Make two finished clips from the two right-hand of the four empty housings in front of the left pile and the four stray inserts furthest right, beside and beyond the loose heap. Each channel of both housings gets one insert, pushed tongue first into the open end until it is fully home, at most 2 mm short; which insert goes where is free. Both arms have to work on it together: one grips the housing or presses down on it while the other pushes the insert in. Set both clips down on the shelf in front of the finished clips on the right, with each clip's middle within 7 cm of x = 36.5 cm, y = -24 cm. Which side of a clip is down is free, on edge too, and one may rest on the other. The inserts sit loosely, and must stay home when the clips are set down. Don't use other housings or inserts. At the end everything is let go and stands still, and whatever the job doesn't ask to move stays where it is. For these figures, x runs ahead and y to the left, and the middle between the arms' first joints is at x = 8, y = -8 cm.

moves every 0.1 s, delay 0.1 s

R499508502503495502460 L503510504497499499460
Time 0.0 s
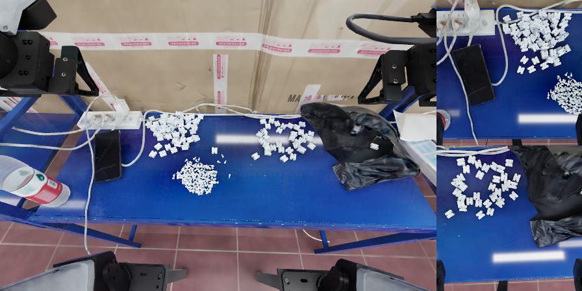C556 R572553311501590544600502495098 L434551313500588547600500499098

R498516504505491504460 L506520507495497498460
R496522506508487506460 L510533512491495497460
R495518509511484506472 L511539516489493496464
R493512511514483505482 L509537518491492497474
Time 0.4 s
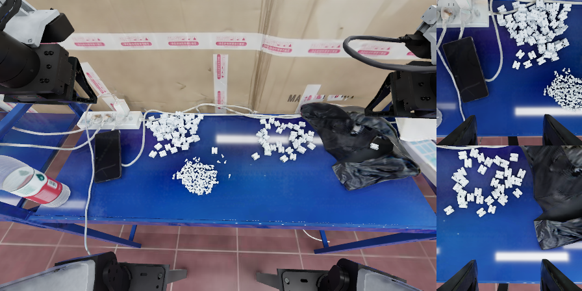C556 R573561311495590544600506500042 L437557314502591541600497500041

R492510512515483505500 L508537519491491497492
R491510512516483505500 L509537518491490498500
R491511512516483505500 L510539519491490498500
R492511512516483505500 L511541519490490498500
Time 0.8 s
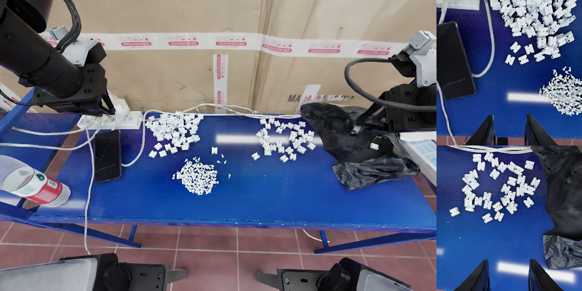C556 R572568312484585550599511513031 L441570319503596529600494507024

R492511513517483504500 L510541518490489498500
R492510512518483504500 L510541519490489498500
R491510512518483504500 L511542517489489499500
R491508512519483504500 L511542517489490499500
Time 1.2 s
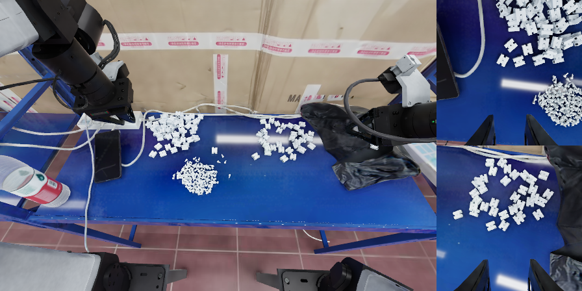C556 R571576314473578556595514527031 L445583324504598517598493516024

R491508512519484504500 L512542515489490499500
R492510511519484504500 L511542515489490499500
R492511511519485504500 L512541515489490500500
R493512511519485504500 L512539516489490500500
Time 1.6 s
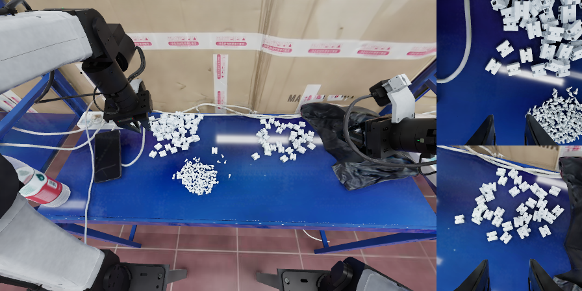C556 R570582316463569562591513540031 L449597329504600504597495525024

R493506509515488503500 L509524513493492500500
R494504509515489503500 L508519511494493500500
R494503508515490503500 L507516509495494500500
R494507506514491504500 L508518508494494499500
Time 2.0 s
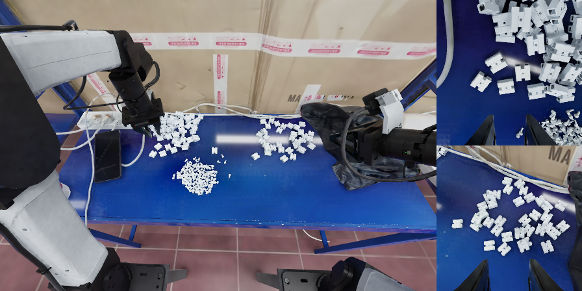C556 R569587318456561566586509550031 L451607333504600497595497532024

R494507505512492504500 L508519505493495499500
R494503505511492503500 L507516504493496499500
R495499505509493503500 L506510503495497500500
R496500503509494503500 L505508500495497500500
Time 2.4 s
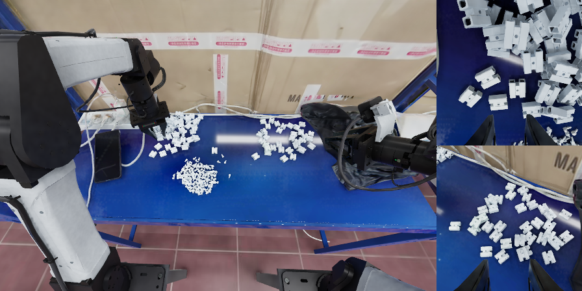C556 R569590319451554568583506555031 L453613336504600492593499536024

R495502502508494504500 L504508497495497500500
R495504501508494504500 L503509496495497500500
R494504502508494504500 L503510496494497499500
R495504501508494504500 L503510497494498499500
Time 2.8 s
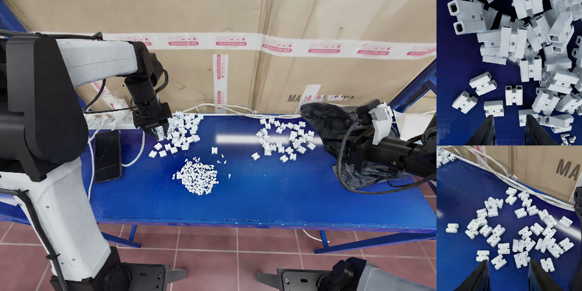C556 R569592320448550570581503558031 L453615337504599490593500538024

R495502501507495504500 L503509497495498499500
R496499500505496503500 L502505496496498500500
R495497499504497503500 L502502496497499500500
R495496499503497503500 L502502496497499500500
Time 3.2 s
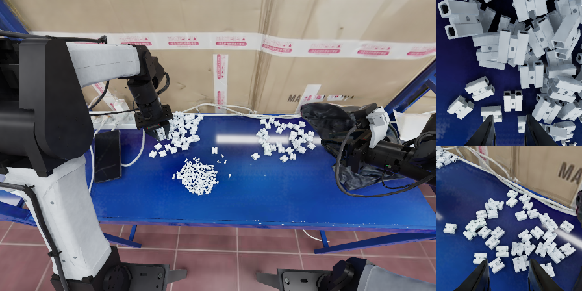C556 R569594321446546570580501560031 L454617337504599488592500539024

R495497498502498504500 L502502496497499500500
R495498497502498504500 L502502496497499500500
R496499497501498503500 L501502496497500500500
R497499498 L501501496
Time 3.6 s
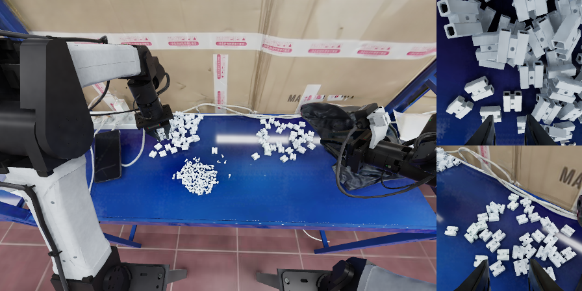C556 R568593321445544571579501561031 L454617337504599488592501539024

R499499499 L501500497
L500499498
hold
hold
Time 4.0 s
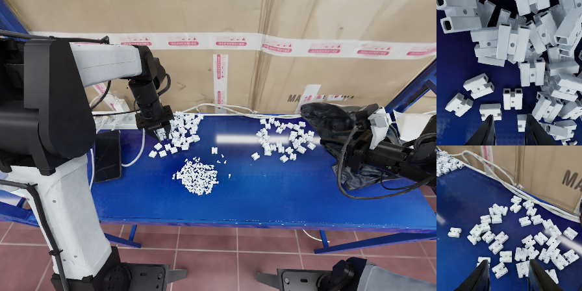C556 R567593320443543570578501562031 L454618336504599486592501539024

hold
hold
hold
R501499501
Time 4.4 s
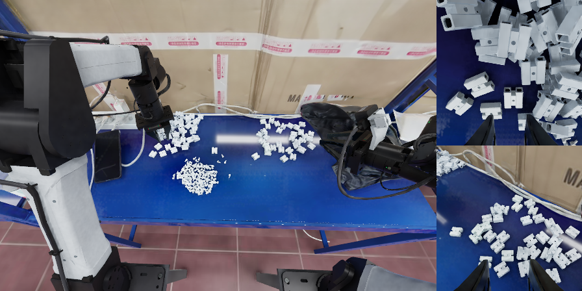C556 R567593320443543570578502562031 L454617336504599486592502539024

R501499501
R501499501 L503502499
R501499501 L505503498
R501499501 L505508498
R501499501 L504512498
R501499501 L502516498
R501499501 L501517498
R501499501 L501516499
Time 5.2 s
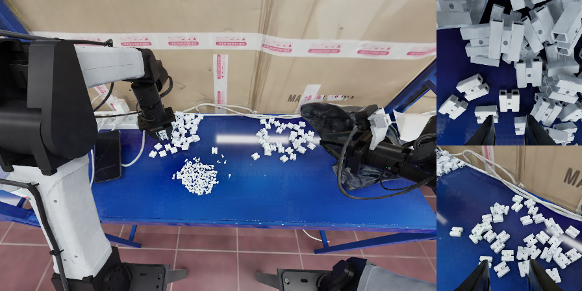C556 R567593320443543570578502562031 L455620336504599486592501539024

L501514499
L501514499
L501514498
L501513498
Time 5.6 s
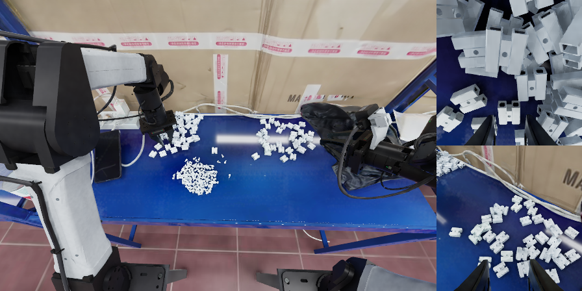C556 R567593320443543570578502562031 L455623336504599486592501539024

L501510498
L501507499
L501506498
L501506498
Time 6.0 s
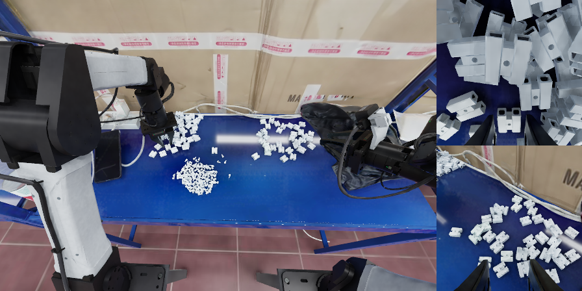C556 R567593320443543570578502562031 L455624336504599486592501539024

L501505498
L501502499
hold
hold
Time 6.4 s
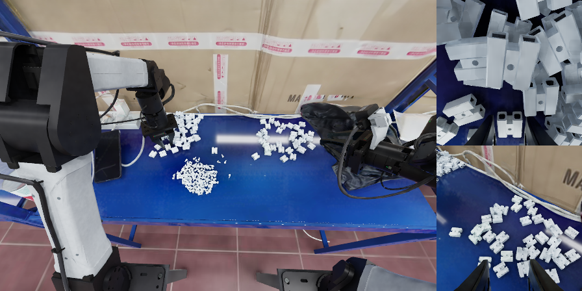C556 R567593320443543570578502562031 L455625335504599486592502539024

hold
hold
L500500500500500500476
L500500500500500500476
L500500499500500500485
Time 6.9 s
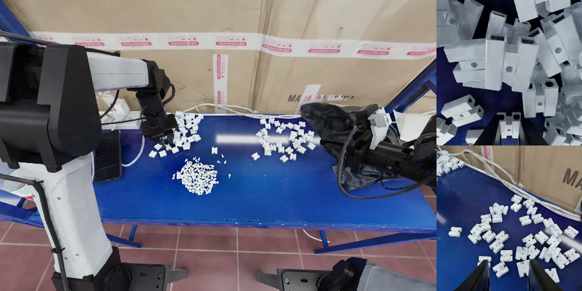C556 R567593320443543570578502562031 L455626336504599486592501539016

L499500499500500500485
L499500499499500500485
L499496499
L499493499
L499486499
L499480500
L502470501
L504463501
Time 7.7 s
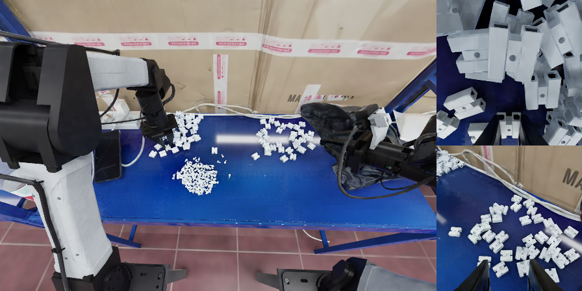C556 R567593320443543570578502562031 L455624335504599484592502539016

L504468500503520497490
L503474500504539494490
L501478500506556492490
L500480503507565490490
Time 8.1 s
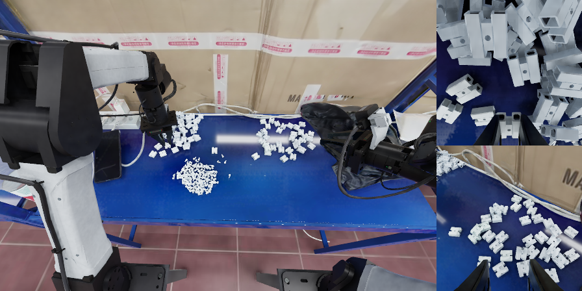C556 R567593320443543570578502562031 L456621334504598482598500521016

L500480505508569489490
L500480505508571489490
L500480505508572489490
L500480506509573488490
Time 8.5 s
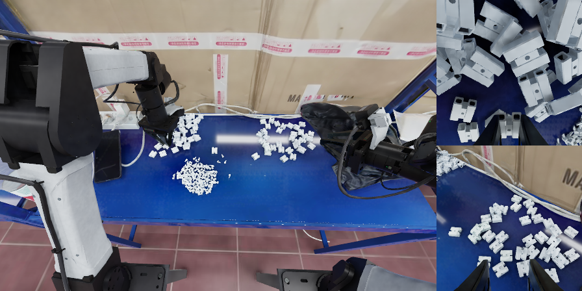C556 R567593320443543570578502562031 L456621334504598482591489460016

L500480506509574488490
L500480506509574488490
L514479502509560491490
L529477497510547495490
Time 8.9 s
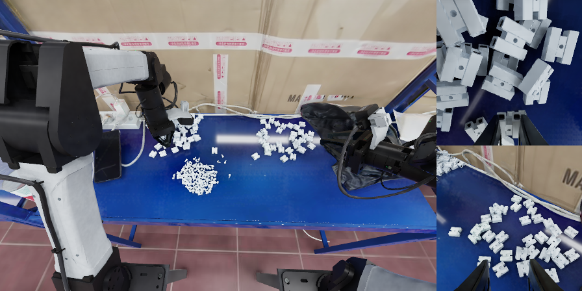C556 R567593320443543570578502562031 L456621334504598482544482412016

L531477496510532497490
L535481493509526498490
L534485494509522498490
L533489496508518497490
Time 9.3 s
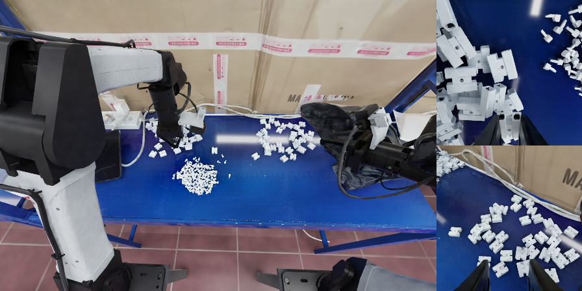C556 R567593320443543570578502562031 L465618331500599486511486402016

L538488494508519498490
L538487495509518498490
L531486497509516498490
L532486496509517499490
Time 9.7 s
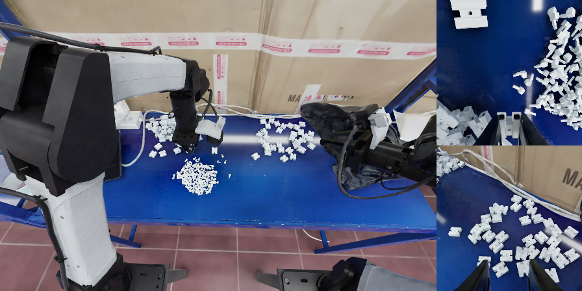C556 R567593320443543570578502562031 L478619327499599488491488401016

L535487496509518499490
L530487497509516499490
L534487495508517499490
L535487495508518500490
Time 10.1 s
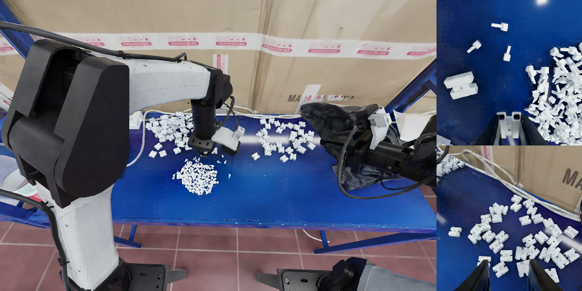C556 R567593320443543570578502562031 L490619324497600493474492404016

L531487497508516500490
L535487498508517500490
L538489499508517500490
L534490501507515500490
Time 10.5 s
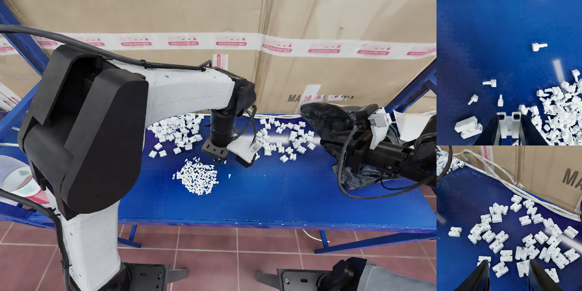C556 R567593320443543570578502562031 L500618320495600498457496410016

L536495498505517501490
L536497496504518502490
L532497497504516502490
L533496494504517503490
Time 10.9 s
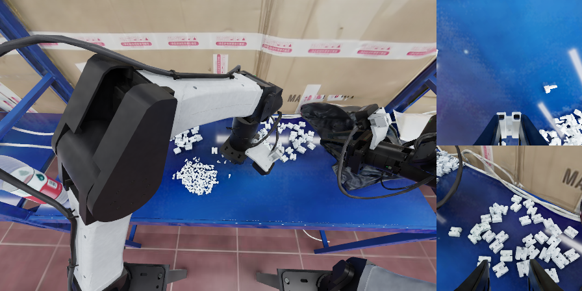C556 R567593320443543570578502562031 L513618318494600503443499418016

L534495493504518504490
L531495495504516504490
L526500494503514504490
L518503495502512504490
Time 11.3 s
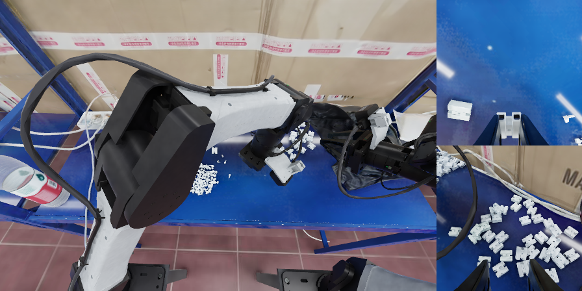C556 R567593320443543570578502562031 L525619314493599508429501429016

L515504496502510503490
L513503499502509502490
L509503501502506501490
L507503502502504501490
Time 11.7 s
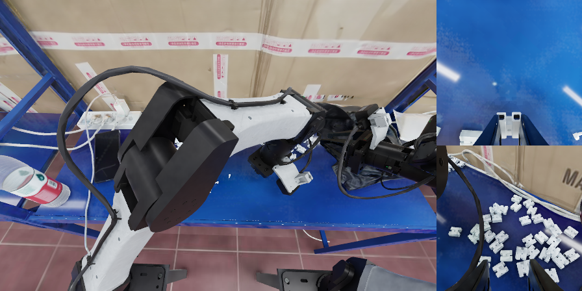C556 R567593320443543570578502562031 L529622312490599509423498436016

L505504503
L505505504
L505505504
L504505504
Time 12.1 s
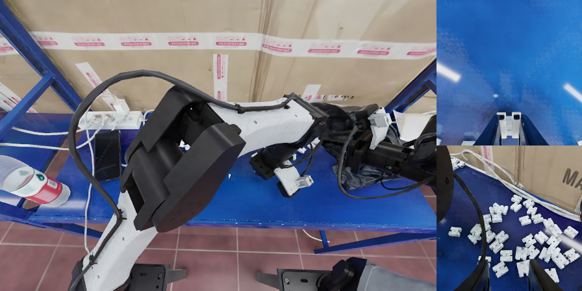C556 R567593320443543570578502562031 L530624311490599509422498437016

L503505503
L502505502
L501505501
L500504501
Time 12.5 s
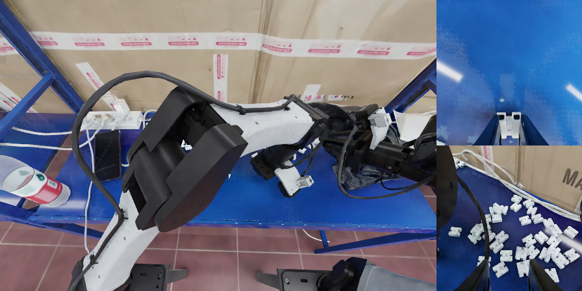C556 R567593320443543570578502562031 L531625312491599510422499437016

L500503501
L500502502500501500519
L500501502500501500519
L500501502500501500515
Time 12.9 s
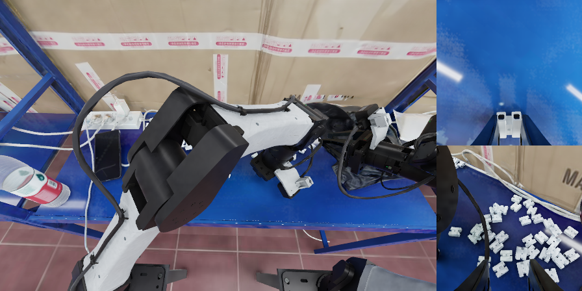C556 R567593320443543570578502562031 L531625312491599510422499437025

L500501502
hold
hold
hold
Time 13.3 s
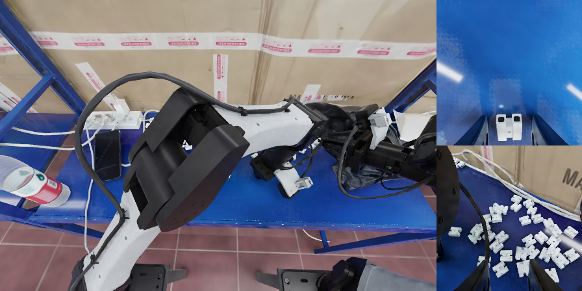C556 R567593320443543570578502562031 L531626312490599510422498438033

hold
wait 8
L501495501
L501492500
L500490500
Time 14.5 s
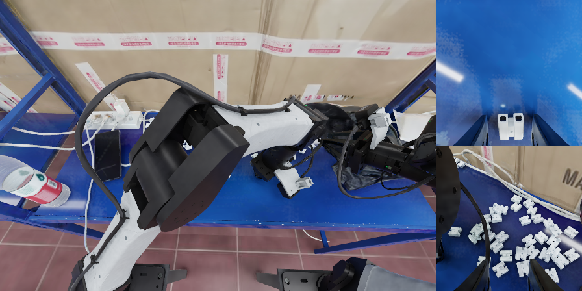C556 R567593320443543570578502562031 L531625312491599510421499438033

L498488498
L496487498
L496486497
L493481498500498501500
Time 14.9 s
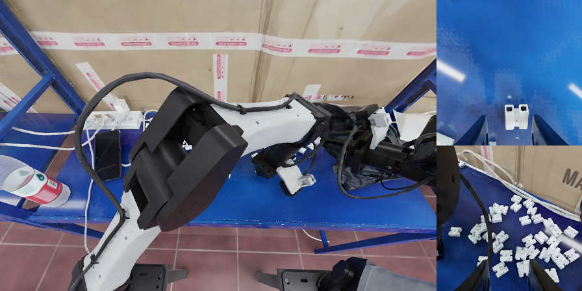C556 R567593320443543570578502562031 L532623312491599511421500438033

L491476499500497500500
R491503498 L479478504499490498500
R482505497 L468480510499484496500
R470510493 L459482513498480494500
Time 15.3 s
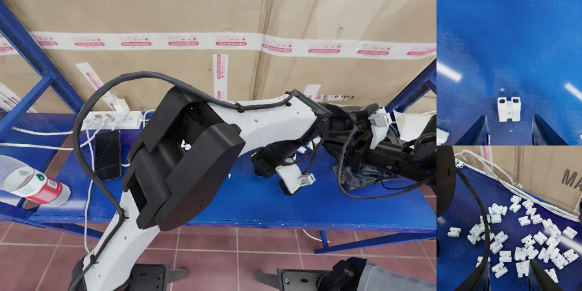C556 R567593320444543571578501562031 L529622313489599509423497436033

R462514491 L460484514498480493500
R465514492 L470487510499483492500
R468514495499504501500 L476489507499484492485
R468513497500504501500 L478490506499485492485
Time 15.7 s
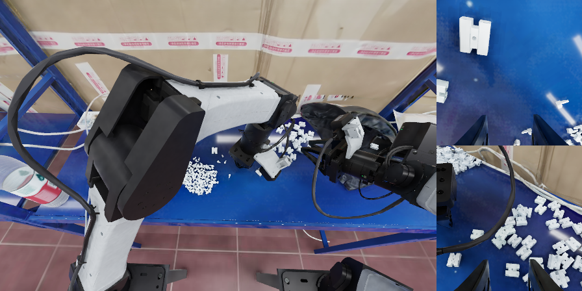C556 R554597316441543568576501565031 L515620318490599505437497423030

R465514496500505500500 L477489507498484492492
R478509499501505500500 L483488505499488493500
R480508501501506500500 L486490503499488494500
R477509501501506500500 L488492501499487494500
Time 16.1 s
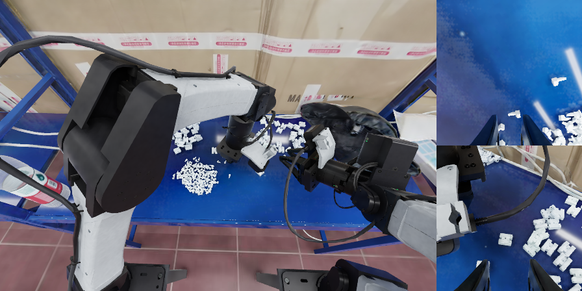C556 R542601313440544567575502566031 L507620321493600502448498415019

R468514496501505500500 L487494501499486494500
R478510498501506500500 L489493501499488494500
R491513504502508500500 L494493500500487494500
R499514508503508500500 L500494498501488495500
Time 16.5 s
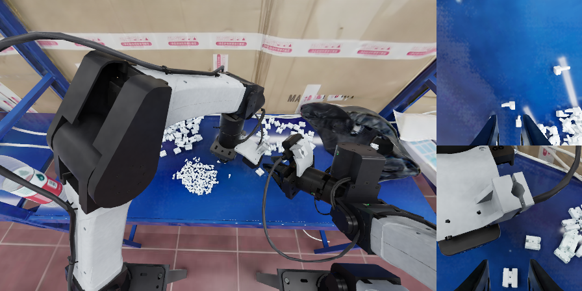C556 R532606310440545566575503566031 L503622322494600499458497409019

R499521505502506500500 L502495496501488495500
R497518503503504500500 L502494497501489495500
R498509504505503500500 L502494497500490496500
R499501505506503500500 L502493497500492496500
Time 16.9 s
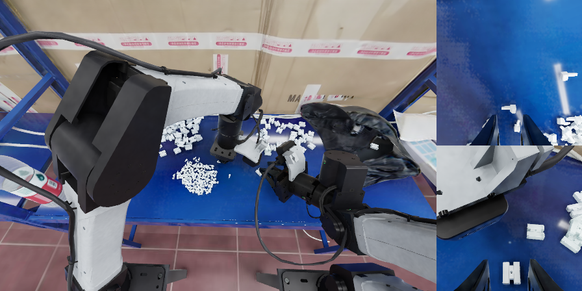C556 R531614310443547567577504563031 L503623322495600499466498406019

R500500505506503500500 L501492497501485496500
R500503503505502500500 L501492497501480496500
R501508501503502500500 L500492497501475497500
R501508500502502500500 L500491497501472497500
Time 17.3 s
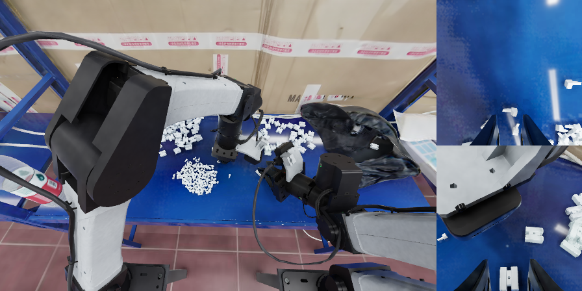C556 R530615311443545569578502563031 L503624322496600499478498402019

R501506501503502500500 L500491497501471497500
R501504501503502500500 L500491497501475497500
L500491497501461497500
L500491497501446497500
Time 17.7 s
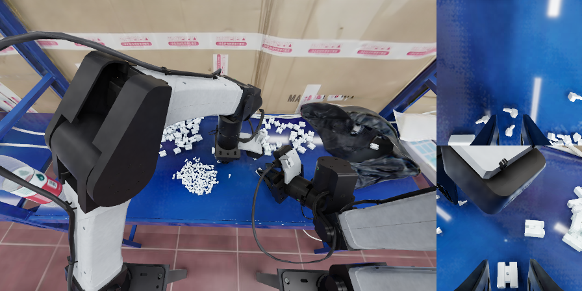C556 R530618312444545569578502562031 L503624321496600499503499400019

L500491497501433497500
R500501498 L500491497501427497500
R500502497 L500491498501423497500
R501502499 L500491498502422497500
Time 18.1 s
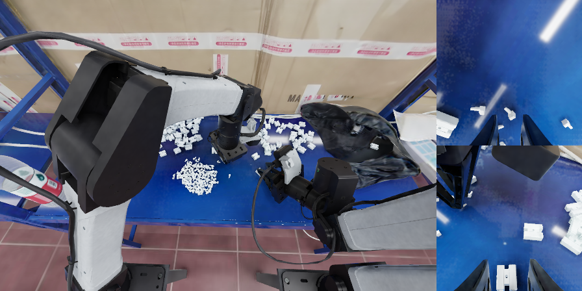C556 R530617312444543571579501562031 L504624321496600499557501418019

L499491498502421498500
L499491498502420498500
L499491498502420498500
L499491499502420498500
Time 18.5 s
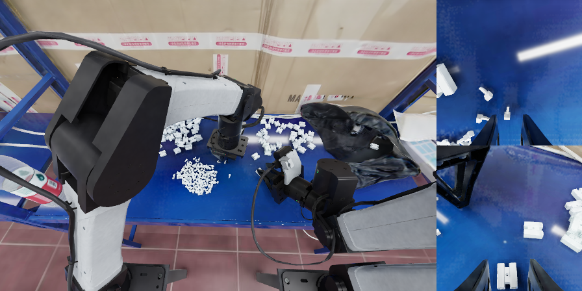C556 R530618312444543571579501561031 L504624320497600498598503478019

L498491499502420498500
L498491499502420499500
L498491499502420499500
L497491499502420499500
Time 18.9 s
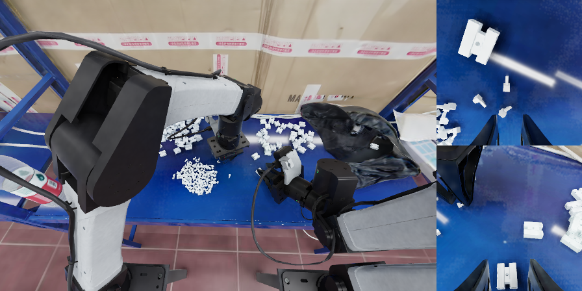C556 R530618312444543571579501561031 L505624320497600497586503550019

L497491499501442499500
L497491498501463499500
L497491498501480499500
L497491499501489499500
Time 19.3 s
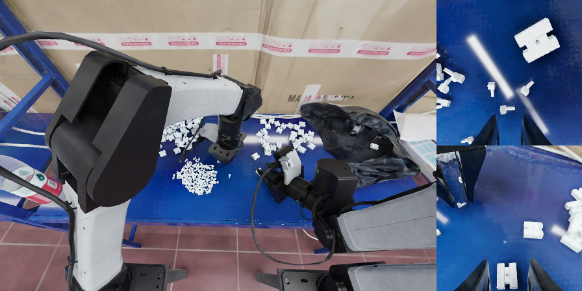C556 R530618312444543571579501561031 L505624321498600497550503587019

L497491499501493499500
L497491499501496499500
L497491498501497499500
L497492498
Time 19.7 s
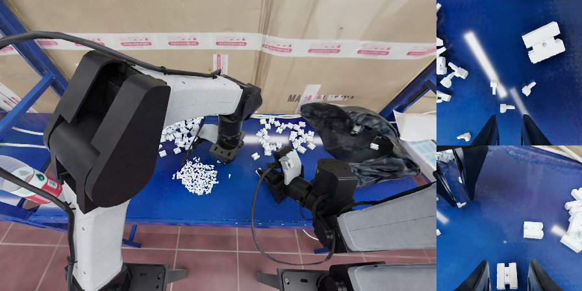C556 R530618312444543571579501561031 L505623321498600498544503590019

L497496498
L498500498
L498503497
L498503498
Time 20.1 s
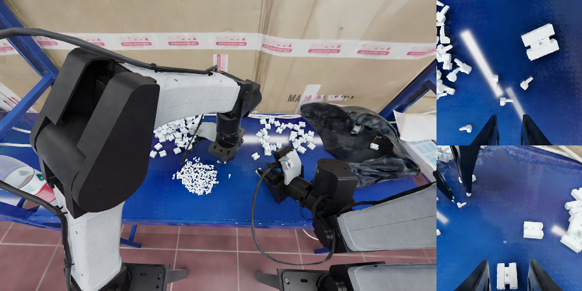C556 R530618312444543571579501561031 L505621321500600499542501591019

L499502498
L499501499
hold
hold
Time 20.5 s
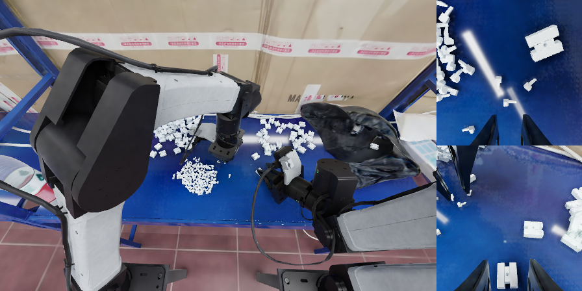C556 R530618311444544571579501561031 L505621320499600499542502591019

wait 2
R499504500 L499505501500502500500
R499508499 L498509502
R499509500 L498511503500503500500
R499503502503500500500 L500510504501503500500
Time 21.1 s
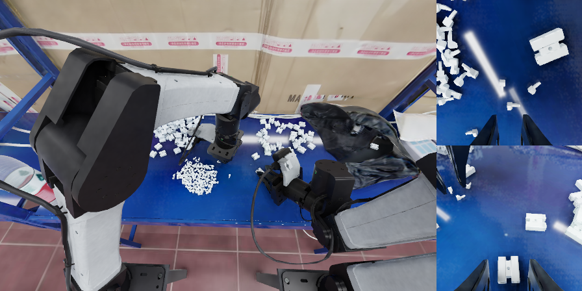C556 R530621311445546569579503561031 L504622320498600498543503590019

R499498504505500500500 L502511504
R499498504505500501500 L502513503
R499501503505500500500 L502515503
R499501502504500500500 L502515503
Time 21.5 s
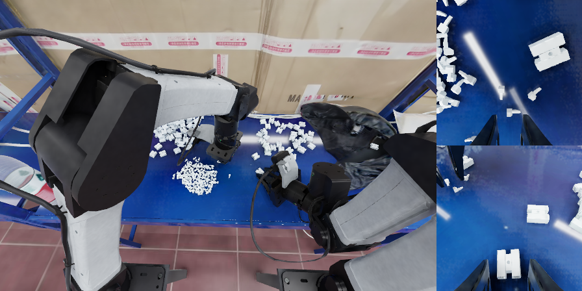C556 R530624311445546569579503561031 L503623320499600498544502590019

R499498502504500500500 L502513503
R499498500 L501512503
R499498500 L501511502
R499498500 L501511501
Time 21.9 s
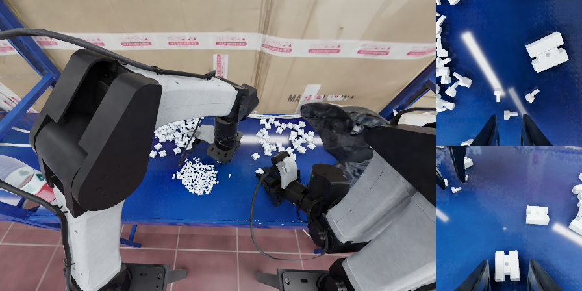C556 R530624311444544570579502561031 L504624321500600499545501590019

R499498500 L500511501
L500510501
L500505501
hold
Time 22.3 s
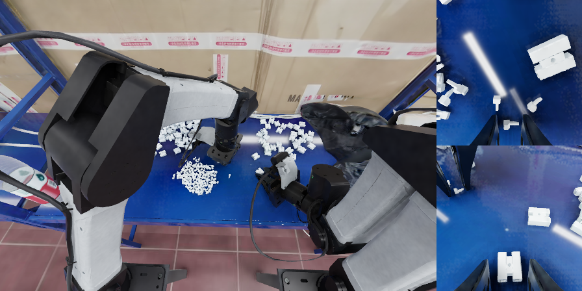C556 R530623311444544571579501562031 L504626321499600498545502589019

hold
hold
hold
hold
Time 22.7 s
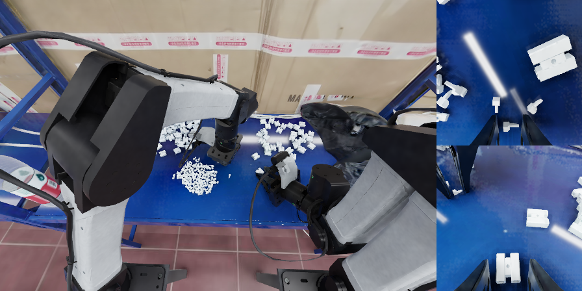C556 R530623311445543571579500561031 L504626321499600498545502589019

R500501500499500501469 L500500501
R500501500499500501469 L500501500
R500502500499500500485 L500501500500500500490
R500503500499500500485 L500501500500500500490
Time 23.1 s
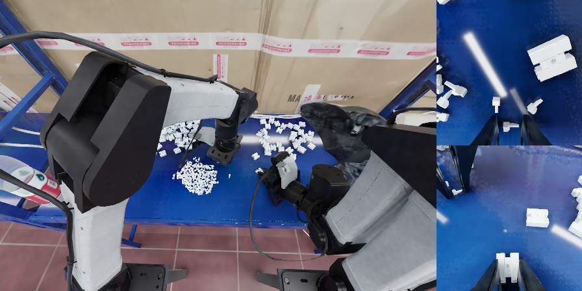C556 R530623311445543571579501561016 L504626321499600498545502589016

R500503500499500500485 L499498500500500500495
R500503500 L499494499
R500503499 L501489499499501500500
R500503499 L503484499500502500500
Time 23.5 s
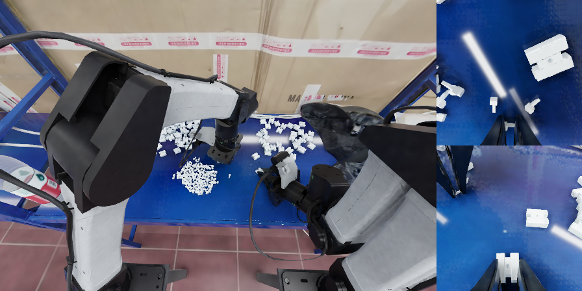C556 R530623311445543571579500561016 L504626321499600498545502589010

R500503499 L507484499500508500500
R500503499 L511486499500514500500
R500503499 L509489499500533500500
R500503499 L506493498500551500500
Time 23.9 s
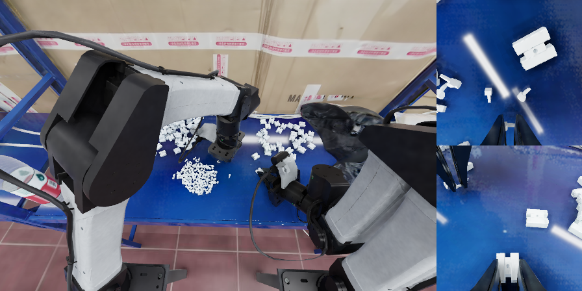C556 R530623311445543571579500561016 L505624322499600499552501585010

R500503499 L502496497499564501500
R500503499 L501497497499570501500
R500503499 L501497498499574501500
R500503499 L502497499500576501500
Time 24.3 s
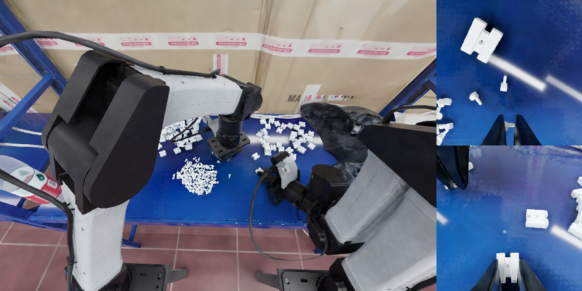C556 R530623312444543571579500561016 L506623321499600499590501543010

R501503499 L502497499500576500500
R501503499 L503496500500577500500
R500503498 L503500500500556500500
R501503498 L503504500500535500500
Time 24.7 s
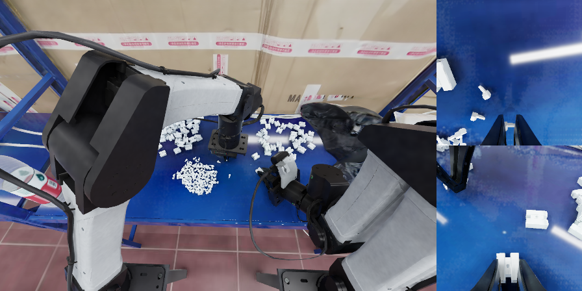C556 R530623312444543571579500561016 L505623321499600499597501474010

R501503498 L503507500500518500500
R501503498 L503510501501509499500
R501502498 L503508500501505499500
R500502498 L503506500501503499500
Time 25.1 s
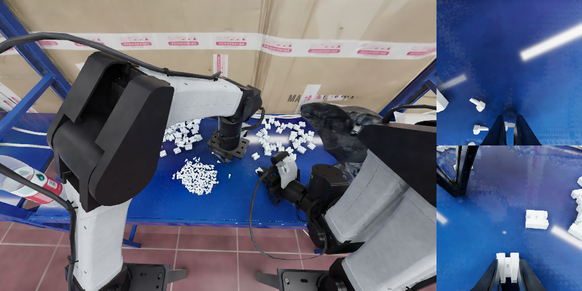C556 R530623312444543571579500561016 L505625321498600498589501455010

R500502498 L504502501
R500502499 L504501501
R501502499 L503501500500501500509
L503501500500501500509
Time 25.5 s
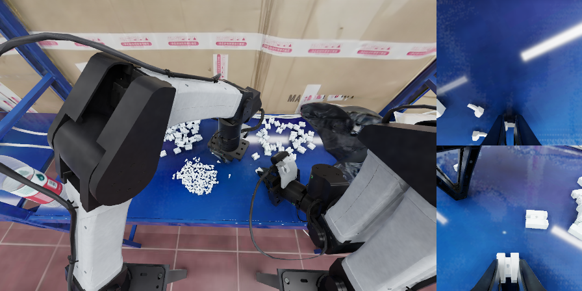C556 R530623312444543571579500561016 L505626321499600499588501453011

R500501499 L502501500500501500506
R499501498 L502499500
R499501498 L502499500
R500501499 L502499500
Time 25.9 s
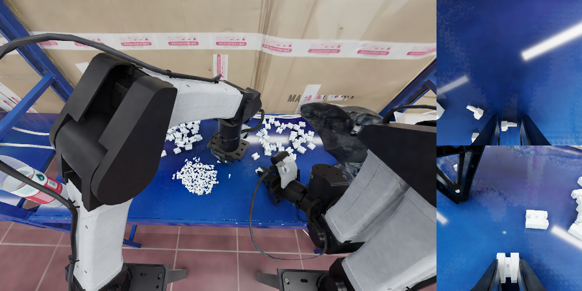C556 R530623312444543571579500561016 L505626321498600499588501453018

L502495500
L502491500
R500502499 L502487500
L502483501
L501484501
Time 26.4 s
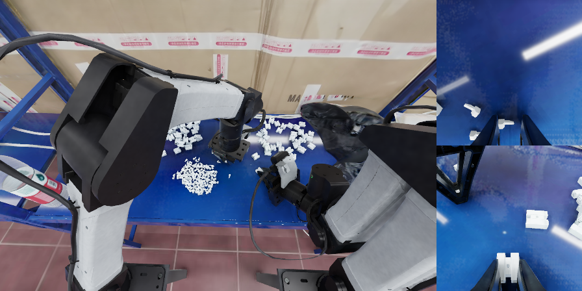C556 R530623312444543571579501561016 L506626321498600499588501452018

L500484500499495496500
L499483500497492494500
L500481500496489492500
L500480501497490492500
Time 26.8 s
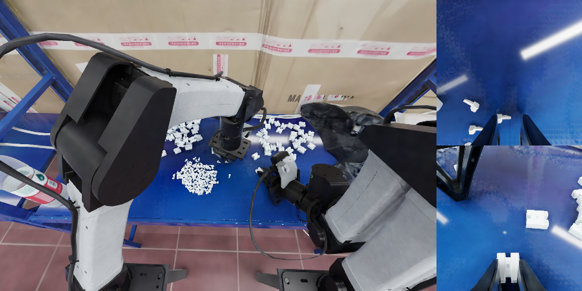C556 R530623312444543571579501561016 L506625320499600497588500453018

L500481503498472494500
L501481503498455496500
L502481503498441498500
L502481503498433499500
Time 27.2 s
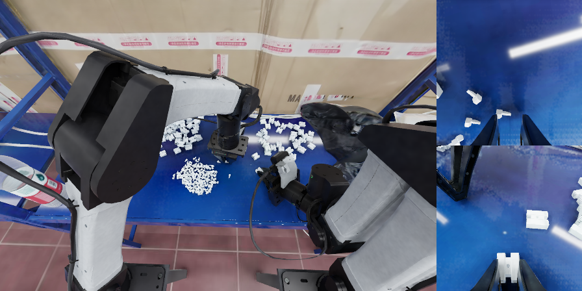C556 R530623312444543571579501562016 L506624320502600494597497477018

L501481504498429500500
L500482503498427500500
L500482503498426500500
L500483503498425500500
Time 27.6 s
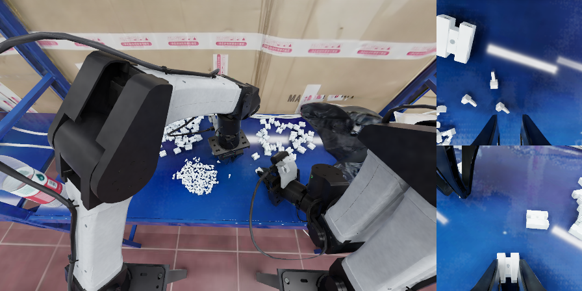C556 R530623312444543571579501562016 L507624320503600493592500540018

L499485504496440497493
L498488505496455494493
L497489505497470493500
L497489504498481495500
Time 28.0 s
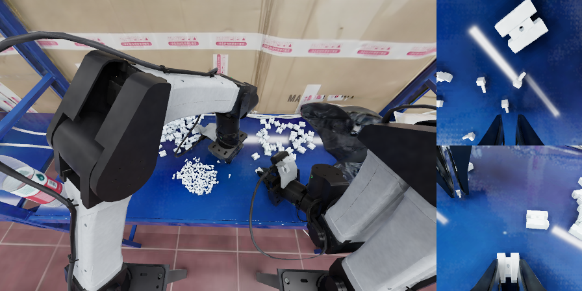C556 R530623312444543571579501562016 L507624320506599492559503581012

L498488501499489496500
L500487500500494497500
L499487500500495497500
L498487500501496497500
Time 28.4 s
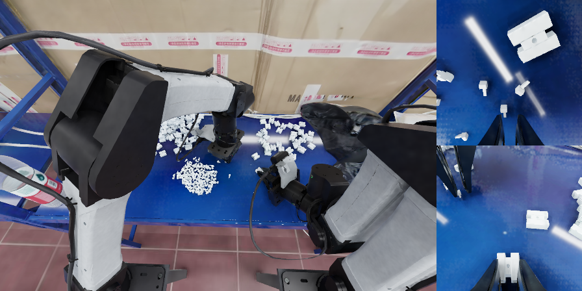C556 R530623312444543571579501562016 L507624321509599491551504586012

L498488501501497498500
L498490501
L498496500
L498500498
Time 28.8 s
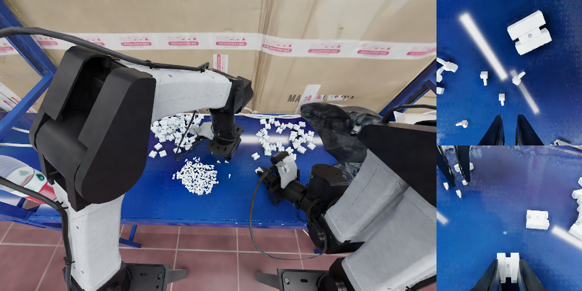C556 R530623312444543571579501562016 L507621322511599493548501588012

L499500498
hold
hold
hold
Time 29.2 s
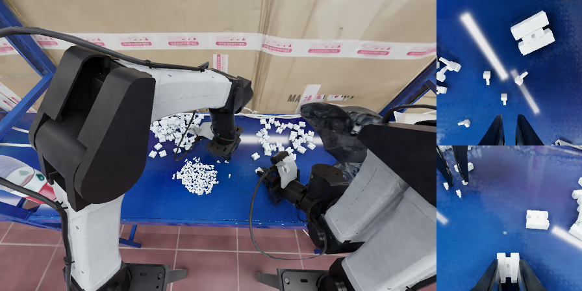C556 R530623312444543571579501562016 L506621321511599492548502588012

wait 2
L494502502500499500500
L490503503500497500500
L489503503
L493505503
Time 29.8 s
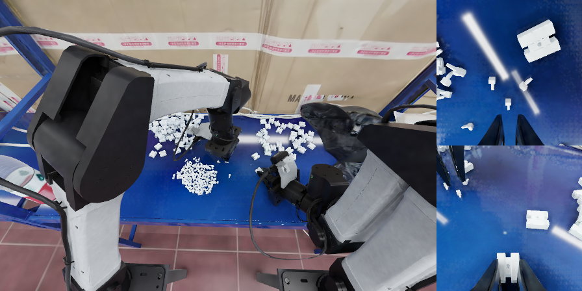C556 R530623312444543571579501562016 L504622321510599491546503589012

L499507503
L501509502
L502507503
L502508503
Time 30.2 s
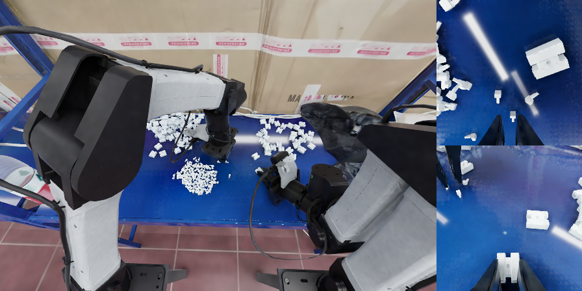C556 R530623312444543571579501562016 L503623321510599491545504589012

L502510503
L501512502
L501511501
L501509502
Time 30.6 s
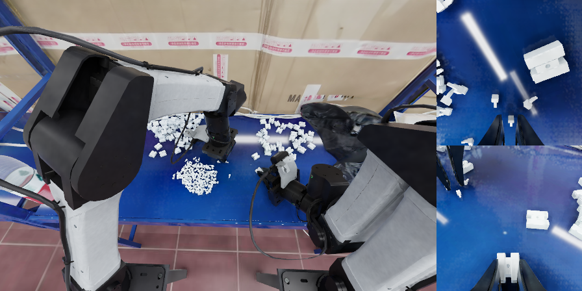C556 R530623312444543571579501562016 L503624321511599492545502589012

L501508502
L500507501
L500507501
L500507501
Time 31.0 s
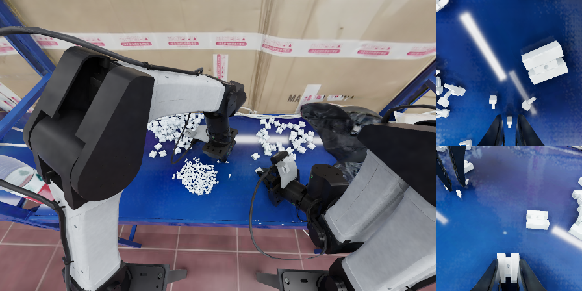C556 R530623312444543571579501562016 L503624322511599492545502589012

L500507500
L499507500
L499506499
L499505499
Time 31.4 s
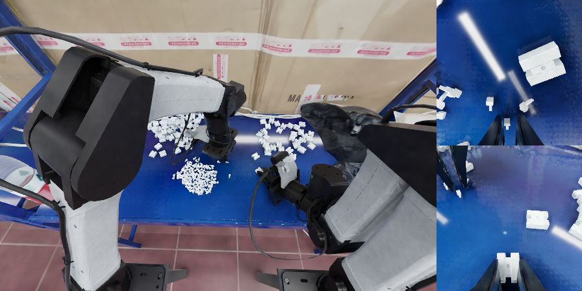C556 R530623312444543571579501562016 L504625322512599493545501589012

L499505499
L499503499
L499502499
hold
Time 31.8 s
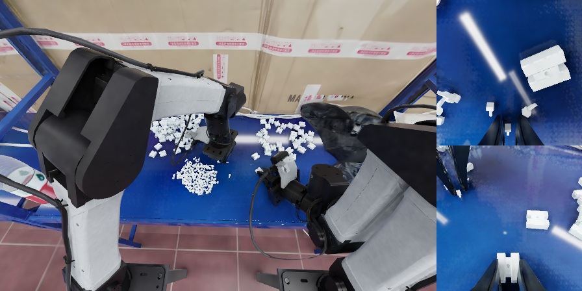C556 R530623312444543571579501562016 L503626322511599492545502589012

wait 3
L500500500
L500501501
L500501500500500500493
L500501500500500500493
hold
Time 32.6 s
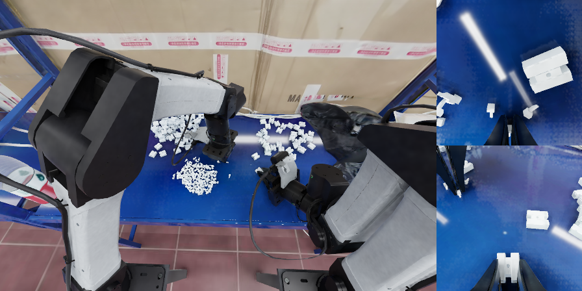C556 R530623312444543571579501562016 L503626322511599492545502589004

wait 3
L500497500
L500494500
L503484500500501500500
L505475501500503500500
L519475502500511500500
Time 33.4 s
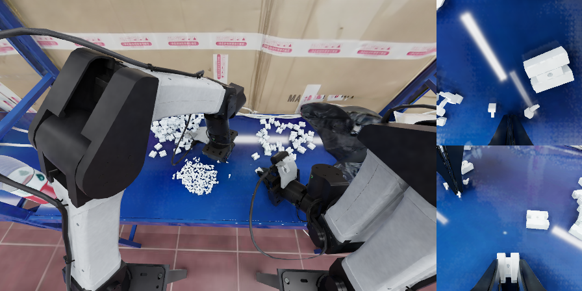C556 R530623312444543571579501562016 L503626322511599492545503589002

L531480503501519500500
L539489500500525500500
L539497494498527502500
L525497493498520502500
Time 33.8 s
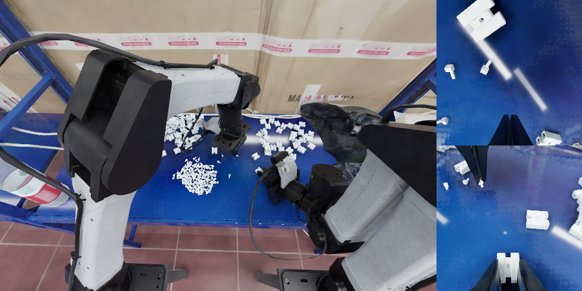C556 R530623312444543571579501562016 L513621325511599492559500581001

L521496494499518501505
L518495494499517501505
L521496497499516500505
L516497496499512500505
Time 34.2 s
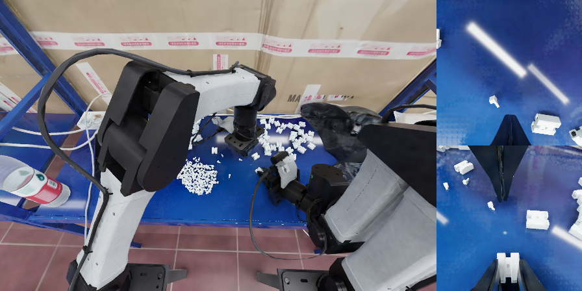C556 R530623312444543571579501562016 L520622324509599489573501569001

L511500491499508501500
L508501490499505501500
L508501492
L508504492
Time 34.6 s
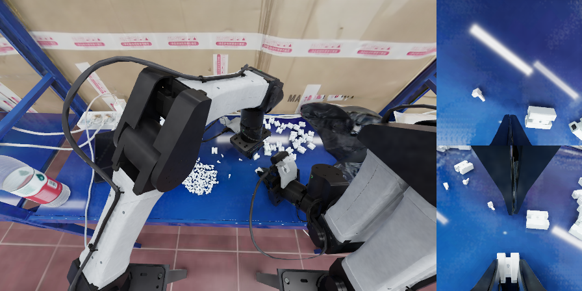C556 R530623312444543571579501562016 L523623323507599488578502563001

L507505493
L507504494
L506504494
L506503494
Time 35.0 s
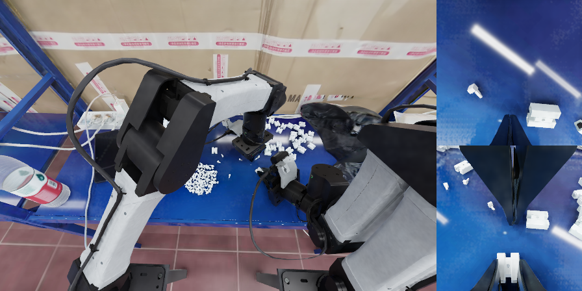C556 R530623312444543571579501562016 L525625321507599488579502562001

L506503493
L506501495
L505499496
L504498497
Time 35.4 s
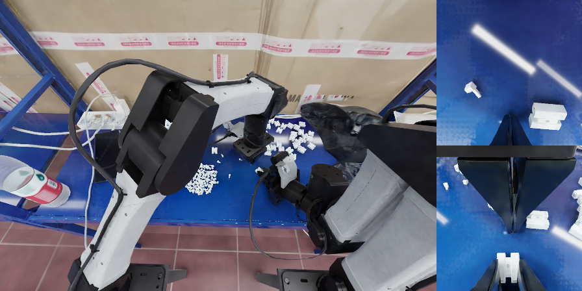C556 R530623312444543571579501562016 L525626320507599487579503561001

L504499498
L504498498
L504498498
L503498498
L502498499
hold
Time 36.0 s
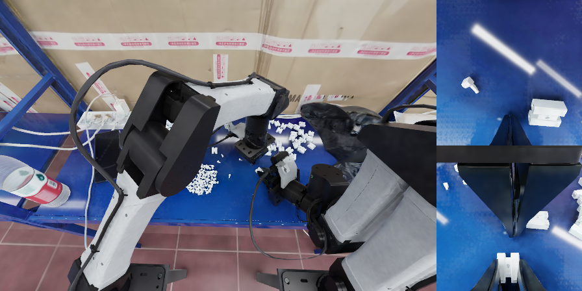C556 R530623312444543571579501562016 L526626320507599487579503561001

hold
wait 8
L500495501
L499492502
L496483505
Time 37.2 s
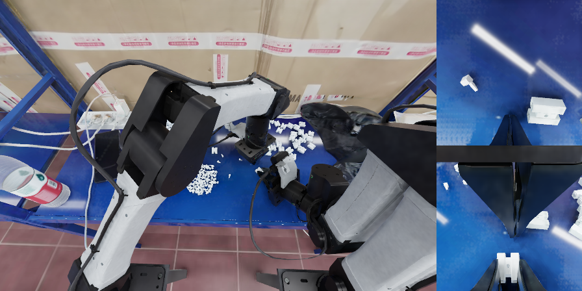C556 R530623312444543571579501562016 L526625320507599488579502561001

L493475507
L487476506500493500500
L480482506500487501500
L474489503499480501511
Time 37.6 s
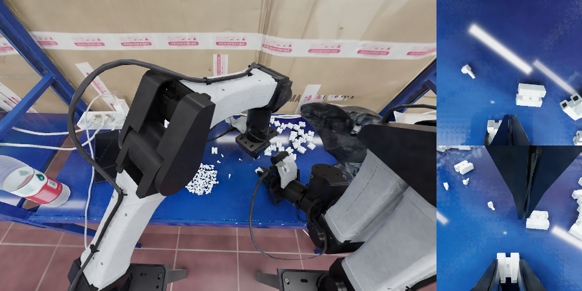C556 R530623312444543571579501562016 L526621322508599488577501563001

L475488502500477500511
L484487503502482499505
L490489506503483498500
L492492506504483497500
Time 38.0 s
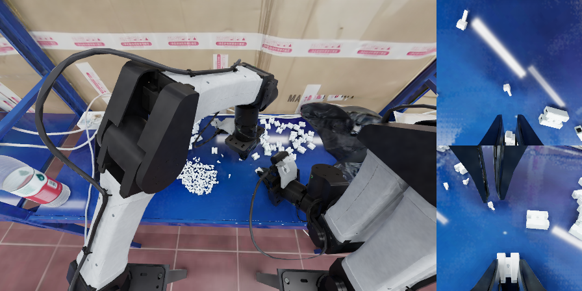C556 R530623312444543571579501562016 L519620322507599487564505577011

L489495504503483498500
L492493505503487498500
L496493507504488497500
L499496505503488497500
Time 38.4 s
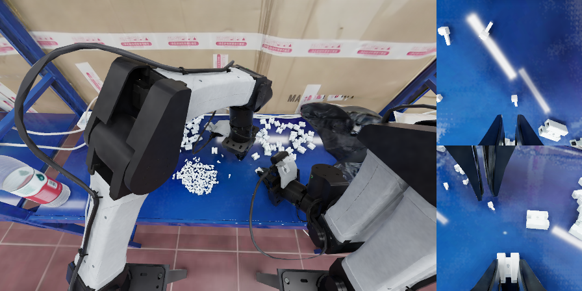C556 R530623312444543571579501562016 L516621322508599489553505585011

L498499503503487498500
L498499504503487498500
L498496504503490498500
L499492505503494497500
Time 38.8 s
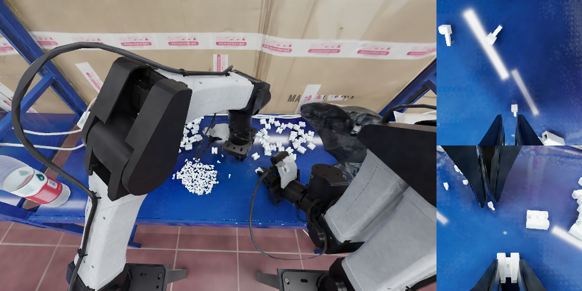C556 R530623312444543571579501562016 L516624322509599489543506590011

L499489505503496497500
L498489504503498498500
L498489503503498498500
L498489502503498498500
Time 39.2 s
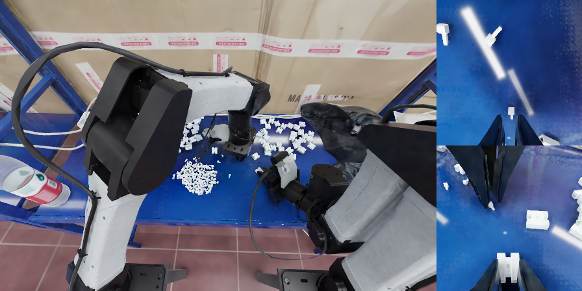C556 R530623312444543571579501562016 L517624322510599490541505591011

L498491502502499498500
L498495502
hold
L499503499
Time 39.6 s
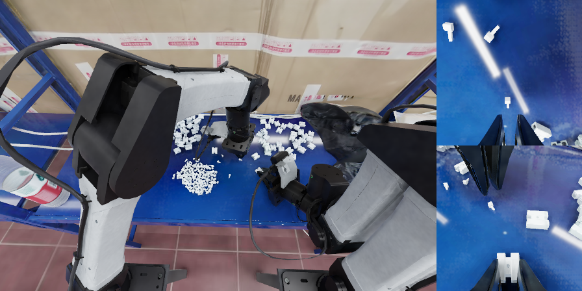C556 R530623312444543571579501562016 L516621323512599493539501592011

L500503498
L500502498
L501501499
hold
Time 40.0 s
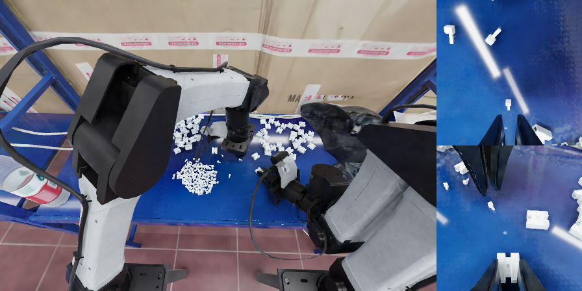C556 R530623312444543571579501562016 L516621323512599493539502592011

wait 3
L499505500500499500500
L498508501
L497511501500498501500
L497510501
L497510502
L497512502
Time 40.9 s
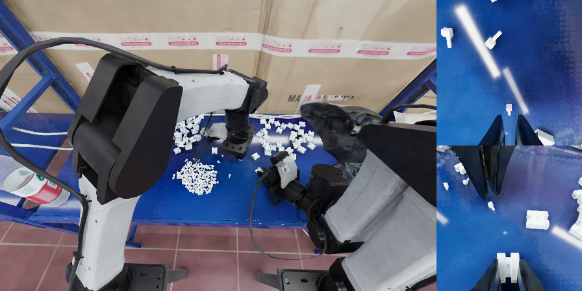C556 R530623312444543571579501562016 L516622323512599493539501592011

L496514502
L496514502
L496513501
L496511501
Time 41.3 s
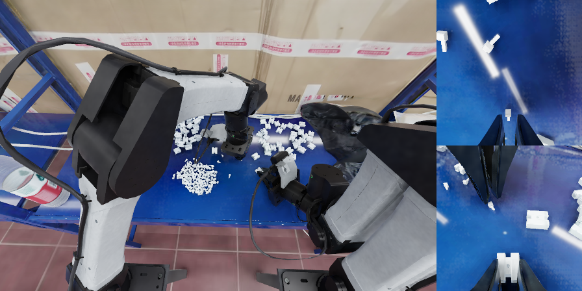C556 R530623312444543571579501562016 L516624323513599494539500592011

L496510501
L496510500
L496510500
L496509500
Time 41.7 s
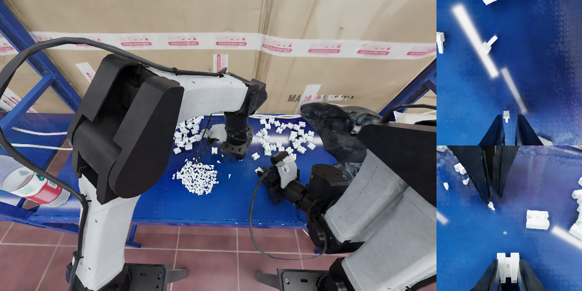C556 R530623312444543571579501562016 L516624324513599494539500592011

L497508500
L498506500
L499503500
hold
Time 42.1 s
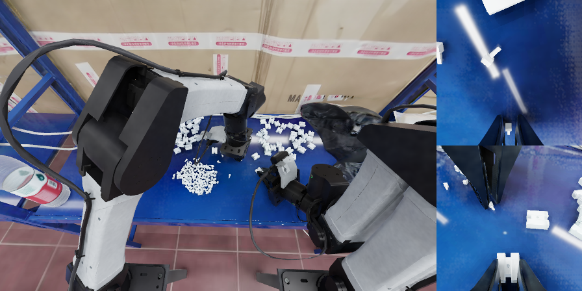C556 R530623312444543571579501562016 L515626324512599493538502593011

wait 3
L500501500
L500501500500500500494
L500501500500500500494
hold
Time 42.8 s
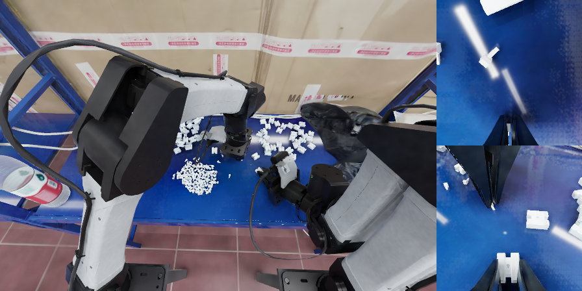C556 R530623312444543571579501562016 L515626324512599494538501593005

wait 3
L500497499
L500494499
L501485499
L503476499499502500500
L507476500500509500500
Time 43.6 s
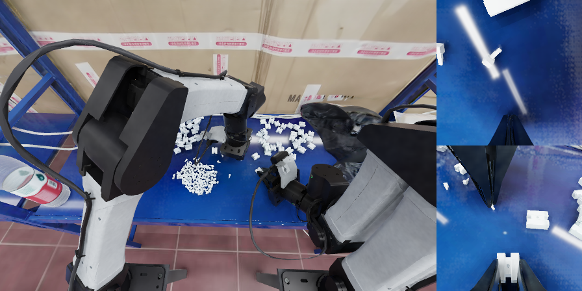C556 R530623312444543571579501562016 L515626323511599493538503593003

L512479501501517499500
L514488498501523500500
L514494495500527500500
L516496494500529500500
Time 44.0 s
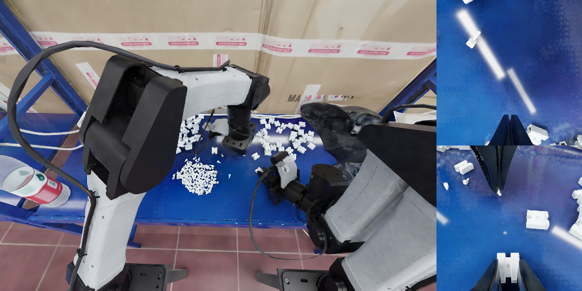C556 R530623312444543571579501562016 L517621325511599492548502587003

L516494496500529499500
L517494496500528499500
L517497494500527499500
L513497494500520499500
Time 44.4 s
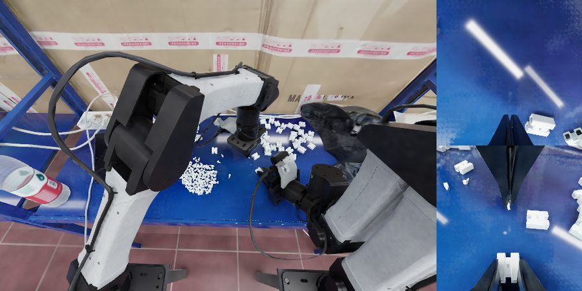C556 R530623312444543571579501562016 L521623324508599489569503572003

L510499493500513499500
L508499494501507498500
L508499495501504498500
L509501494501503498500
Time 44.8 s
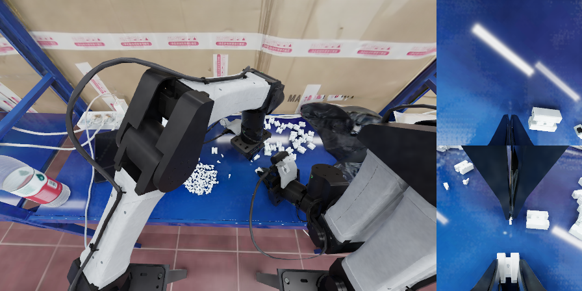C556 R530623312444543571579501562016 L523624322506599487577504564003

L510500496501503498500
L510499496502503498500
L509498497502502498500
L508499496501502498500
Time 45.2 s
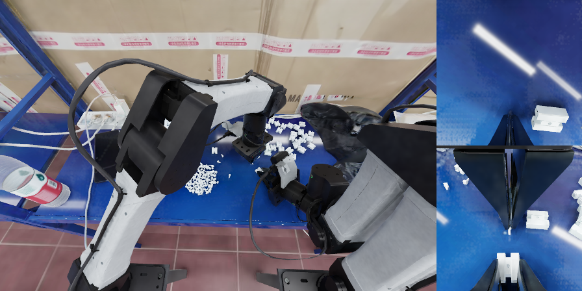C556 R530623312444543571579501562016 L524625320506599487578504563003

L508498497
L508497498
L507497499
L506497499
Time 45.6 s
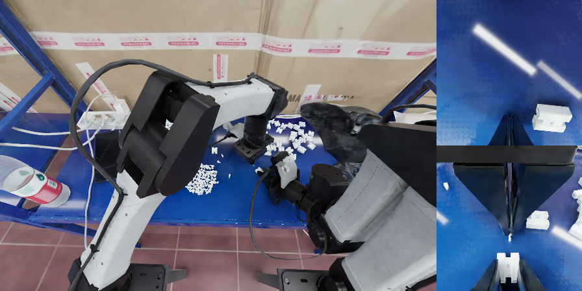C556 R530623312444543571579501562016 L525626320506599487578504562003

L506497499
L506497499
L506497498
L505497499
L504497499
L502497500
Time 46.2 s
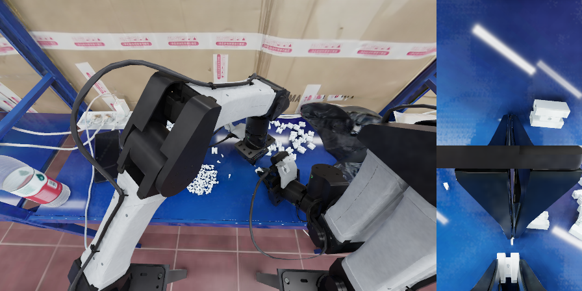C556 R530623312444543571579501562016 L526626319506599487579503562003

L501497500
L501497500
L501497500
L501497500
L501497500
L500497500
L500497501
L500497501
L500497501
L500497501
L502499499
L503500497500501500500
L505500495
L506500494500502500500
L506500494500503500500
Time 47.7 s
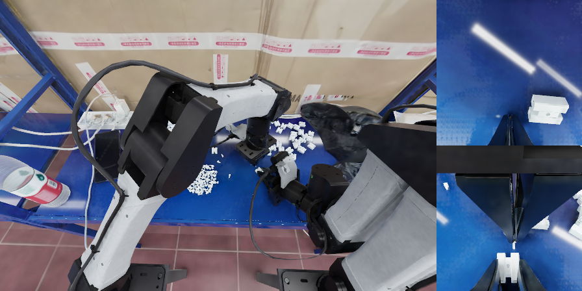C556 R530623312444543571579501562016 L527626318507599487579503561003

L506500494
L505500495
L505500495500502500500
L505499495
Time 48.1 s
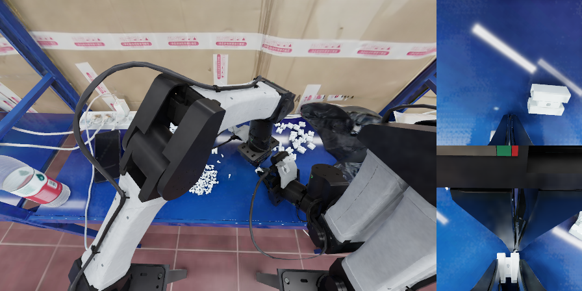C556 R530623312444543571579501562016 L528626317506599487580503560003

L504499495
L504499496
L504499496
L504499496499495501500
L504499496499488501500
L504499496499485502500
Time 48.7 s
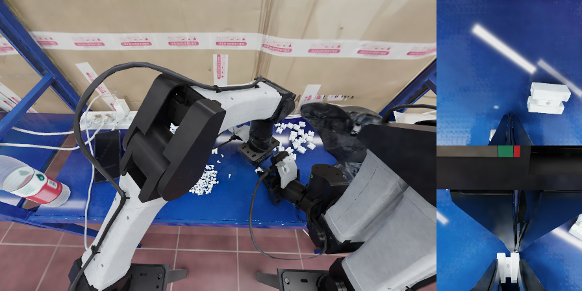C556 R530623312444543571579501562016 L528626317506599487579503562003

L504500496499485502500
L504500496499489501500
L504500498500493500500
L504500498500505499500
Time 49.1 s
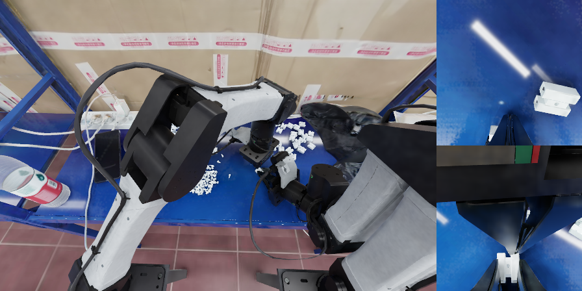C556 R530623312444543571579501562016 L528626316505599487570506571003

L504500498501514497500
L504500498501520497500
L504500498501523496500
L503500498501515497500
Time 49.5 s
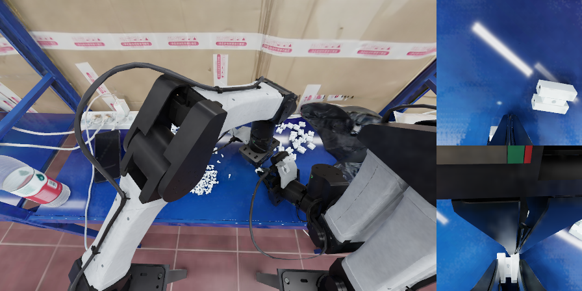C556 R530623312444543571579501562016 L529626316505599487576504564003

L503500498500508498500
L503500498500503499500
L503500498
L503500498
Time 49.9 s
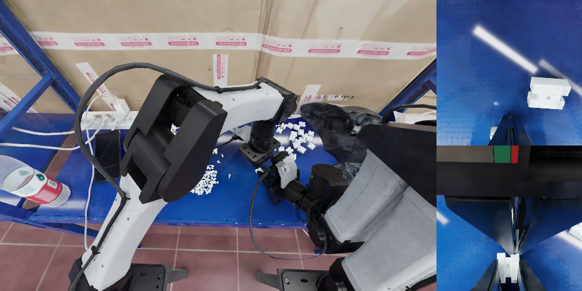C556 R530623312444543571579501562016 L529626316505599488581503559003

L503500498
L502500498
L502500498
L502500498
L502500498
L502500498
L502500499
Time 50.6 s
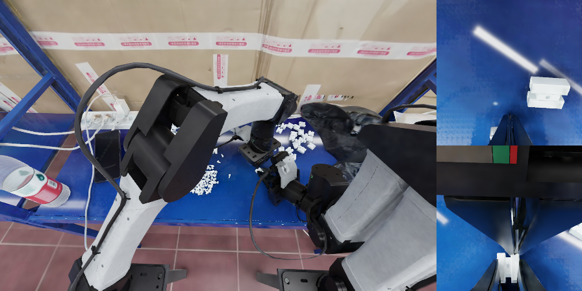C556 R530623312444543571579501562016 L529626316505599488582503558003

L502500499
L502500499
L502500499
L502500499499500499510
L502500499499500499510
L502500498499500499506
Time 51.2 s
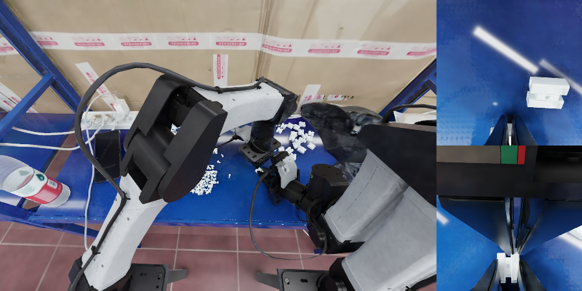C556 R530623312444543571579501562016 L529626317506599488582502557009

L500500498
L500500498
L500500498
L498500500
L496500502499498500500
L494499505
L492499507499497500500
L490499509499496500500
L490499509499497501500
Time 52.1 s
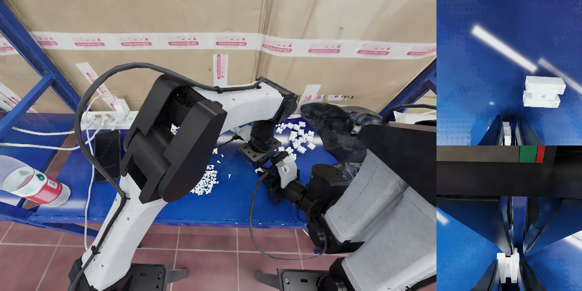C556 R530623312444543571579501562016 L529626317507599487582502558012

L490500509500497501500
L491500508501498502500
L491500508501498502500
L491500508502498502500
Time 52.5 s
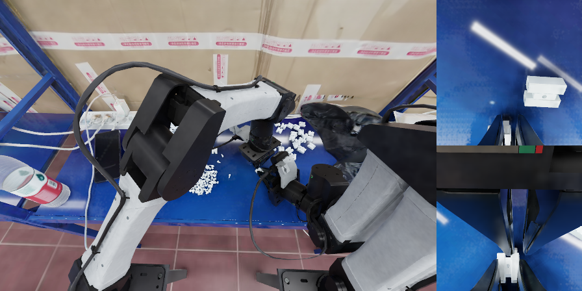C556 R530623312444543571579501562016 L529626317508599486581501558012

L490500509502498502500
L492500507502498502500
L492500507502498502500
L493500506502499502500
L495500504
L496500502
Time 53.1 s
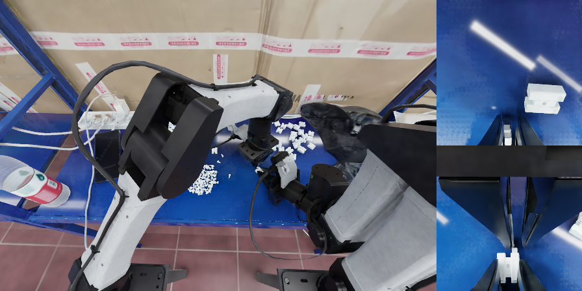C556 R530623312444543571579501562016 L528626318509599486580502560012

L497500501
hold
hold
L500498501
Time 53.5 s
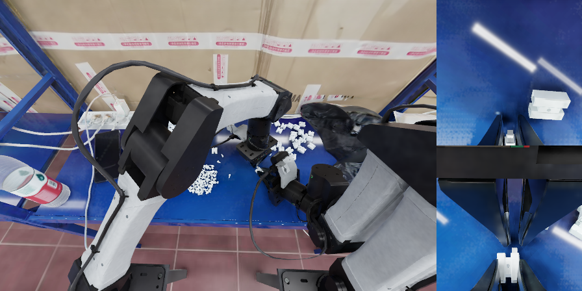C556 R530623312444543571579501562016 L527626318507599487580502560012

hold
L501498501
L502499500
L502499500
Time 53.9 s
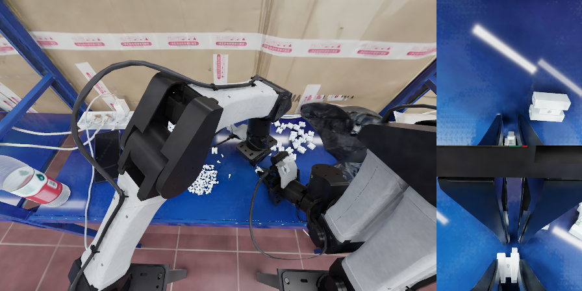C556 R530623312444543571579501562016 L527626318506599487580503560012

L502498500
L502499500
L501500500500500500488
L500500500500500500488
L501501500
L501502500
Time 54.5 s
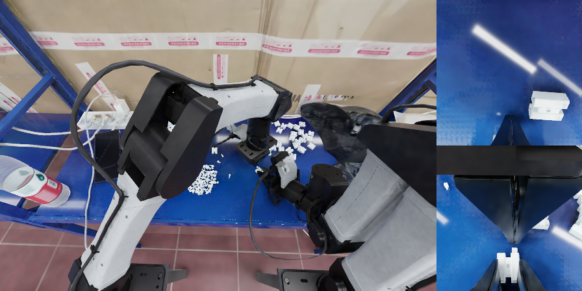C556 R530623312444543571579501562016 L527626318506599487580502560000

L502502498
L503502498500501500500
L504502497
L505502496500502500500
L506502495
L506502494
L505501495500502500500
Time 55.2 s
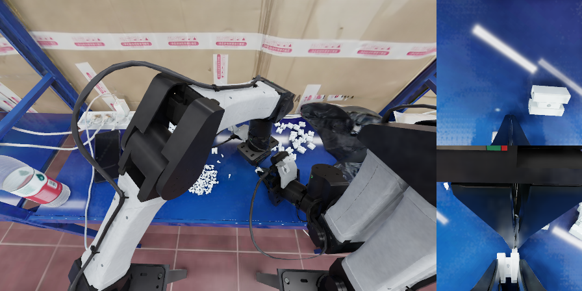C556 R530623312444543571579501562016 L528626317506599487581502559000

L505500496
L505500495
L506499494500502500500
L506499493
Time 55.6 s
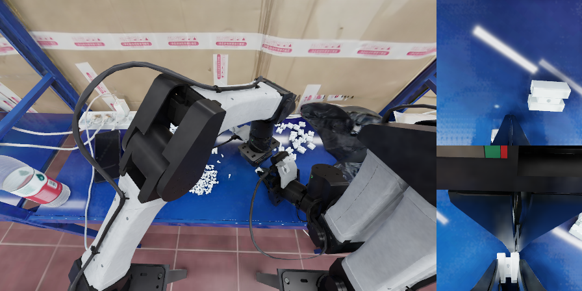C556 R530623312444543571579501562016 L528626317506599488582502558000

L506499493
L505500494
L505500495
L502500498
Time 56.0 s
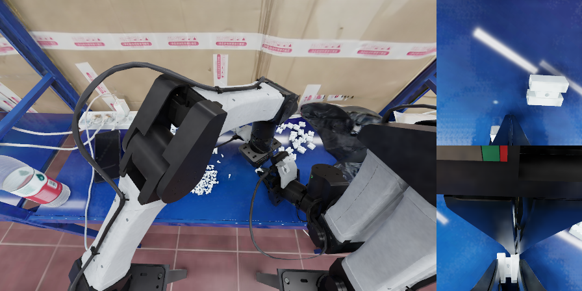C556 R530623312444543571579501562016 L529626316505599489582502557000

L500500500498499499500
L500500501
L498500503
L497500504498498499500
L496500505498498499500
L495500506498497499500
L496500506498497499500
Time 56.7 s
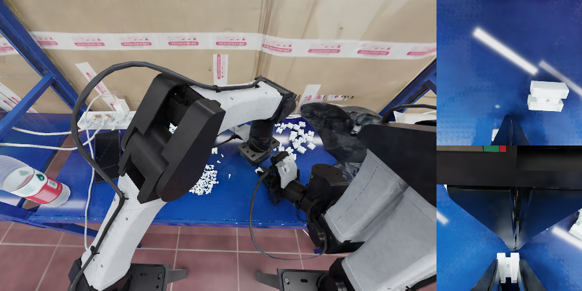C556 R530623312444543571579501562016 L528626317505599489581502558000

L498500504
hold
hold
hold
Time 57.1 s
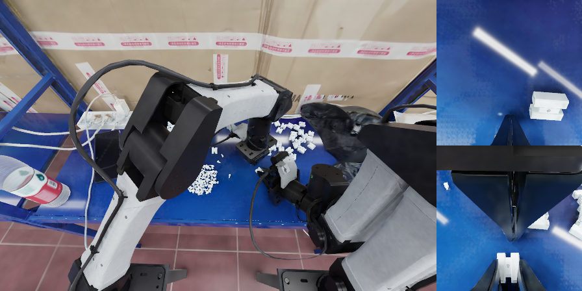C556 R530623312444543571579501562016 L526625319505599488580503559000

hold
hold
L499503500
L499504499
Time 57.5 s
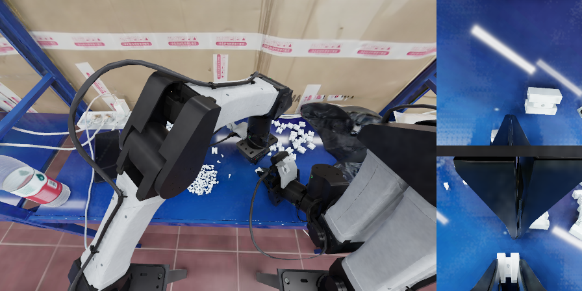C556 R530623312444543571579501562016 L527624319507599488580502560000

L499504499
L499504499
L498500500
L498497501
L496486504
L494477506
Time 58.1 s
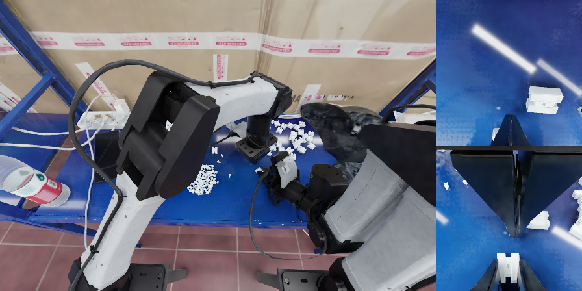C556 R530623312444543571579501562016 L527624319507599488580502560000

L480478506500495501500
L466483503500490501500
L465487499499490501500
L465486501501488499514
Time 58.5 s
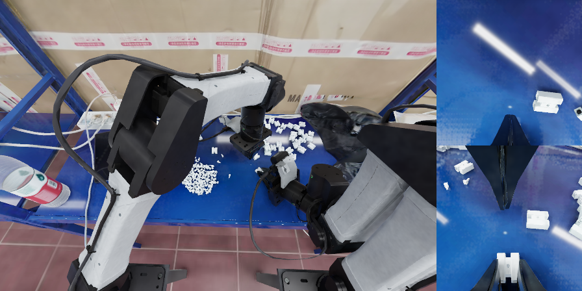C556 R530623312444543571579501562016 L520620321506599486576505564000

L467488503504486498512
L466493500503485498509
L468496503503485498500
L475496506504486498500
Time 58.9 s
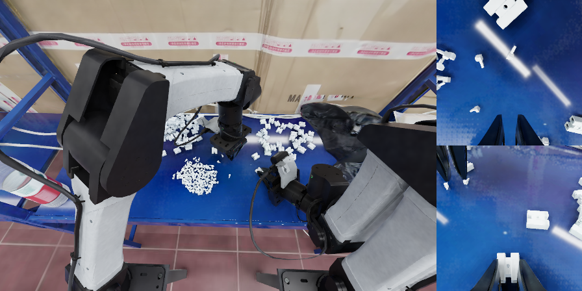C556 R530623312444543571579501562016 L507618320507599486567506574012

L480497505504488498500
L485497503504490498500
L488496502504492498500
L492496503504494498500
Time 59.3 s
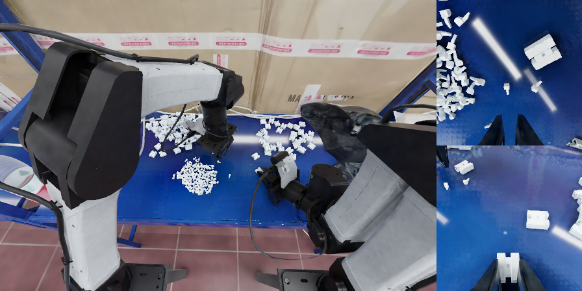C556 R530623312444543571579501562016 L500618321508599487557506582012

L496498503504495498500
L499501502503495498500
L500504501503495498500
L500504501503495498500
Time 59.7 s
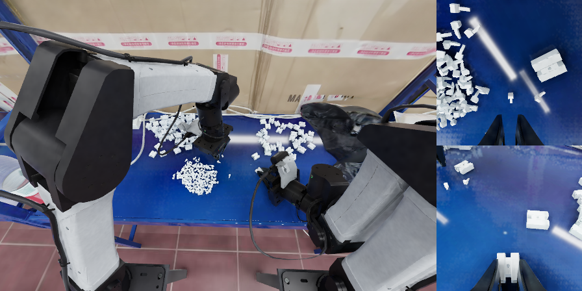C556 R530623312444543571579501562016 L498619321509599489553504585012

L499505502503495499500
L500502503503495498500
L500499503503496499500
L500498502502498499500
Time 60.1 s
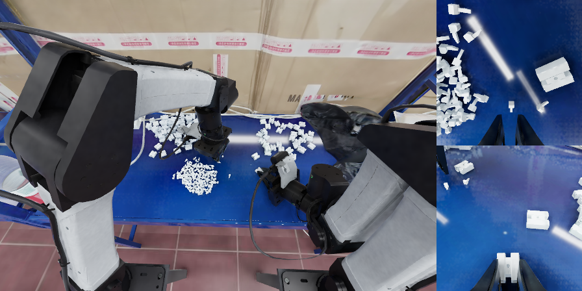C556 R530623312444543571579501562016 L498622321510599490550504586012

L500497501
L500497500
L500497500
L500497500
L500497500
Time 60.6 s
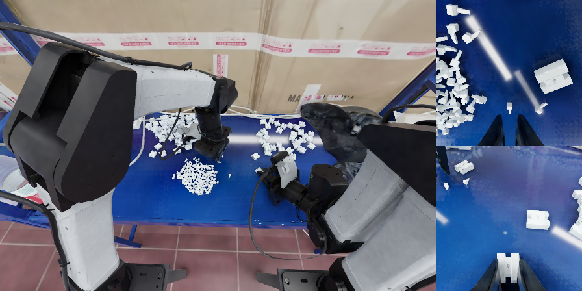C556 R530623312444543571579501562016 L498622321511599490549503587012

L500498501
hold
hold
hold
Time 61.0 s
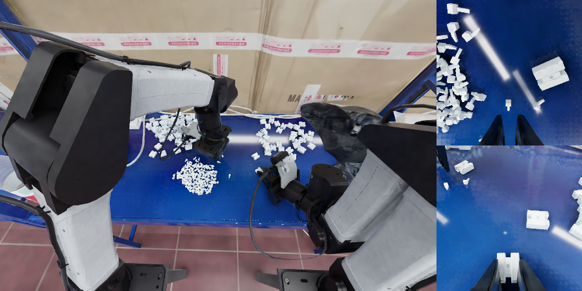C556 R530623312444543571579501562016 L498621321511599492549502587012

L498504501
L497507502
L496510502500502500500
L497509502
L499510501
L500511501
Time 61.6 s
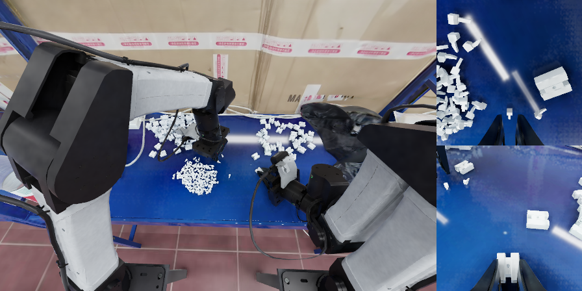C556 R530623312444543571579501562016 L497622322512599492548501588012

L500514500
L499514500
L499512500
L499511500
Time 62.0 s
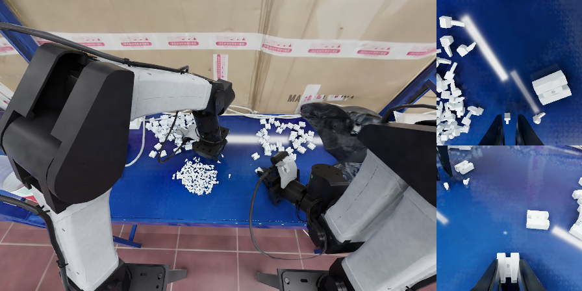C556 R530623312444543571579501562016 L497624322512599493549500587012

L499510499
L499510499498502501500
L499510498498502501500
L499510498498501501500
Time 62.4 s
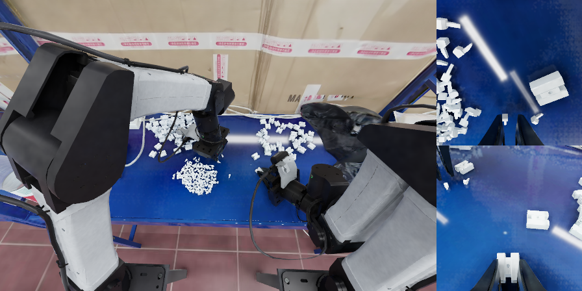C556 R530623312444543571579501562016 L497624323513599494549499587012

L499509498
L499506498
L499502499
hold
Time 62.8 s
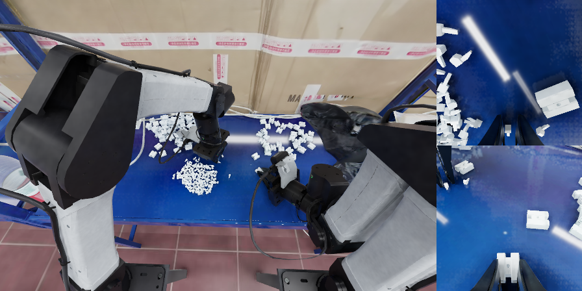C556 R530623312444543571579501562016 L497626322512599492550501587012

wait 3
L500500500
L500501500
L500501500500500500493
L500501500500500500493
hold
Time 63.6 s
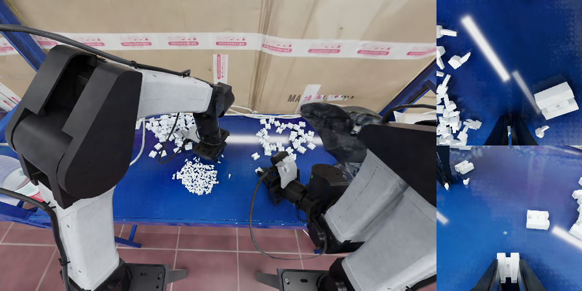C556 R530623312444543571579501562016 L497626322512599492550501587005

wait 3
L500497499
L500494499
L502485499
L504475499500502500500
L520475500500508500500
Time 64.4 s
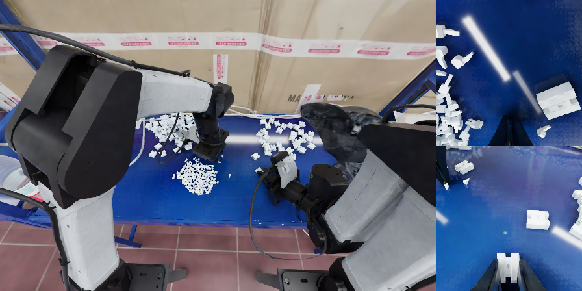C556 R530623312444543571579501562016 L497626322511599491550502587002

L535478501502515500500
L535485500501515500500
L536496495499517501500
L534499494498518502500
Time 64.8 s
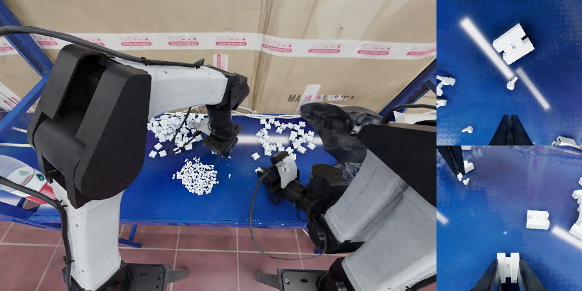C556 R530623312444543571579501562016 L506620323511599492560500580002

L529497498499515501500
L530496497500515500500
L527497494500514501500
L525499495500512501500
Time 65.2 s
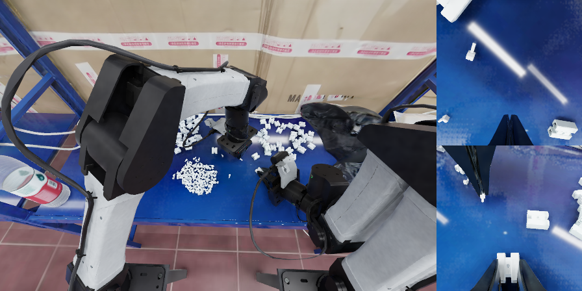C556 R530623312444543571579501562016 L515622322509599489571501570002

L521500495500510501500
L514502494500507501500
L510502495500504500500
L508502495
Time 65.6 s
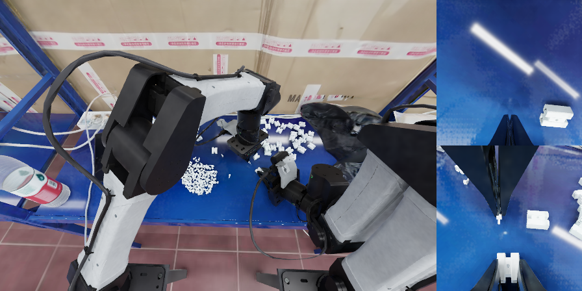C556 R530623312444543571579501562016 L521623321508599487577502563002

L508504495
L508505495
L507505495
L507504496
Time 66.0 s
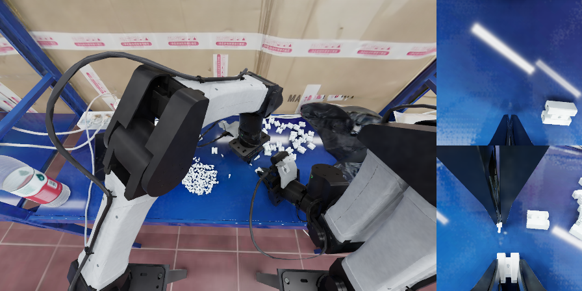C556 R530623312444543571579501562016 L522624319507599487578502562002

L507504496
L507504495
L506503496
L506502497
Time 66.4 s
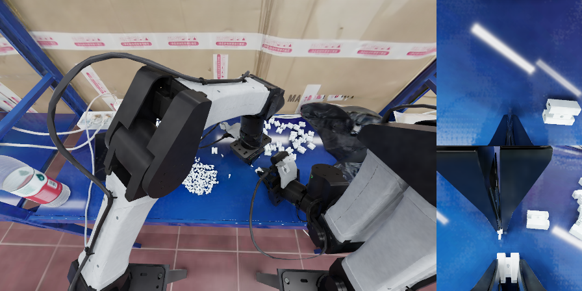C556 R530623312444543571579501562016 L523625318507599487579502561002

L505501498
L505501499
L505501499
L505501498
L504500499
L503500500
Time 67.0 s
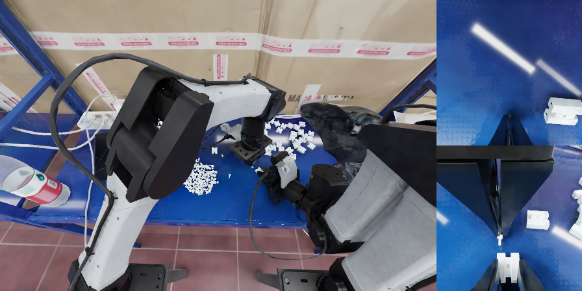C556 R530623312444543571579501562016 L524625318507599487579502561002

L502499501
L501499502
L501499501
L501498501
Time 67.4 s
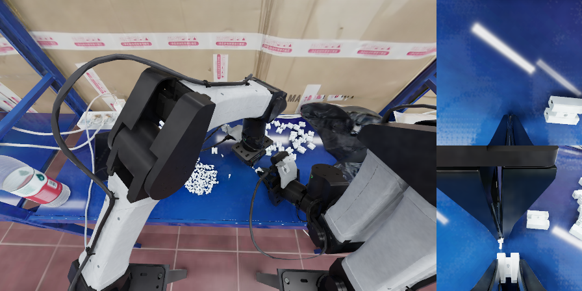C556 R530623312444543571579501562016 L524626317507599487579502562002

L501498501
L501498501
L501498501
L501498501
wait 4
L501500499501505500500
L502500498501509499500
L503500497501509499500
L504500496501507499500
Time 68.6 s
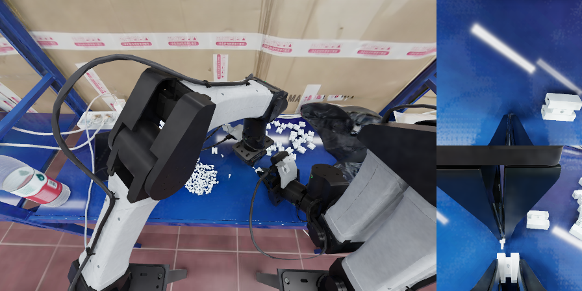C556 R530623312444543571579501562016 L525625317508599488580501559002

L504500495500505500500
L505500495500504500500
L504500495500504500500
L504501495500504500500
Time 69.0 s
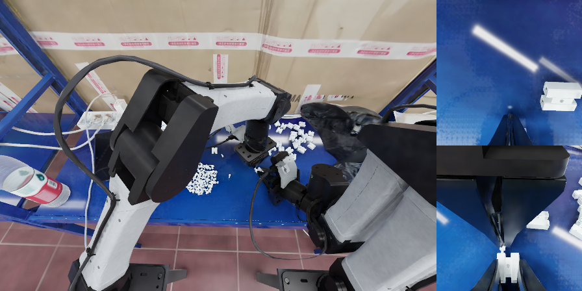C556 R530623312444543571579501562016 L526625316507599488583501556002

L504501495501510499500
L504501496501517498500
L503501496501517498500
L503501496500515498500
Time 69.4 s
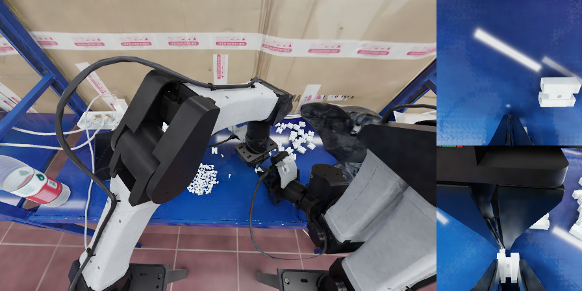C556 R530623312444543571579501562016 L526625316506599488587500550002

L503501496500511498500
L503501495500508499500
L502501496499497500500
L502501496498488501500
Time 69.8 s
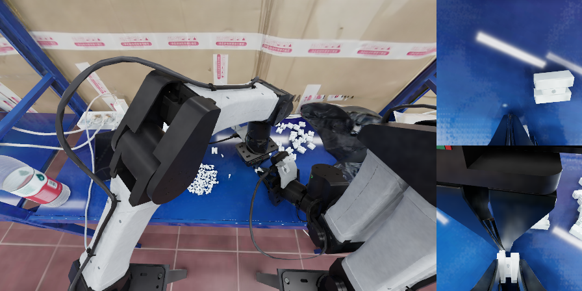C556 R530623312444543571579501562016 L526626316506599489591499542002

L502501496497482501500
L502501496497480502500
L502501497498487501500
L502501497499494500500
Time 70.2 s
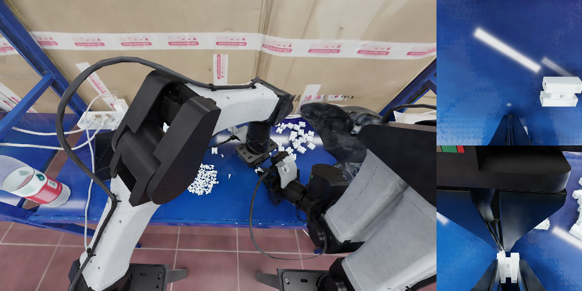C556 R530623312444543571579501562016 L526626315506599488584502555002

L502501498
L503501498
L503501498
L503501498
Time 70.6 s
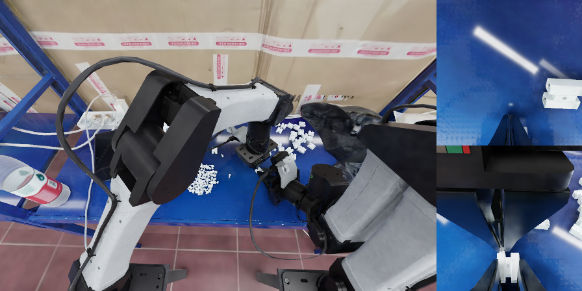C556 R530623312444543571579501562016 L526626315506599488582502558002

L503501498
L502501498
L502501498
L502501498
L502501498
L502501498
L501501498
L501501498
L501501498
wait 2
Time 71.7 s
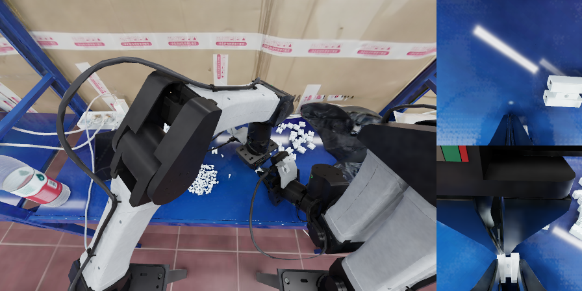C556 R530623312444543571579501562016 L527626315506599488582502558002

hold
L500500499499500500510
L500500499500500500510
L500500500500500499507
hold
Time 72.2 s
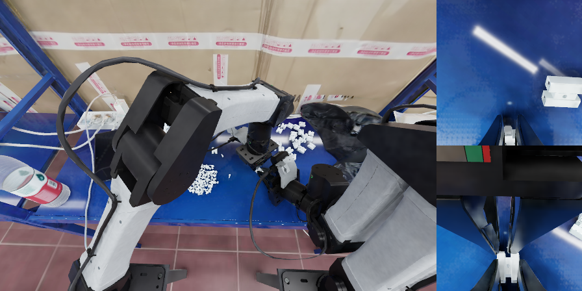C556 R530623312444543571579501562016 L527626315506599488582502558012

hold
hold
L497499501
L495498503499499500500
L493498505499498500500
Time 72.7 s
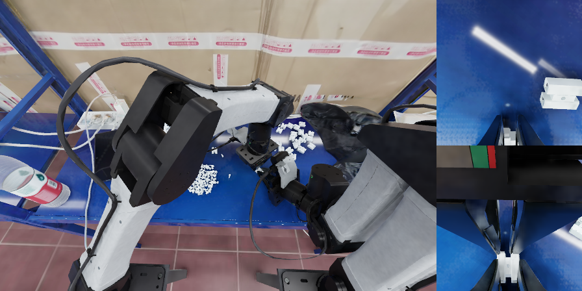C556 R530623312444543571579501562016 L527626315507599488582501558012

L492498507
L490498509500497501500
L491498508
L491498508
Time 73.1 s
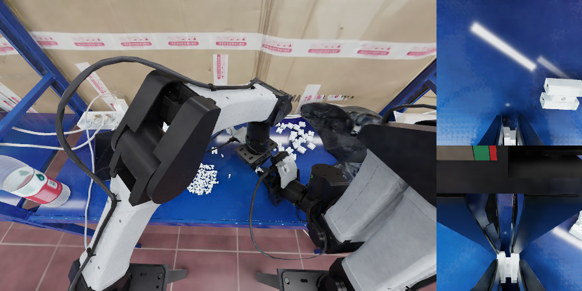C556 R530623312444543571579501562016 L527626315509599487581501559012

L491499508501498502500
L490499508502499502500
L491499508502499503500
L491499507502499503500
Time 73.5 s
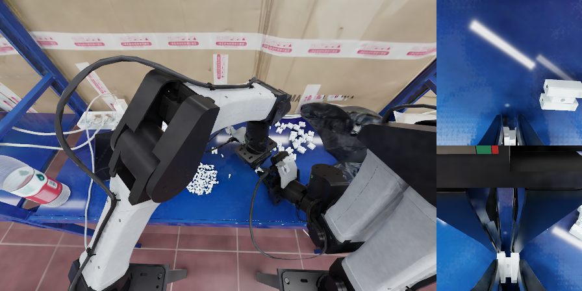C556 R530623312444543571579501562016 L527626316509599486581501559012

L493499505501499503500
L494499504
L496499502
L498498502
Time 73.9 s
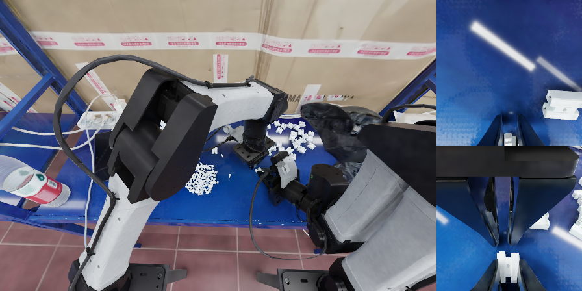C556 R530623312444543571579501562016 L525626317508599486580502560012

L500499502
hold
hold
hold
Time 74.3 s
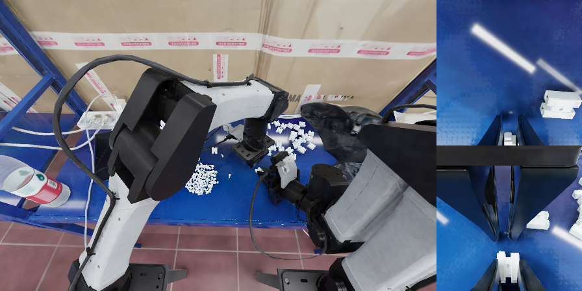C556 R530623312444543571579501562016 L525625317507599488580502560012

hold
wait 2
L500501500500500500487
L500500501500500500487
L502500499
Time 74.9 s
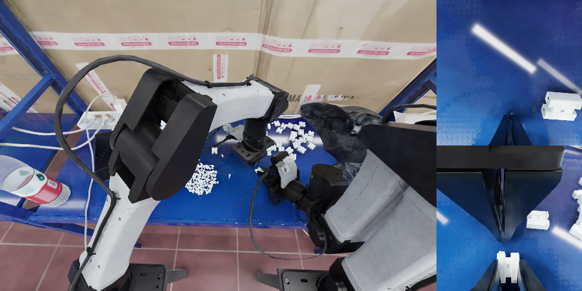C556 R530623312444543571579501562016 L525626317507599487580502560001

L504502497500501500500
L505502494500502500500
L507502492
L507501492500503500500
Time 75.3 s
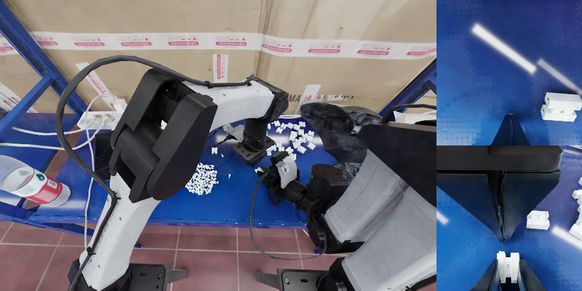C556 R530623312444543571579501562016 L525626317507599487580502560000

L507501492500503500500
L506500493
L505499494
L505498494500502500500
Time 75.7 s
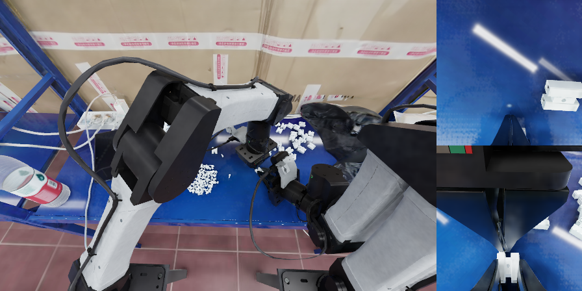C556 R530623312444543571579501562016 L527626315507599487581502558000

L505498494
L505498495
L504498495
L501499498
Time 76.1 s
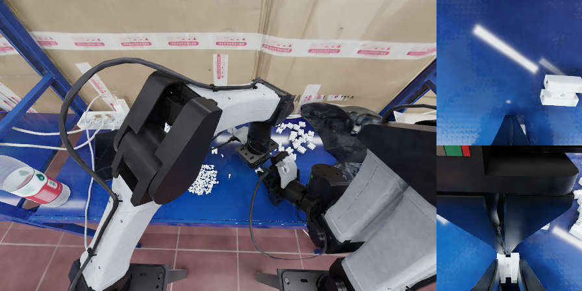C556 R530623312444543571579501562016 L527625315506599488582502558000

L499499501500500499500
L497499502500499499500
L497499503
L495499505500498499500
L494499507500497499500
L495500505
L497499503
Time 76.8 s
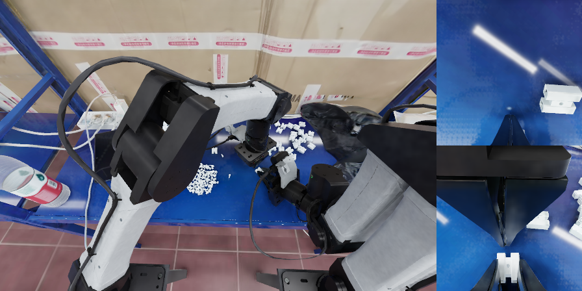C556 R530623312444543571579501562016 L526625317506599488581502559000

hold
hold
hold
R500500499500500500516 L500496500
R500500499500500500516 L499492501
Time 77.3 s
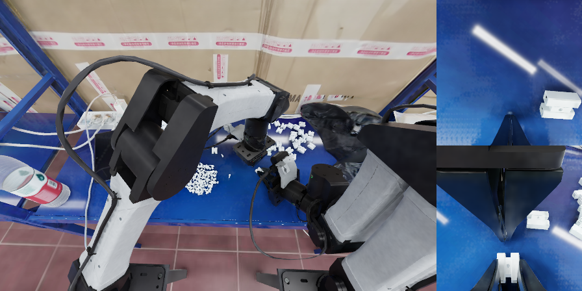C556 R530623312444543571579501562016 L525625317506599488580502560000

R500500500500500500513 L497482503
R502498503 L496472505
R502494502 L485465508501504499500
R501491502 L473464508501509500500
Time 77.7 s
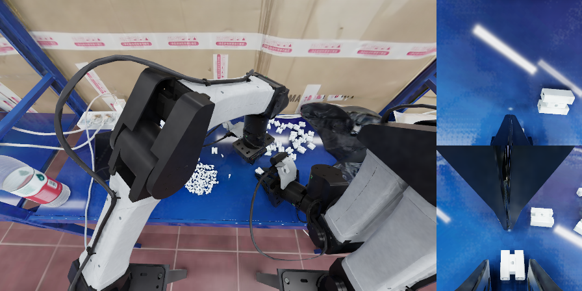C556 R529624311443543570578501563030 L524623319506599488580502560000

R501491502 L473470504501509501500
R501486503 L467474504502513500527
R501482504503500500500 L463480503503517500527
R500480504504500501500 L463485501503518501518
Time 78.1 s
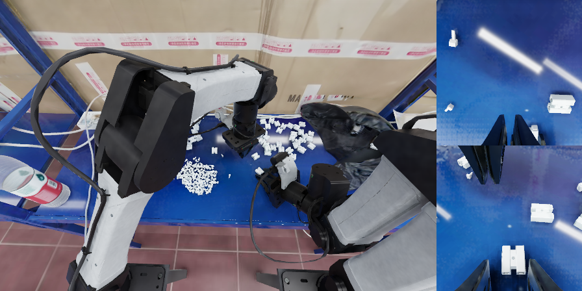C556 R530624310444547569578503562030 L516618321505599486585503553017

R499473506506499501500 L460487504504519501500
R498465509508499501500 L459488505505521500500
R498462511510499501500 L464488505505520500500
R504450516512499501500 L464487508505521499500
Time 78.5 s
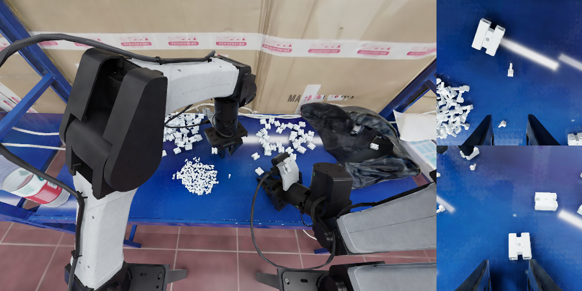C556 R531623307445552565579507561030 L502617321500599485592506539026

R510442519513500502500 L464488510506522499500
R512437522515499502500 L466489507505521500500
R519445519514497502500 L466489507505520500500
R526458515511496501500 L468489508505520500500
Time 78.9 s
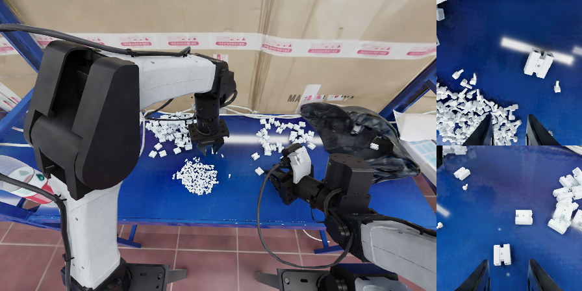C556 R536614309448551569582506557030 L490617323497599485597506522026

R533460515512496501500 L466489507505520500500
R521458515516493500500 L475489507505516500500
R521454517519491499500 L474489507505516500500
R525453518520491498500 L473490507505517500500
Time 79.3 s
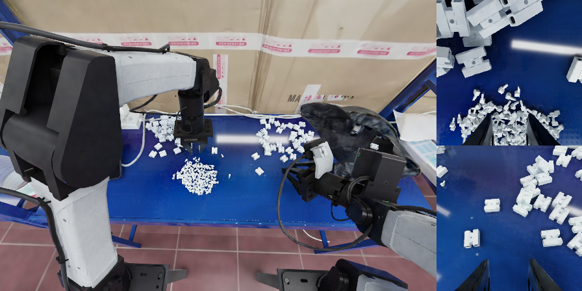C556 R547612309450555567584512552030 L480616325495599486600506507026

R535451521520493498500 L467491506504518500500
R527455521520493496500 L474490506504515500500
R526457519520492495500 L474490507505516500500
R530459517519492495500 L473490507504517500500
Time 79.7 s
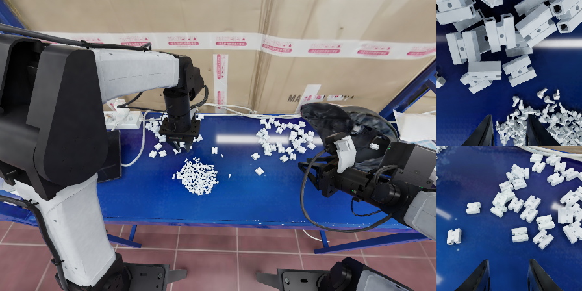C556 R557608311449553568584514552030 L470616326493599487600507494026

R540457520519494495500 L468490507504518501500
R532459519520494494500 L474490507504514501500
R527461517519493493500 L477491506504515501500
R525463516518494493500 L482492505504515500500
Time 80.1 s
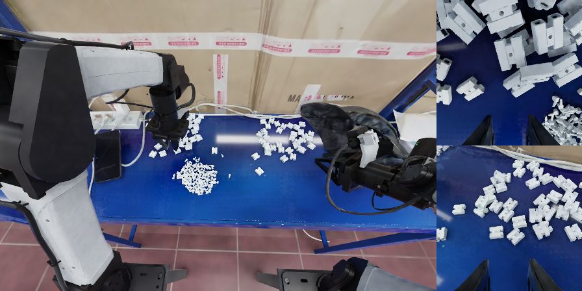C556 R567604312448552568584515552030 L461616327490599487598507481026

R530463518518495493500 L483493505504515500500
R528464518519496492500 L484493505504513500500
R523467516518496492500 L486492505504511500500
R518469515518496492500 L492491504504509500500
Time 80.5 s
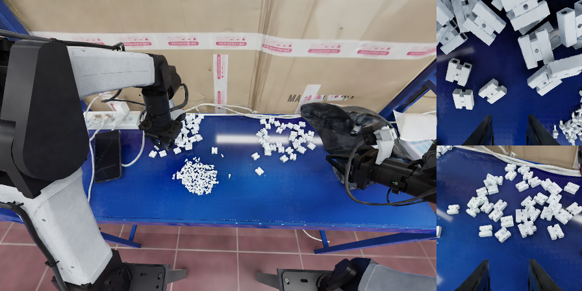C556 R573602313448551568584515553030 L456617328489599488595507469026

R518469516517496492500 L496494504504508500500
R518470517517497492500 L498496503504508500500
R519470518518497492500 L499498503504507500500
R519470518518498492500 L499499503504507500500
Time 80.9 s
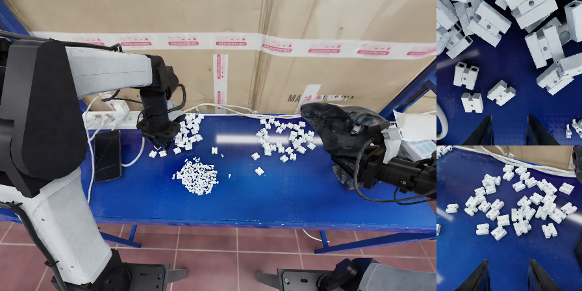C556 R576601313447550568583516554030 L454618328487599488592507462026

R520470518517498492500 L499500503504507500500
R520469518517498491500 L499500503504507500500
R518471518517498491500 L500498503502523498500
R514472517517498492500 L501496504499540496500
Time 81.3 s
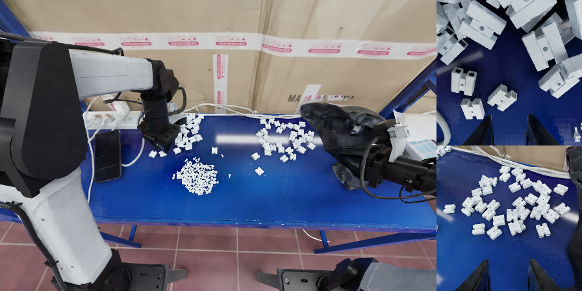C556 R578600313447550568583515553030 L454620328487598489589507455026

R513473516517498492500 L501494504497554495500
R513473517517498492500 L501494503496561495500
R513473517517498491500 L501494503498546496500
R513473517517498491500 L501494503500529497500
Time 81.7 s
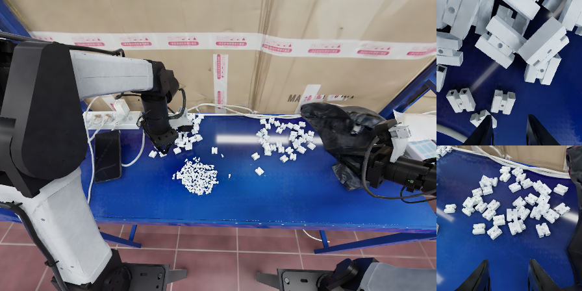C556 R578599313446550568583516554030 L454620328486599490560500420026

R513476516516498492500 L501494503502515498500
R510481512513499493500 L501494502502508498500
R507487509510499494500 L501494502503504499500
R504492505506500495500 L501494502503502499500
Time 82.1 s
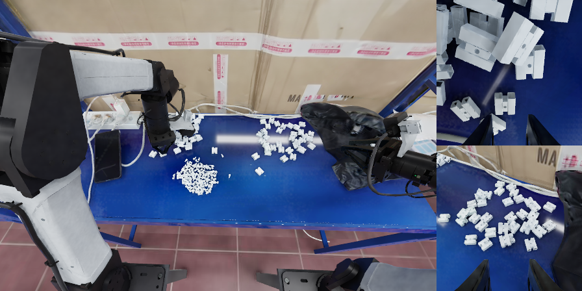C556 R581595316447544572582507556030 L453620328486599490545497411026

R503496503503500496500 L501494502503501499500
R501499501 L501494502
L501496501
R500502500
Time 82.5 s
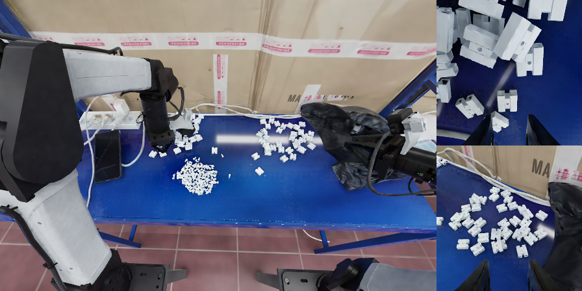C556 R582593318448542574582501557030 L454619329487599493543499410026

R499503499
R499502499
R499502499
R500502499
R500502499
R500502499
R500502499
R500502499 L499505500
L498509500
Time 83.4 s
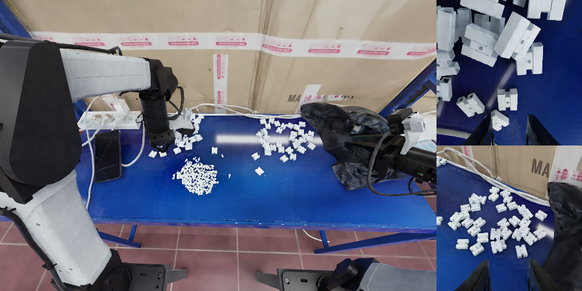C556 R582593318449543574583501556030 L454618329487599493543500410026

L498512500
L497514501
L497514502
L497514502
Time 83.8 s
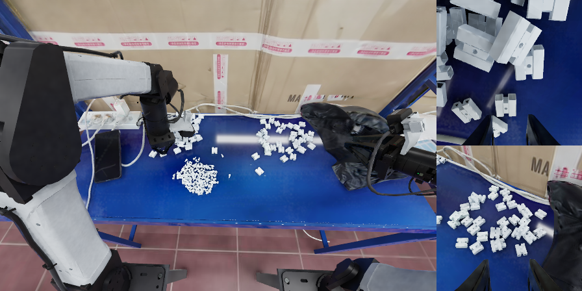C556 R582593318449543574583501556030 L453621329487599494544500410026

L498515501
L498516501
L499516500
L499514500
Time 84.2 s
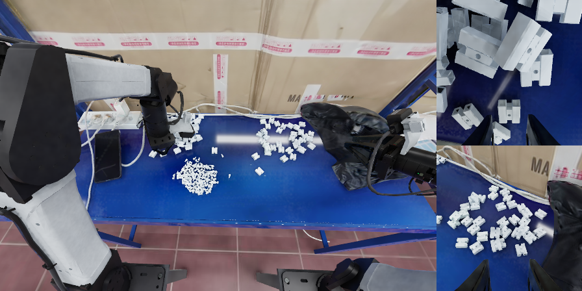C556 R582593318449543574583501556030 L453622329487599495544501410026

L498513499497499500500
L498512498497499501500
L498511498497499501500
L498511497496500501500
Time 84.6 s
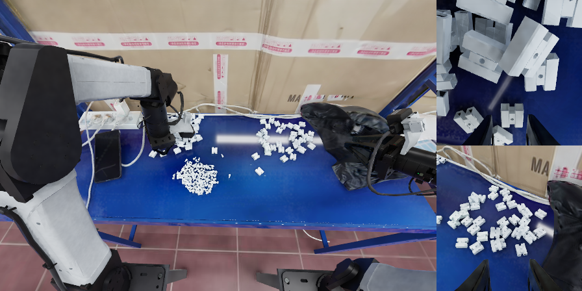C556 R582593318449543574583501556030 L453623330487599496544502410026

L499511497496500500500
L499509498497500500500
L499504499
hold
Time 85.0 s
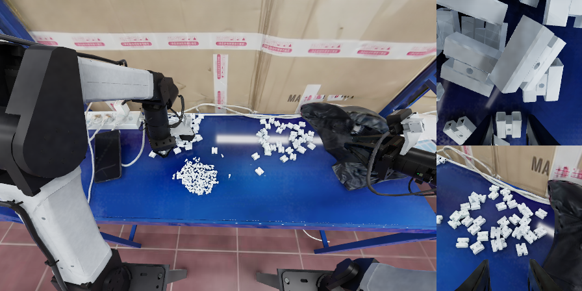C556 R582593317449543574583501556030 L453626329487599493544499410026

hold
hold
L500500501500500500473
L500500501500500500473
L500500501500500500484
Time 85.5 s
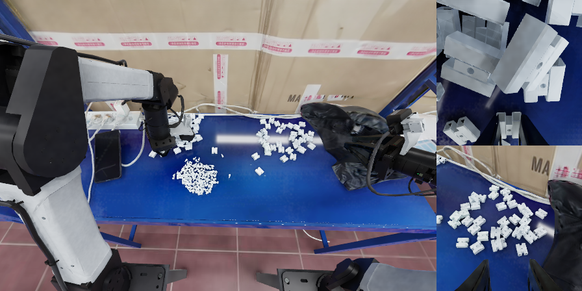C556 R582593317449543574583501556030 L453626329487599493544499410016

L500500500500500500484
L500500501500500500484
L500496501
L500493500
L501481500
L501469501
L511463500501495500490
L521462496502489499490
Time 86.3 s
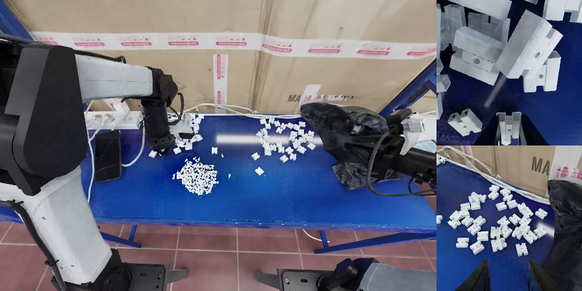C556 R582593317449543574583501556030 L453623329487599492545499411016

L533471490502482499490
L543478487503477498490
L548484487503474498490
L548486489504471497490
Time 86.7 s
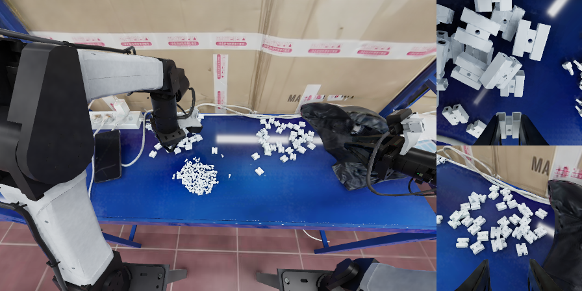C556 R582593317449543574583501556030 L462618327487599491557500418016

L548487491504469497490
L548490491503468497490
L548493490502468498490
L548496489501468498490
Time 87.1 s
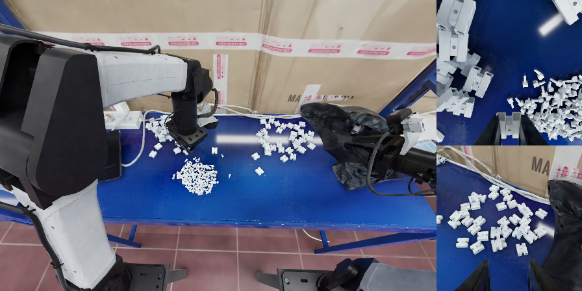C556 R582593317449543574583501556030 L477616325491599492576502435016

L547499488500468498490
L546499488499468499490
L546499489499468499490
L547498490499468499490
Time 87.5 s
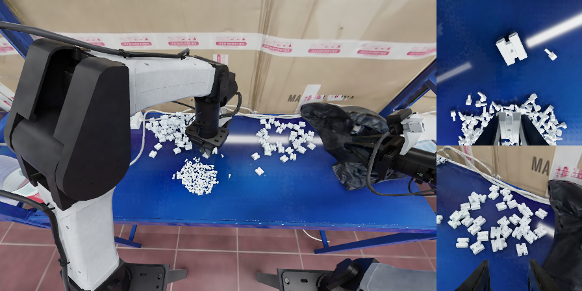C556 R582593317449543574583501556030 L491616322494599492591502458016

L546499488499468499490
L546498488499468499490
L545498488498468499490
L545499488498468500490
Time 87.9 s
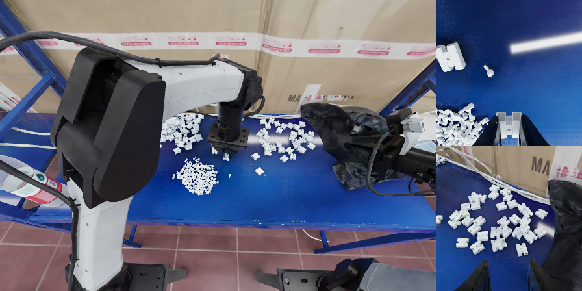C556 R582593317449543574583501556030 L507617320498600491599501484016

L545499488497469500490
L544499486497469501490
L544499486496469501490
L543499485496469501490
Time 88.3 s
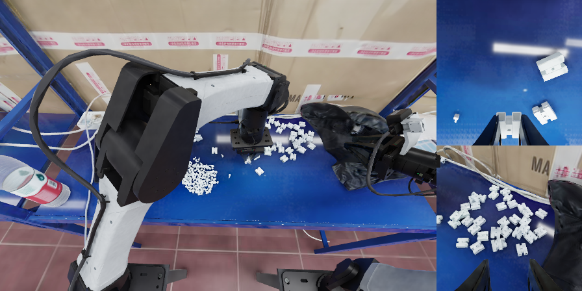C556 R582593317449543574583501556030 L522617318502600490599499512016

L542500485496469501490
L539500485495470502490
L527500487496477502490
L521503488496480502490
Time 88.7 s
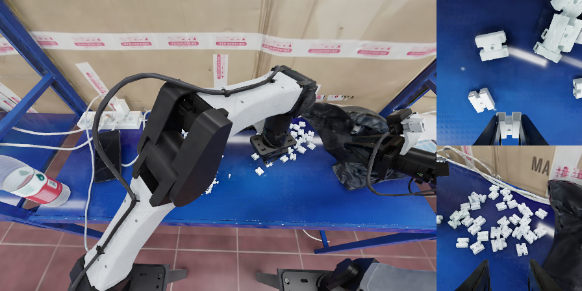C556 R582593317449543574583501556030 L537618316506599490593498537016

L515505487496483503490
L517506489496485502490
L513506491497488502490
L509508490497492502490
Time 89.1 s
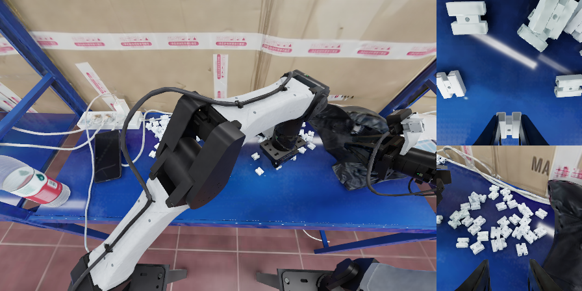C556 R582593317449543574583501556030 L543620314507599489586499552016

L504508490498496502490
L503508492499498502490
L503510493
L502512493
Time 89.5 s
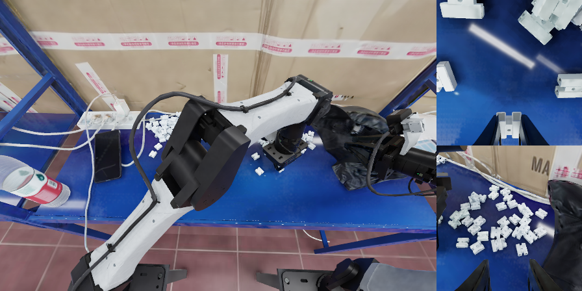C556 R582593317449543574583501556030 L545621313508599488583500555016

L501512493
L500511494
L501510494
L500510494
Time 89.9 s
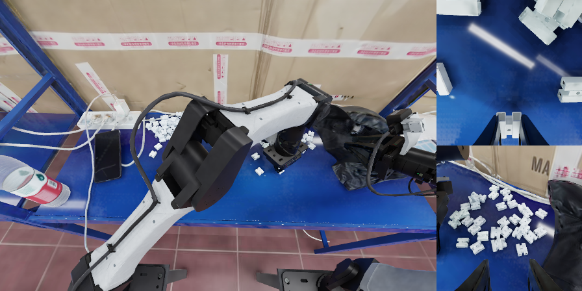C556 R582593317449543574583501556030 L545623312507599488583500556016

L500508494
L500507494
L501505495499500501518
L500504495499500501518
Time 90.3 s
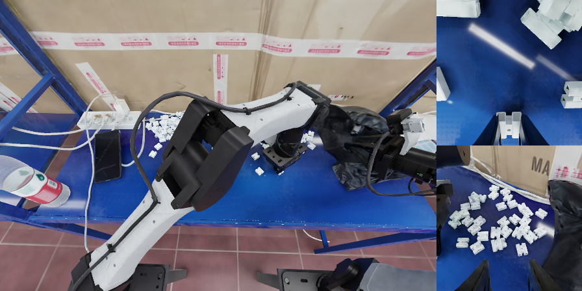C556 R582593317449543574583501556030 L545624312507599488583500556017

L500504494499500501515
L500505494
L500503495
L501500497
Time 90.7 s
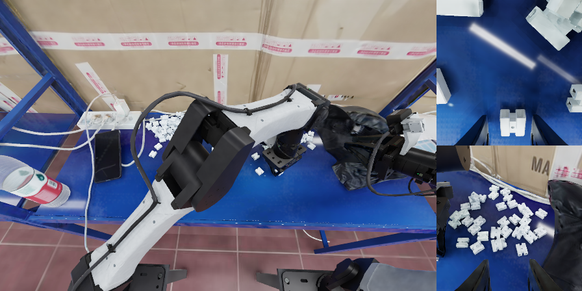C556 R582593317449543574583501556030 L545625312507599488583501556033

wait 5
L500496500
L500493500
L500489500
L500486500
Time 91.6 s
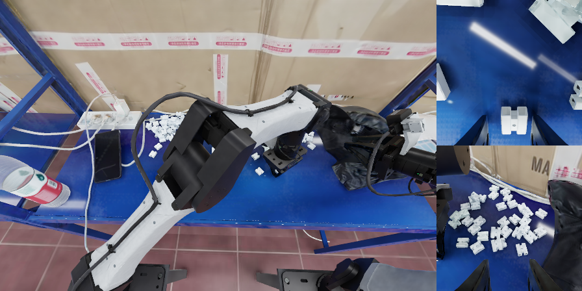C556 R582593317449543574583501556030 L545625311506599487583502556033

R492503499 L501483501
R483505498 L501482501
R471508497 L499479500
R465509498 L496476500500501501500
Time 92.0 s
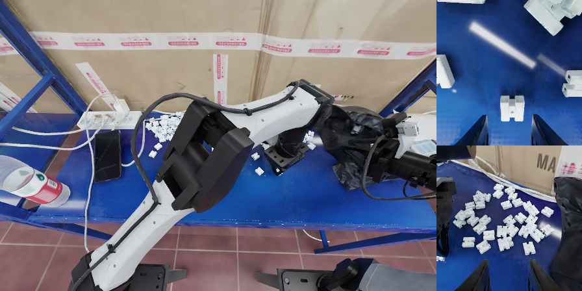C556 R578595316448543574583503556030 L545622311507599487583501556033

R469509500 L495476500
R472509502501503498500 L488481500500506500500
R473510504502504498500 L479490499500511501500
R469510504502504497500 L474492498501516501500
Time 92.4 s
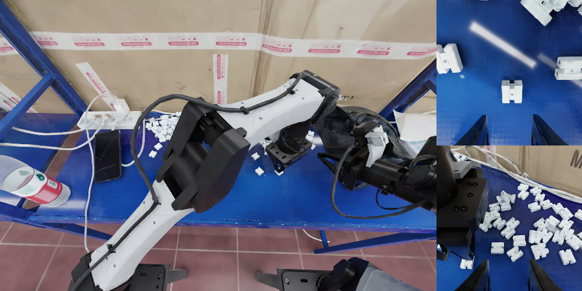C556 R564599313446543572581504559030 L544619310505599486584503554033

R483505506502504497500 L484482505503513497500
R485503508503505497500 L487475510506514494500
R482506508503506497500 L486475511506515494500
R470511504502505497500 L479480508505517495500
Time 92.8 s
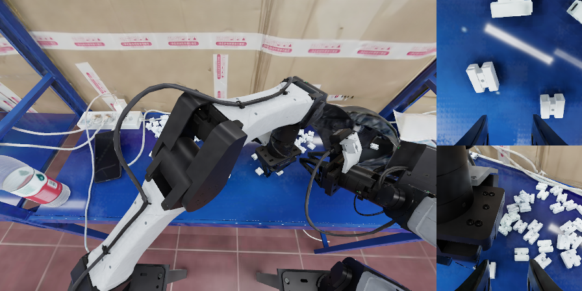C556 R553602311445543572581505559030 L537621308500598482590507543033

R482505507503505497500 L485482509505513496500
R490513508502505499500 L486482511506515494479
R496525508502505499500 L487480512507518492479
R496528507502504499500 L483480509506518494489
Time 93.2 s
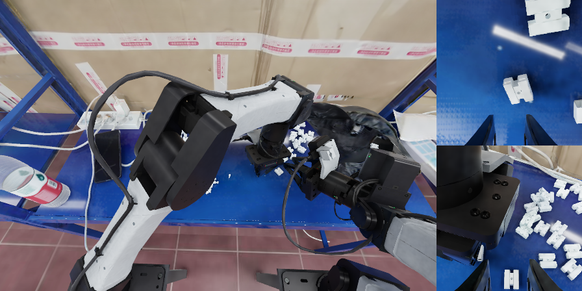C556 R545608310446544571581504559030 L529621308498598481595508531018

R501520510506504497500 L476481511506520495500
R506507516511504496500 L471484512506523495500
R507497518512504495500 L465486509505526496500
R506493516510503496500 L467485511506526496500
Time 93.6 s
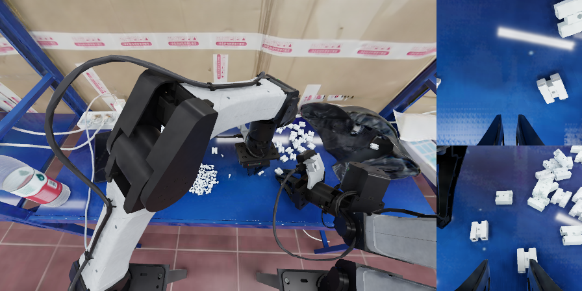C556 R543619308446548569582510557030 L521620307497598481599506513012

R506488515510502496500 L477484511506522496500
R505491511507502497500 L482487511506521496500
R504495508505502497500 L484489509505519496500
R504496507504502497500 L484491508505518497500
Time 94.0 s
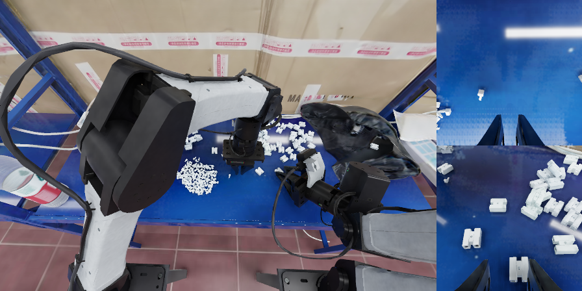C556 R544618310447544573582505557030 L513620308495598481600504494012

R503498506502502498500 L486490509505515497500
R502499504 L492491510506512496500
R501500502 L496492510505511496500
R501499502 L499494509505510497500
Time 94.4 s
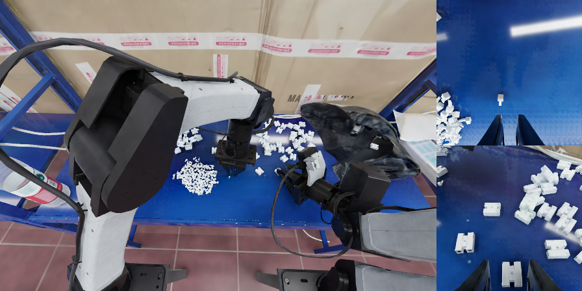C556 R544617311449544574583502556030 L508621308494598481598503481012

L500495509505509497500
L499498508505508498500
L498497507504506499500
L499494508504505499500
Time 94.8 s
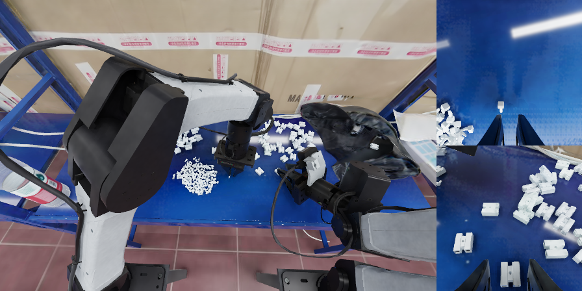C556 R545617311450544575583501555030 L508623308494598482597501474012

L500493508504503499500
L499493507504503499500
L500493507504502499500
L499493507504502499500
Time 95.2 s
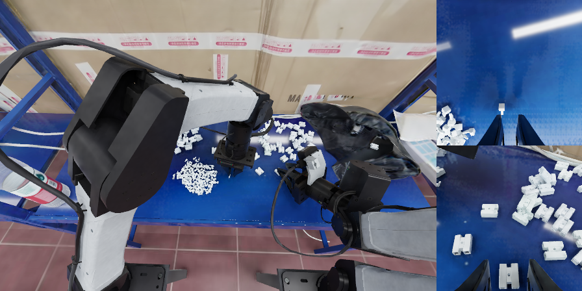C556 R545617312450544575583501555030 L508623308494598483596501472012

L500493506503501499500
L500493505503501499500
L500493504
L501493503
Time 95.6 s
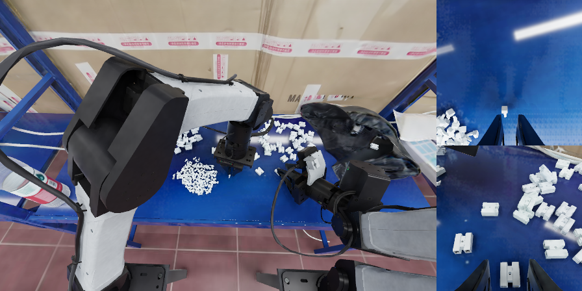C556 R545617311450544574583502555030 L508623309493599484596502471012

L501495502
L501498501
hold
hold
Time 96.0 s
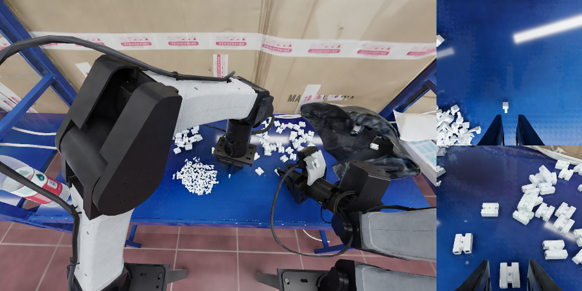C556 R545617311450544574583502555030 L508621310494599486596501471012

hold
R500507500 L499502502499498500500
R499512501 L498503503500497500500
R499513501 L498504503500497500500
R500510501 L500507502
R501505502504500499500 L500509500
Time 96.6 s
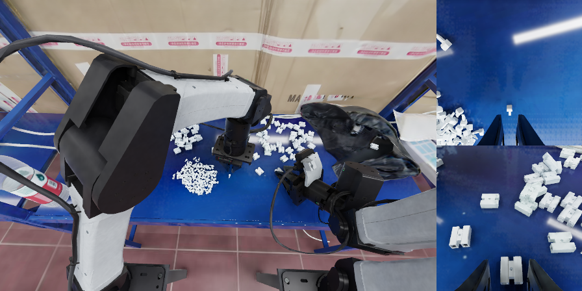C556 R544621312449545573583504556030 L507621311495599487596501472012

R500507500503500499500 L500511498
R500506499 L499512497
R500503498 L497515496498499501500
R500501497 L497517495497499502500
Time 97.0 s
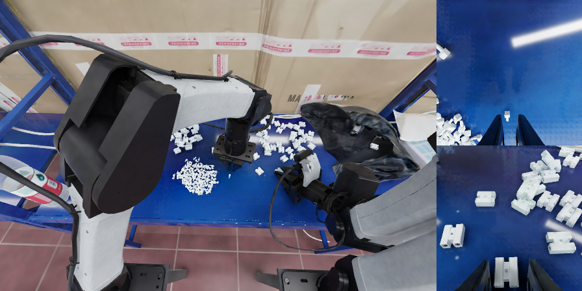C556 R545623313449544574583502556030 L508622312496599488596500472012

R500502496 L497518495497499502500
R499504495 L498515496497499502500
R499504495 L497515495497499502500
R500503497 L496515494496499502500
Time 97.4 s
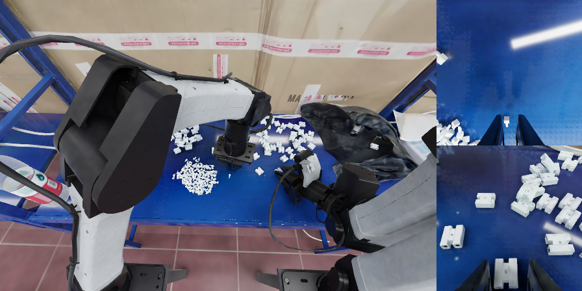C556 R545623312449543575583501556030 L508623312497599489596500472012

L496515494496499503500
L496514494496499503500
L496514493496499503500
L496513494496499502500
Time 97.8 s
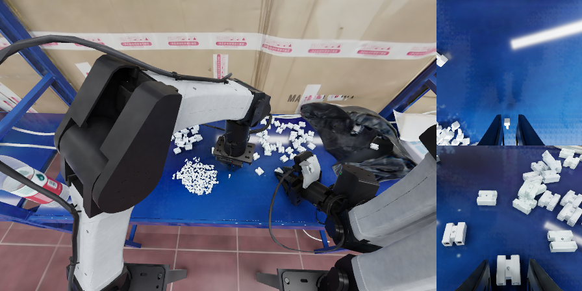C556 R544623312449543575583501556030 L508623312497599489596500472012

L497510495497499502500
L499505497
hold
hold
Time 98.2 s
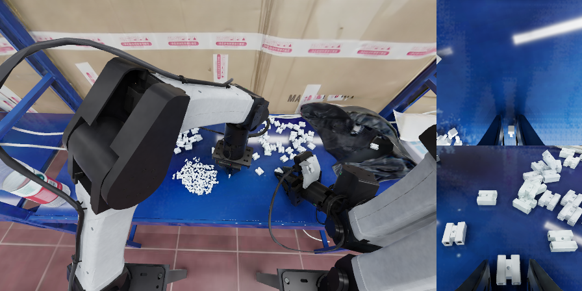C556 R544623312449543575583501556030 L507626311495599486596501473012

hold
R500500499500500500470 L500501500
R500500499500500500470
R499502500500500500485 L500502501500500500493
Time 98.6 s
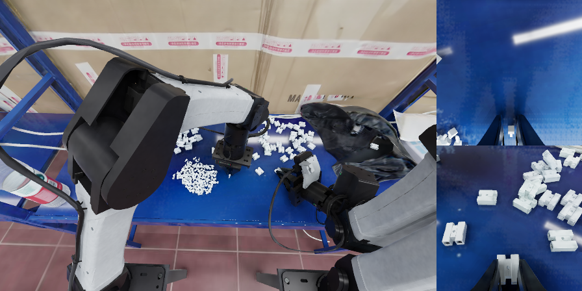C556 R544623312449543575583501556016 L507626311495599486596501473012

R499503500500500500485 L500502501500500500493
R500503500500500500485 L499498500
R500503499 L498494500
R500503499 L500485501500499501500
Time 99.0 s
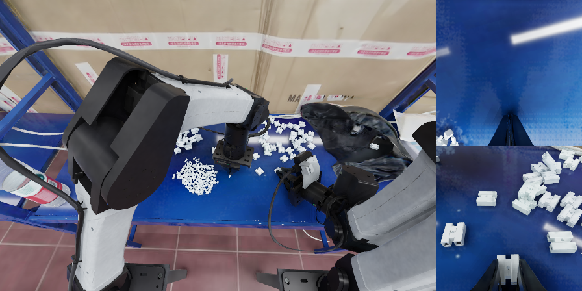C556 R544623312449542575583500556016 L508626311496599486596500473002

R500503498 L502476502501498501500
R500503498 L512476507501490501500
R500503498 L522480511502482501500
R500503498 L528487512501477501500
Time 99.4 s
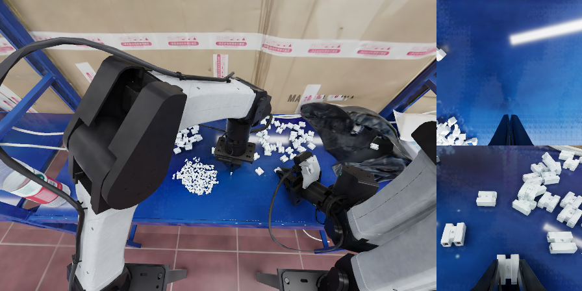C556 R544623312449542575583500556016 L510622313497599487598500479002

R500503498 L529494509499474501500
R500503499 L530496506498473502500
R500503499 L531494506499472501500
R500503499 L532493507499471501500
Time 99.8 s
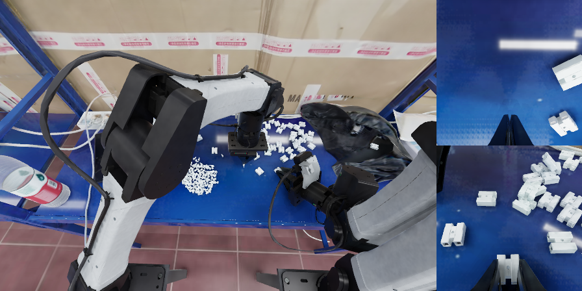C556 R544623312449542575583500556016 L519622318500599488600501503002

R500503499 L531493507498471501500
R500503499 L530493508498471501500
R500503498 L529494506497471501500
R501502499 L517495500497479502500
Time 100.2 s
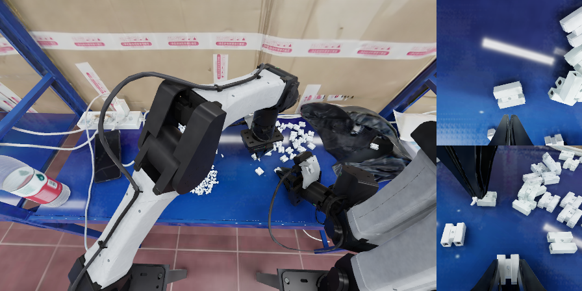C556 R544623312449542575583500556016 L531621323505599489595499531002

R500502499 L516496497497480502500
R500503498 L514497495496482502500
R500502498 L517497498497484501500
R500502498 L512501493497489502500
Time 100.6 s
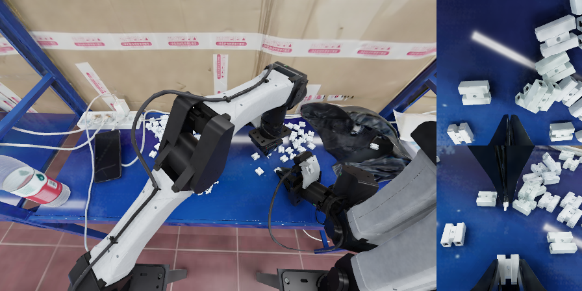C556 R544623312449542575583500556016 L537622326507599489587499550002

R500502499 L506504488497494503500
L502504486498497503500
L503504488
L504502491
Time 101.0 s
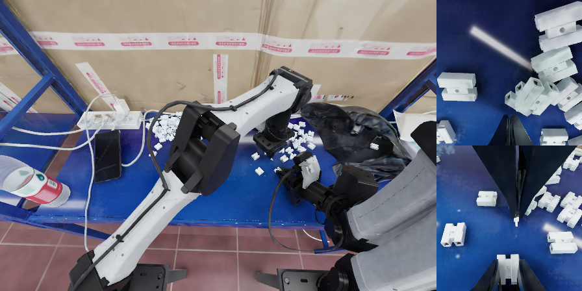C556 R544623312449542575583500556016 L539625324506599487583503556002

L507494495
L508495494
L509496493
L509496492
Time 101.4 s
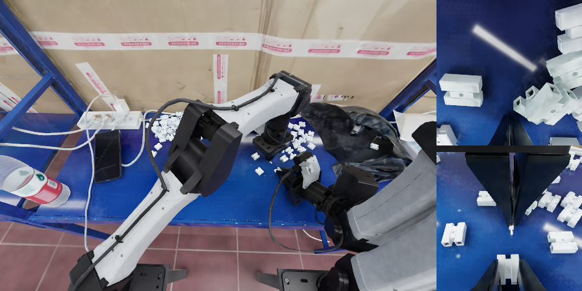C556 R544623312449542575583500556016 L539626323505599486582504557002

L509497492
L508497493
L507496494
L506497494
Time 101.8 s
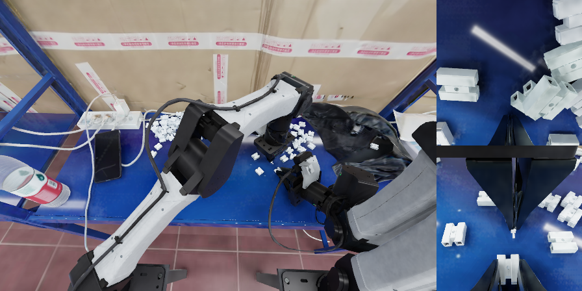C556 R544623312449542575583500556016 L540626322505599487582503557003

L505496495
L504497495
L503497497
L501497498
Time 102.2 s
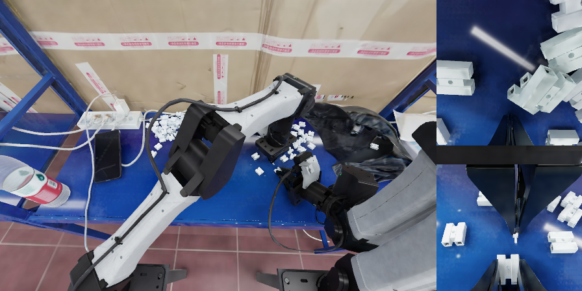C556 R544623312449542575583500556016 L541626321505599488583502556002

L500497499
L499497501
L498497501
L499497501
L499497501
L499497501
L499497501
L499497501
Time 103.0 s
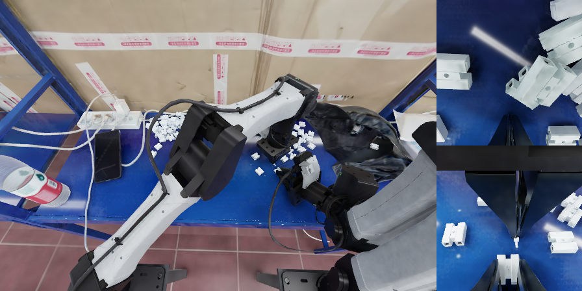C556 R544623312449542575583501556016 L542626320506599488583502556002

L499497501
L500497501
L500497502
L501497502
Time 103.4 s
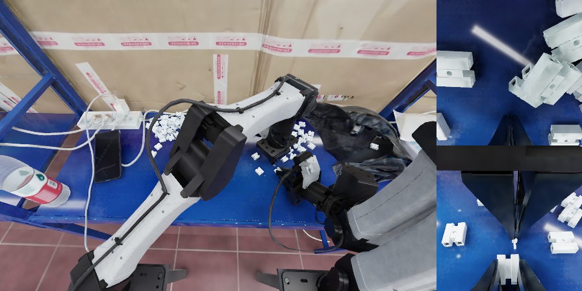C556 R544623312449542575583501556016 L541626320505599487583503556002

L502499500500503499500
L503501497500506499500
L503502495500506500500
L503503494500505500500
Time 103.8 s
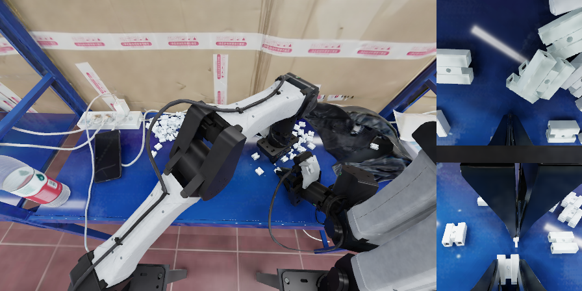C556 R544623312449542575583501556016 L542625320506599487584502555002

L504503493500505500500
L505503492500504501500
L504503492500504501500
L504503493500503500500
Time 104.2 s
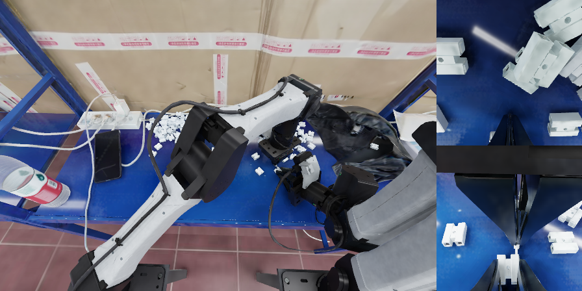C556 R544623312449542575583501556016 L543625319505599487585502552002

L503503494
L503502494
L503501495
L503500497
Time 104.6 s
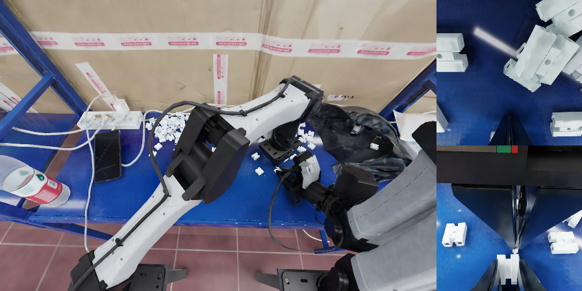C556 R544623312449542575583501556016 L543626318505599487586503551002

L502500498500509499500
L502500499501516498500
L502501498501517498500
L502501498501516498500
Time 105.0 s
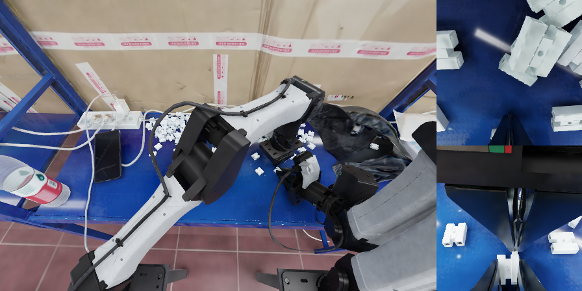C556 R544623312449542575583501556016 L543625318504599487589502545002

L502501497500511499500
L502501497500508499500
L502501497499497501500
L502501497499488502500
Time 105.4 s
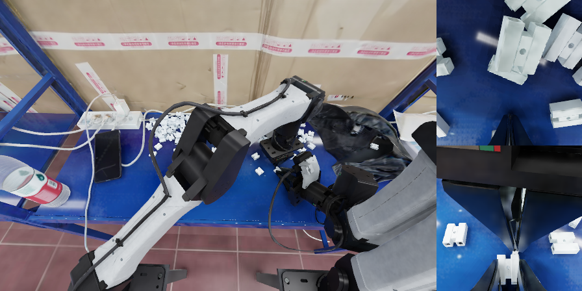C556 R544623312449542575583501556016 L543625318505599487593500537002

L502501497498482502500
L502501497498480502500
L502502497499487501500
L503502498499494500500
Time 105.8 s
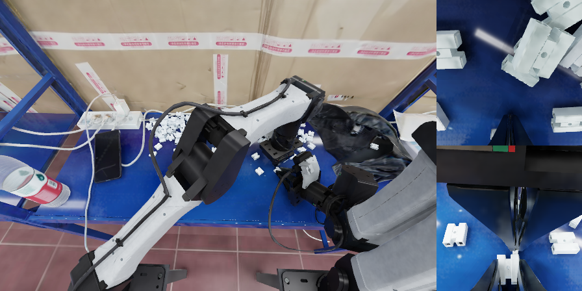C556 R544623312449542575583501556016 L543625318504599487586503550003

L503501498
L503501499
L503501499
L503501499
L503501499
L503501499
L503501499
L502501499
L502501499
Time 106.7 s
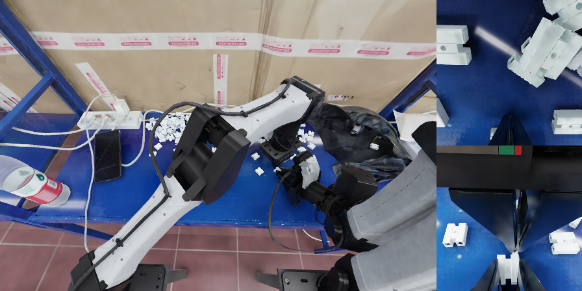C556 R544623312449542575583501556016 L543625317504599487585504553003

L502501499
L502501499
L502501499
L502501499
L502501499500501500510
L502501499500501500510
L501501500500500500506
L498501501
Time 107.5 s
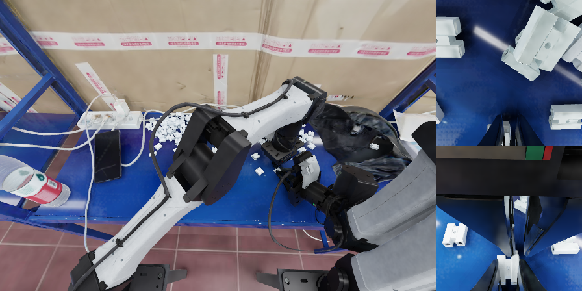C556 R544623312449542575583501556016 L544625317505599487585503553012

L498501501
L498502501
L496501503
L494501506
L492502508500498501500
L491502508
L489503510500497502500
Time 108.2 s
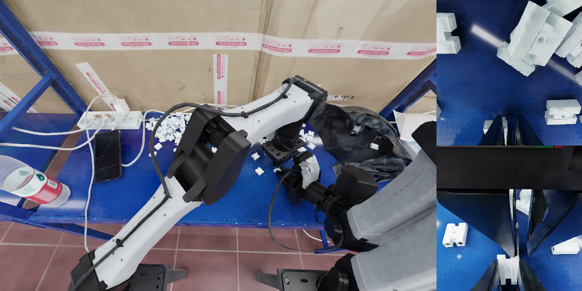C556 R544623312449542575583501556016 L545625317506599487585502553012

L488503510500497502500
L489503509500498502500
L491503507
L492503505
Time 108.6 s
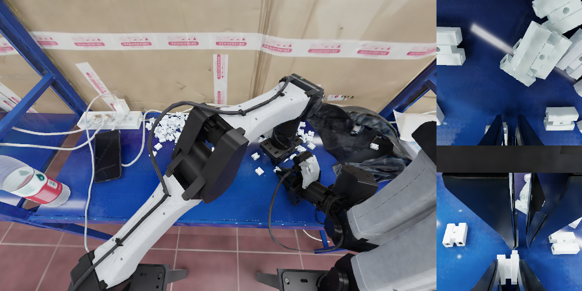C556 R544623312449542575583501556016 L544625318507599487584502554012

L493503505
L493503505
L493503504
L494503503
L495503501
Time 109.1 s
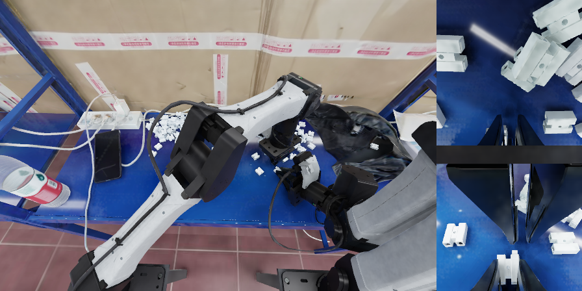C556 R544623312449542575583501556016 L543625319507599487583501555012

L496503499
L497503499
L497503499
L498503499
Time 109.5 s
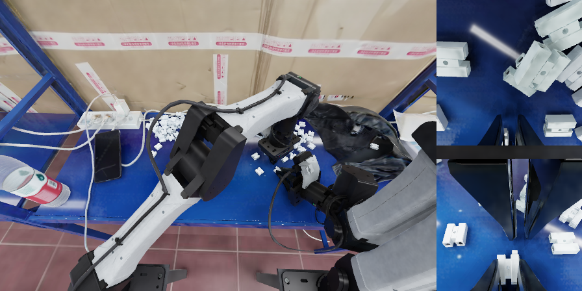C556 R544623312449542575583501556016 L542625320506599487583502555012

L499503499
L499503498
L500503499
L500502499
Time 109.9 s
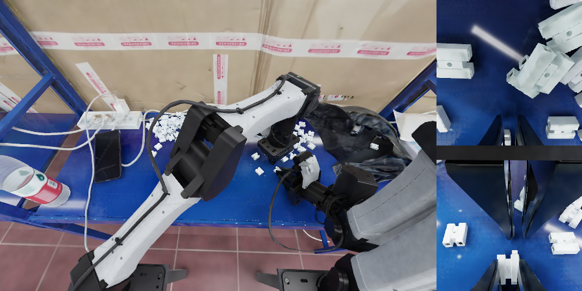C556 R544623312449542575583501556016 L542625320505599487583503555012

hold
hold
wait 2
L500500500500500500488
L500500501500500500488
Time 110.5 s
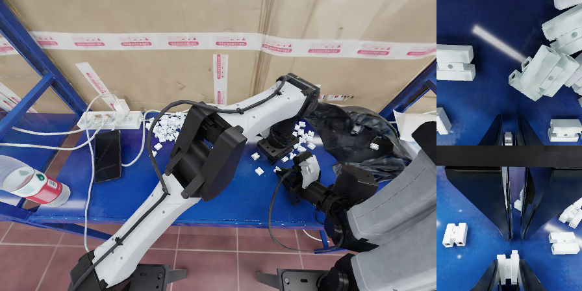C556 R544623312449542575583501556016 L542625320505599487583503555007

L502501498
L504502495500501500500
L506501494500502500500
L507500493
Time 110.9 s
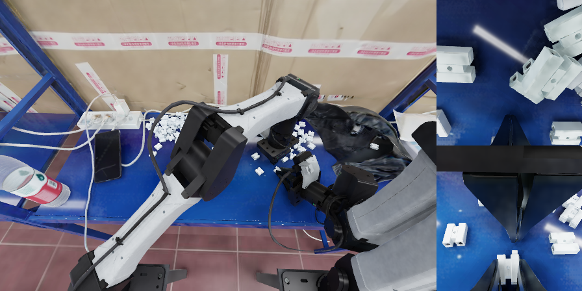C556 R544623312449542575583501556016 L542626319505599486583504555000

L507500492500502500500
L507499492500502499500
L506498493
L505498494500502499500
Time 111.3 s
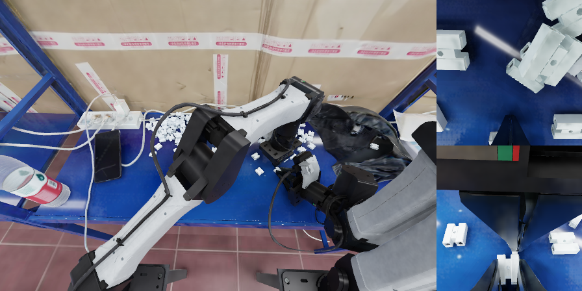C556 R544623312449542575583501556016 L543626318504599487585504553000

L505497494
L506496493
L506496493
L506496493
L503497497
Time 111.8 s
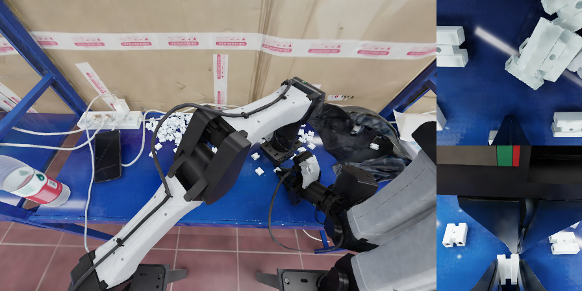C556 R544623312449542575583501556016 L543626317503599487585504553000

L500496501499499499500
L499496503
L497496505499498499500
L497497506499498498500
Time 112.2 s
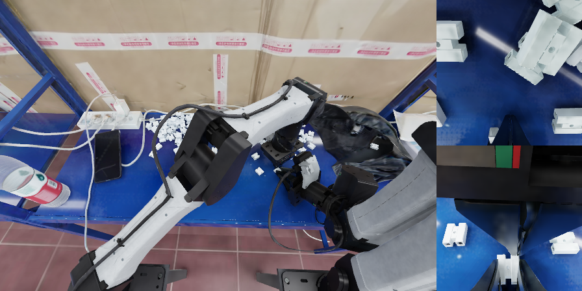C556 R544623312449542575583501556016 L543626317503599487585504552000

L495498508499497498500
L495498509500497498500
L496498507
L499497505
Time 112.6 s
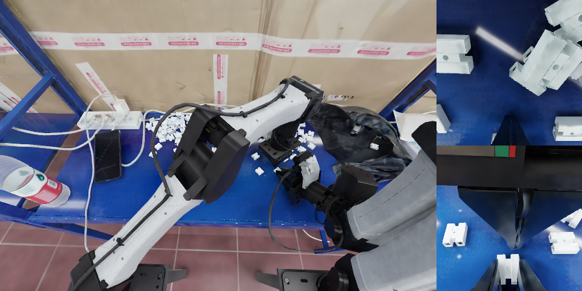C556 R544623312449542575583501556016 L542626318503599486584505553000

L499497504
L499496504
L500496504
L499497504
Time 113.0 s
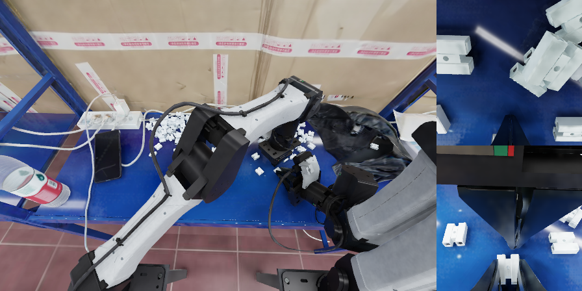C556 R544623312449542575583501556016 L542626318504599486584504554000

L499497504
L500497504
L500497504
L500497504
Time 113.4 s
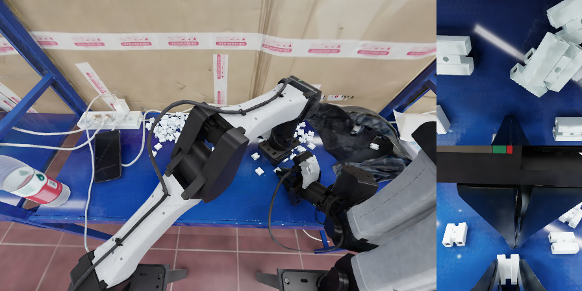C556 R544623312449542575583501556016 L542626318505599486584504554000

L500497503
L501497501
L502497500
L501497500
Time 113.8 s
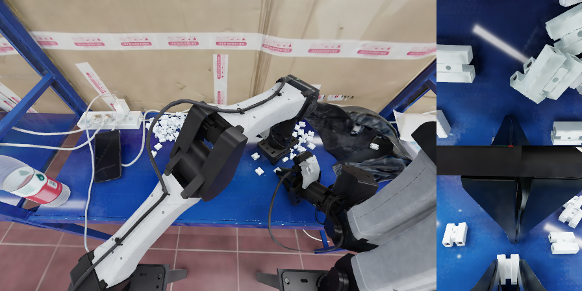C556 R544623312449542575583501556016 L542626319505599486584503555000

L502497500
L502497500
L501497500
L501498499
L501499498
L501499498
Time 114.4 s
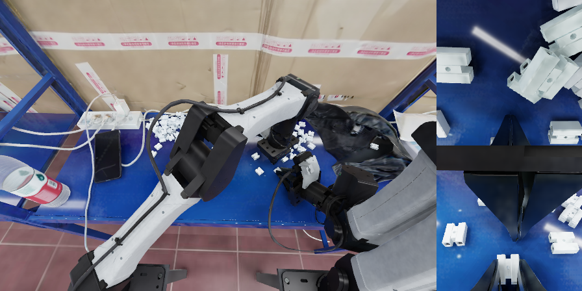C556 R544623312449542575583501556016 L542626320505599487584503555000

hold
L499495500
L498492501
L497483504
L496476505
L480480506499502502500
L461495503498504506500
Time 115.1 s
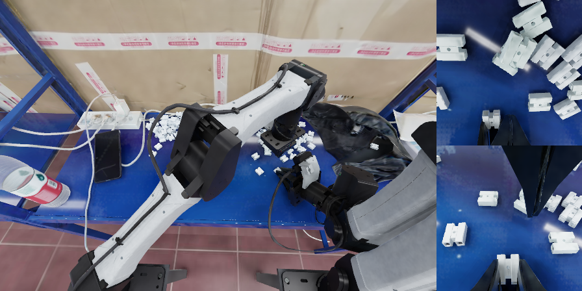C556 R544623312449542575583500556016 L544616322510599492584496554000

L455508499496504508500
L461499508502505502514
L467491514508507497512
L466491512509508497509
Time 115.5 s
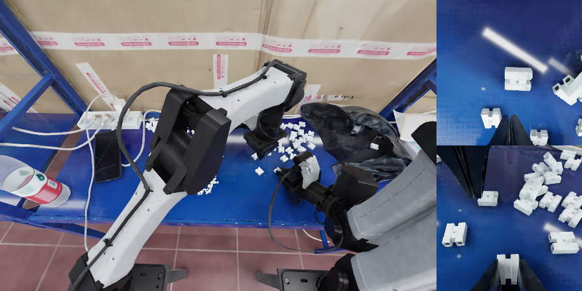C556 R544623312449542575583500556016 L529619321500599485585508552007

L464494514509508497500
L463497516509508498500
L463500514508508499500
L476500512506507499500
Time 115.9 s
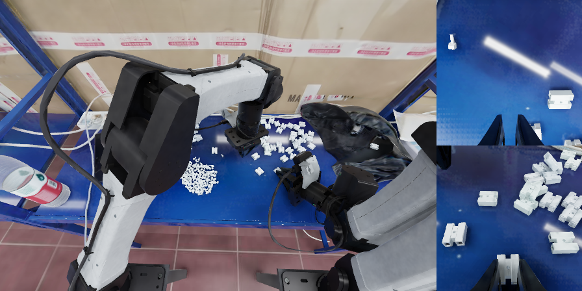C556 R544623312449542575583500556016 L516617322500599490588505547012

L481500511506507499500
L483501509506507499500
L480502505505506500500
L480500507505504499500
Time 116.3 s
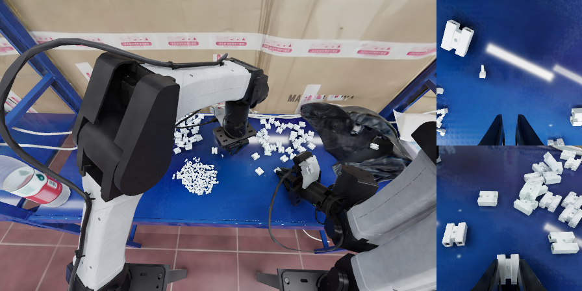C556 R544623312449542575583500556016 L508618324499600493590504542012

L484499508505504499500
L490499507504503499500
L495502505503503499500
L497505503503503500500
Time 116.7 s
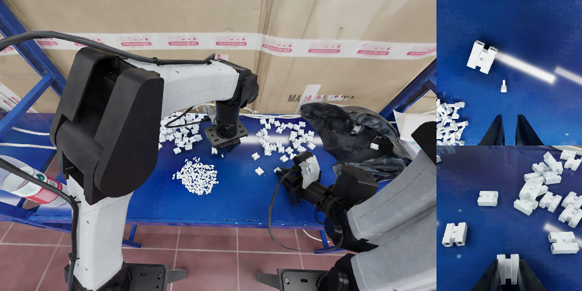C556 R544623312449542575583500556016 L504618325499600496592503540012

L497507502503502500500
L497508502503502500500
L498507503503502500500
L499504503503502499500
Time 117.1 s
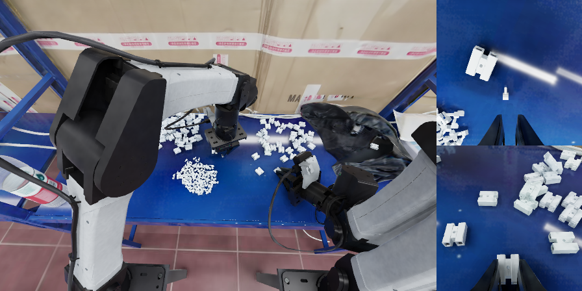C556 R544623312449542575583500556016 L503621325498600496592503539012

L499502503
L499501502
L499499502
L498499502
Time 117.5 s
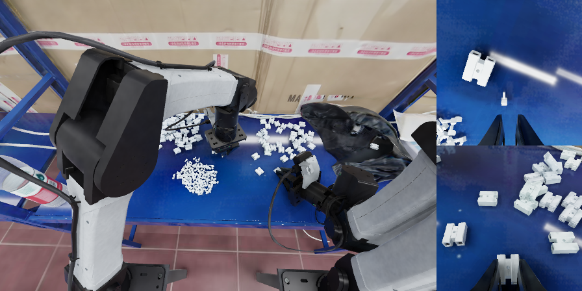C556 R544623312449542575583500556016 L503622325499600497593502538012

L498499501
L498499501
L499498502
L499499502
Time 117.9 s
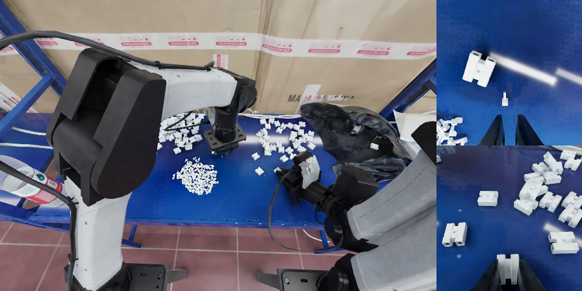C556 R544623312449542575583500556016 L503622325499600498593502537012

hold
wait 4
L498501501499499501500
L495503504499498501500
L495506504
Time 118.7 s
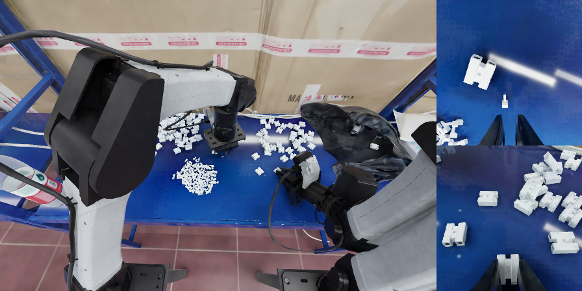C556 R544623312449542575583501556016 L503622326499600499593501537012

L497509503
L499512501
L501512499
L500514498
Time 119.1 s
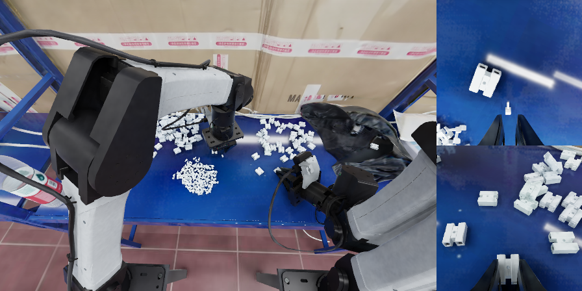C556 R544623312449542575583501556016 L502622327499600500592501539012

L500516498
L500517498
L501515499
L501513499
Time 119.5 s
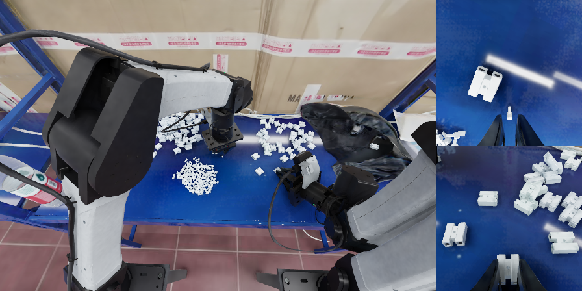C556 R544623312449542575583501556016 L502623327500600500592500539012

L501513499
L500513498
L500513498
L500512497
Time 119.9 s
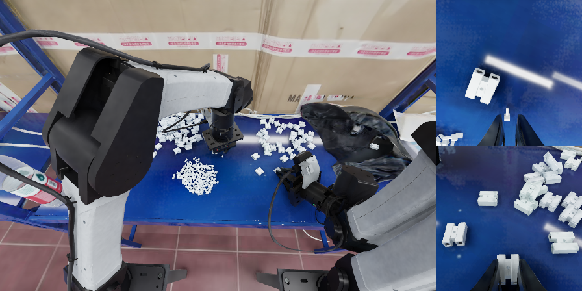C556 R544623312449542575583501556016 L502623327500600501592500539012

L499512497
L500510498
L500506499
L501501500
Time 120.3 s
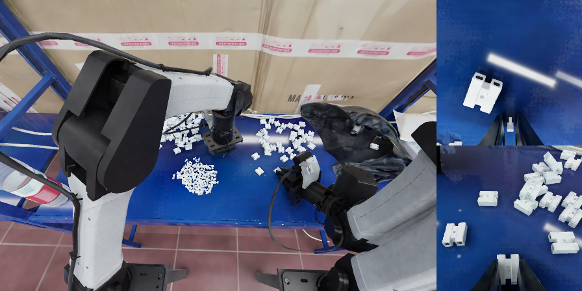C556 R544623312449542575583501556016 L501626327499600498592502539012

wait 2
L500501500
hold
L500501500500500500493
L500501500500500500493
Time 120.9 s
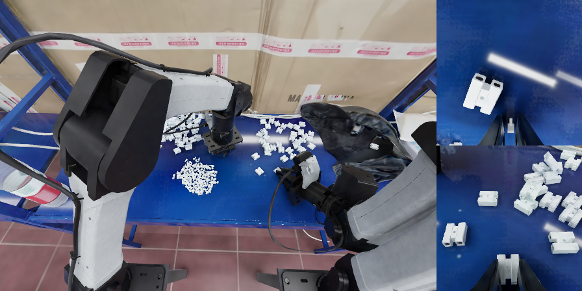C556 R544623312449542575583501556016 L501627327499600498592502539009

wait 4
L499498499
L499494499
L501489499500501500500
L503484499500503500500
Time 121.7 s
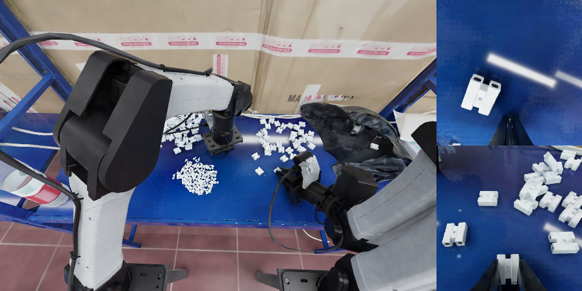C556 R544623312449542575583501556016 L501627327499600498592502539003

L507484500500508500500
L511485502501514499500
L510489500501534499500
L506494498500551500500
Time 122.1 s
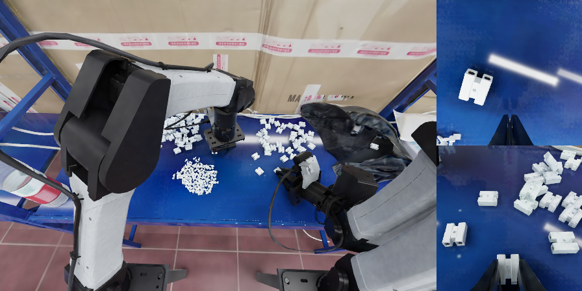C556 R544623312449542575583501556016 L503624327499600499595501531003

L502496499500563500500
L501496500500570500500
L501495501500573500500
L501495501500575500500
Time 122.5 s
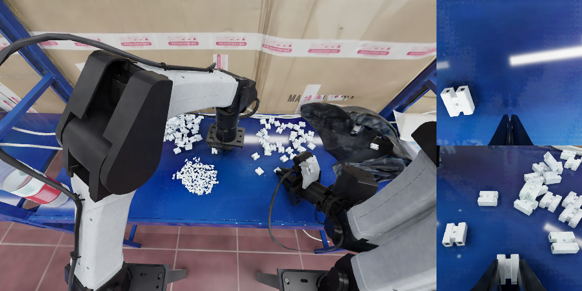C556 R544623312449542575583501556016 L503623327499600499597501475003

L502496501500576500500
L503495502500577499500
L503495502500577499500
L504494502500577498500
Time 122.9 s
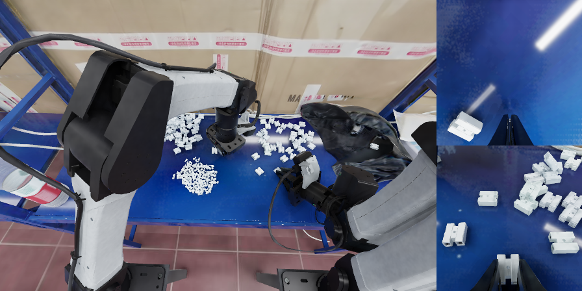C556 R544623312449542575583501556016 L502624327497600499557500418003

L504494502500577498500
L505494501500577498500
L505498501500556498500
L505501501500535497500
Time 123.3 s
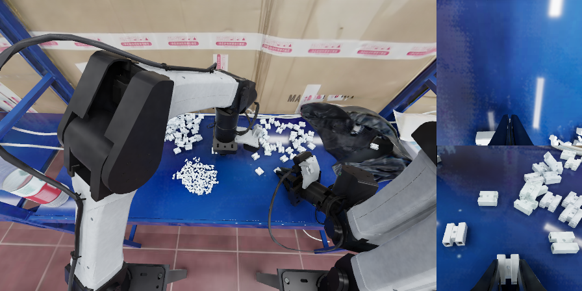C556 R544623312449542575583501556016 L502624327496600499490499401003

L506505501500518497500
L505509500500510497500
L504508498499506498500
L504506498499503498500
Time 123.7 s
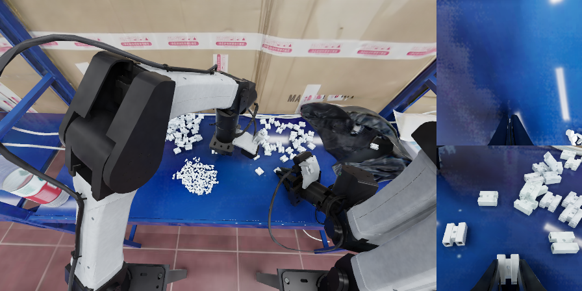C556 R544623312449542575583501556016 L502625328497600500469499405003

L504502499499502498500
L504500499499502497500
L504499498499501498509
L504499498499501498509
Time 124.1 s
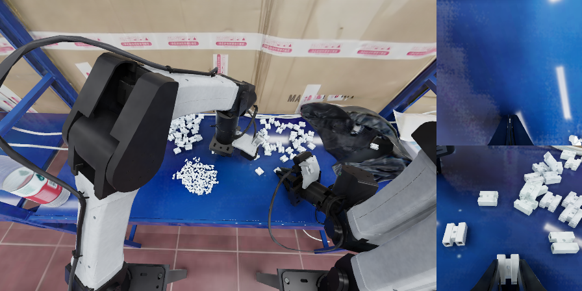C556 R544623312449542575583501556016 L502626328497600500468499405004

L504499499500501498506
L504499500
L504499501
L504499501
L504495501
L504491500
L504487501
L504483501
L505478502499495493500
L505474501497489489500
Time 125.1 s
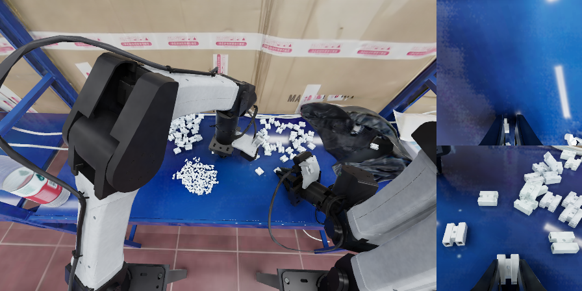C556 R544623312449542575583501556016 L502626327497600499467498406011

L503476500496468490500
L501476501497449494500
L501477501497435497500
L502478500497429498500
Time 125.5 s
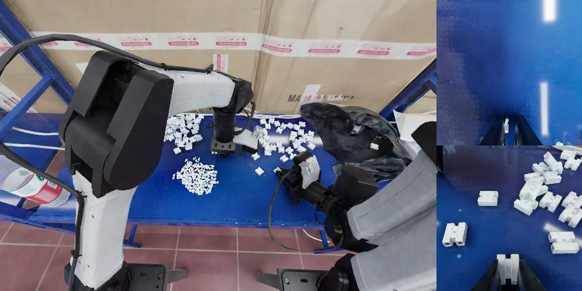C556 R544623312449542575583501556016 L503625327503600495494496400011

L502478501497425499500
L502478501497423500500
L501479502497422500500
L501479503497421500500
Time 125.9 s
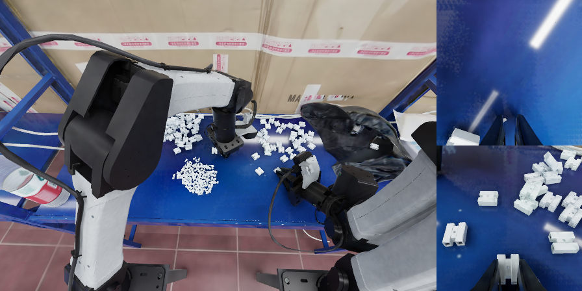C556 R544623312449542575583501556016 L504625326504600494559493419011

L501479503498421500500
L501479503498421501500
L500479504498421501500
L500479504498421501500
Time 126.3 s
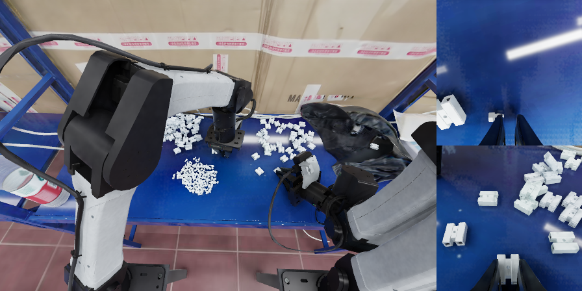C556 R544623312449542575583501556016 L504625326504600493598495480011

L500479504498421501500
L499479504498421502500
L499479504498421502500
L499480504498421502500
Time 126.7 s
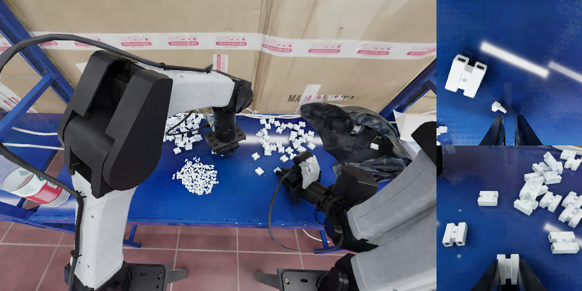C556 R544623312449542575583501556016 L505625325505600493586499550011

L498482505497437499500
L497485506497453495500
L496485506499470494500
L495485505500481496500
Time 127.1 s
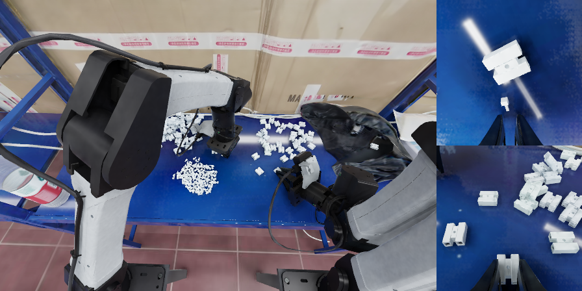C556 R544623312449542575583501556016 L505625326509599492546503589011

L497484503501489498500
L499484502501494499500
L498484501502496499500
L498484501502496499500
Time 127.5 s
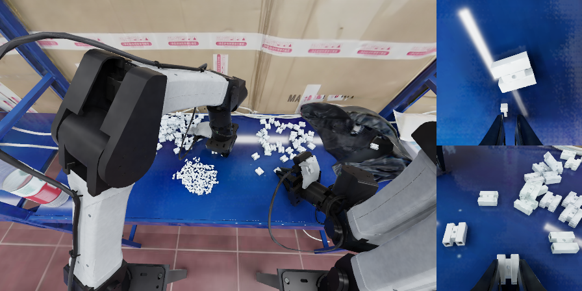C556 R544623312449542575583501556016 L505625327511599492537503593011

L497485501502497499500
L497490500
L496498498
L496503497
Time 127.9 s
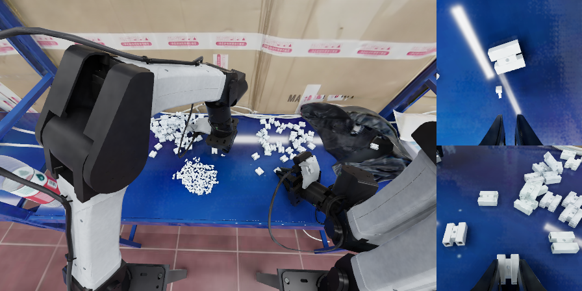C556 R544623312449542575583501556016 L505620328513599496534500594011

L498503498
L498503498
L499503499
L499503499
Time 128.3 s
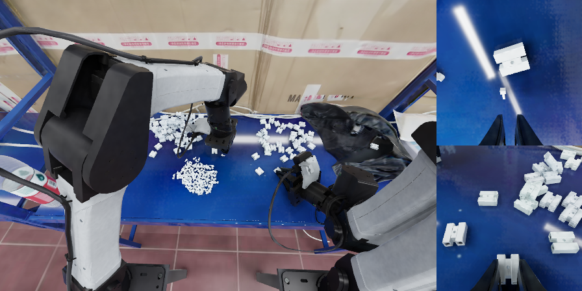C556 R544623312449542575583501556016 L504621327513599495533501594011

L500503500
L500502500
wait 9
L495502501499498501500
L491503502499497500500
L488504502499496500500
L487504500500495501500
L493506500500497500500
L498505501
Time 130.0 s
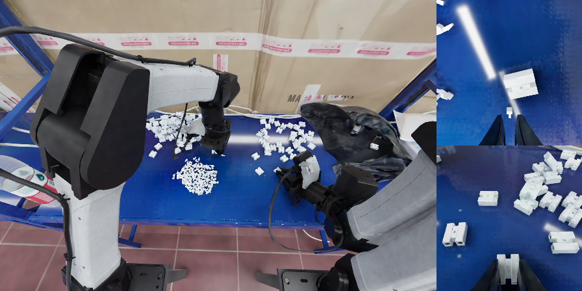C556 R544623312449542575583501556016 L500623327512599492530504595011

L502504503
L501503502
L501505502
L501507501
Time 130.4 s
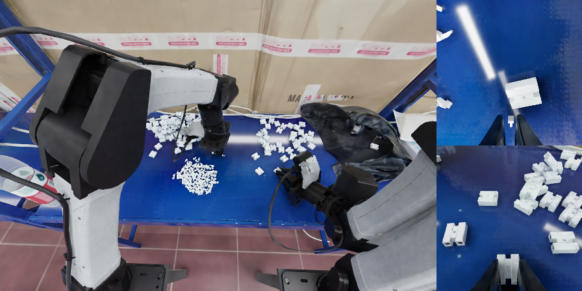C556 R544623312449542575583501556016 L500624327512599493530503595011

L501508501
L501506501
L501505501
L501504501
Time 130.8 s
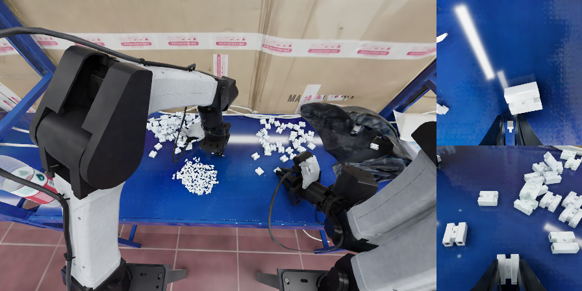C556 R544623312449542575583501556016 L500625328513599494530502595011

L500504500
L500504500
L500504500
L500503499
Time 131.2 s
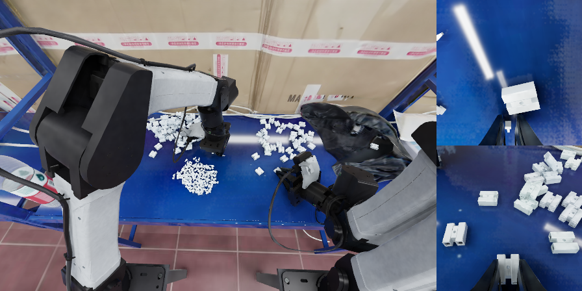C556 R544623312449542575583501556016 L500625328513599494530501596011

L500503499
L500503499
hold
hold
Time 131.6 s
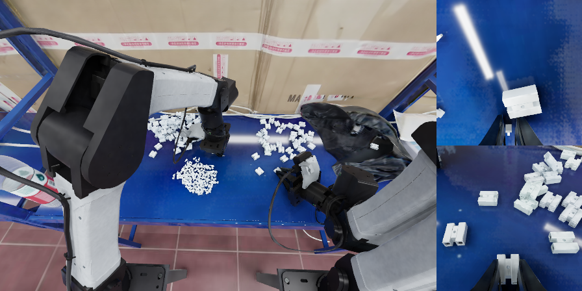C556 R544623312449542575583501556016 L500626328513599494529502596011

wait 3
L500501500
L500501500500500500494
L500501500500500500494
hold
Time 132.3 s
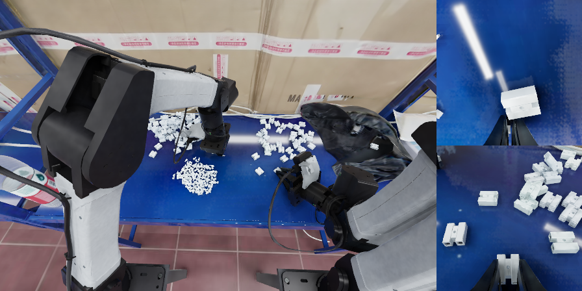C556 R544623312449542575583501556016 L500626328513599495529502596004

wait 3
L499497500
L499494499
L502484499500501500500
L504475499500502500500
L519475497500510500500
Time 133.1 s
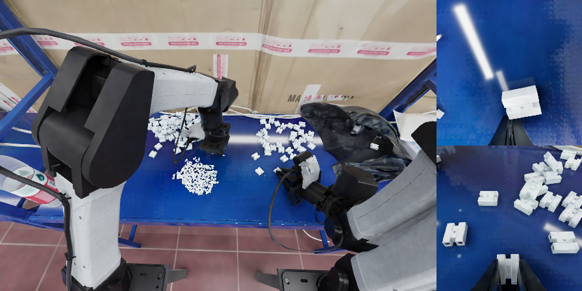C556 R544623312449542575583501556016 L500626328512599494529503596002

L534477498502518500500
L545485494502524500500
L546493489500527501500
L542496489499528502500
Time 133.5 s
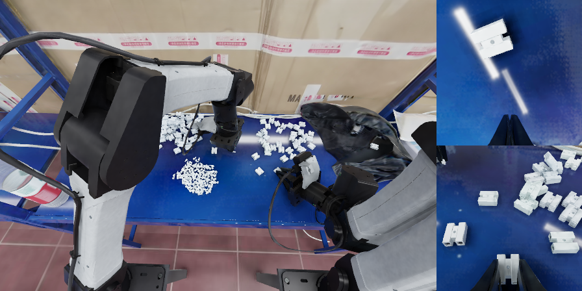C556 R544623312449542575583501556016 L511621327512599493543501590002

L540494491500528501500
L541492492500528501500
L539492491500527501500
L527493492500521501500
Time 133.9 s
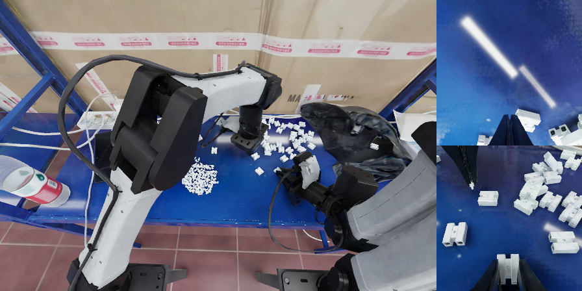C556 R544623312449542575583501556016 L525622326510599490565501576002

L520496489499518501500
L516496489499516501500
L519496493500515500500
L516496495500512500500
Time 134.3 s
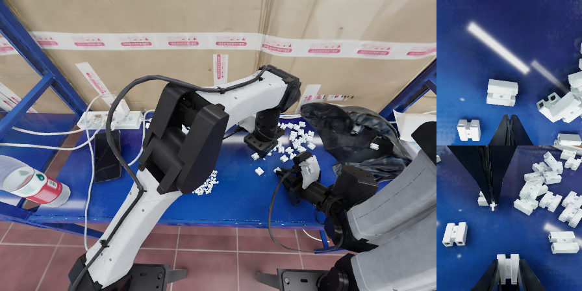C556 R544623312449542575583501556016 L533622323508599488577502564002

L512498491500509500500
L507500490500506501500
L505501491500504500500
L504502493
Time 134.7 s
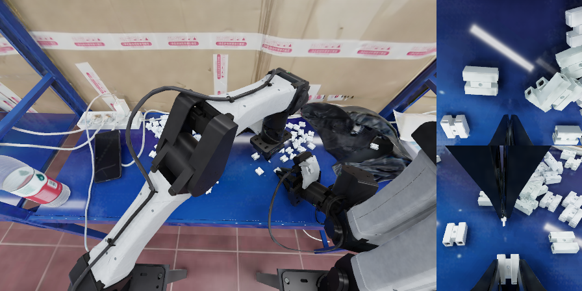C556 R544623312449542575583501556016 L537624322507599487582502558002

L505502494
L507499496
L508497497502502498500
L509496497502502498500
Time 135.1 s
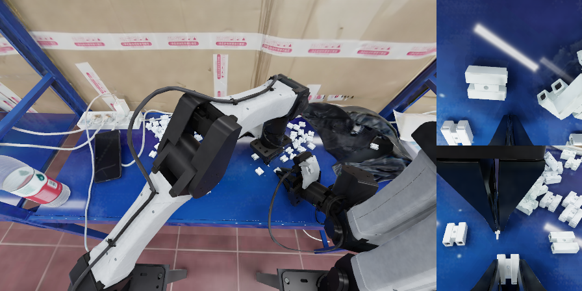C556 R544623312449542575583501556016 L537626320505599486582504557002

L509496496502502498500
L509496496502502498500
L509496496502502498500
L509496496502502498500
L509496496502502498500
L508496497502501498500
L507497497
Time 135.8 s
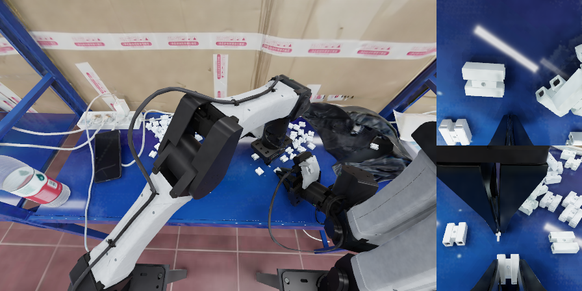C556 R544623312449542575583501556016 L537626319504599487582504556002

L505497498
L503497500
L501497501
L500497501
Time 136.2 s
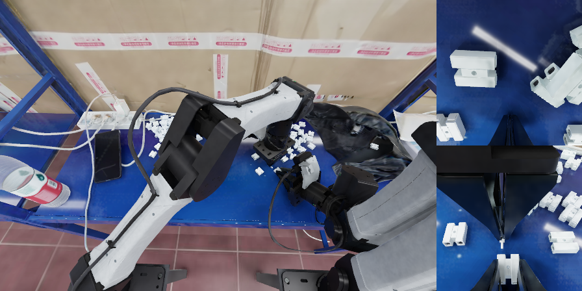C556 R544623312449542575583501556016 L539626318505599487583503556003

L500497501
L500497501
L500497501
L500497501
L500497501
L500497501
L499497501
L499497501
L498497501
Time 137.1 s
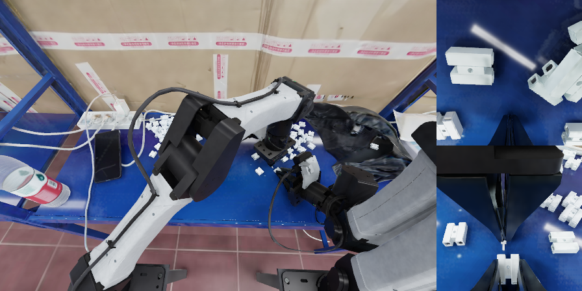C556 R544623312449542575583501556016 L539626318506599487583502556003

L498497501
L500499499501508499500
L502500498501517498500
L503500497501516498500
L504500496501512499500
L505500494501508499500
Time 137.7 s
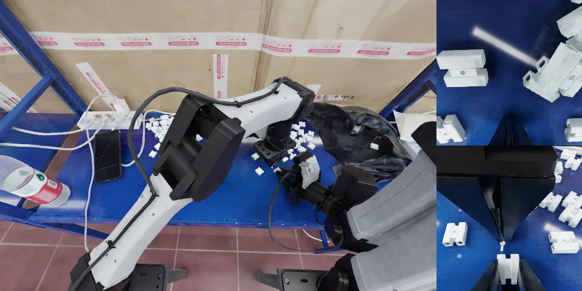C556 R544623312449542575583501556016 L540626318506599487588501548003

L506500493500506500500
L505500494500505500500
L505500494500504500500
L504500495500503500500
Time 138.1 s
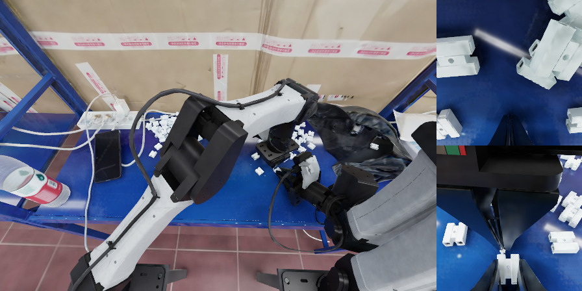C556 R544623312449542575583501556016 L541626317506599487590500544003

L504499495500503500500
L504499496500503500500
L504499496
L504499495500507499500
L503499494501511499500
L503500495500510499500
L502500497500507499500
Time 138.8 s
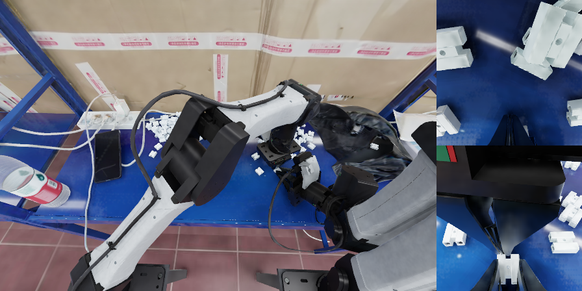C556 R544623312449542575583501556016 L541626316506599488592500539003

L501500497499497500500
L501500497498487501500
L501500498498482502500
L501500498498479502500
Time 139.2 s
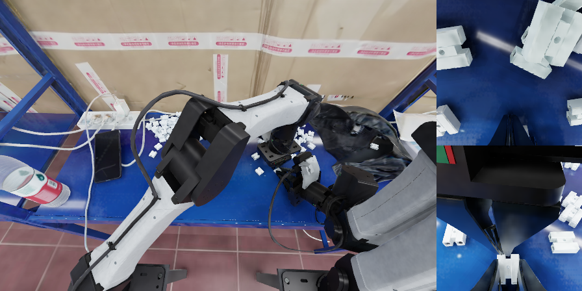C556 R544623312449542575583501556016 L541626315505599488591500542003

L501500499499486501500
L501500499499493500500
hold
hold
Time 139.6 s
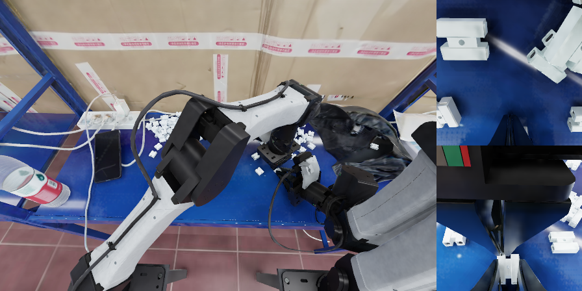C556 R544623312449542575583501556016 L541626315505599487585502552003

hold
hold
L501500499500500499510
L501500499500500499510
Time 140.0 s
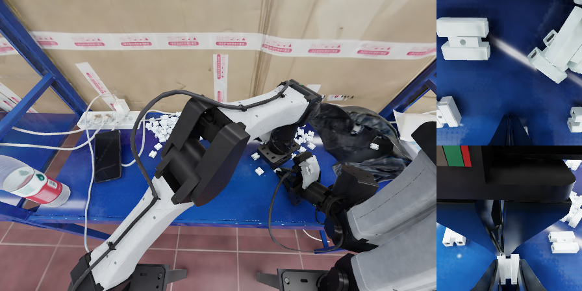C556 R544623312449542575583501556016 L541626315505599487585502553004

L501500499500500499507
L503499500
L503499500
L503499500
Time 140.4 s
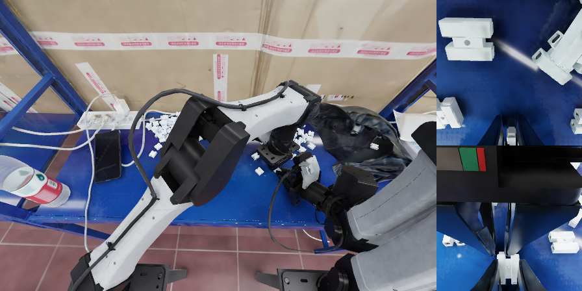C556 R544623312449542575583501556016 L541626315505599487585503553012

L501499503
L499499505500499499500
L497499507
L495499509500498499500
L494499510500497499500
L494499510
L493499508
L492499507
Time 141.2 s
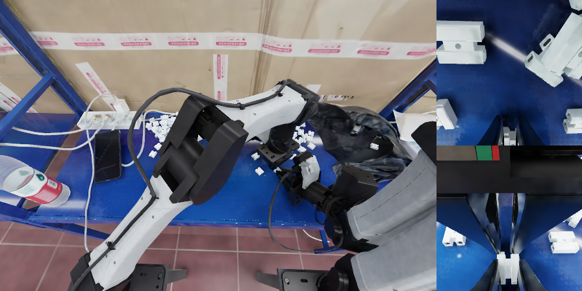C556 R544623312449542575583501556016 L542626316508599487584501554012

L492499506
L492499506
L492499507501499503500
L493499506
L494499504
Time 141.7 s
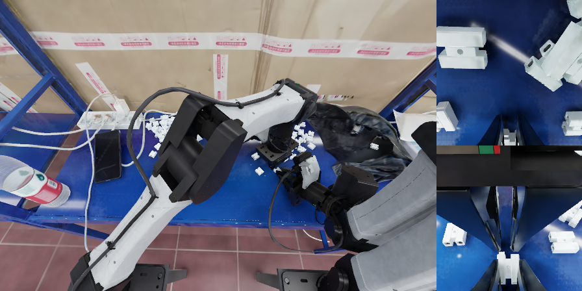C556 R544623312449542575583501556016 L541626317508599486584501555012

L496501503
L497502501
L498502501
L499503500
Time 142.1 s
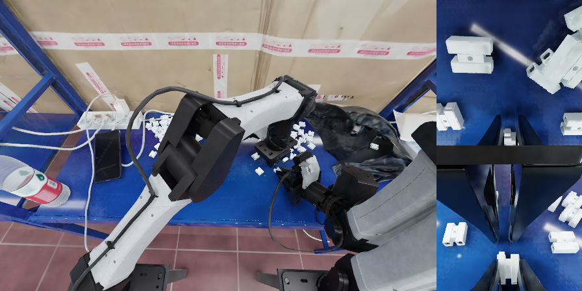C556 R544623312449542575583501556016 L540625318507599487583501555012

L499504499
L500504499
L500504499
L500504499
L500504499
L500504499
L500504499
L500502500500500500487
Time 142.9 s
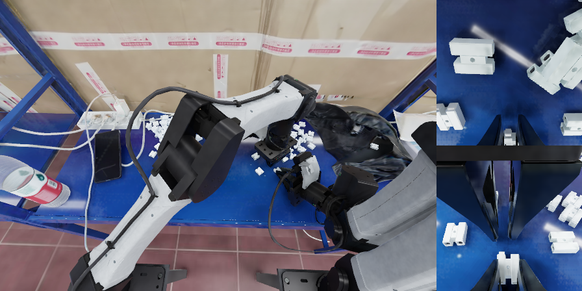C556 R544623312449542575583501556016 L540625318506599488583502555012

L500500500500500500487
L502503498
L503505496500501500500
L505505494
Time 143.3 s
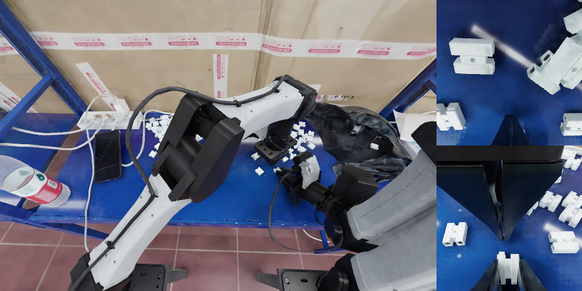C556 R544623312449542575583501556016 L540625318507599488583501555000

L505505493500502500500
L505505491
L505505491500503501500
L505504492
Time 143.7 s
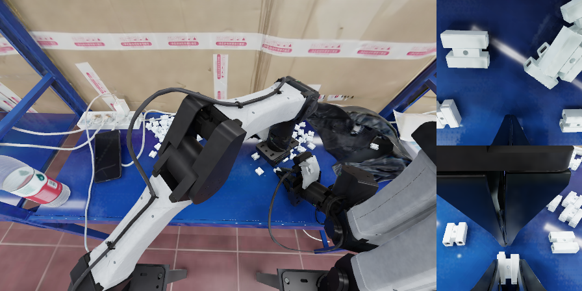C556 R544623312449542575583501556016 L541625317507599488584501554000

L504502493
L503502494500502500500
L503501494
L502501495
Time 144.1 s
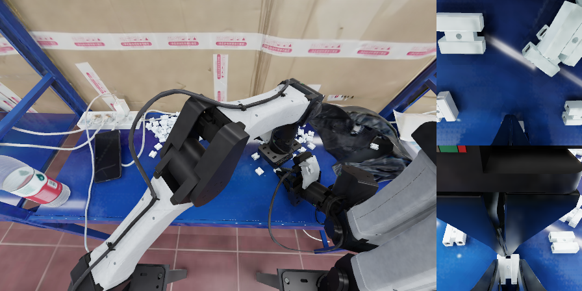C556 R544623312449542575583501556016 L542625315506599488585501553000

L502501495
L500501499
L498501501499499500500
L496501503
L495501505499498500500
L494501506
L493501508499497500500
L493501508
L495501505
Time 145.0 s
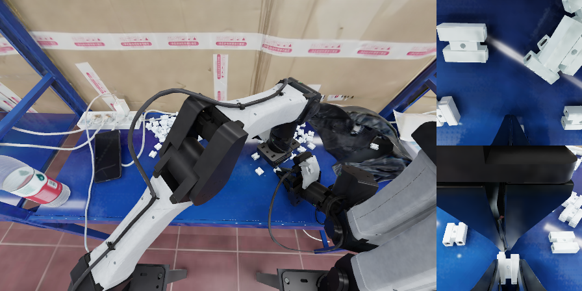C556 R544623312449542575583501556016 L541625317506599488584501554000

L497501502
L498501501
L498501501
hold
L498501501
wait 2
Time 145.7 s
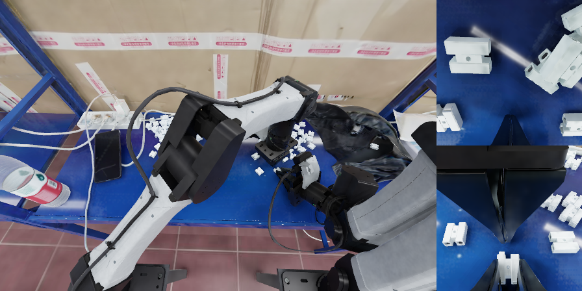C556 R544623312449542575583501556016 L540625318506599488583501555000

hold
L501501498
hold
hold
hold
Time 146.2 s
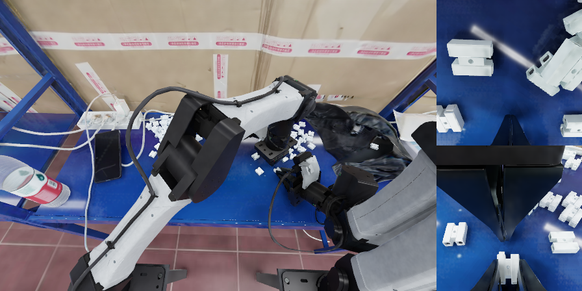C556 R544623312449542575583501556016 L540625318507599488583501555000

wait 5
L501500499
L501502498
L502502498
L502503497500501500500
L503502496
L504502494
L505502493500502500500
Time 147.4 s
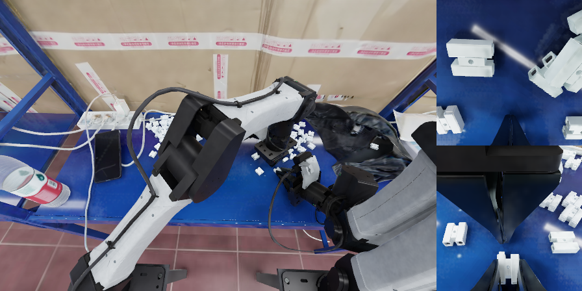C556 R544623312449542575583501556016 L540625317506599487583502555000

L505502493
L505502494
L504501495500502500500
L504500495
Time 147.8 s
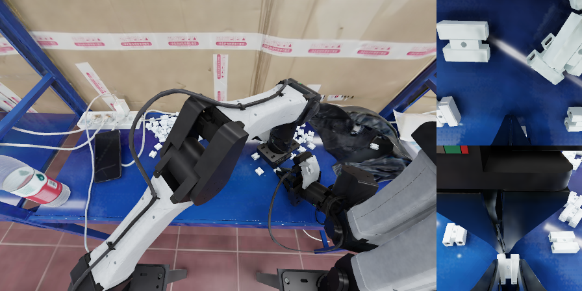C556 R544623312449542575583501556016 L541625316506599487584502554000

L504499495
L504499495
L504499494
L504499495
L504499495
L501499499
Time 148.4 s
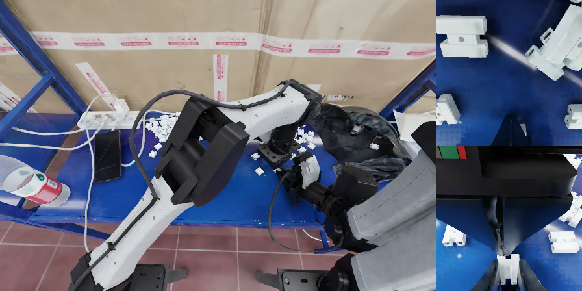C556 R544623312449542575583501556016 L542625315506599487585502553000

L499499501500500500500
L498500502
L496500504500499500500
L495500507500498500500
L494500507
L493500508500498500500
L492500510500497500500
L493500508
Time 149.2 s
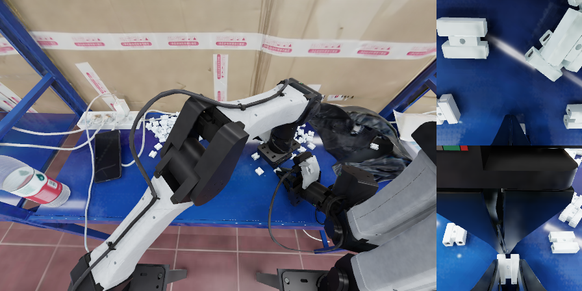C556 R544623312449542575583501556016 L541625316506599487584502554000

L495500506
L496500504
L497500503
L497500503
L497500503
L497500503
L497500503
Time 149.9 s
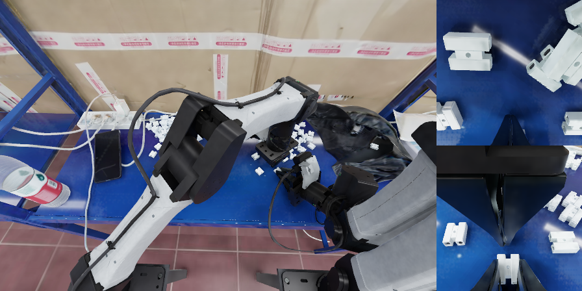C556 R544623312449542575583501556016 L540625317506599487584502555000

L498500502
hold
hold
hold
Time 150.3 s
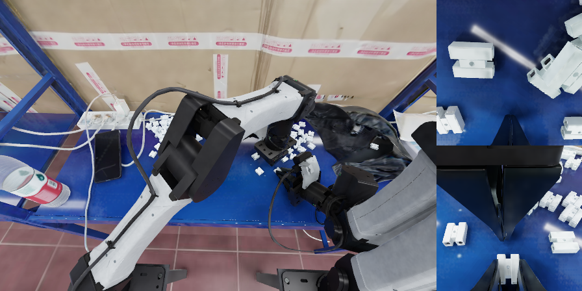C556 R544623312449542575583501556016 L540625318506599487583502556000

R500500500500500500516 L499492501
R500500500500500500516 L497485504
R500500500500500500513 L491472507
R501498502 L486461509
R501498502 L484466507
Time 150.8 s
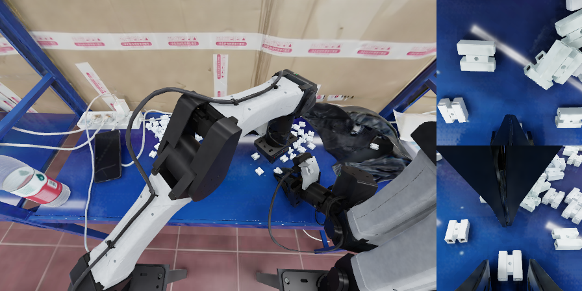C556 R544624311448543574583502556030 L539621319507599488583501556000

R501495502 L476466501499501501530
R501492502 L470464496500501500530
R501490502 L467460494501502499520
R501485502 L466453496503501497500
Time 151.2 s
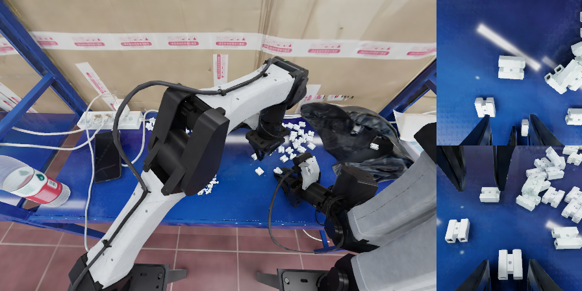C556 R544624311449544574583502556030 L531616320503599484582506556029

R500480504503499500500 L468451499504502496500
R500479505504499500500 L476463499503502497500
R500468507506498500500 L481471498503502498500
R500455510509498499500 L483477496
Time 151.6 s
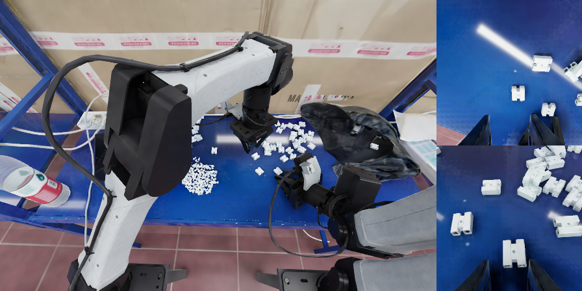C556 R544624309450549571584507554030 L521605320506599486582503557029

R504447512511497499500 L487481495
R508448513512497499500 L492481498502501498500
R509457510510496500500 L496483500503501498500
R505461508509495500500 L497485499
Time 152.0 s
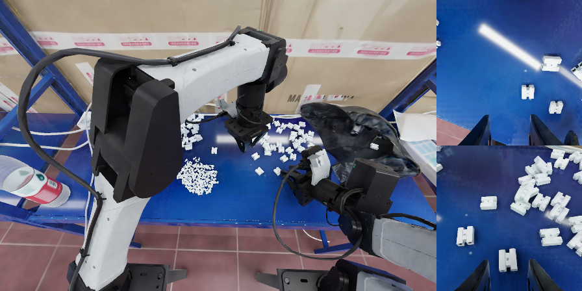C556 R547616309453550572586506551030 L518604319505599485583504556029

R502460509512493500500 L498486499
R500459513515493499500 L498486499
R500459515517493499500 L498487499
R501458516518493498500 L498491499
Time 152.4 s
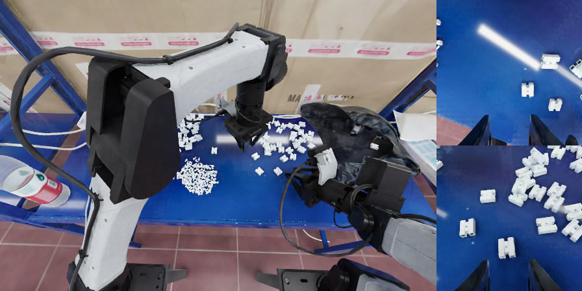C556 R549614307452554569586512550030 L518602319506599486583503556029

R503454518520494497500 L499497500
R504451519521494497500
R504452519521493497500 L499503501
R503454519520493497500 L500503501
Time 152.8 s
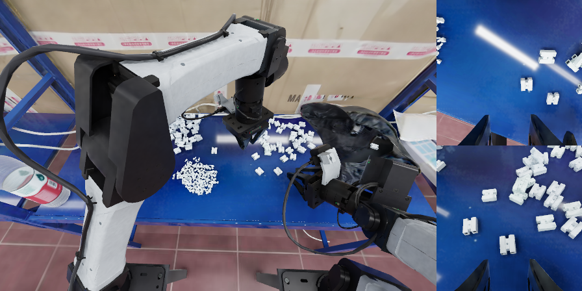C556 R550613306452555569586513550030 L518599318507599488583501555029

R501457519520493497500 L500503501
R500459519520493497500 L500503501
R500460519521494496500 L500503501
R501460520521494496500 L500503501
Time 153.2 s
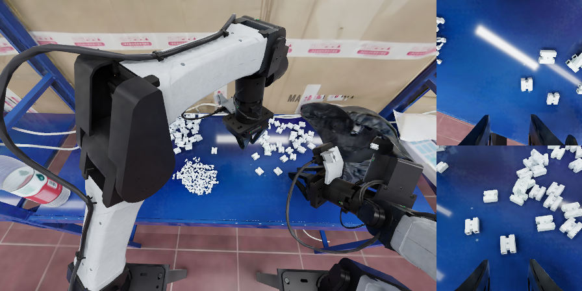C556 R550612306451555568585514551030 L518599318507599488583501555029

R501459521521494496500 L500503501
R501460521521494496500 L500503501
R501463519519495496500 L500503501
R501472514516496497500 L500502501
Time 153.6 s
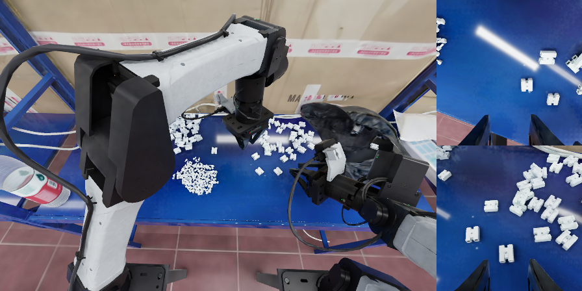C556 R550607308450551570584510553030 L517599318507599488583501555029

R501482510511498498500 L500502500
R502489508507499498500 L500502500
R502494505505500498500 L500502500
R502497504 L500502500
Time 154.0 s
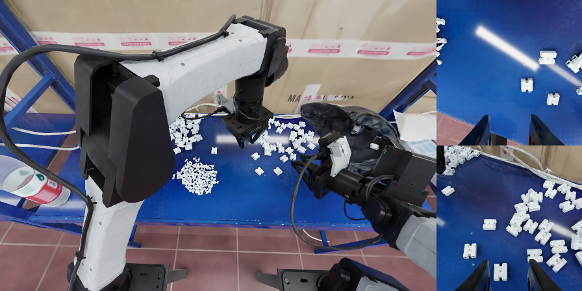C556 R550602310448544573582503556030 L517599318507599488583501555029

R501499502 L500502500
L500502500
R500503499
R500503499
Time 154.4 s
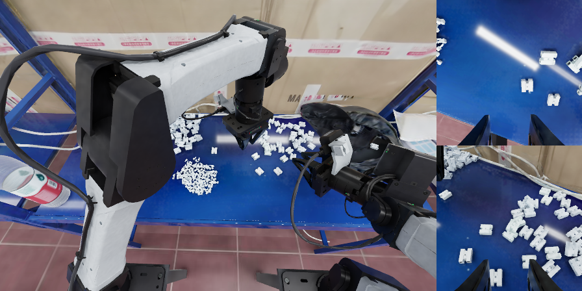C556 R550601311449542575582500557030 L517599318507599488583501555029

R500503499
R500503499
R500503499
R501503499
R501503499
R501503499
R500503499
R500503499
R500503499
R500502499
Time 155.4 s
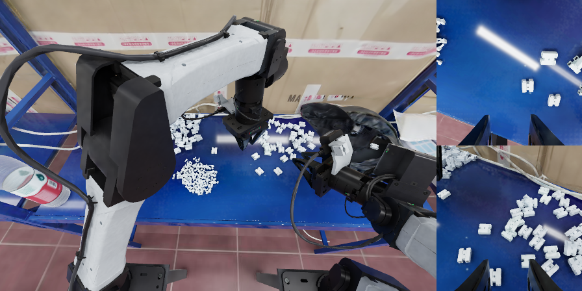C556 R551601311449543575583500556030 L517600318506599487583502555029

R499502498
R499502498
R499502499
hold
hold
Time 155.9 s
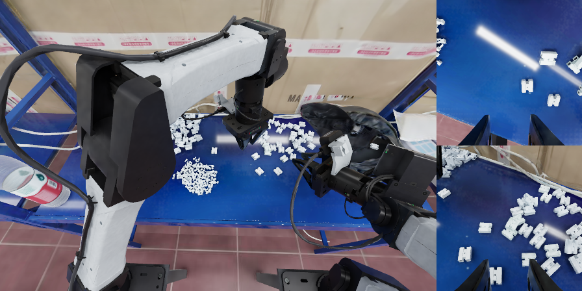C556 R551602311449543575583501556030 L517600318507599488583501555029

hold
hold
hold
hold
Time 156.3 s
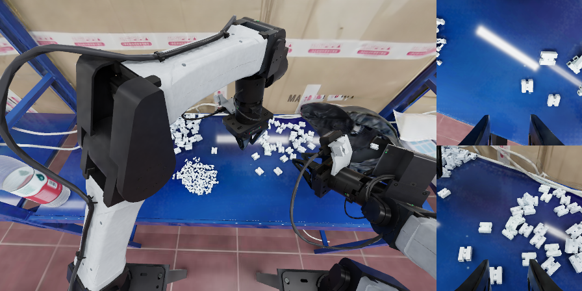C556 R551602311449543575583501556030 L517600318507599488583501555029

done
